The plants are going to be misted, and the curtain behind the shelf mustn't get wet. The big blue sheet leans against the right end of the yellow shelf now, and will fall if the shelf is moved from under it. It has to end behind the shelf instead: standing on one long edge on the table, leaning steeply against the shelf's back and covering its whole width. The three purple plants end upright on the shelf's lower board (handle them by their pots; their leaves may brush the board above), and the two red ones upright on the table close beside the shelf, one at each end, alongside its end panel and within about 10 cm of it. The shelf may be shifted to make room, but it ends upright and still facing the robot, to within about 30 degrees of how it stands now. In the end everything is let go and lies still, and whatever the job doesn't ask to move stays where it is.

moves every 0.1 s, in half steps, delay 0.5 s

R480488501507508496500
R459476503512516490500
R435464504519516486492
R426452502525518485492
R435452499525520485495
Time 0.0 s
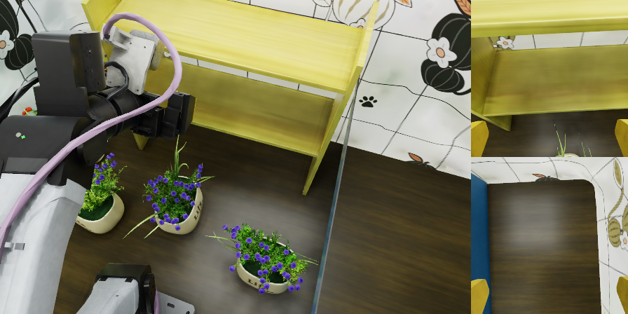C559 R600605298514588545594502467094 L472606343528558577594500466095

R442454499523522485495
R444456499521520486495
R453458496521520486500
R452454492521520486500
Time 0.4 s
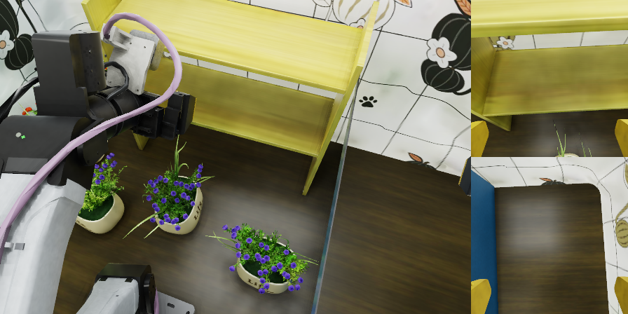C559 R592603300518586548594500467089 L472606343528558577594500466095

R451452489520520484500
R461456488519518485500
R459464488519518485492
R458468489520516482492
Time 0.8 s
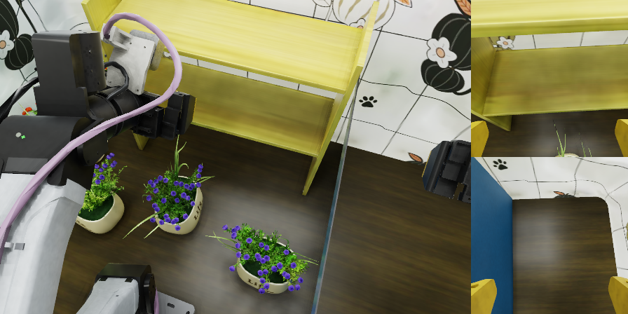C559 R577598301524579556594496466083 L472606343528558577594500466095

R452466490522512483495
R451472489524510483495
R455478488524510481495
R453482486524506481500
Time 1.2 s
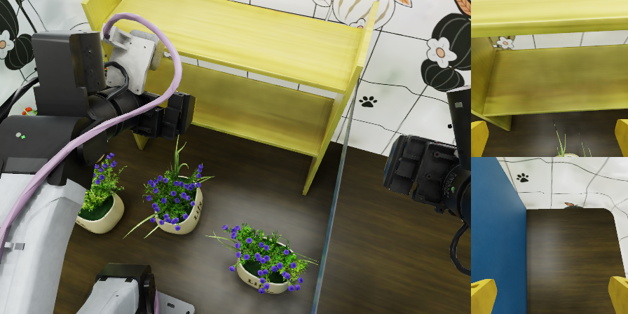C559 R565593301528573562594493465081 L472606343528558577594500466095

R466484491522508483500
R477486492519506485500
R487490491515504486500
R490494492511502487500
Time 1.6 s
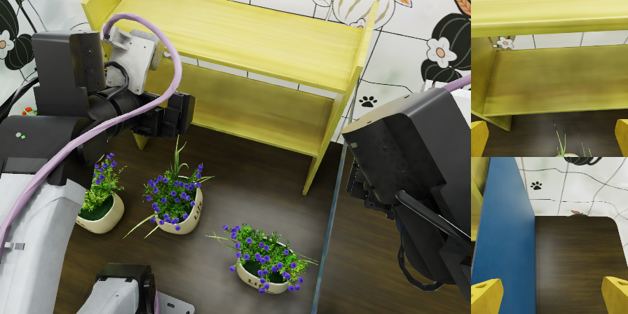C559 R551591300532565569594489468071 L472606343528558577594500466095

R492496494507502488500
R495498495505500486500
R495500495505500486500
R496498493505500486500
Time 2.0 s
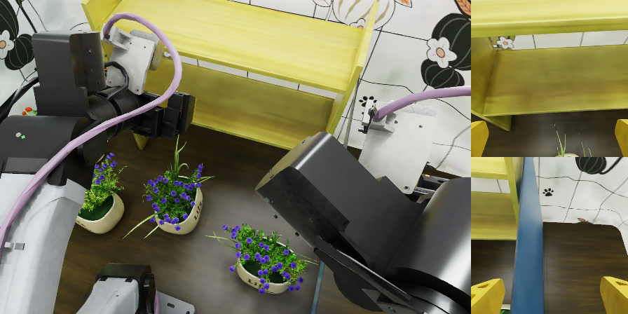C559 R542591299534558574594486468070 L472606343528558577594500466095

R496498495505500486500
R499496496504500493500
R499494498502500499500
R503492497
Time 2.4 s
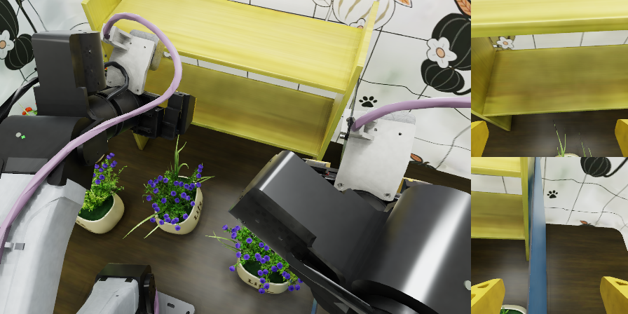C559 R539592298534557575594484470070 L472606343528558577594500466095

R505492496
R505492496
R505492496
R505492496
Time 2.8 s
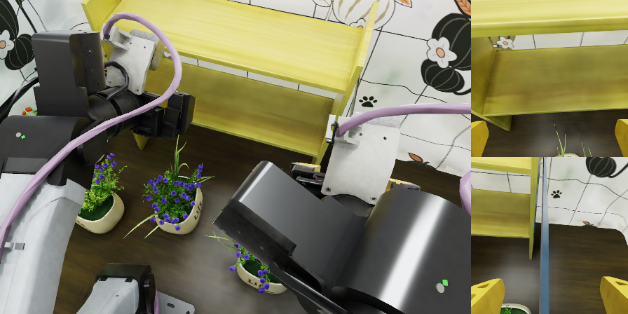C559 R537593298533556576594484471070 L472606343528558577594500466095

R505492496
R505492496
R505492496
R504494499
R504496499
R504496499
R504496499
R504496499
R502496499
R502496499
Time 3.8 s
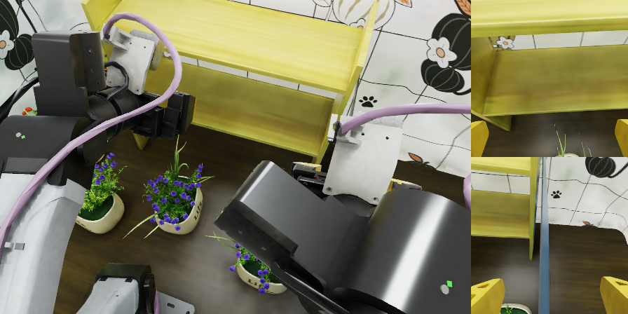C559 R537592298533556576594484470070 L472606343528558577594500466095

R502496499
R502496499
R502496499
R502496501
R500514500490502503489
R496534499479504506489
R494550500473506507485
R492560502471506506490
R492558500474504505495
R496548499480502503500
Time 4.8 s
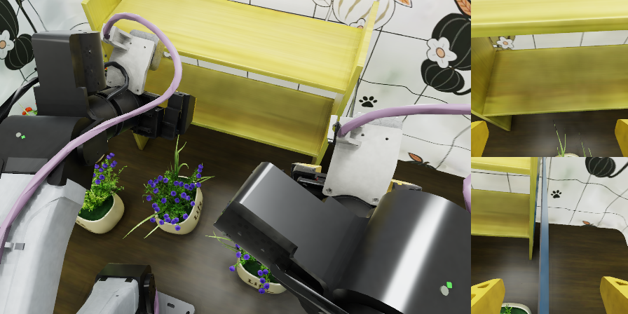C559 R537592298533556576594484471068 L472606343528558577594500466095

R499544498482500503487
R502540499485500504487
R502536499487498506493
R498528499489498505485
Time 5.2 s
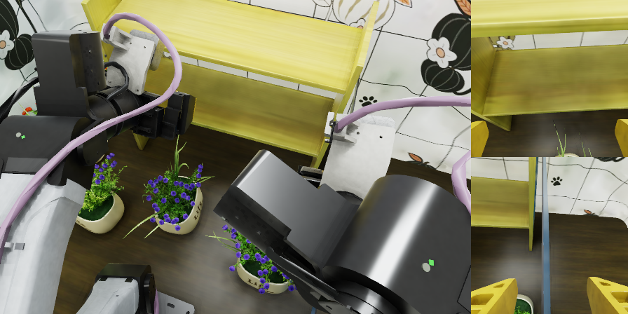C559 R537597298533563570594484470051 L472606343528558577594500466095

R493518498491498505485
R493514498493498504468
R496512499495498504476
R498510499494498502492
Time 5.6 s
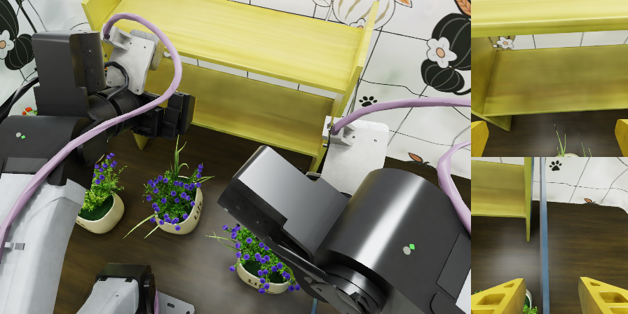C559 R537601298534568565594483469038 L472606343528558577594500466095

R500510500
R500510500
R500510500
R502502501500500500498
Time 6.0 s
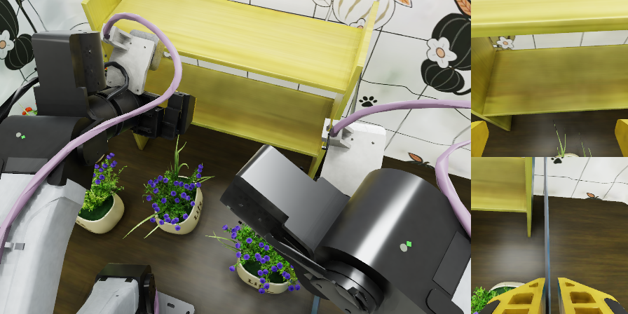C559 R537603298532570563594484470005 L472606343528558577594500466095

R505496503502500499498
R505496503
R505496503
R505496503
R505496503
R505496503
R505496503
R505496503
R505496503
R502496501
R502496501
R502496501
R502496501
R502496501
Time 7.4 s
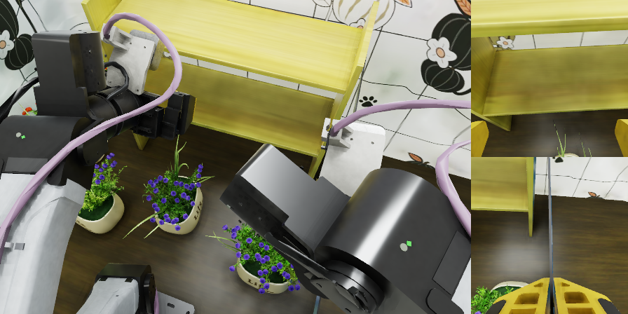C559 R537603298532571563594485470002 L472606343528558577594500466095

R516482491504498505498
R533470483508496512498
R548454472512496520498
R557442466515494523498
R556438464514496519498
R551444465510496514498
R543450469507494511498
R541452474509494510498
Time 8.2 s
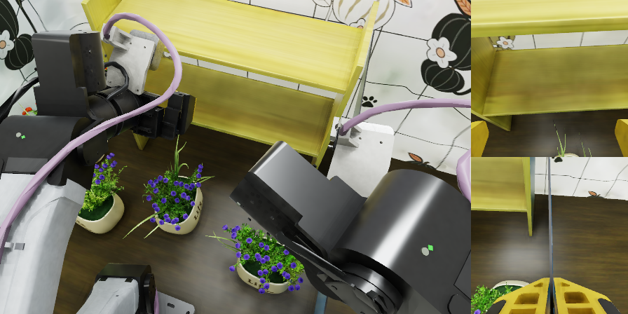C559 R539602297529572563595488470002 L472606343528558577594500466095

R535460482511496509498
R527468493511498509498
R515476502511498509498
R507478509513498509498
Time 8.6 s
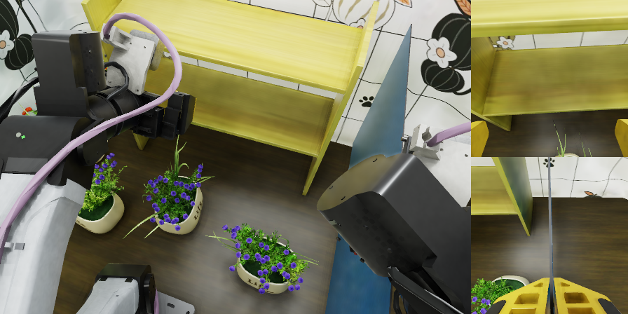C559 R549594290522572566596498471002 L472606343528558577594500466095

R503478510513498511498
R497480513515498510498
R492486515511500509498
R486494516508500506498
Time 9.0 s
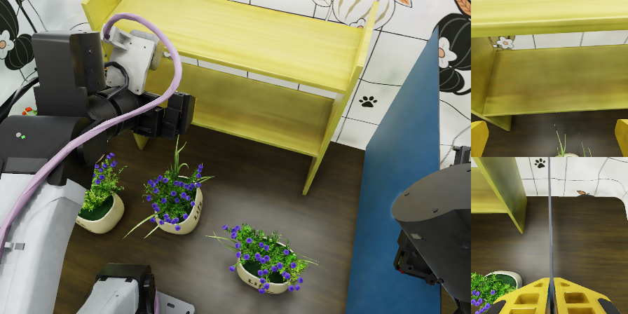C559 R557590285520572566596499472002 L472606343528558577594500466095

R483494519508502506498
R485494521508502506498
R485492521508502506498
R486492518508502506498
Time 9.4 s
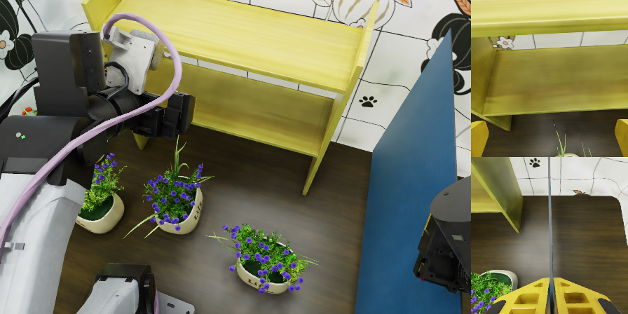C559 R560590283520572566596500472002 L472606343528558577594500466095

R486492518508502506498
R486490518510502508498
R486490518510502508498
R488490516510502508498
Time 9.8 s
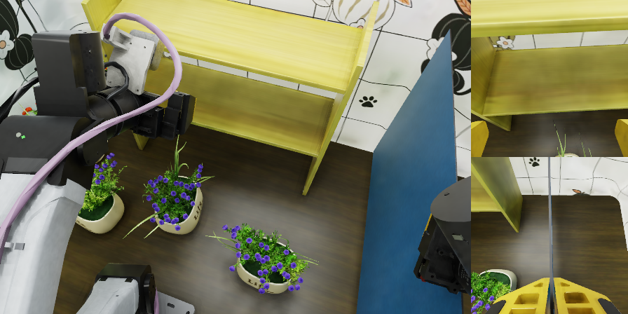C559 R560590283520573566596499472002 L472606343528558577594500466095

R488490516510502508498
R486490518510502508498
R488490516510502508498
R488490516510502508498
R488490516510502508498
R486490518510502508498 L513514486498516501500
R488490516510502508498 L527528472496534501500
R488490516510502508498 L538544456494548502500
R488490516510502508498 L543550445492558502500
R488490516510502508498 L546552442494562502500
R488488516510502506498 L548552441494566502500
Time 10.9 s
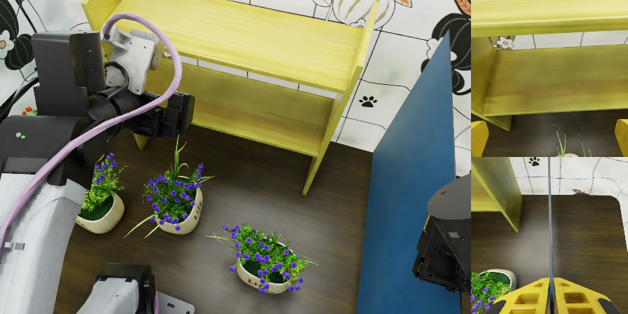C559 R560590283520573565596499472002 L472606343528558577594500466095

R488488516510502506498 L548552441494564500500
R490488517510502506498 L548550441496564499500
R492488517510502506498 L546548442496562499500
R492488517510502506498 L544546442495562497500
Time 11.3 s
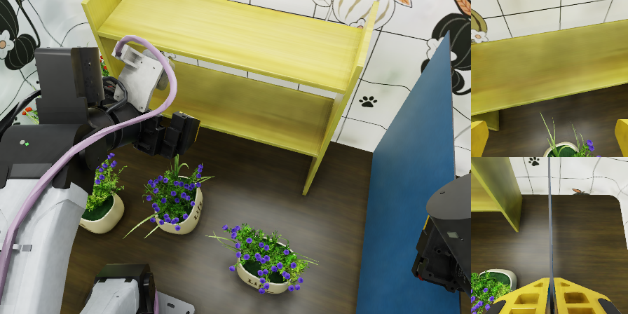C559 R560590283520573565596499471002 L476613338541561568586499449095

R492490517509502504498 L544542442497560497500
R492490515507502504498 L544540440497562497500
R494490514507502504498 L543540438497560497500
R494490514507502504498 L541538439497560497500
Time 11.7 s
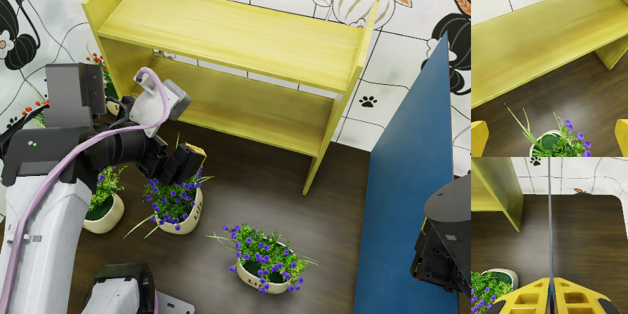C559 R559590283519573566596500472002 L481621331557564551568499427095

R494490514507502504498 L539540437496558495500
R494490514507502504498 L537538440496558495500
R494490514507502504498 L534538441496558495500
R494490514507502504498 L532536441496556493500
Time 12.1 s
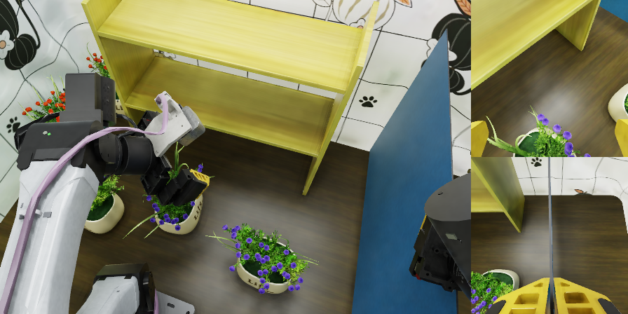C559 R559590284519573566596500472002 L486629325567567533546498411095

R495492512507500502498 L528534443494556493500
R498494507 L526534443495556495500
R499496504 L522534444495556495500
R501496502 L516534444493554498500
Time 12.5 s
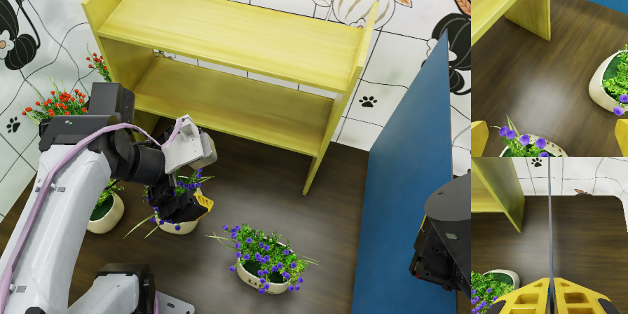C559 R559590284519572566596501472002 L490636319572568513520498402095

L508534438491554498500
R502498501 L502532431489552499500
R502498501 L498522438489538499500
R502498501 L492510440489524499500
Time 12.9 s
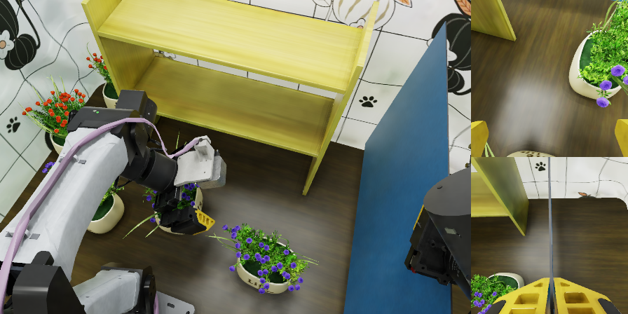C559 R558589285518571568596503472002 L494644313571569490489498401095

R502498501 L488502441489514499500
R502498501 L486498442489510499500
R502498501 L487494445489508499500
R502498501 L492492463492506500500
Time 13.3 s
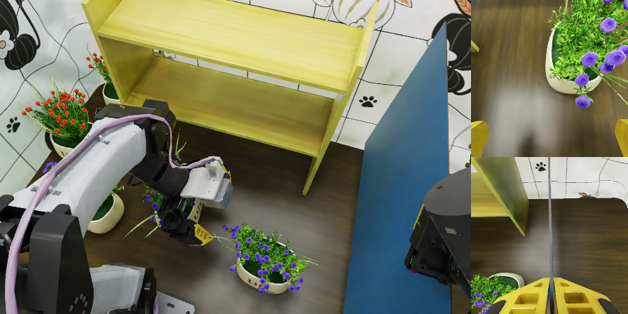C559 R558589285518571568596503472002 L496649308568569475467498406095

R502498501 L496492476492502500500
R502496501 L497494488494500500500
R502496501 L498494494496500501500
R502496501 L499494498500500500500
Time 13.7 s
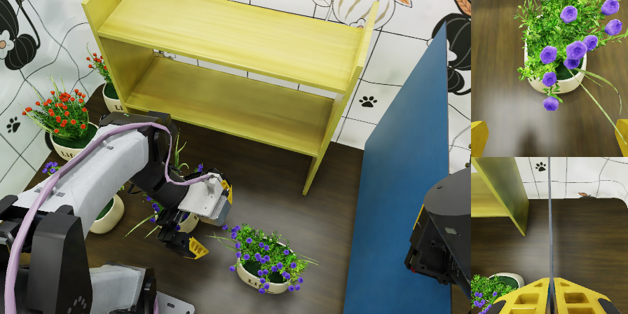C559 R558589285518571568596503472002 L495652303565569470460499409095

L499492498
L498492494
L500490492
L500490492
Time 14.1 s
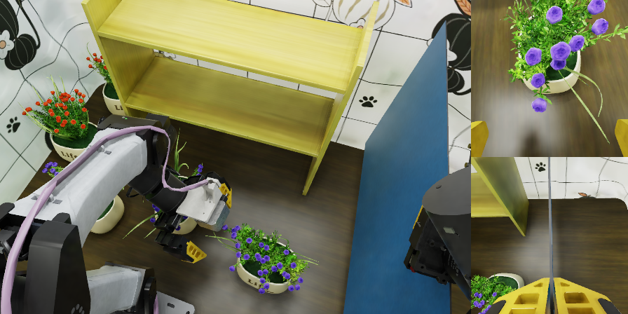C559 R558589285518571568596503472002 L494652302565570470458500409095

L499490490494500500500
L499490490494500500500
L499490490493500498500
L499490490493500498500
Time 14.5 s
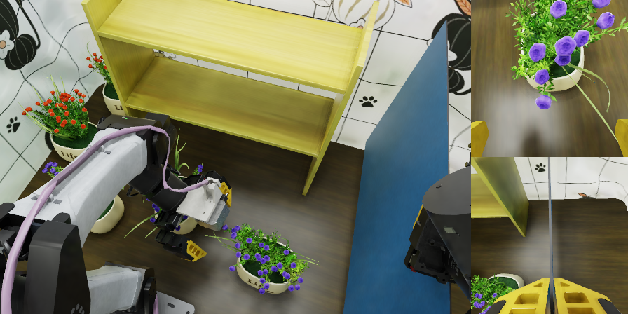C559 R558589285518571568596503472002 L494652303565571471458502409095

L499490490493500498500
L499490490493498498500
L499488490493498498500
L501490489494498500500
L501490489494500500500
L501490489494500500500
L519504486491496498500
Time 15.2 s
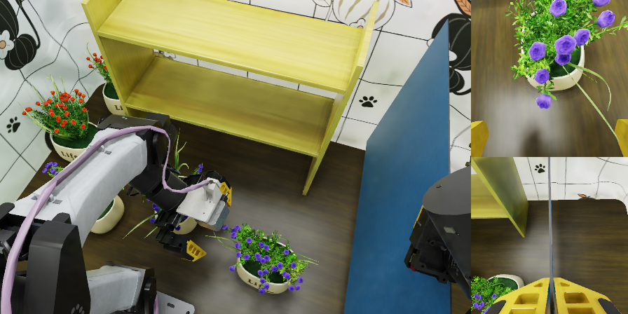C559 R558589286518571568596503471002 L494652303564571471458502409095

L539520485491492496500
L553534475488494495500
L558538469486492494500
L556534478490492492500
L555532483493490491500
L553532488496492493500
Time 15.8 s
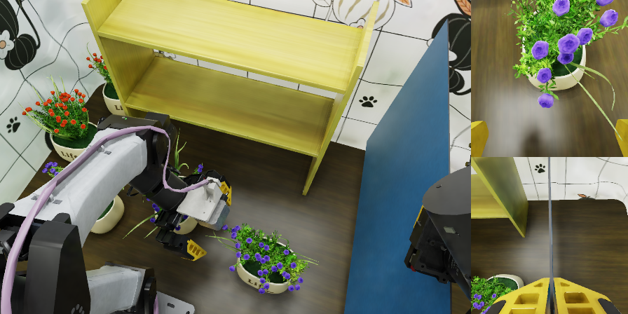C559 R558589286518571568596502472002 L495653303564571472458502409095

L549532491496492493500
L548534493496492495500
L545538492497492497500
L533526493495494497500
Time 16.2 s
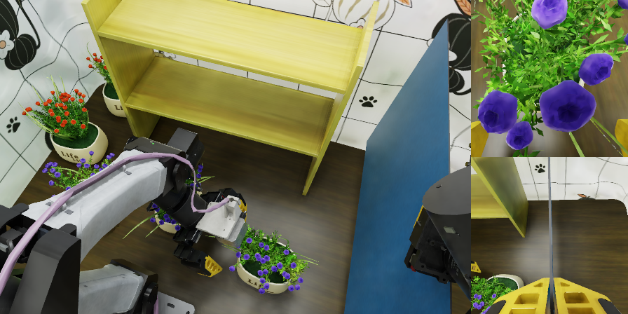C559 R558589286518571568596502472002 L502661297563571468457498410095

L530524496498494499500
L526522497498494499500
L521522494
L516522489
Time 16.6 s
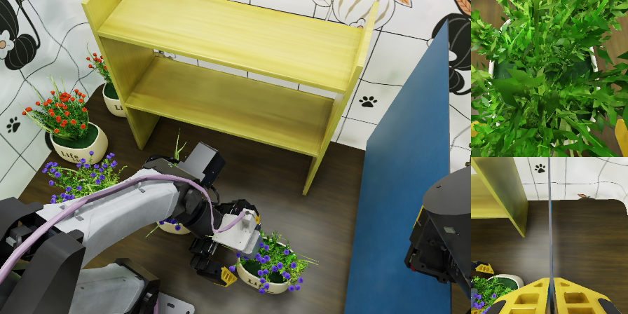C559 R558589286518571568596502472002 L509667294564570468457498410095

L511518489496498501500
L508518485
L506518486495500504500
L505516486495500504500
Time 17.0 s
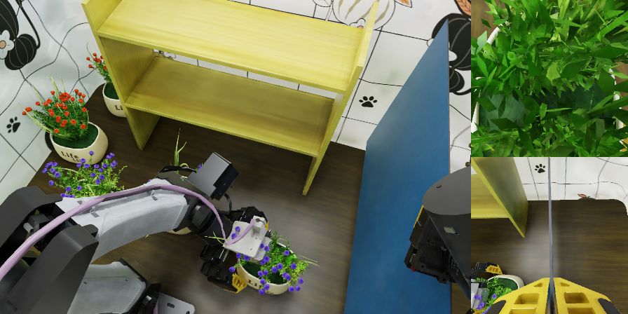C559 R558589286518571568596502472002 L513671293564570468458497409095

L503510495499500502500
L502504501500498500500
L501502504502498499500
L501502502500498500495
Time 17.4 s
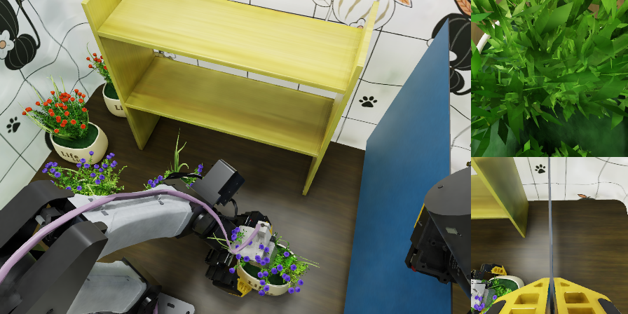C559 R558589286518571568596503472002 L515673292564569468458497409095

L500502500500500500495
L499502498500500500490
L499502498500500500490
L499502498498500501495
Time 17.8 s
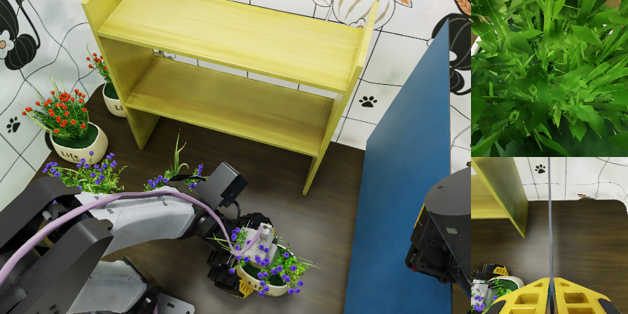C559 R558589286518571568596503472002 L516674291564570468458498409095

L499502498498500501495
L501502498498500501495
L501502498498500501505
hold
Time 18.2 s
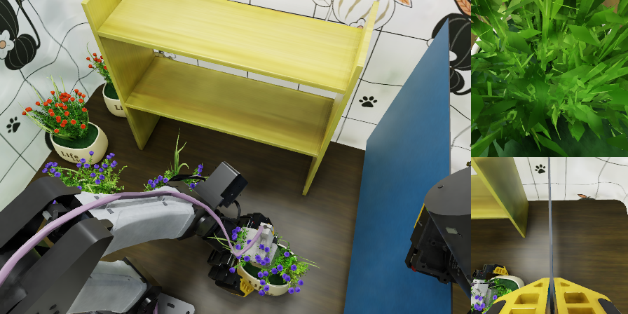C559 R558589286518571568596503472002 L516674292564570469458498409092

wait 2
L501478496
L501452496494498500500
L510422508494488493500
L522398519494478485500
L524406527497466480500
L521424530494456479500
L517436531494450479500
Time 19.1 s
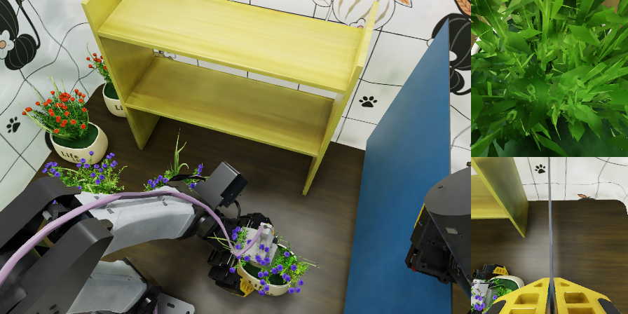C559 R558589286518571568596503472002 L515673291563571468458497409092

L517442533497448480500
L517440539499446480500
L519434545502444477500
L516432550503442474500
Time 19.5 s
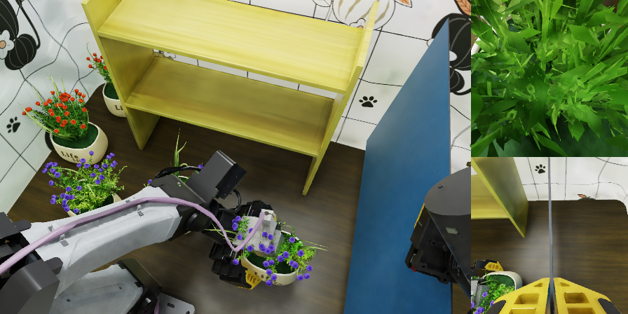C559 R558589286518571568596503472002 L518662294571567476468501405092

L512430553505442474500
L511426555507440471500
L510422558509440471500
L508416558510438468500
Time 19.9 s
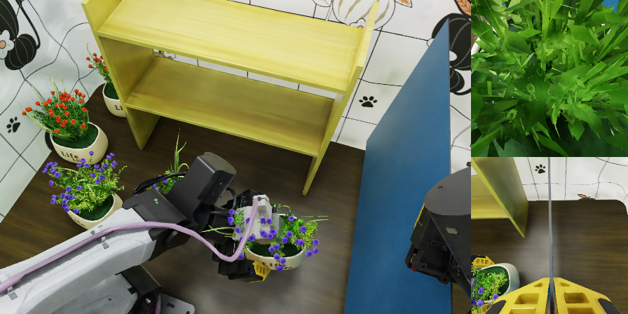C559 R558589286518571568596503472002 L518655298579561494493500400092

L506408560509438466500
L505400563511436464500
L504388565512436461500
L504384565514434461500
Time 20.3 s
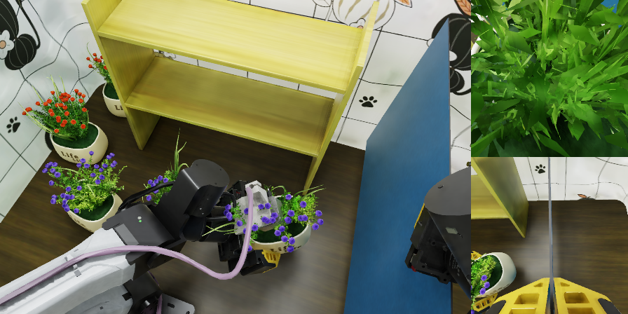C559 R558589286518571568596503472002 L519648302582555516518501402092

L502378566516432460500
L499384563516430460500
L492390562516428460500
L487398560517428462500
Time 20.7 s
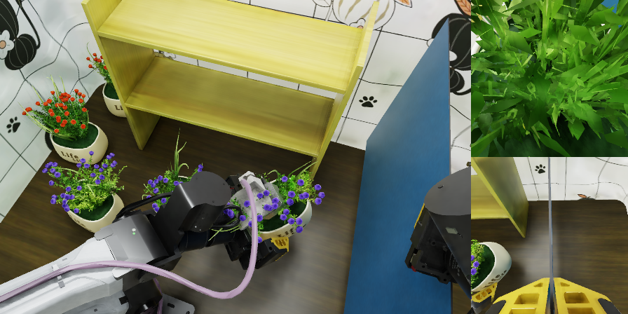C559 R558589286518571568596503472002 L519644307578551536543499410092

L482398557517428462500
L481398553519430464500
L483398550519432464500
L488402555520436466500
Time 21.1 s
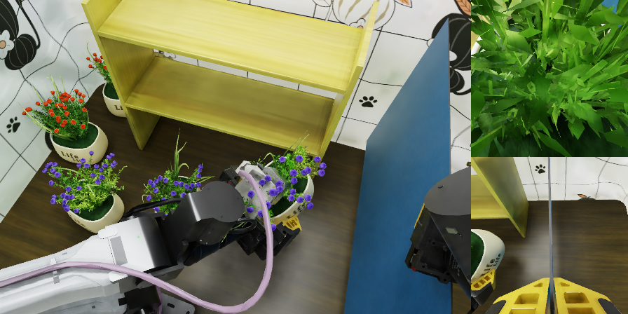C559 R558589286518571568596503472002 L520636311569545557564499423092

L492406560520438467500
L504412574521454469500
L515418585520468474500
L514424573518478474500
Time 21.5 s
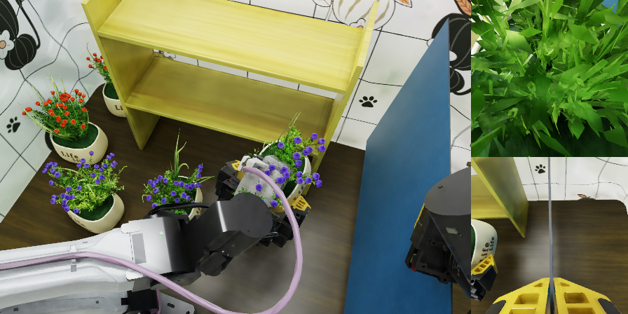C559 R558589286518571568596503472002 L520631316552539576582499443092

L522428573516488477500
L531432574516498477500
L531438581515500479500
L530442579516500481500
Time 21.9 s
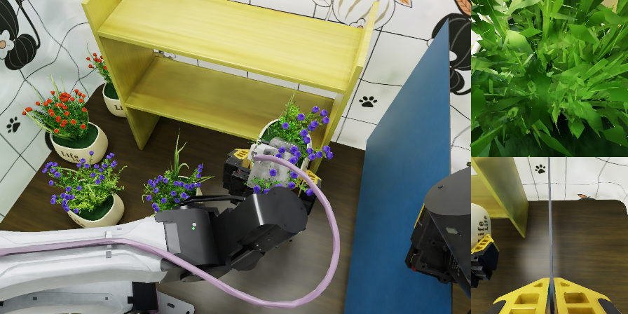C559 R558589286518571568596503472002 L521626324535533587593499463092

L532444562516502481500
L529446554517502481500
L523448547517500481500
L519448547516498481500
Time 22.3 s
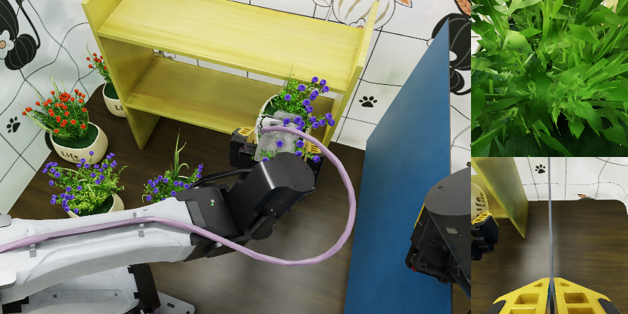C559 R558589286518571568596503472002 L523625336529531591595498470092

L515458533513498486500
L510464522509500489500
L506470513508500492500
L503478510505500495500
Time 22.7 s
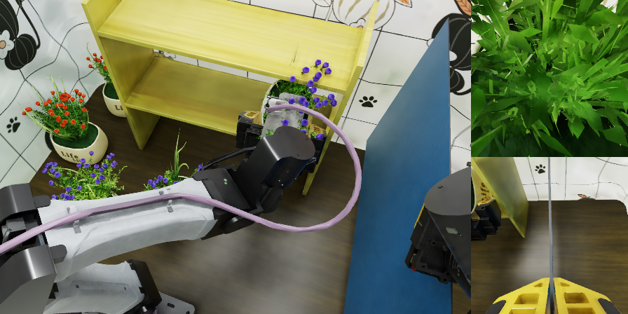C559 R558589286518571568596503472002 L526627345529531591595499470092

L502486508503500497500
L502490506504498499500
L502490506504498499508
L502490506
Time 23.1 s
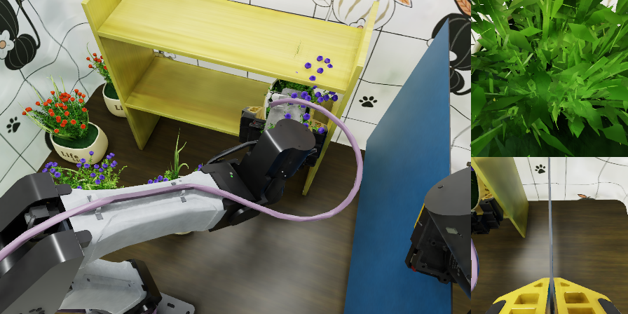C559 R558589286518571568596503472002 L527629349529531591595499470092

L502490506
L500490506
L500490506
L499496504500500500514
L496502501
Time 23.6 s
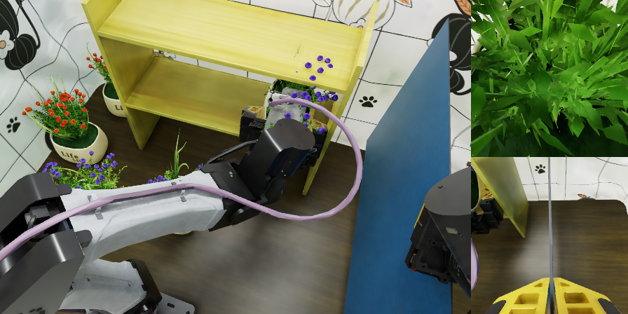C559 R558589286518571568596503472002 L527629349529531591595499470092

L496508499499500502500
L495510497497500503500
L495510497
L495510497
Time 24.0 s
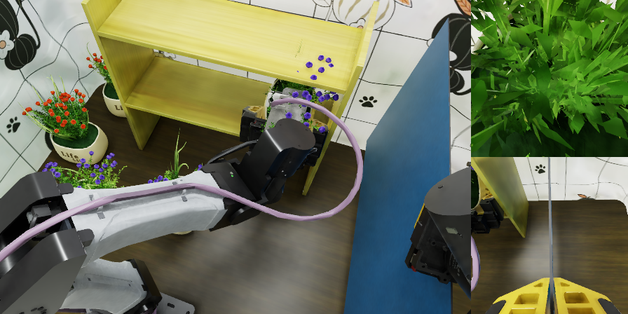C559 R558589286518571568596503472002 L527629349529531591595499470092

L495508497
L495508497
L496506499
L496506499
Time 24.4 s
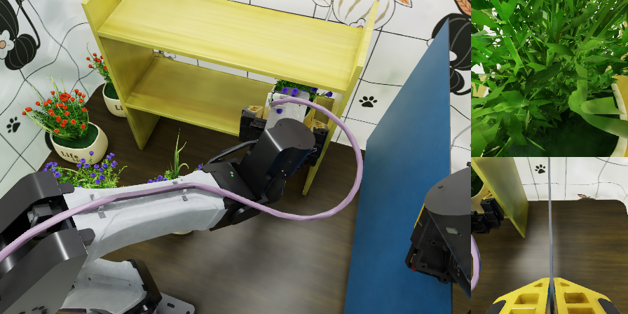C559 R558589286518571568596503472002 L527629349529531591595499470093

L496506499
L496504499
L496504499
L496506499
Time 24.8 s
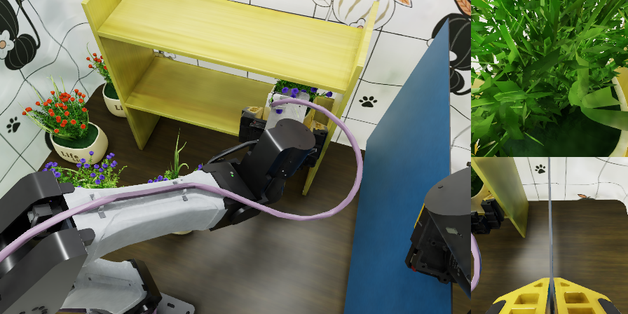C559 R558589286518571568596503472002 L527630349529532590595500470093

L496506499
L496506499
L496506499
L482506472499496502500
L467506447497494505500
L463504448499492502500
L456492439500490500500
L449492437500486500500
L452498447501486502500
L435504460497476503500
L414512474495466504500
L414516480495466504500
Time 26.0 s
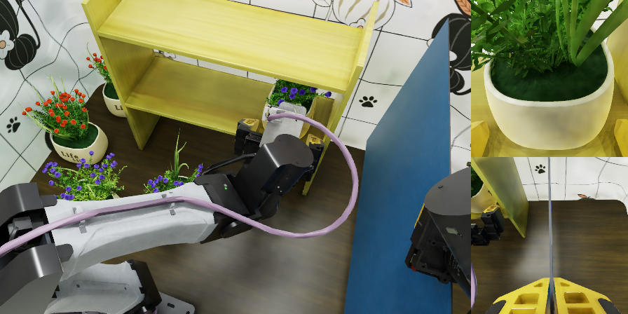C559 R558589286518571568596503472002 L524631341528534590595501469093

L405510487494460502500
L397506495492454500500
L411502500494460500500
L408494498495458497500
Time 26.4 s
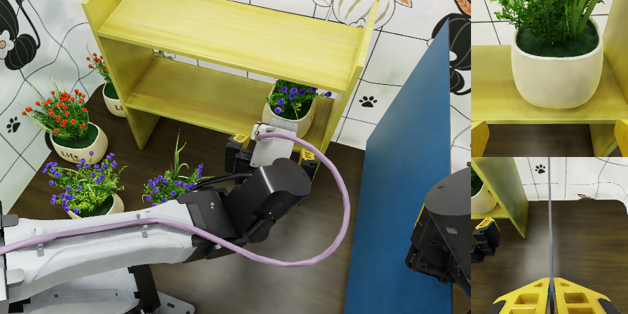C559 R558589286518571568596503472002 L518631334523536591597500475093

L401488496495454497500
L418486496497462497500
L412488491496460499500
L403492487496458499500
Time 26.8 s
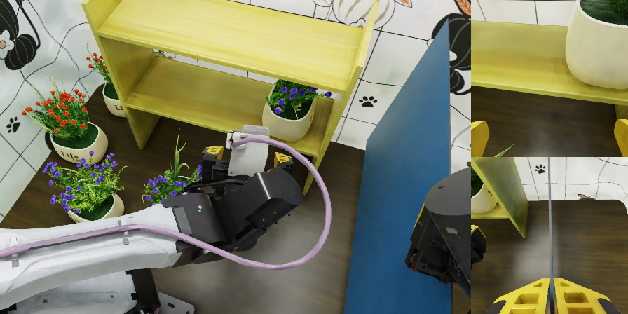C559 R558589286518571568596503472002 L506634332507541591600501492094

L418490489498464501500
L410492483494462500500
L407494478491460498500
L422490482493466498500
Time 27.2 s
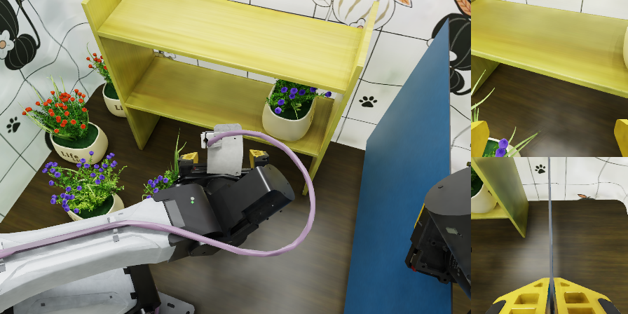C559 R558589286518571568596503472002 L496635331494545589600499507094

L421494476491466496500
L415496471489462497500
L431494475491470496500
L427494468489466497500
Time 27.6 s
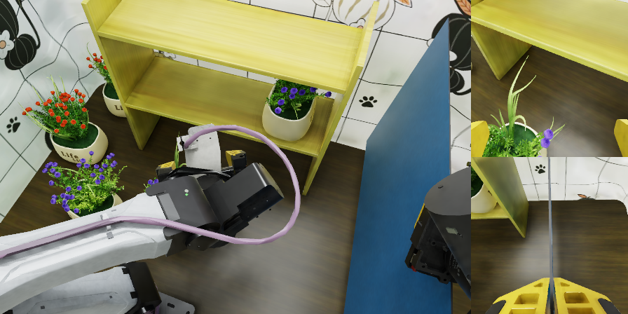C559 R558589286518571568596503472002 L484637330477551583596499527094

L423496463489462497500
L411496454486454495500
L407496447486452495500
L411494442486452495500
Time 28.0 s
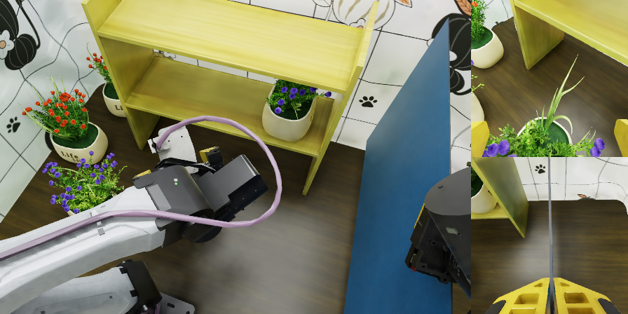C559 R558589286518571568596503472002 L475637328466555576591498542094

L418494437486452495500
L426500442487456497500
L433506446487464497500
L442510454489470499500
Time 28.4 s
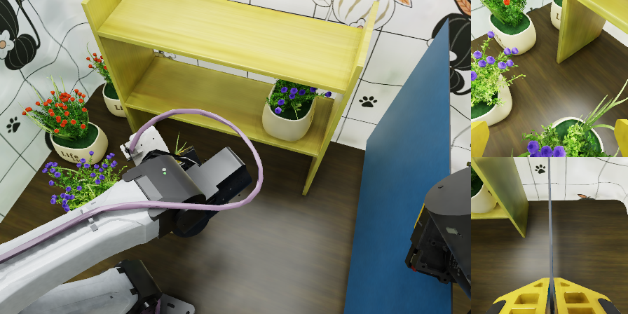C559 R558589286518571568596503472002 L464638324454561564580498559094

L456508462490482503500
L465514470489488505500
L469516479491492507500
L470518483493492506500
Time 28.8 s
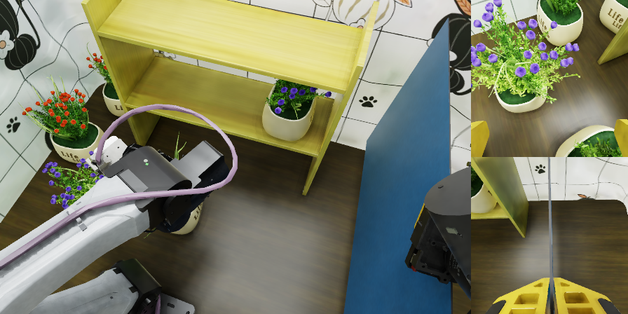C559 R558589286518571568596503472002 L453639317443567548564498577094

L476514488497496503500
L479512493497498503500
L479510493497498503500
L484508494
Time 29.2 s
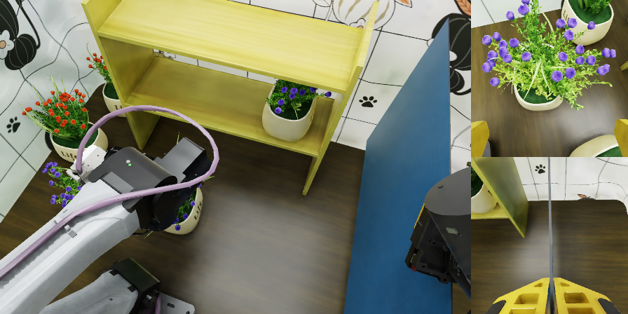C559 R558589286518571568596503472002 L447642313439569539553499585094

L492504494497500503500
L497500497496502501500
L496500495
L496498495
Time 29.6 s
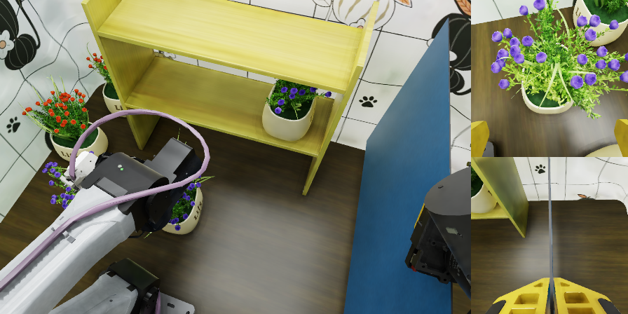C559 R558589286518571568596503472002 L445644313439570537550498587094

L494498493
L492496492
L492496494
L492496492
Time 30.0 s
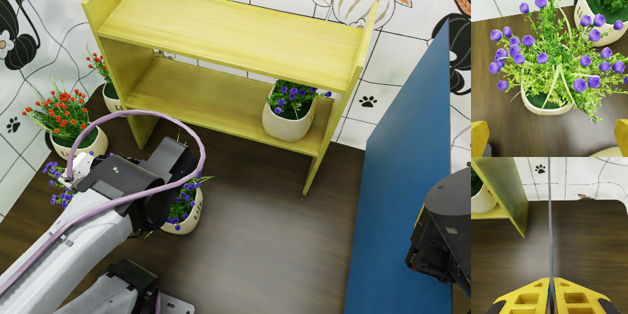C559 R558589286518571568596503472002 L444645313440571537550497587094

L492496492
L492496492
L492496492
L492496492
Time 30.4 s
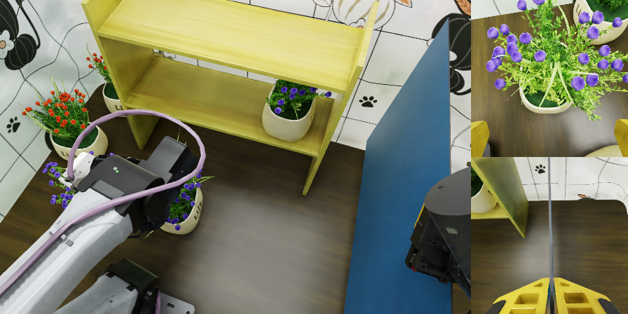C559 R558589286518571568596503472002 L445645313440571537550497587094

L492496492
L492496492
L494496493
L495498495
L496498499
L498496501
hold
L498496501
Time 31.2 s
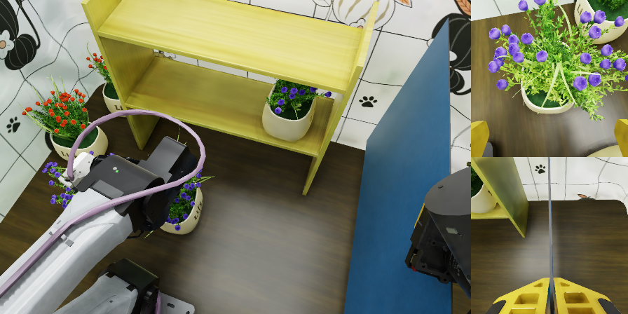C559 R558589286518571568596503472002 L444645312440571536550499587094

L498496501
L498496501
L498496501
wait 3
L494516516504502501500
L488534530509506502500
L479552537509506502500
L478554541511508501500
L482550547512508499500
L484548548512508499500
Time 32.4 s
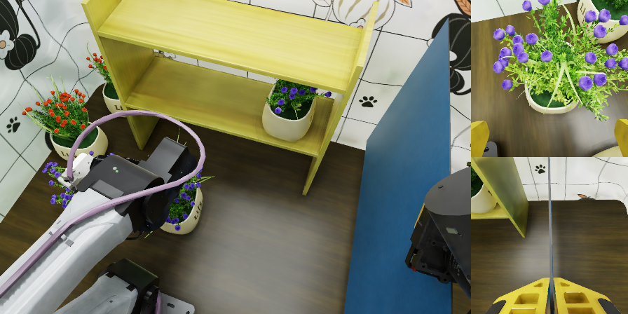C559 R558589286518571568596503472002 L444645312439571535550500586094

L488550547510508497500
L490550548509508495500
L490550546509508495500
L490548546511508495500
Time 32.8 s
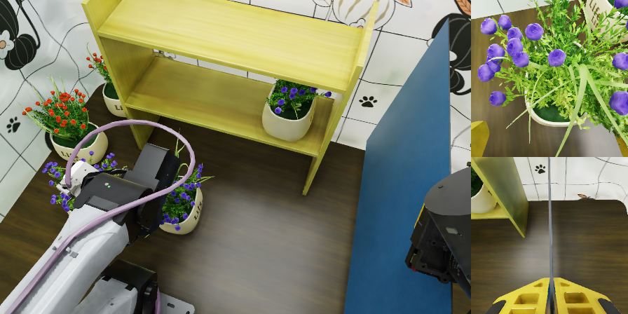C559 R558589286518571568596503472002 L438654313437570534549501587094

L497532540513510494500
L499526540513508494500
L498522538513508494500
L497522534513506494500
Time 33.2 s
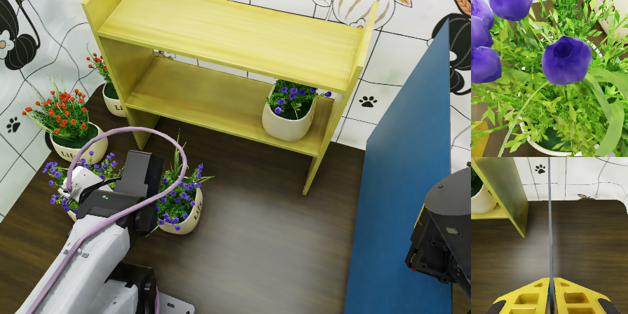C559 R558589286518571568596503472002 L434662315436569533548503588094

L499522527509506495500
L501516525509504495500
L500516521509504495500
L498514517509502493500
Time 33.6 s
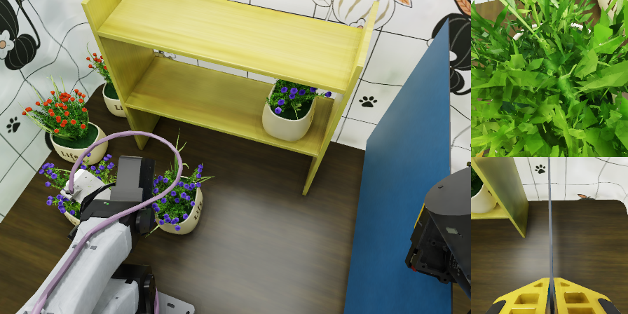C559 R558589286518571568596503472002 L432668318436569534549503587094

L500516515507502494500
L500516515505502495500
L504510513505504496500
L504504513507504496500
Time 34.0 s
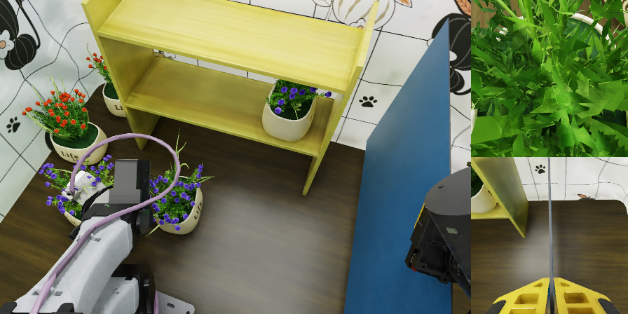C559 R558589286518571568596503472002 L430672318436569533549504587094

L506502513507504496495
L506500515507504496495
L506500513507502496490
L506500513507502496495
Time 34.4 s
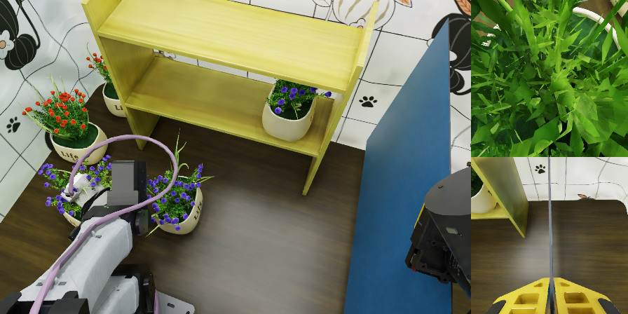C559 R558589286518571568596503472002 L429674319436570533549503587094

L506500513507502496495
L506500513507502496495
L506500513507502496505
L506500513507502496500
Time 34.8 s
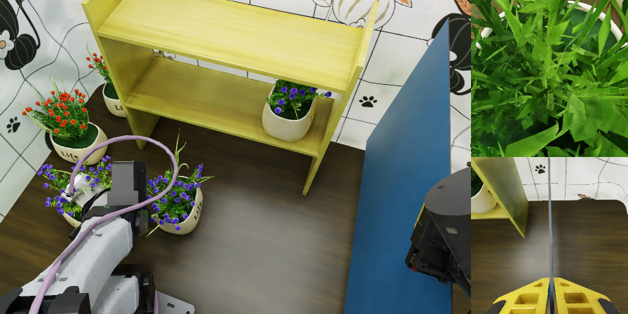C559 R558589286518571568596503472002 L429674318436570533549504587092

L506500513507502496500
L505502511505502496500
L502502508
L501502504
hold
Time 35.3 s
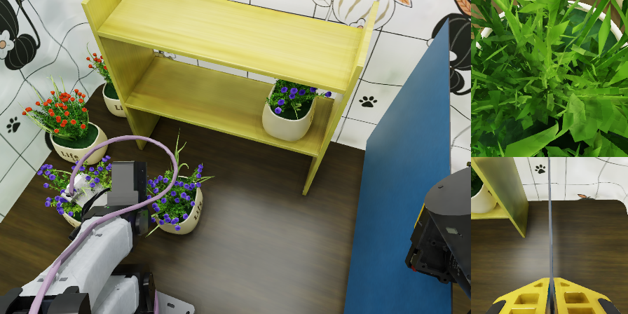C559 R558589286518571568596503472002 L429674319437570533549504587092

hold
hold
hold
L499478498498500501500
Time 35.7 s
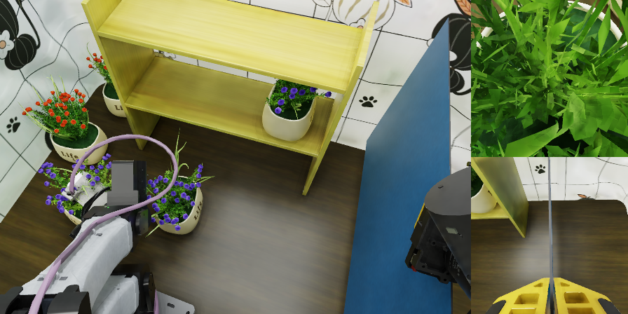C559 R558589286518571568596503472002 L430674320438570535550502586092

L497452497497500503500
L499414513504512507500
L501382533512522513500
L507382540515536517500
L510398535512544520500
L516414529510548520500
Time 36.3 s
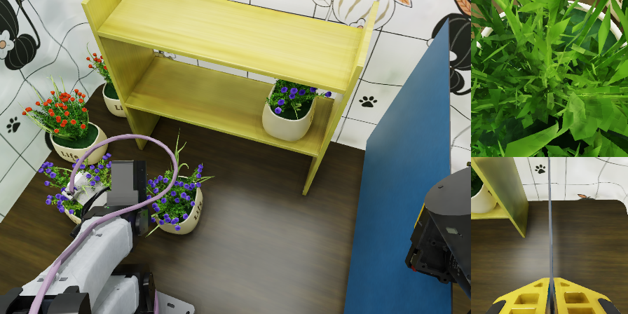C559 R558589286518571568596503472002 L430674320439571535551501586092

L519414532512552520500
L525406537516554520500
L530398540520554521500
L536392542525556522500
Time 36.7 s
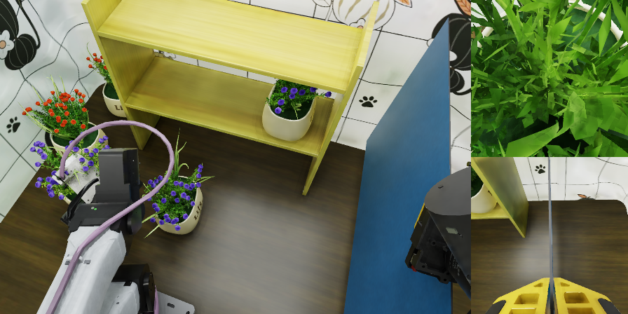C559 R558589286518571568596503472002 L432660325441565549560494580092

L543390542529556521500
L547384541531556521500
L551376542535556521500
L555372541539558520500
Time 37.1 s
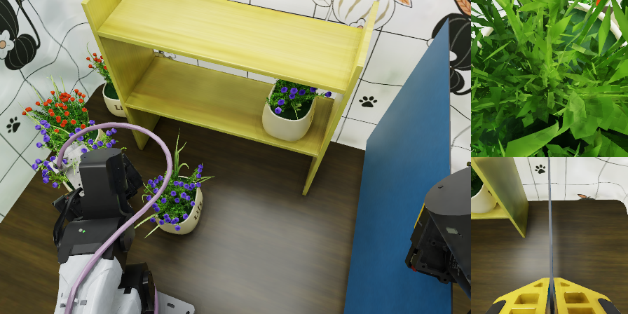C559 R558589286518571568596503472002 L434651328451558565577494563092

L558372538541558520500
L562376535540560518500
L565380534540562518500
L568382529540562518500
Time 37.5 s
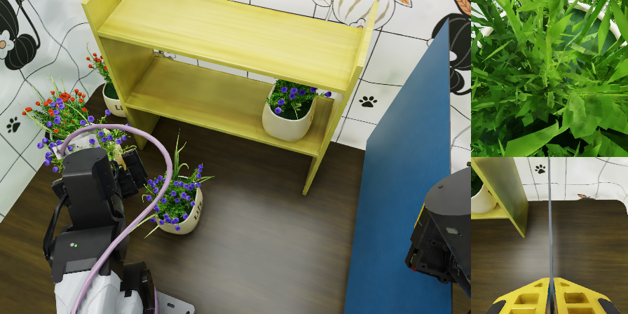C559 R558589286518571568596503472002 L441641332469550581593496538092

L570384526542564517500
L571382530544562517500
L568376535548562516500
L563380555545548512500
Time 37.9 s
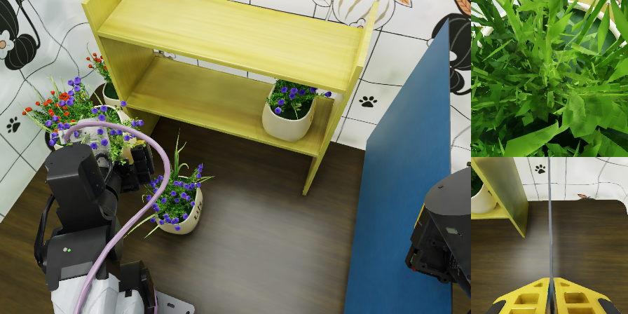C559 R558589286518571568596503472002 L447634335487543590599497516092

L555386572543536507500
L543396565539522506500
L536404571536512504500
L526408578534502503500
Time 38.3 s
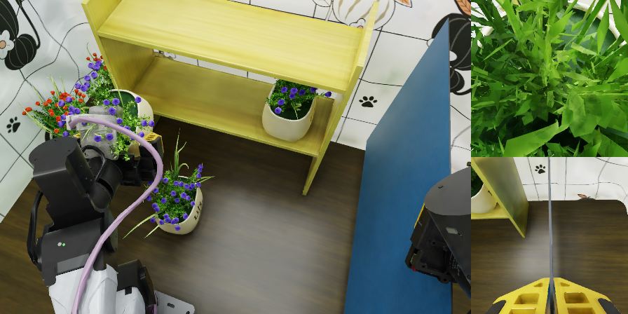C559 R558589286518571568596503472002 L457626339514533593599498485092

L515406562534498503500
L511412563534496501500
L511420563532496502500
L514426567532498502500
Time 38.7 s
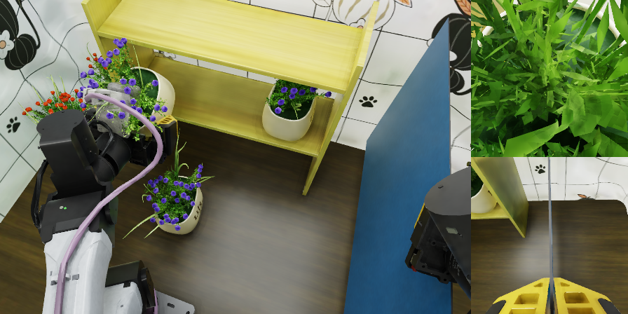C559 R558589286518571568596503472002 L463624348528530591596498471092

L515432562529498500500
L511432553529498500500
L510430551529498500500
L507444540523498500500
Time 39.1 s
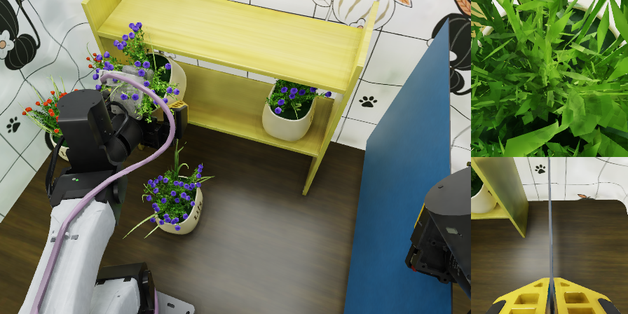C559 R558589286518571568596503472002 L467624357530529591595498469092

L505456526515498500500
L502458516513498501500
L501466510511498501500
L501474510509498502500
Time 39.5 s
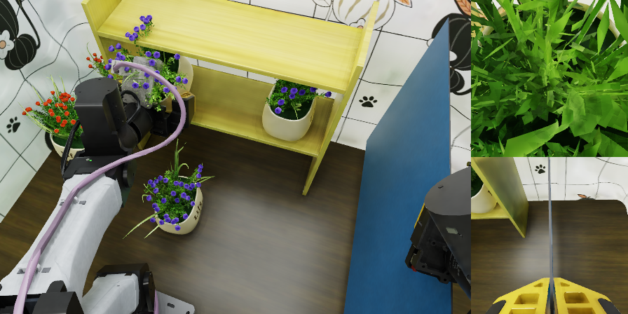C559 R558589286518571568596503472002 L470627365531530590595498469092

L500478508506498500500
L502478508506498500508
L502478508506498500500
L502478508506498500500
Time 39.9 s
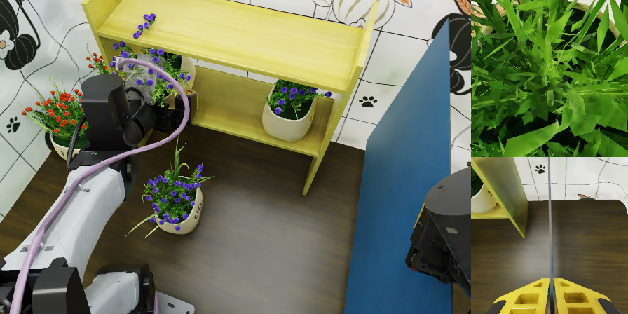C559 R558589286518571568596503472002 L470628366530530590595497469092

L502478508506500500500
L502478508506500500500
L500484506504498501514
L497490505503498503500
L497496505501498504500
L497500503499498504500
L496506501497498505500
L496506499497498505500
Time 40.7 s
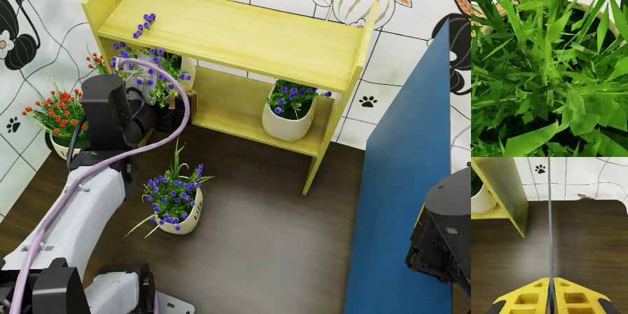C559 R558589286518571568596503472002 L470628366530530590595497469092

L496504501
L498504501
hold
hold
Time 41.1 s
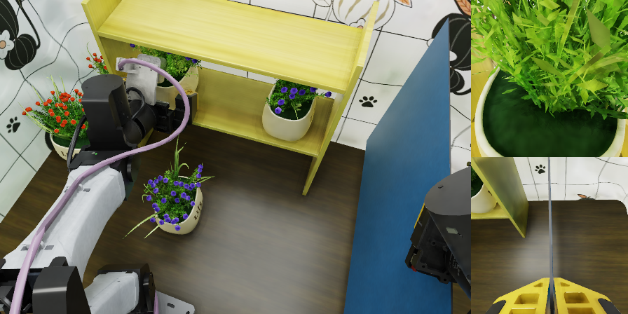C559 R558589286518571568596503472002 L470629366530531590595497469093

hold
L494506472495500504500
L488510443493502504500
L491506444493504504500
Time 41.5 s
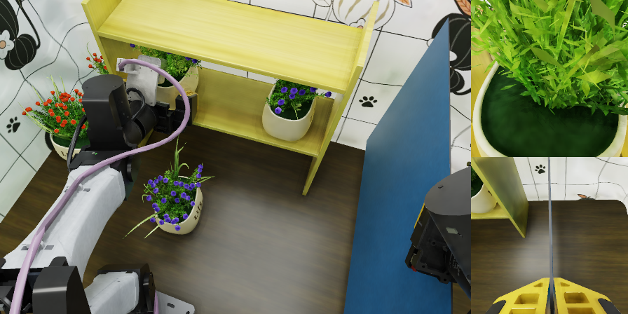C559 R558589286518571568596503472002 L470629366530531590595497469093

L486504435494502502500
L487508429490502501500
L485516421488500501500
L491520415480492503500
L500530411471486506500
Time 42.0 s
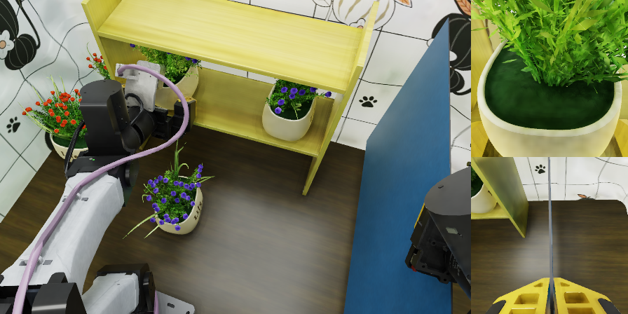C559 R558589286518571568596503472002 L468630361528534590596499471093

L500536432470486504500
L501538427466482505500
L500532423464476504500
L496516435470478504500
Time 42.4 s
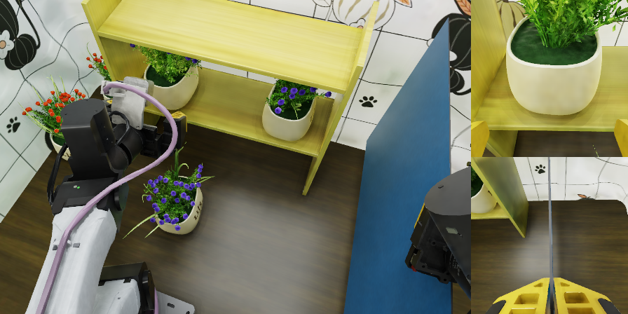C559 R558589286518571568596503472002 L465629352526535590596500473093

L495506429472478506500
L485510423471474506500
L488516427471478506500
L485516417471478506500
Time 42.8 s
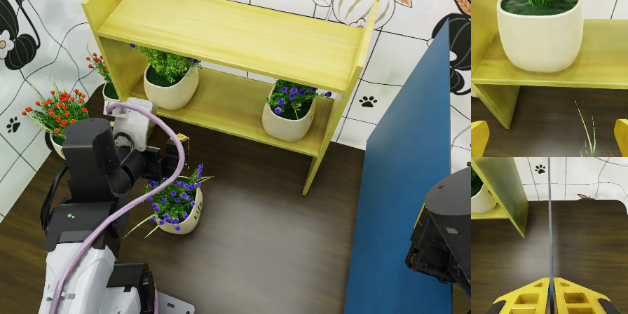C559 R558589286518571568596503472002 L466633341520547586597500477093

L480514412469476507500
L478508421474478505500
L473506418471480506500
L467508418469480509500
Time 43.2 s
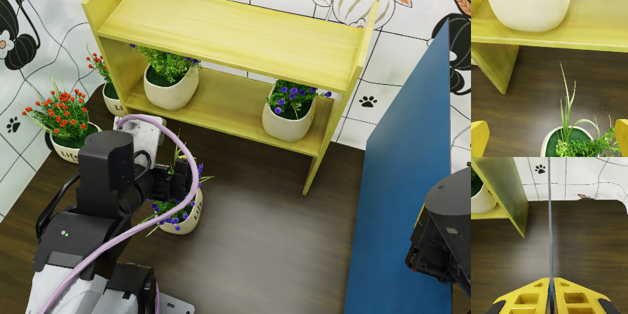C559 R558589286518571568596503472002 L469635330515559580598500481093

L470504427473484507500
L474506435475490507500
L472510443477490508500
L478506450479494508500
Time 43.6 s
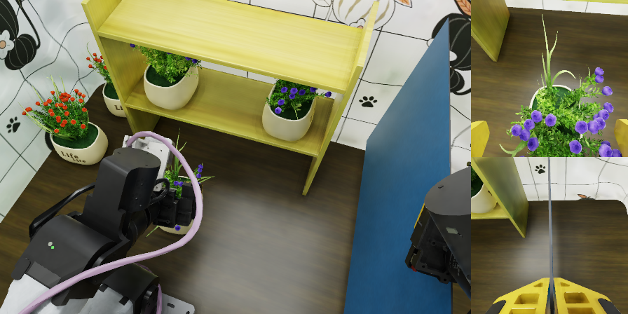C559 R558589286518571568596503472002 L471638318512570570599500483093

L485510469487494504500
L484512488492490502500
L487514499498492501500
L492518502
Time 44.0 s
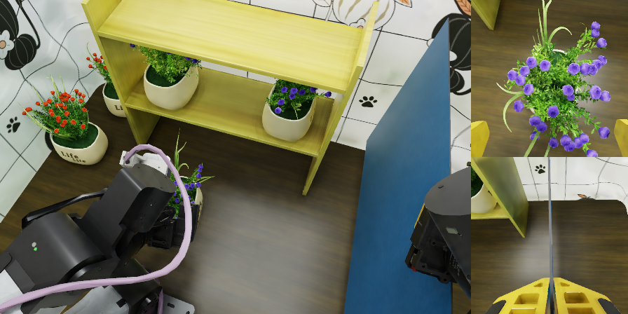C559 R558589286518571568596503472002 L470639308510579560599500483093

L501518502
L505512503499502498500
L504510501
L503508497497500497500
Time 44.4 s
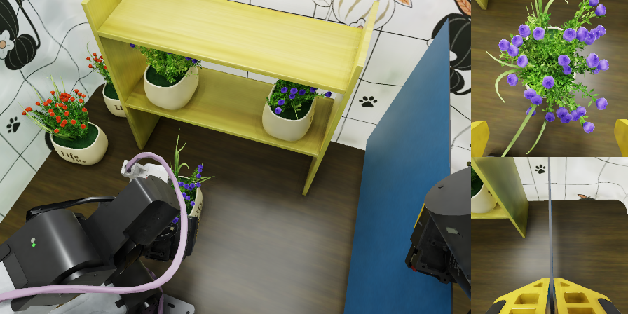C559 R558589286518571568596503472002 L470641303510584554598500482093

L501506496
hold
hold
hold
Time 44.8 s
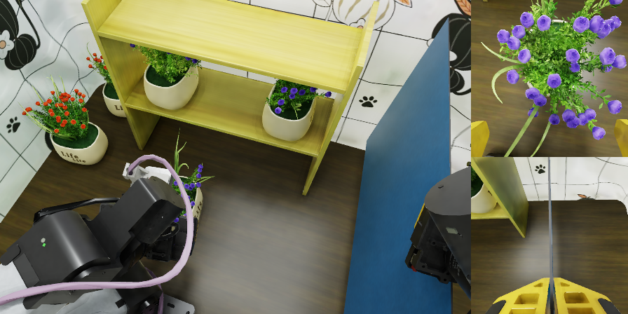C559 R558589286518571568596503472002 L470644303508585553599501484093

hold
L510518520505504496500
L521538540509508493500
L523558552509508495500
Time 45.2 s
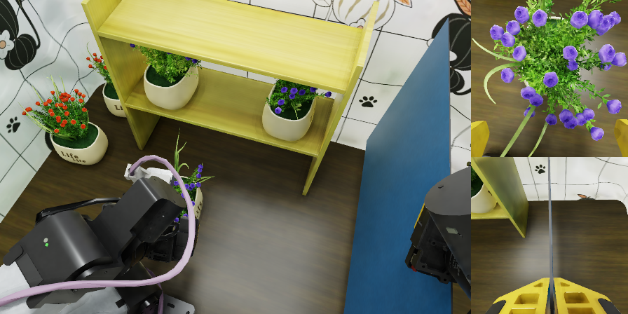C559 R558589286518571568596503472002 L470645303509585552599500483093

L528562557509512495500
L529536546511514493500
L524528543509510493500
L522526542509508495500
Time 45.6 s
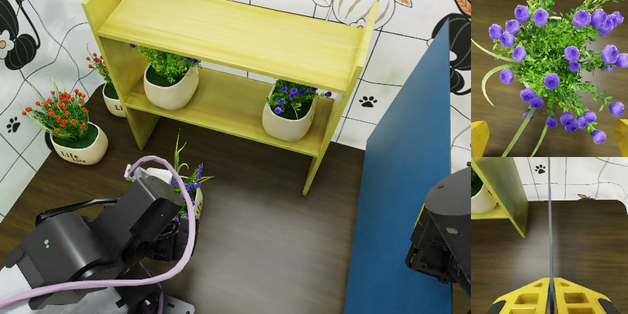C559 R558589286518571568596503472002 L470648305508585552599500486093

L518540543507506496500
L516544541505504496500
L516524535507504496500
L518516535509504495500
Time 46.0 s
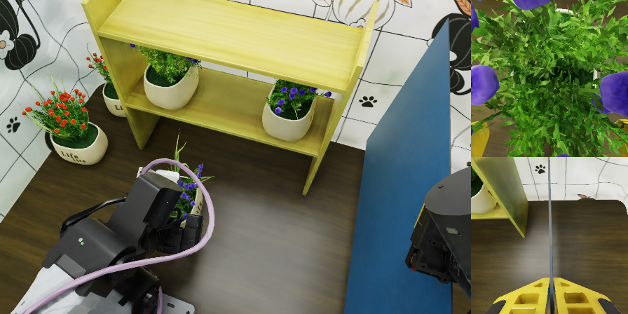C559 R558589286518571568596503472002 L471658310509585552599499484093

L515514533511504495500
L512518528507502496500
L508518521
L507514519503502497500
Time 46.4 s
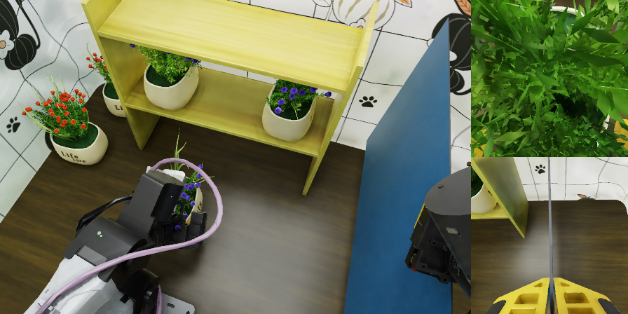C559 R558589286518571568596503472002 L472666314509585552599500484093

L506512515502502499500
L505512511
L505512509500502500500
L504512507
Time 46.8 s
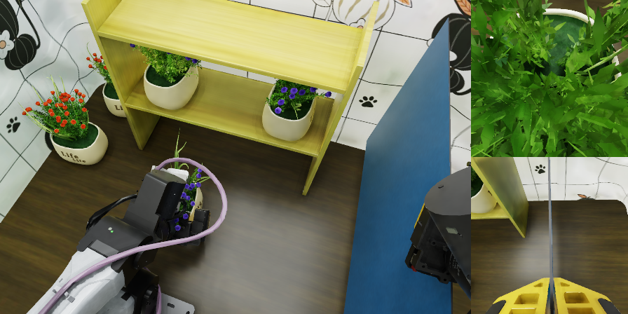C559 R558589286518571568596503472002 L473671317510584553599499483093

L503508503498498501500
L502506499
L502502499500498500495
L501500502500496500495
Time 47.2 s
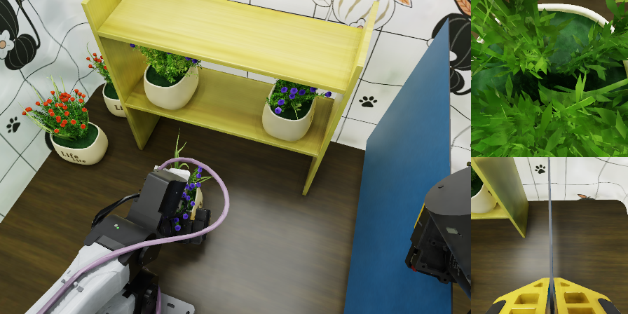C559 R558589286518571568596503472002 L473673318510584553598500483093

L501498502500496500490
L501498502500498500495
L501498502500498500495
L501498502500498500495
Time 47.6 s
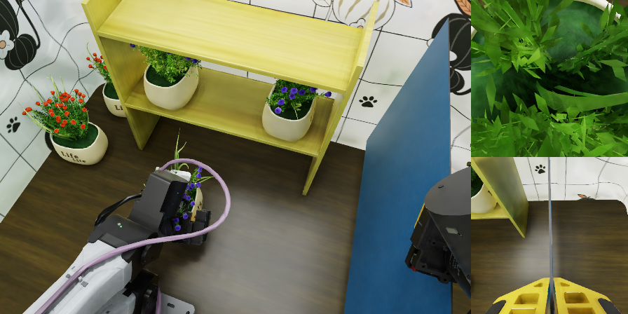C559 R558589286518571568596503472002 L473675318509585551599500483093

L501498502500498500505
hold
hold
L501472504502498499500
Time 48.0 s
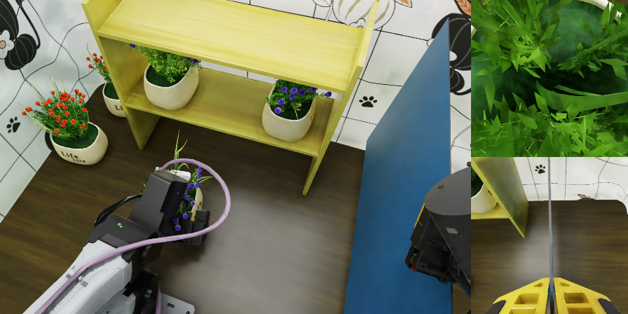C559 R558589286518571568596503472002 L473675318509585551599500483091

L500448506
L508400521518498497500
L517362539535498492500
L527350546548500487500
L529358544552502486500
L532364539552502486500
L535360538554502485500
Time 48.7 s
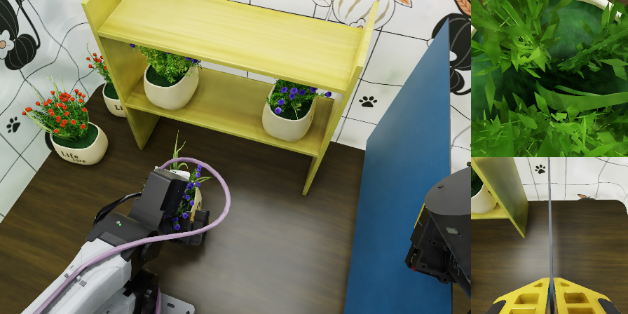C559 R558589286518571568596503472002 L472671318508586550599500484091

L542340540561502481500
L543320544566502476500
L529356538554498477500
L532352541554500477500
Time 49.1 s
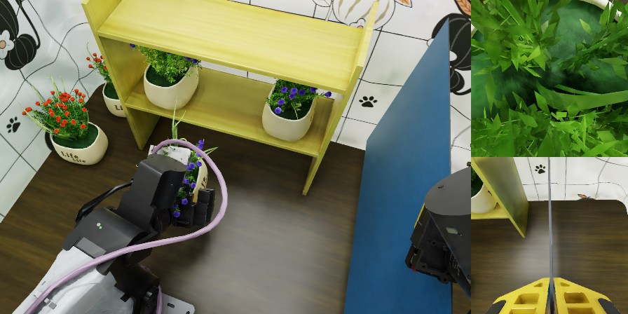C559 R558589286518571568596503472002 L477653323515573567598497480091

L543346544556504478500
L537364537549504480500
L540376553545506481500
L533394568537504484500
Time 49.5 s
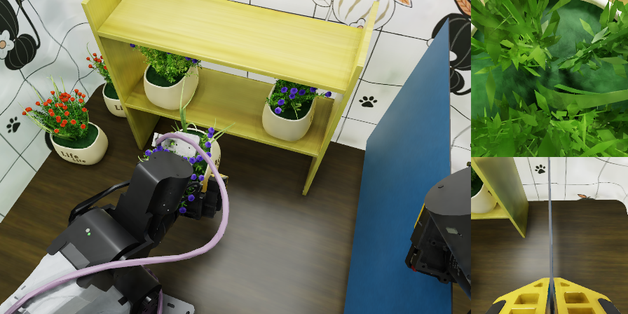C559 R558589286518571568596503472002 L484637326523557579596497474091

L534406570533506485500
L538414577529506486500
L539418581529508486500
L536422584529506486500
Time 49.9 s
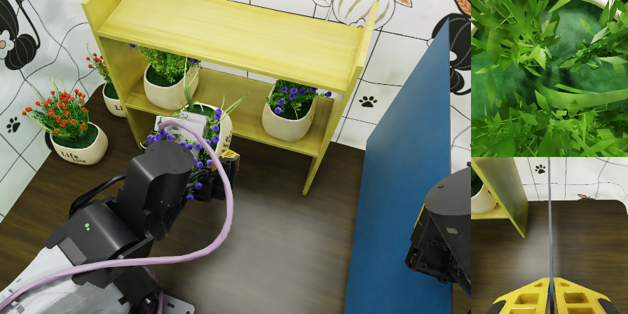C559 R558589286518571568596503472002 L490624331529540587595496470091

L533424582529504486500
L531426568527506486500
L529428560527506486500
L523430554527504486500
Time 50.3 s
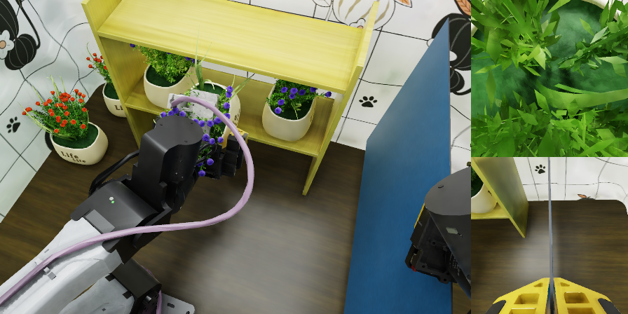C559 R558589286518571568596503472002 L493624343527540588596499471091

L522436550525504487500
L516454535518504491500
L512464522513504494500
L508462514513504494500
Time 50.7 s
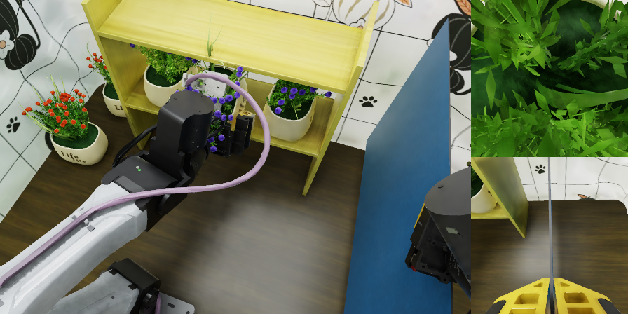C559 R558589286518571568596503472002 L496626352527540588596499471091

L507468511512504497500
L507478509508504498500
L504480507506502498500
L504480507506502498509
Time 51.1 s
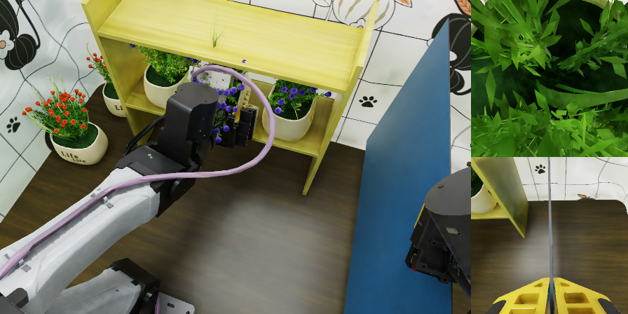C559 R558589286518571568596503472002 L497628357527541587596499471091

L504480507506502498500
L504480507506504498500
L506480507506504498500
L506480507506502498500
L504486505504502501514
L503492503
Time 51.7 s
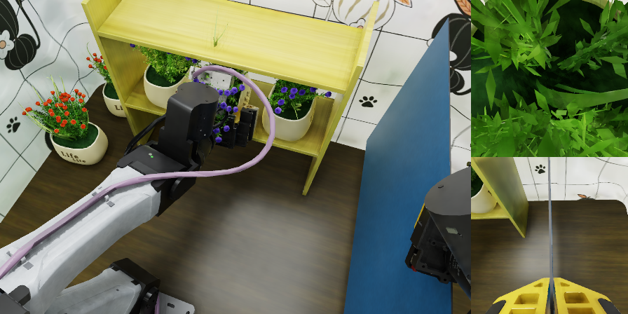C559 R558589286518571568596503472002 L497628357527541587596499471092

L502498501502502501500
L502502499501502502500
L501508498
L501512496499502502500
L501510496
L501504498
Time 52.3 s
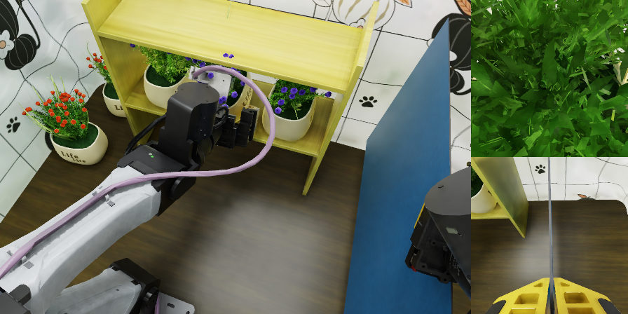C559 R558589286518571568596503472002 L497629357527541587596499471093

hold
hold
L490504470497500503500
L478508444495498504500
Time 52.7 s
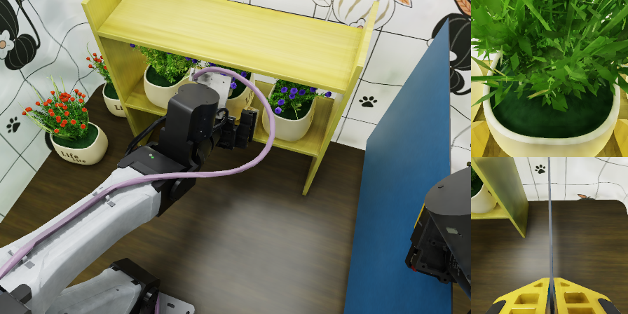C559 R558589286518571568596503472002 L497630357527542587596499471093

L475506440495498504500
L472500435
L467506432495494504500
L442512441488482503500
L420510458484468502500
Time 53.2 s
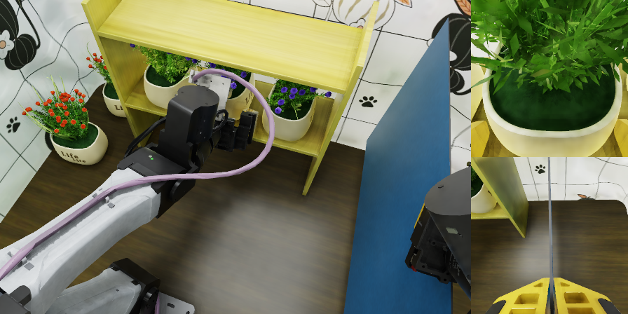C559 R558589286518571568596503472002 L497631355527543586596500471093

L428512478484470502500
L418512489482464503500
L414502495483462498500
L405498501481456497500
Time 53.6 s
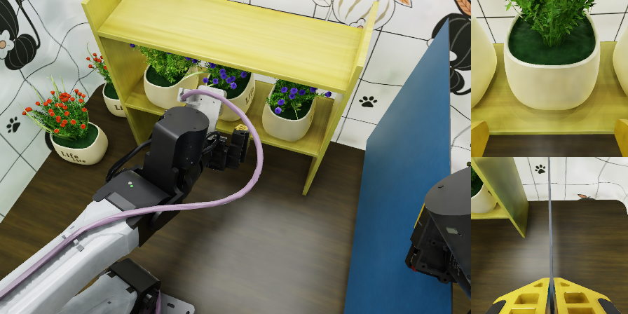C559 R558589286518571568596503472002 L493629344527542586596499470093

L405502503480456495500
L410508504478456494500
L412514504476458494500
L414514503475460492500
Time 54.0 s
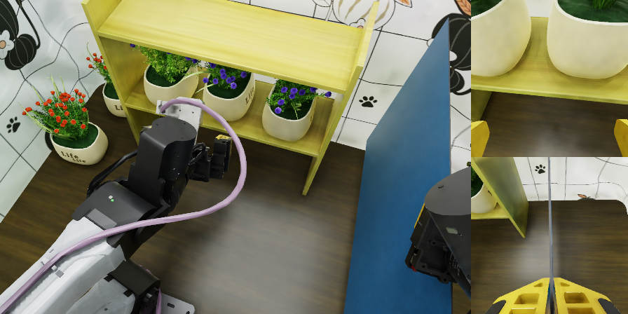C559 R558589286518571568596503472002 L482632341514550586599499485093

L416508503478462489500
L444500501485474490500
L447496502487474489500
L440496506487472489500
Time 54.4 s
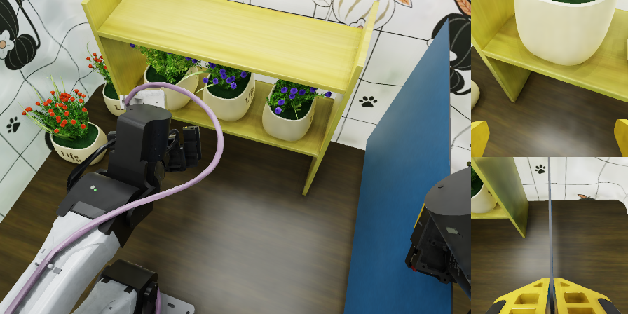C559 R558589286518571568596503472002 L465634342491560580599498513093

L448496506489476491500
L441498504487472489500
L439498504486470487500
L448494506489474489500
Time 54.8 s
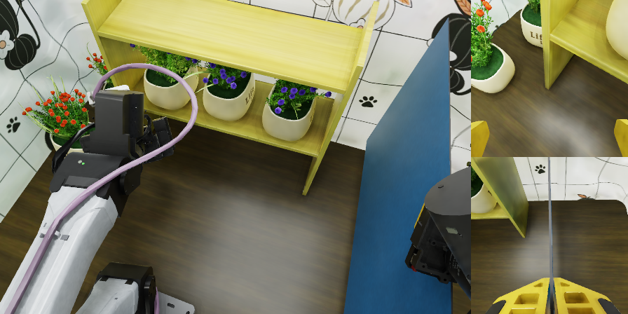C559 R558589286518571568596503472002 L453637343479568570595498531093

L441498506489470489500
L437500505486468487500
L447496504489472489500
L441496506489468489500
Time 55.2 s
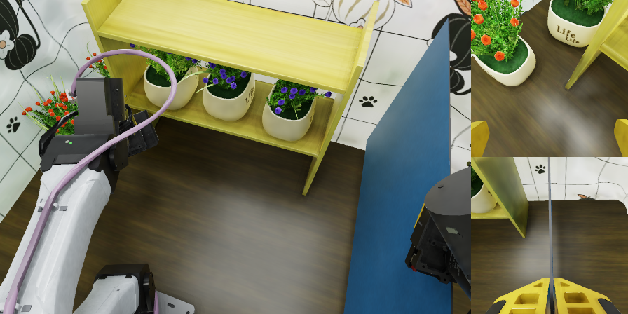C559 R558589286518571568596503472002 L443639344471575560589497546093

L439496504488464487500
L428492510486454487500
L424492511487448489500
L440486516488446493500
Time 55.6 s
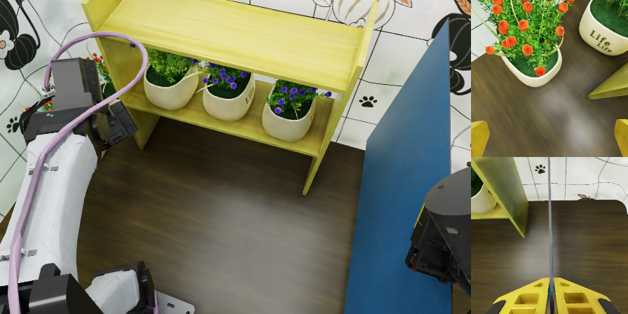C559 R558589286518571568596503472002 L433640345466580549580498561093

L450480520491442496500
L465476530494444500500
L477478531495448504500
L487482527495456505500
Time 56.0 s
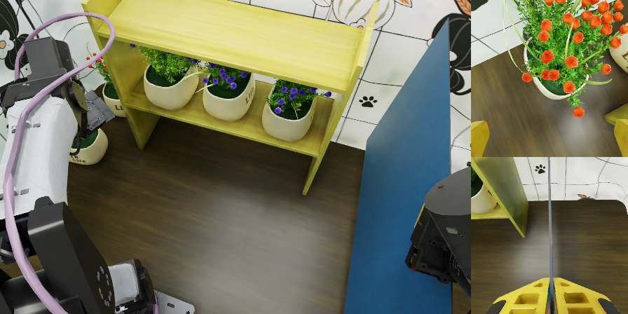C559 R558589286518571568596503472002 L421640349462586535564498577093

L494498516495470505500
L495508504495478504500
L493514498495486504500
L494512502497490503500
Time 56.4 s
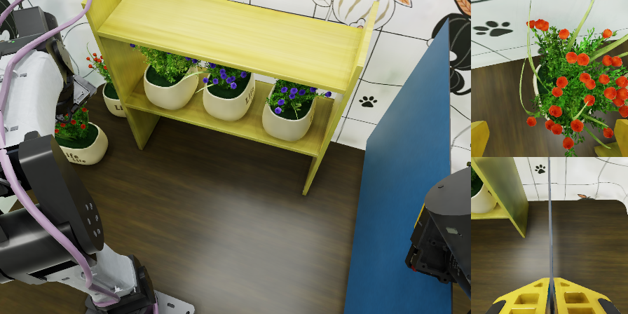C559 R558589286518571568596503472002 L414638356457587524545498589093

L495510505497494505500
L495506505499494504500
L496510501497496503500
L496512495494498500500
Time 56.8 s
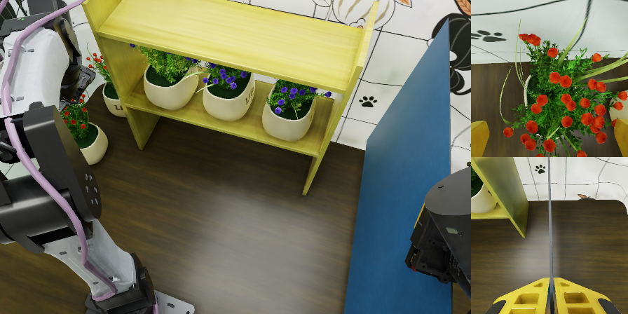C559 R558589286518571568596503472002 L413639361454587517532498595093

L498514492494498500500
L499512490492498500500
L500512492494498500500
L500512492494498500500
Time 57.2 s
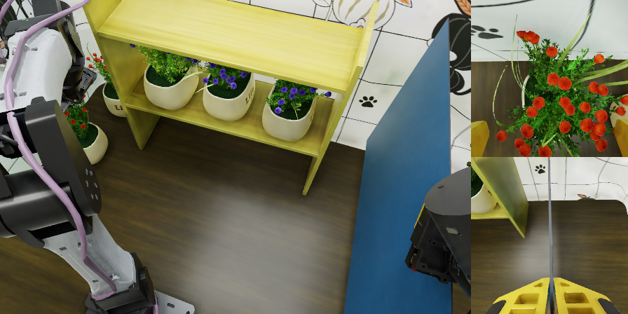C559 R558589286518571568596503472002 L413640362453587517531498595093

L499512490494498500500
L500512492494498500500
L500510492494498500500
L500510492494498500500
L500510492494498500500
L500510492494498500500
L500510492494498500500
L498510492494498500500
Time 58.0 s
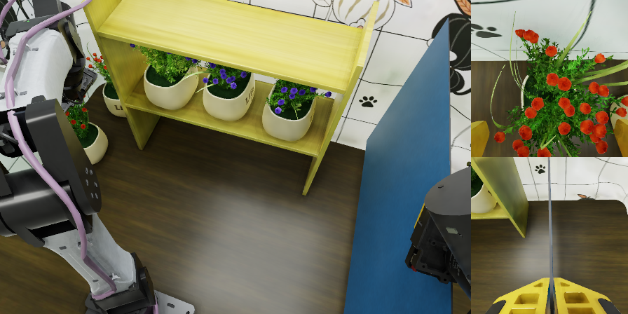C559 R558589286518571568596503472002 L413641362453587517530498595093

L498508492494498500500
L500506492
L500502492
L500500492
L500500492
L500500492
L500500492
L500500492
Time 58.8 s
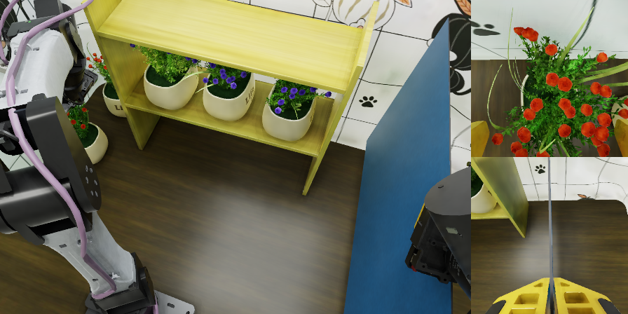C559 R558589286518571568596503472002 L413641362454587516530499595093

L498500494
L499500496
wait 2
L498496499
L498496499
L498496501
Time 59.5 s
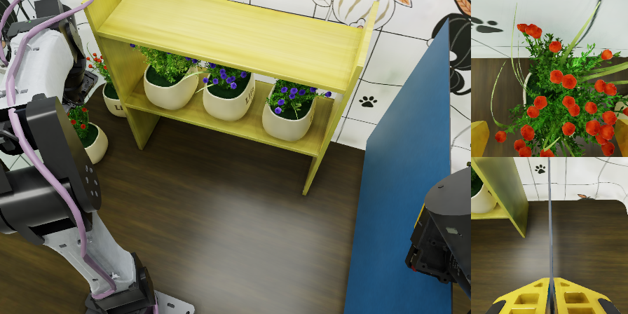C559 R558589286518571568596503472002 L414642361454588514530500596093

L498496501
L498496501
L496496501
L498496501
L494522510505500503500
L493546519509502504500
L493574519509502504500
L493584521509502504500
L492556525510502506500
L492546525510502506500
L494540522512502505500
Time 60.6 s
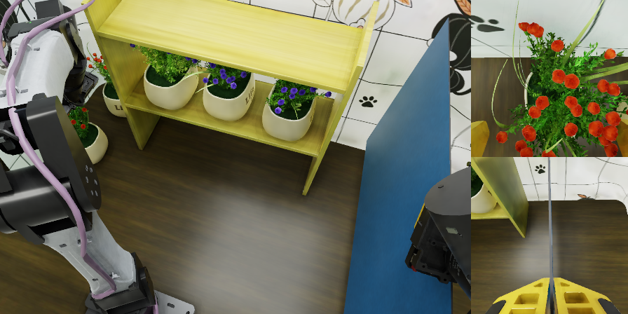C559 R558589286518571568596503472002 L414643361454588514529501596093

L494552514507500504500
L494560510
L495542512505500503500
L495534514507502502500
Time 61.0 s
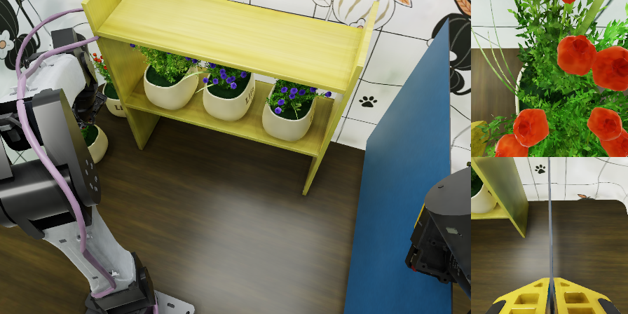C559 R558589286518571568596503472002 L413657361454588513529501596094

L495528514507502504500
L495530512507502502500
L498530507
L497524505502500501500
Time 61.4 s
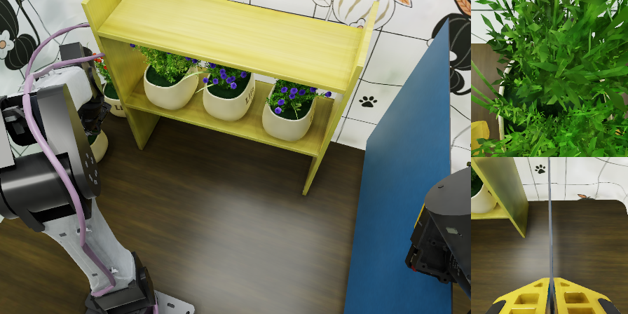C559 R558589286518571568596503472002 L413665361453588513529501596094

L499520504
L499520502
L500522500500502500500
L500518500
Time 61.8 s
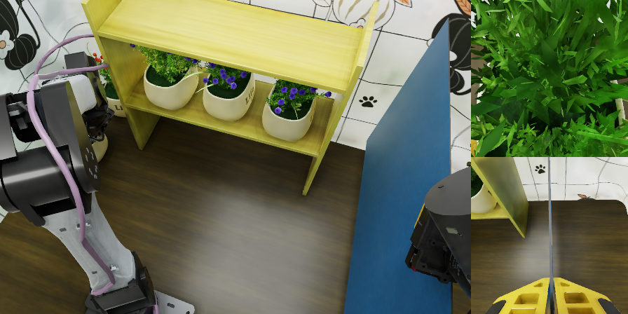C559 R558589286518571568596503472002 L413671361453587514529500596094

L501514498
L503512497500500500500
L501508498500500500495
L501506498498502501495
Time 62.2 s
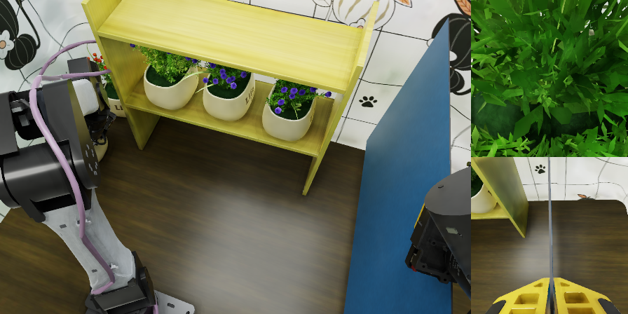C559 R558589286518571568596503472002 L413673361453587514529500596094

L501506498498500501490
L501506498498500501495
L501506498498500501495
L501506498498500501495
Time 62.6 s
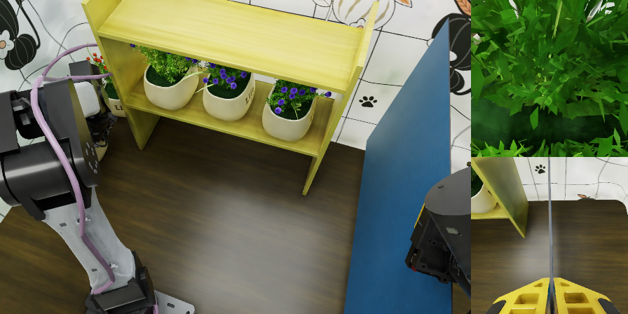C559 R558589286518571568596503472002 L413674361453587514529500596092

L499506498498500501505
L499506498
L501506498
L499506498
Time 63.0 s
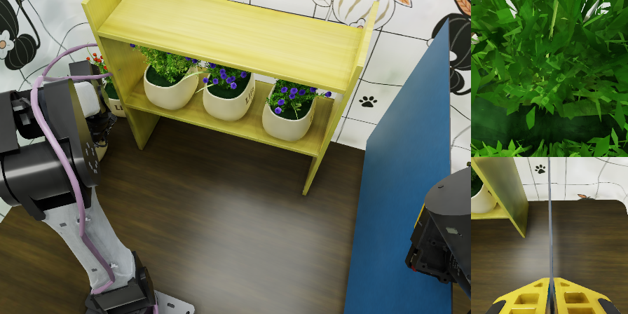C559 R558589286518571568596503472002 L413674361453587514529500596092

L499506498
L501506498
L501506498
L499506498
L499506498
L501506498
L501506498
L499506498
L498474501501500502500
L495442505503500503500
L491422507505508505500
L489404511510516508500
L490408494517532510500
L497420480521544509500
L503446451516552506500
L509462442513558503500
L509466471513548503500
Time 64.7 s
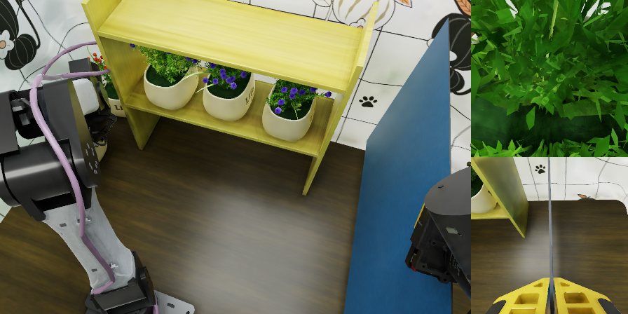C559 R558589286518571568596503472002 L414672360454588512530503595092

L519464480516550504500
L533464483518552505500
L529468486516544504500
L537470484513542503500
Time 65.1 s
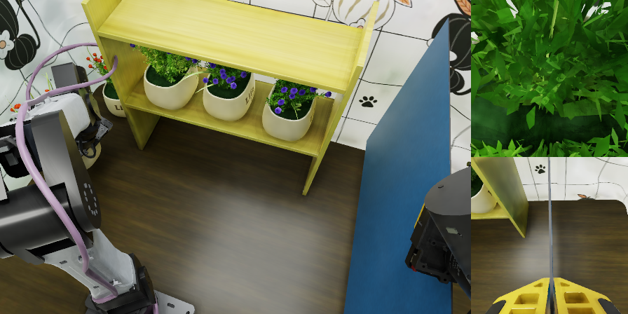C559 R558589286518571568596503472002 L414665351455587521546502589092

L545474483511542501500
L555482472508542498500
L568482467506544498500
L573478472508546498500
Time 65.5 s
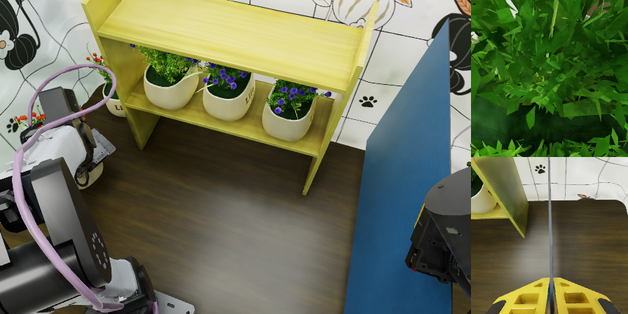C559 R558589286518571568596503472002 L419665339463588531565501576092

L567480479508542500500
L573482478508542498500
L577484477508542498500
L571484480508538498500
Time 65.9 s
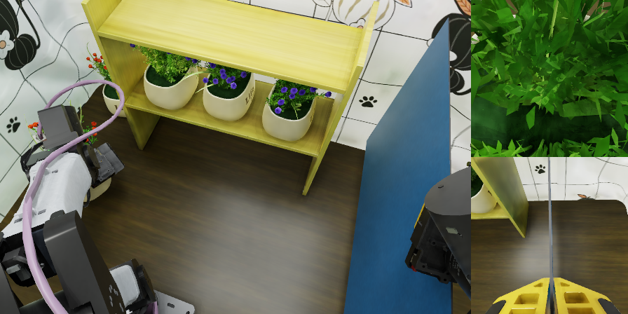C559 R558589286518571568596503472002 L425664334468588535576501565092

L575484477510534497500
L578484474508532498500
L568486477508528498500
L566484476508526498500
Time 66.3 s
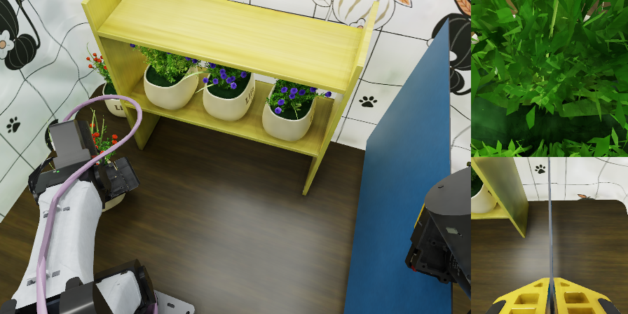C559 R558589286518571568596503472002 L435663328475588540586501550092

L567486473508526498500
L558486478508522498500
L564484476510524497500
L563482474512524497500
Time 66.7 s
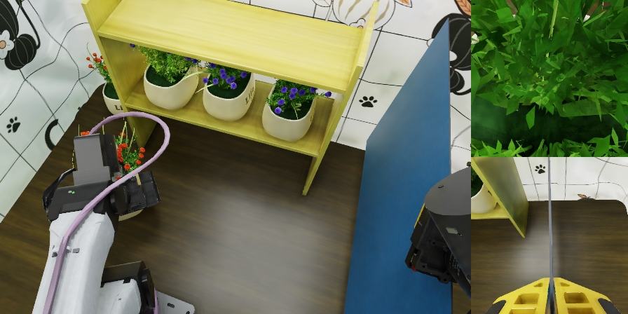C559 R558589286518571568596503472002 L449662322486588546596500529092

L551484482510518497500
L553482481511518493500
L555480481511516493500
L574474475512526492500
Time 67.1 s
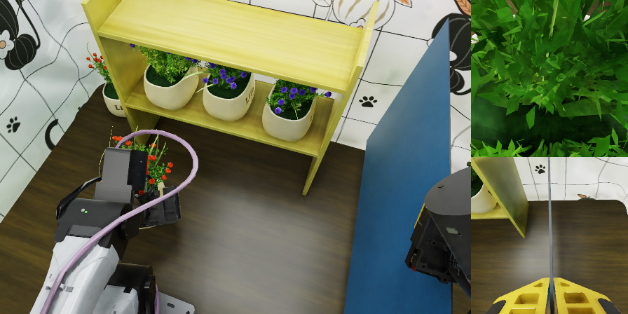C559 R558589286518571568596503472002 L458661318493587548599500515092

L582470475514528490500
L553468489511512489500
L551466490511510487500
L558466486511514487500
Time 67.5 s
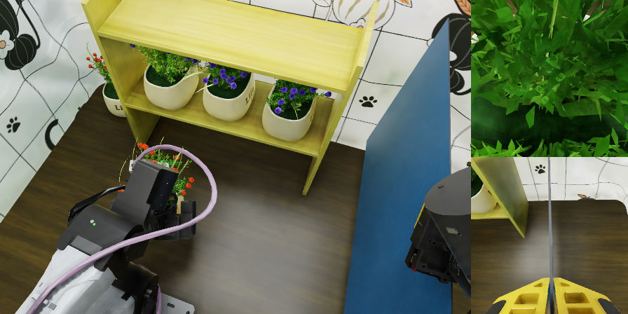C559 R558589286518571568596503472002 L469660312501587549600501496092

L564468482511520487500
L573468478510522483500
L575466479509520481500
L579464478511522478500
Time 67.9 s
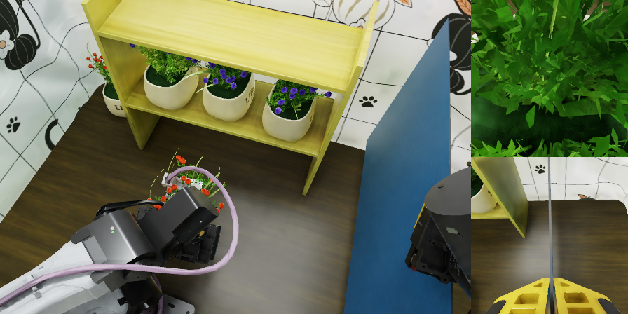C559 R558589286518571568596503472002 L479660306509587548598501479092

L588462474508524475500
L593462468508528475500
L587462470506526476500
L591464462504530476500
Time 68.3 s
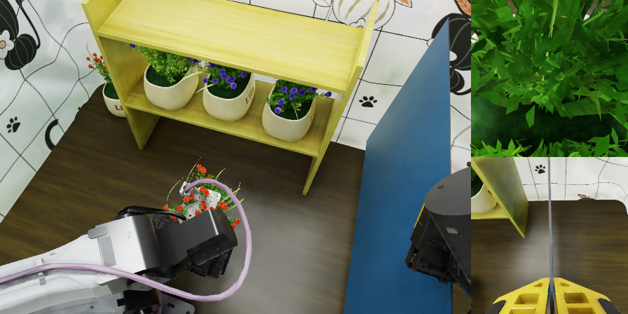C559 R558589286518571568596503472002 L486660301516587546593502463092

L592466458504532476500
L584466464502528477500
L588470459502532477500
L593474454500534477500
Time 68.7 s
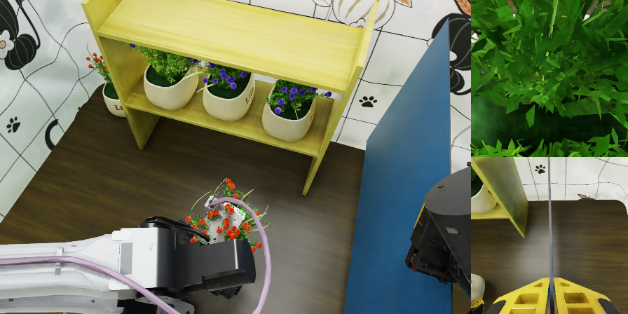C559 R558589286518571568596503472002 L496659295525587543585502447092

L592474450497536476500
L586496449496534478500
L577516454495530481500
L562522462495524483500
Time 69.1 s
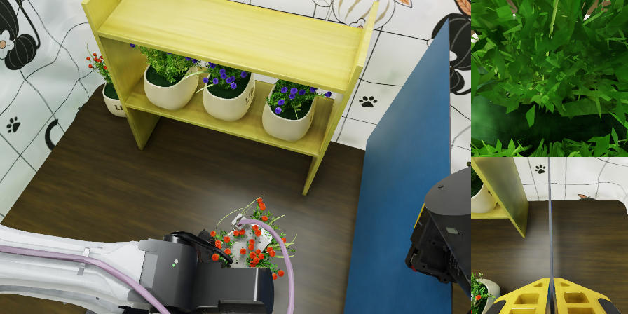C559 R558589286518571568596503472002 L505660288532586539574502433092

L543530474496518485500
L533526483496510485500
L531510485495508483500
L528512488494506485500
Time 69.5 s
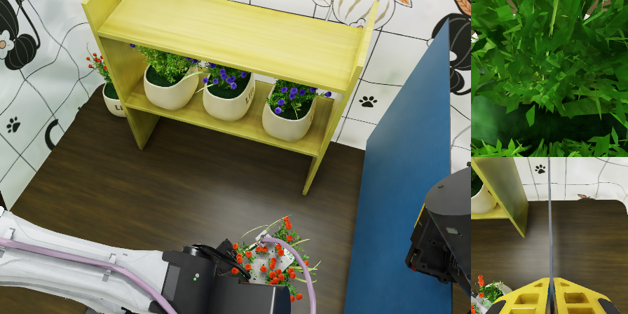C559 R558589286518571568596503472002 L513662282539586534564502423092

L526510489494506485500
L524506489494504487500
L516504489495506491500
L514498490496504493500
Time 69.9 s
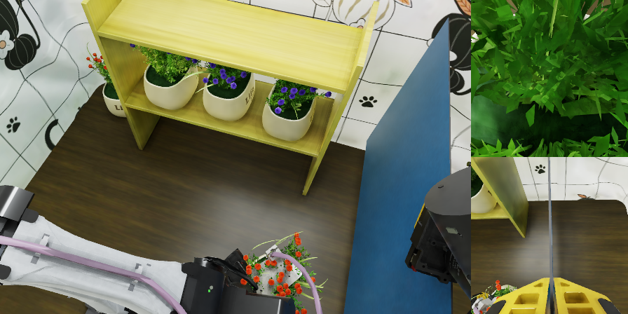C559 R558589286518571568596503472002 L515670280540586532559503419092

L508500490495504495500
L506500490495504495500
L502504491494506500500
L497508490494506502500
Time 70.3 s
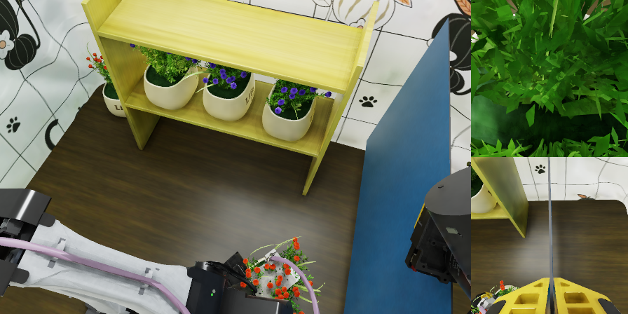C559 R558589286518571568596503472002 L515674280540586531559503419092

L497508490494506502500
L495506491494504500514
L494504493494500500500
L494504493494500500500
L498502492494500500500
L498500492
L498500494
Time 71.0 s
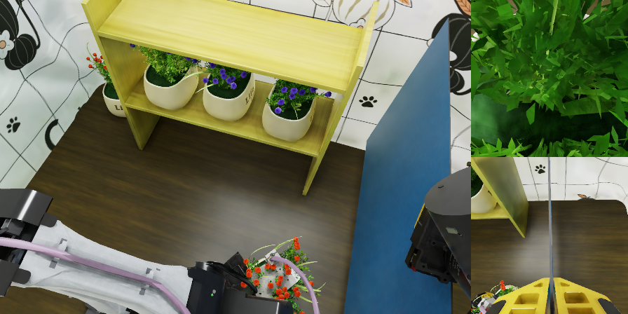C559 R558589286518571568596503472002 L515674280540586531558502419092

L498500494
L498500494
L498500492
L498500492
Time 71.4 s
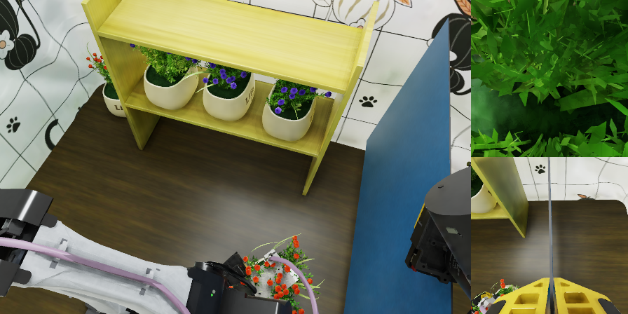C559 R558589286518571568596503472002 L515674280539586531559502419093

L498500492
L498500494
L498500494
L498500494
L500498494
L500498494
L488470493496502501500
L475442492497502505500
L479400491498498499500
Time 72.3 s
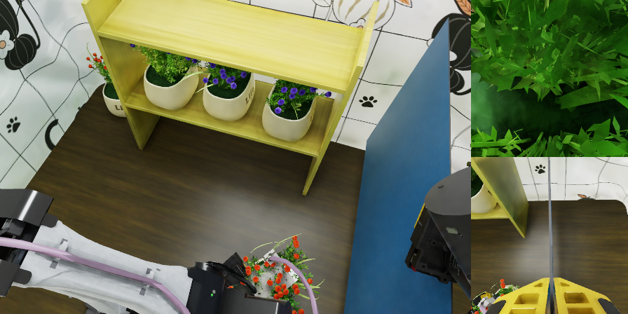C559 R558589286518571568596503472002 L515675279539587531559502419094

L489374491497496490500
L491382507501486481500
L488402524503474474500
L486426541506466469500
L490430548507462465500
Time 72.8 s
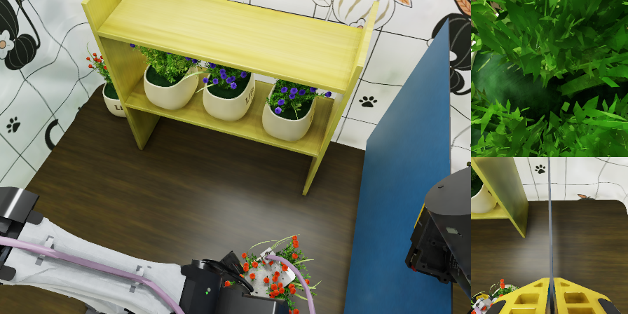C559 R558589286518571568596503472002 L512670279538587530559502419094

L497430551507460459500
L504430551506460453500
L506432552505460449500
L507434554504460447500
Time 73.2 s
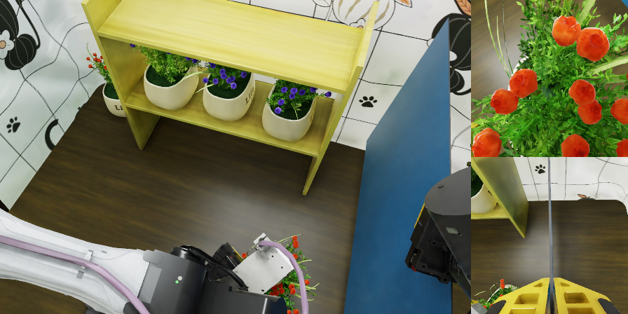C559 R558589286518571568596503472002 L513653279546583532564495423094

L504438553505460449495
L502444551503460451495
L502442551504460453491
L500442552503462451493
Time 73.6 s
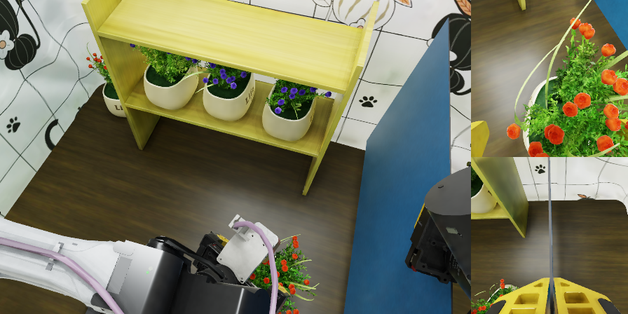C559 R558589286518571568596503472002 L511646285553573543574485435094

L499438550503462449492
L497436551503462449500
L499434548503464449494
L497434549503464449500
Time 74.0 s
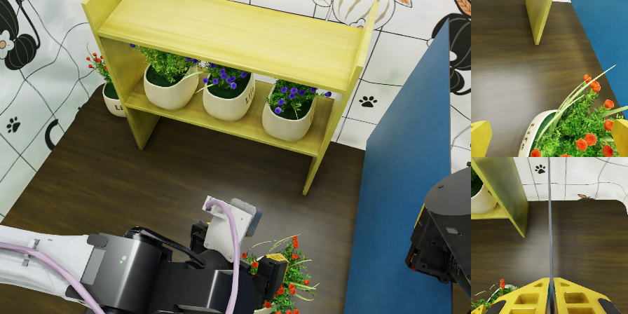C559 R558589286518571568596503472002 L511638292558560554580468449088

L495434549504464447495
L495434549504464447500
L494434547504464447495
L494432547504464447500
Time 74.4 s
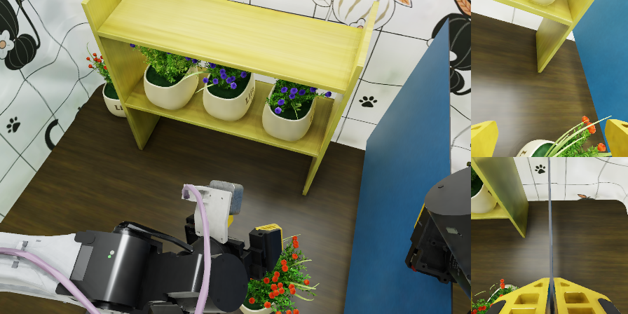C559 R558589286518571568596503472002 L510630300558547567580451465078

L494434547504464447495
L494436547505466449500
L492438546505466449495
L491436544506466446500
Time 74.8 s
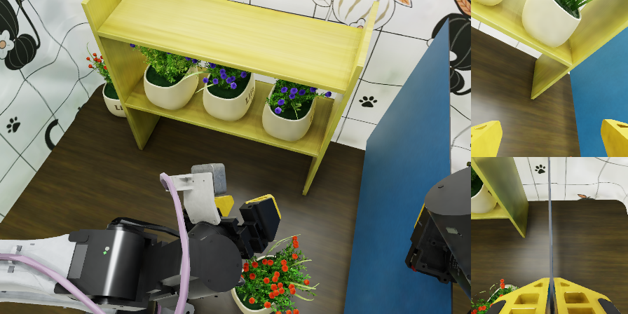C559 R558589286518571568596503472002 L509624306554536576575438477073

L489430542505466445494
L489426542505466445500
L487424543505466443500
L485418542506466440500
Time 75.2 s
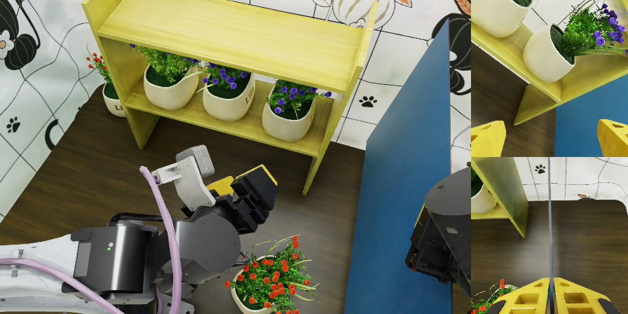C559 R558589286518571568596503472002 L507617313545525586564424488068

L484414540508466438500
L483416538508466440500
L484420540511466441500
L483420544511468441500
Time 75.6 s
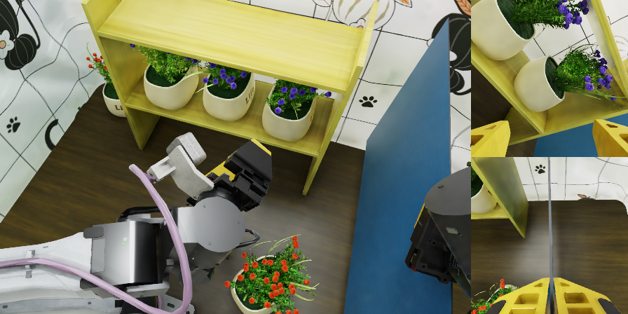C559 R558589286518571568596503472002 L506611320533516593550413497062

L483422552513470442500
L486424554514476444500
L491434542512484455500
L493442535511490464495
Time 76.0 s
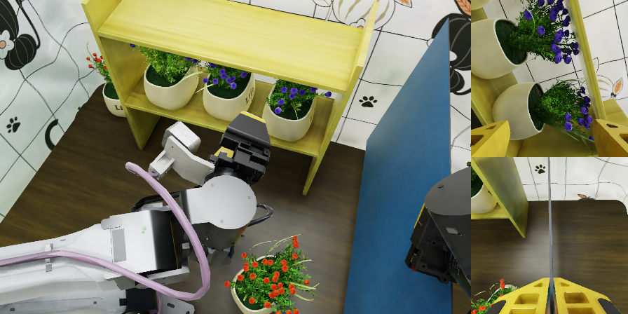C559 R558589286518571568596503472002 L505604326519509598531405502062

L496450532511496472495
L496458532509498479500
L499464527508502483500
L504462522508504485500
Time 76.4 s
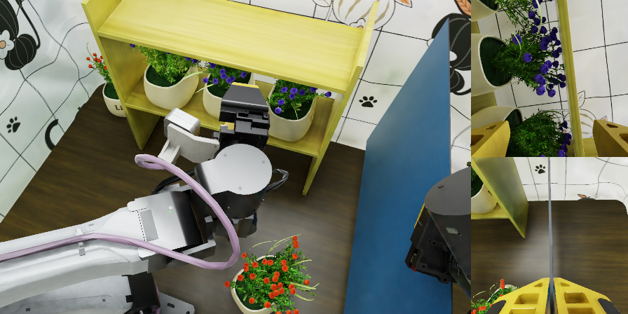C559 R558589286518571568596503472002 L504599336501503600511401503062

L506462515508506485500
L506470507507506488500
L502476501506504490500
L500482500504502493500
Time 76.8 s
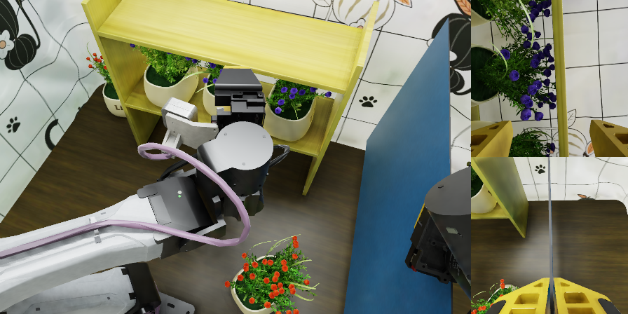C559 R558589286518571568596503472002 L502597340496502600505400502057

L500486500504500493500
L500486500504502493500
L502484499504502493500
L499482498504502493500
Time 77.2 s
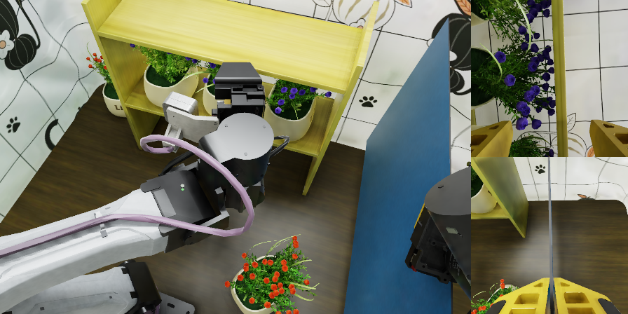C559 R558589286518571568596503472002 L502597342495502600504400502057

L499482498504502493500
L500482500504502493500
L500482500504502493500
L500482500505502495500
L500482500505502495500
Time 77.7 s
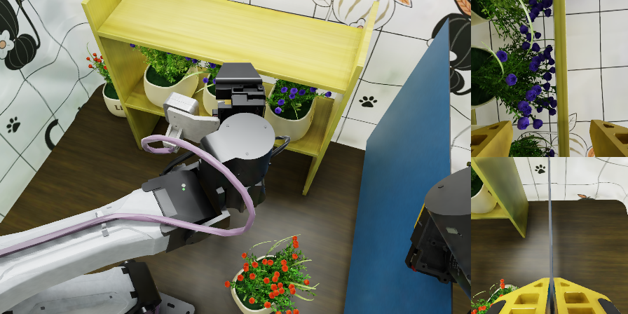C559 R558589286518571568596503472002 L502597342495502600504400502057

L500482500505502495500
L501482498505502495500
L499482498505502495500
L500484500503502495500
L500484500503502495500
L499484498503502495500
L499484519503502495493
L499484540503502495493
L498482561503504495488
L504478567504508493491
L509472564508510490486
L512470559508512490490
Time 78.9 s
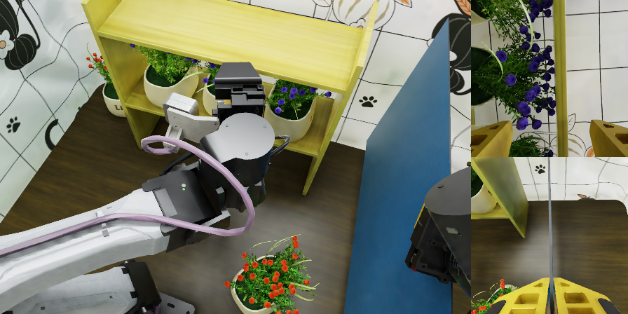C559 R558589286518571568596503472002 L502597343494502600503400502054

L514474537508512492461
L514478519507512494466
L512494507500510500486
L512502507499510498492
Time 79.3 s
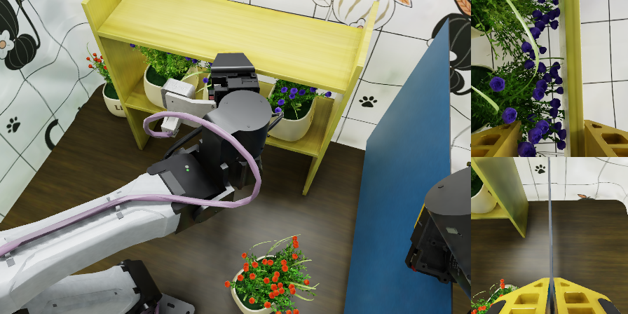C559 R558589286518571568596503472002 L500598353491504599504400504039

L512502507499510498492
L512502507499508498492
L506502498499512498492
L499502488499516498492
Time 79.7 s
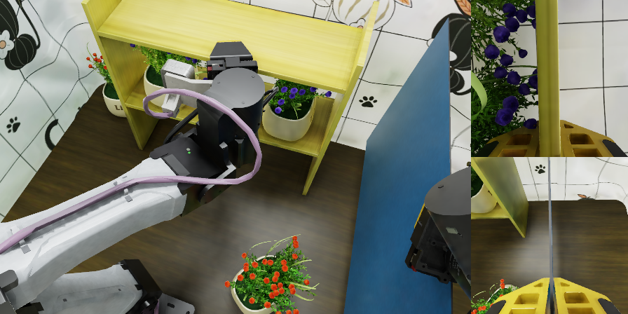C559 R558589286518571568596503472002 L500595357492501600501400501009

L486502473499522498491
L474502459499528498492
L463504450500528500492
L457504450499528498492
L451504449499524498492
L447504452498524499492
L444504453498522499492
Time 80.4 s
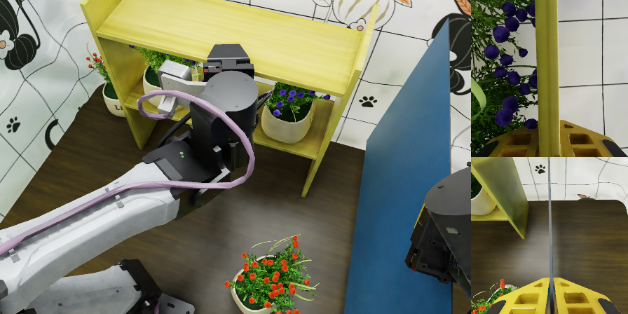C559 R558589286518571568596503472002 L499595355497501600501400501009

L442504454498520499492
L440504454499518498492
L440504456499516498492
L446504461499516498492
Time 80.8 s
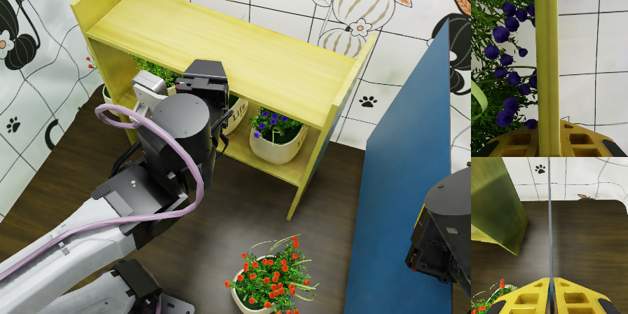C559 R558589286518571568596503472002 L493594347513500599501400500009

L451504464498516499492
L458500468499516496492
L469500471499516498492
L483500478499512498492
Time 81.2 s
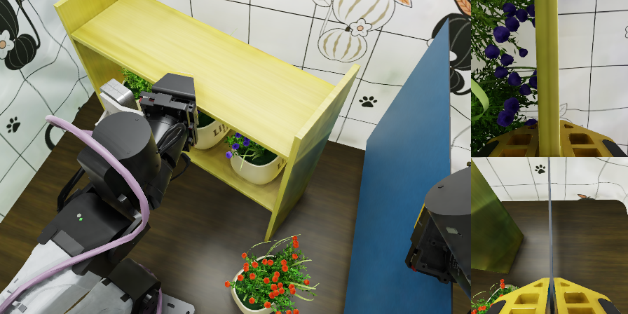C559 R558589286518571568596503472002 L483595339526501597501400500009

L490500478499512496492
L490500480499512496492
L490500480499512498492
L493500483499510498492
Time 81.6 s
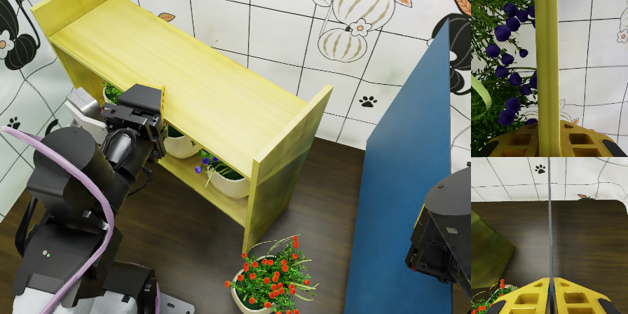C559 R558589286518571568596503472002 L474594335531500595501400500009

L494500485498508499492
L491498484499508496492
L489498484499508496492
L492498486499506496492
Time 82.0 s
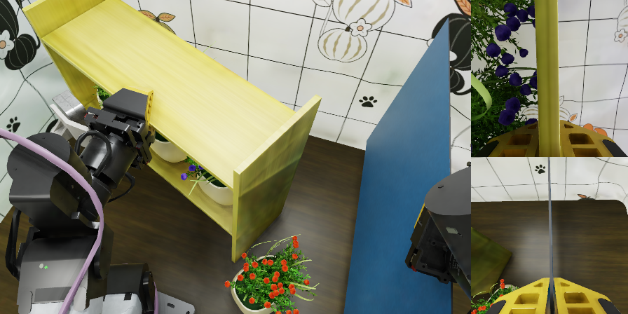C559 R558589286518571568596503472002 L472594333535500594501400500009

L497498488
L500498494
L500498494499502498539
L500498494499502498539
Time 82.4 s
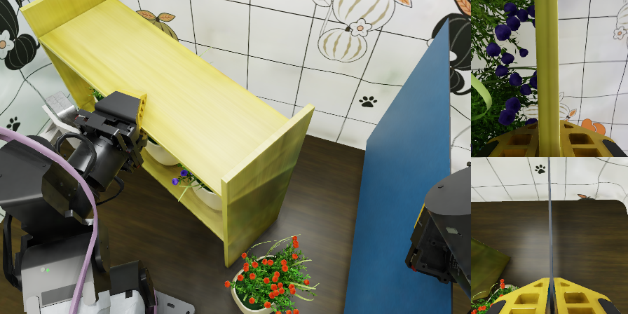C559 R558589286518571568596503472002 L470594331539500592501400500009

L501498496499502498528
L507492494
L509490493504504501500
L509488493505504503500
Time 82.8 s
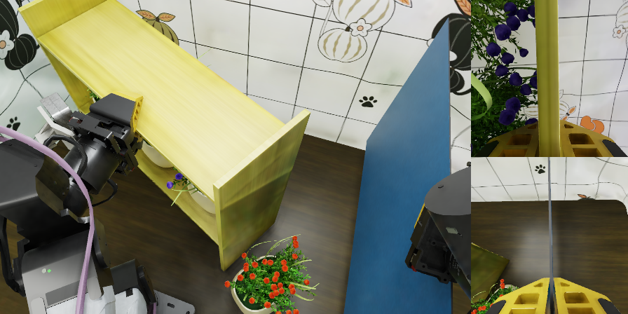C559 R558589286518571568596503472002 L469595330540500592500400500014

L507488494505504503500
L507486494507504502500
L507486494507504502500
L507486494507504504500
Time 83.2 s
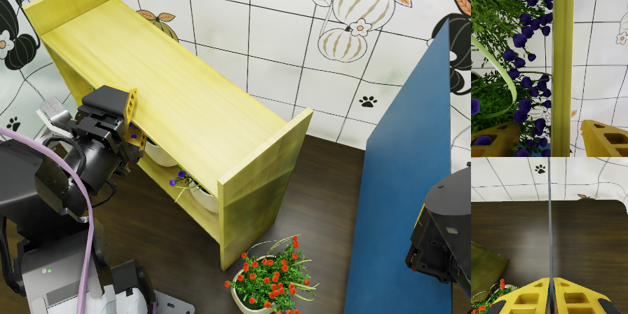C559 R558589286518571568596503472002 L468596331538502592498400503046

L507486494507504504500
L507486494507504504500
L509486493507504504500
L509484493507504504500
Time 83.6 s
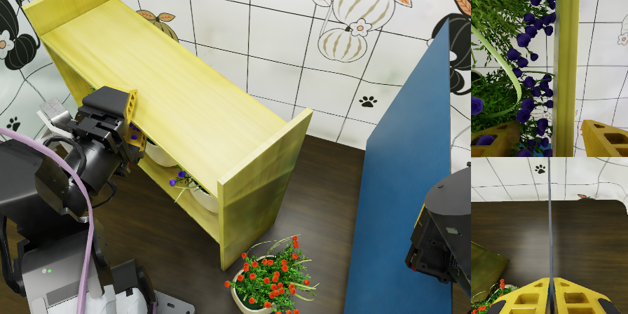C559 R558589286518571568596503472002 L468596331538503593498400504046

L507484494507504504500
L507486494507504504500
L507484494507504504500
L507484494507504504500
L507484494507504504500
L507484494507504504500
R483496507500494500498 L486486502507490504500
R467492515502486499498 L465486510507476504500
R441482527502476501498 L444484514507462504500
R422470534507470504498 L430484515507452504500
R435470526508476506498 L444484509507462504500
R432474523506476507498 L439484504507460504510
R428480518501476504498 L434484502507456504510
R421478522501474502498 L423484498505450505525
R420476524501472504498 L417484494505446505520
R433470537504468507498 L420482489505446505530
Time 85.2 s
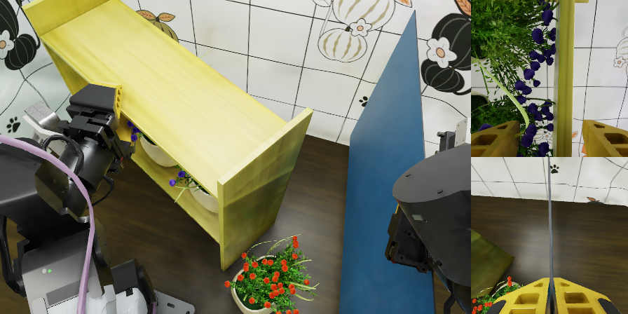C559 R551588289514571570598500481002 L461596333522503597498400504046

R446460546507464509498 L423482484507448504520
R452456553509460510498 L446480486507464504511
R453452556511458509498 L468478488507478504500
R449454556513452511498 L488478493507490504500
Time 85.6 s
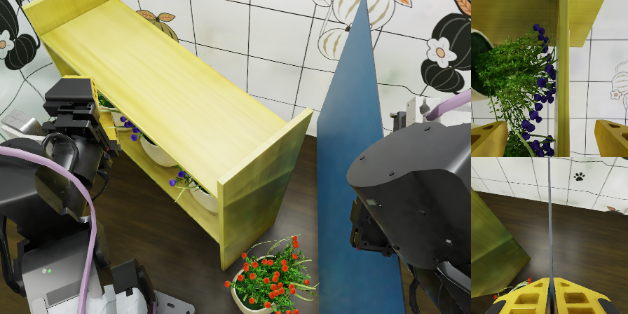C559 R541585293506570571600500491002 L452597334501503600498400504069

R445452557513450511498 L496478495507496504500
R443452555516448512498 L499478496507498504500
R443448555516448512498 L501478496507500504500
R442448553518448514498 L503478497507502504500
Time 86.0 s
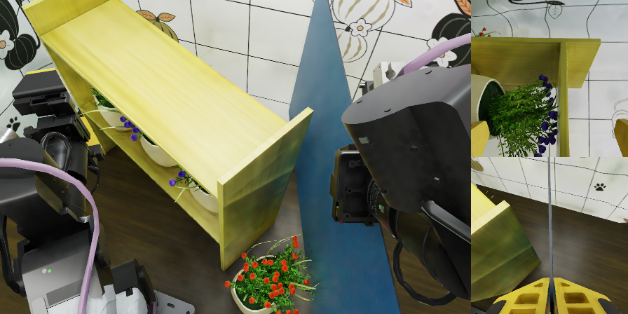C559 R536582300496570571600501505002 L441597333477504597497400504093

R443448551518448514498 L505478496507502504500
R445452548520448513498 L508478498507504504500
R445454548520446513498 L505478496507504504500
R446456546520446513498 L505478496507502504500
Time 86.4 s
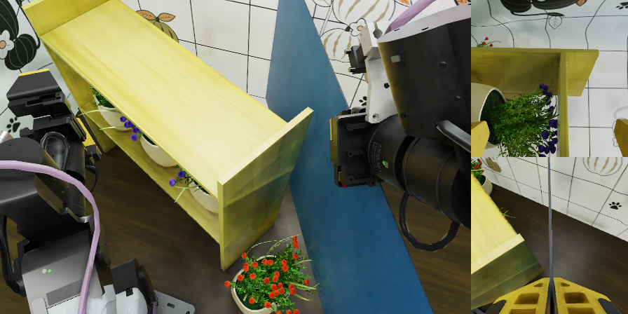C559 R534580308486570570598501519002 L440597332474504597497400504093

R449458547521446515498 L506478498507502504500
R448462543523446514498 L505478496507502504500
R449464541523446514498 L505478496507502504500
R449470539521444515498 L505478496507504504500
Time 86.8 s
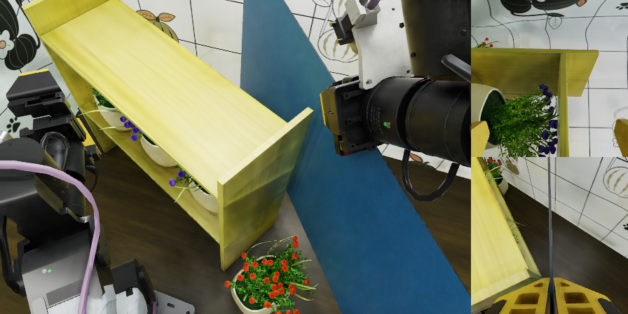C559 R531579317473569567593500537002 L440597332474504596497400504093

R450472539521444517498 L505478496507504504500
R449476541521446517498 L508478498507504504500
R447480540521446517498 L508478498507504504500
R432480546519450517498 L508478498507504504500
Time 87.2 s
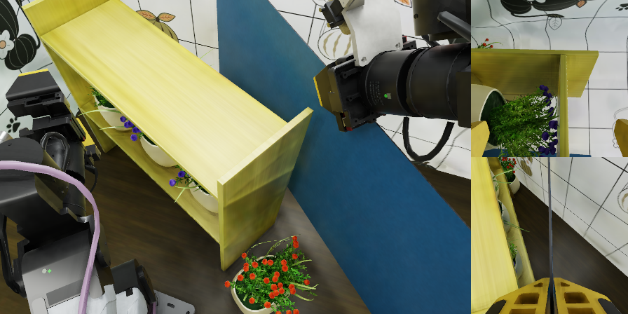C559 R530581325464569562586499551002 L440597332474504596497400504093

R420480549520452519498 L505478496507502504500
R407474553518464520498 L508478498507504504500
R395468550518476520498 L508478498507504504500
R408458527516480520498 L508478498507504504500
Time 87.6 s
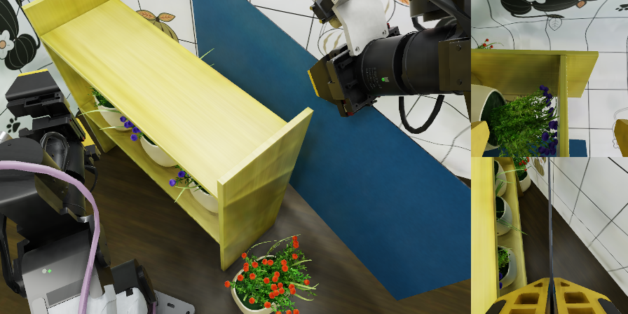C559 R529585333455570556577499564002 L440597332473504596497400504093

R414460518516486520498 L508478498507504504500
R423468515516490520498 L505478496507504504500
R432472510515492519498 L505478496507504504500
R436478507515490519498 L508478498507504504500
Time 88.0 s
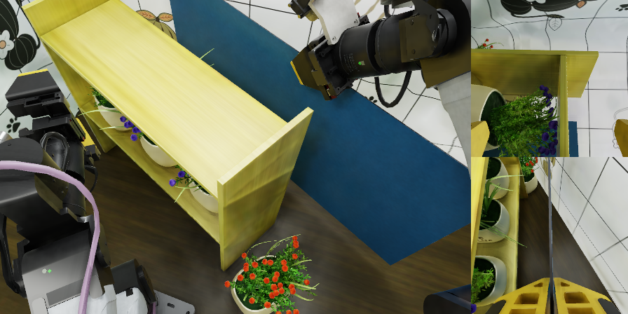C559 R524590342450570552571498571002 L440597332473504596497400504093

R445484496513488517498 L508478498507504504500
R455484486513488515498 L508478498507504504500
R466482482508488514498 L508478498507504504500
R472472483506488515498 L508478498507504504500
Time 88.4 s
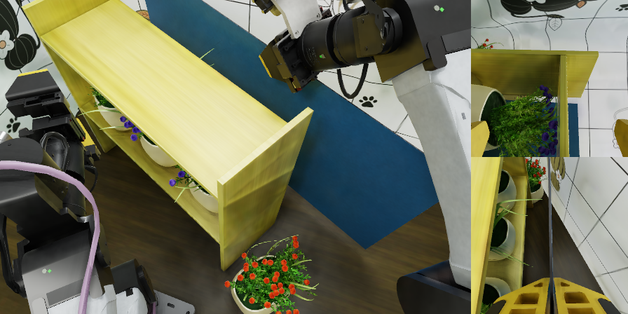C559 R513592346449568553569496572002 L439597332473504596497400504093

R475470484504488515498 L508478498507504504500
R477482486501490512498 L508478498507504504500
R479492485499490511498 L508478498507504504500
R480496487496490509498 L505478496507502504500
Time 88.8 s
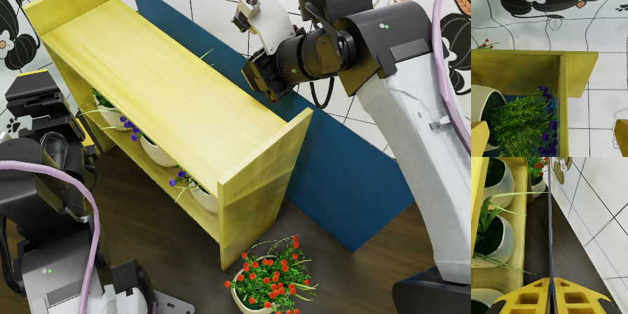C559 R509601348450571550569497572002 L439597332473504596497400504093

R480502487494490510498 L505478496507502504500
R482508488494492508498 L505478496507502504500
R482512488491492507498 L505478496507502504500
R487512491493494504498 L508478498507504504500
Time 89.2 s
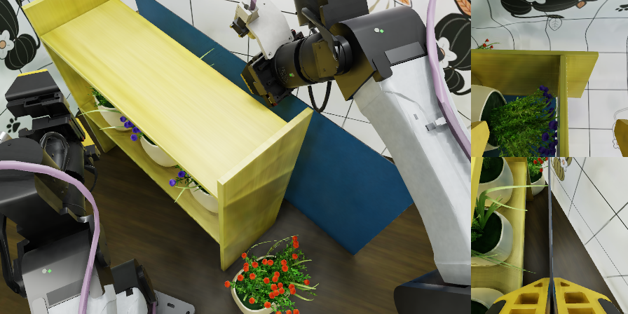C559 R509602348451571550569497572002 L439597332473504596497400504093

R490514494494496502498 L505478496507502504500
R492514494494496502498 L505480496507502504500
R493514496494498502498 L505480496507502504500
R493514496494498502498 L505480496507502504500
R493514496494498502498 L505478496507502504500
R492514494494496502498 L505480496507502504500
R492514492494496502498 L505480496507502504500
R490514492494496502498 L505480496507502504500
R490514492494496502498 L505480496507502504500
R490514492494496502498 L505480496507502504500
R492514492494496502498 L503480497507502504500
R492514492494496502498 L504484499505502503500
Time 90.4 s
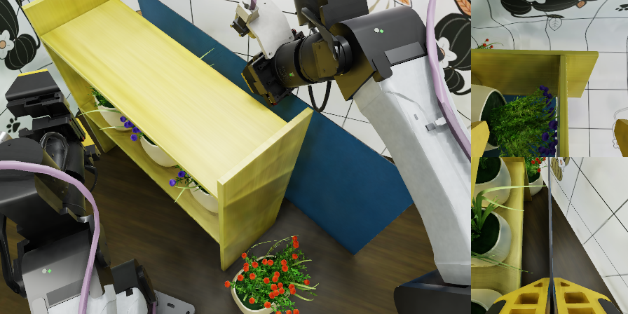C559 R509602348452571551570496571002 L440597332474504596497400504093

R492514492494496502498 L502490499
R492514492494496502498 L502492499
R492514492494496502498 L502494499
R492514494492496502498 L502494499
R494514493492496502498 L502494499
R495514495494496502498 L500496500
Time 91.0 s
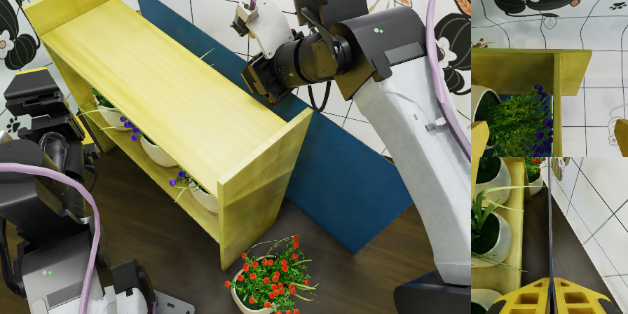C559 R509602348452571551570496571002 L440595332474502597498400501093

R495514495494496502498 L500496500
R495514495494496502498 L500496500
R495514495492496502498 L502496499
R495514495492496502498 L502496499
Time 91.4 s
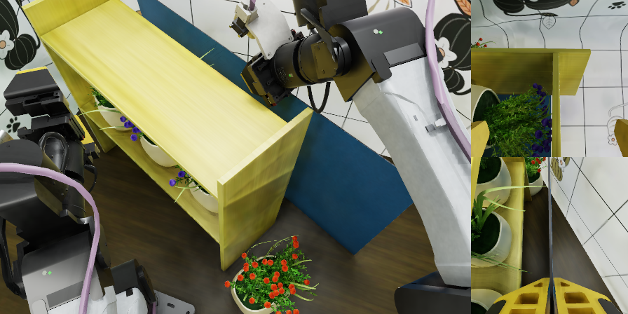C559 R509602348452571551570496571002 L440595332474501597499400501093

R495514495494496502498 L502496499
R495514495494496502498 L500496500
R495514495494496502498 L500496500
R495514495492496502498 L500496500
R495508497496498501514
R496502499499498502510 L499496498
R486492485500496506516 L500496500
R476480471501494510508
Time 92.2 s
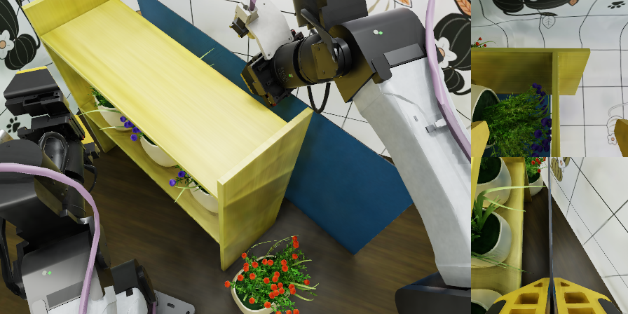C559 R509602348452571551570496571002 L440595332474501597499400501093

R486448463507492519507
R501414458513492525500
R525388454523494531523
R535372447528494534522
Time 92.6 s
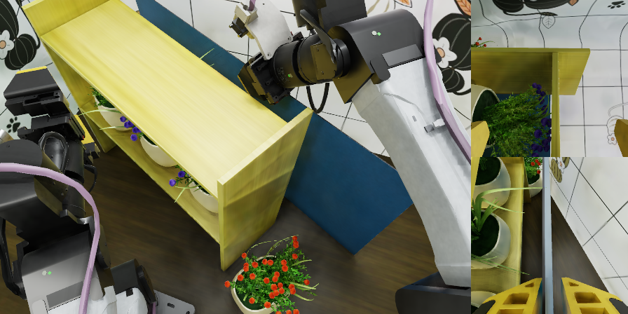C559 R509603349452571552570496571015 L440595332475501597499400501094

R542380433526492532540
R540386429524490529536
R542414441517494522538
R544440455511498516520
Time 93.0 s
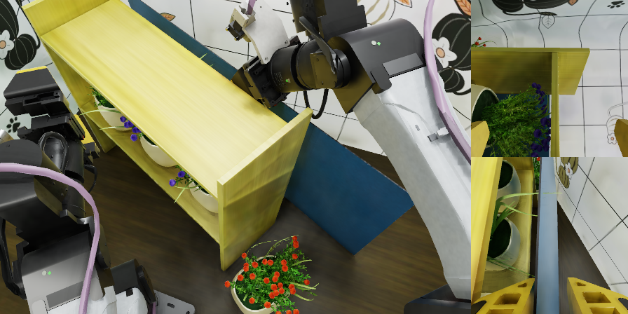C559 R507600346447566553569497573027 L440595332475501597499400501094

R524468468505496509509
R511484478500496506500
R500490484497496505500
R500492485
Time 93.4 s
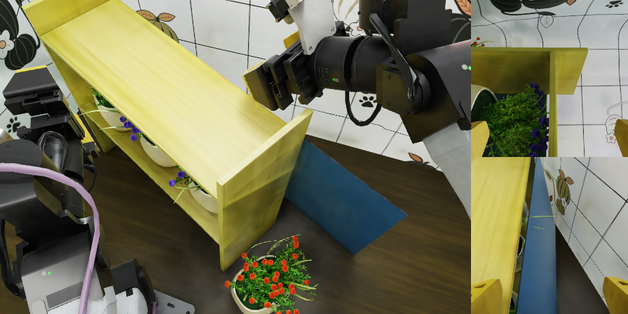C559 R515584338438550561569496573080 L440594332475501597499400500094

R500492485
R501492487
R501492487
R501492487
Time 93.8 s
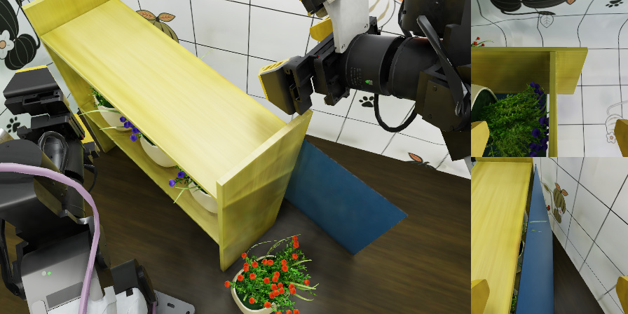C559 R520579335437545563569496572093 L440594332475501597499400500094

R503492487
R501492487
R501492487
R501492487
R503492487
R503492487
R501492487
R501492487
R503492487
R503494489
R503494489
R503492489
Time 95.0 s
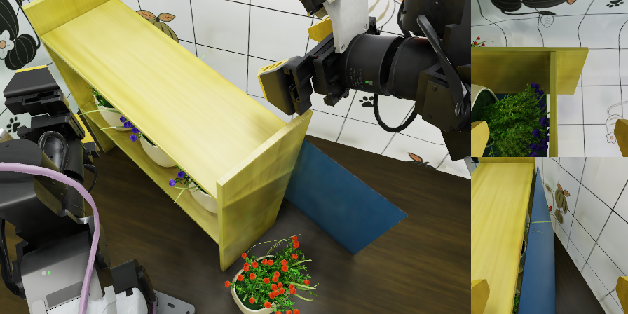C559 R519579335436545562568497573093 L440595332475501597499400501094

R503494489
R503494489
R503494489
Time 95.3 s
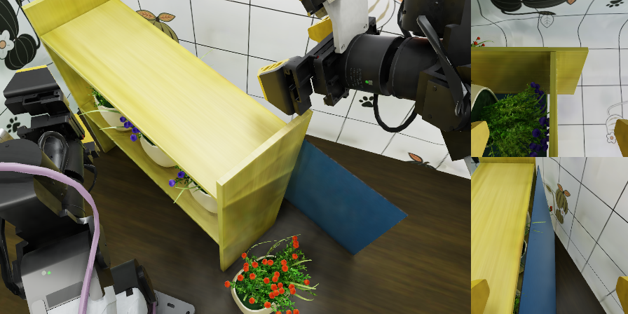C559 R519579335436545562568497573093 L440595332475501597499400501094

done
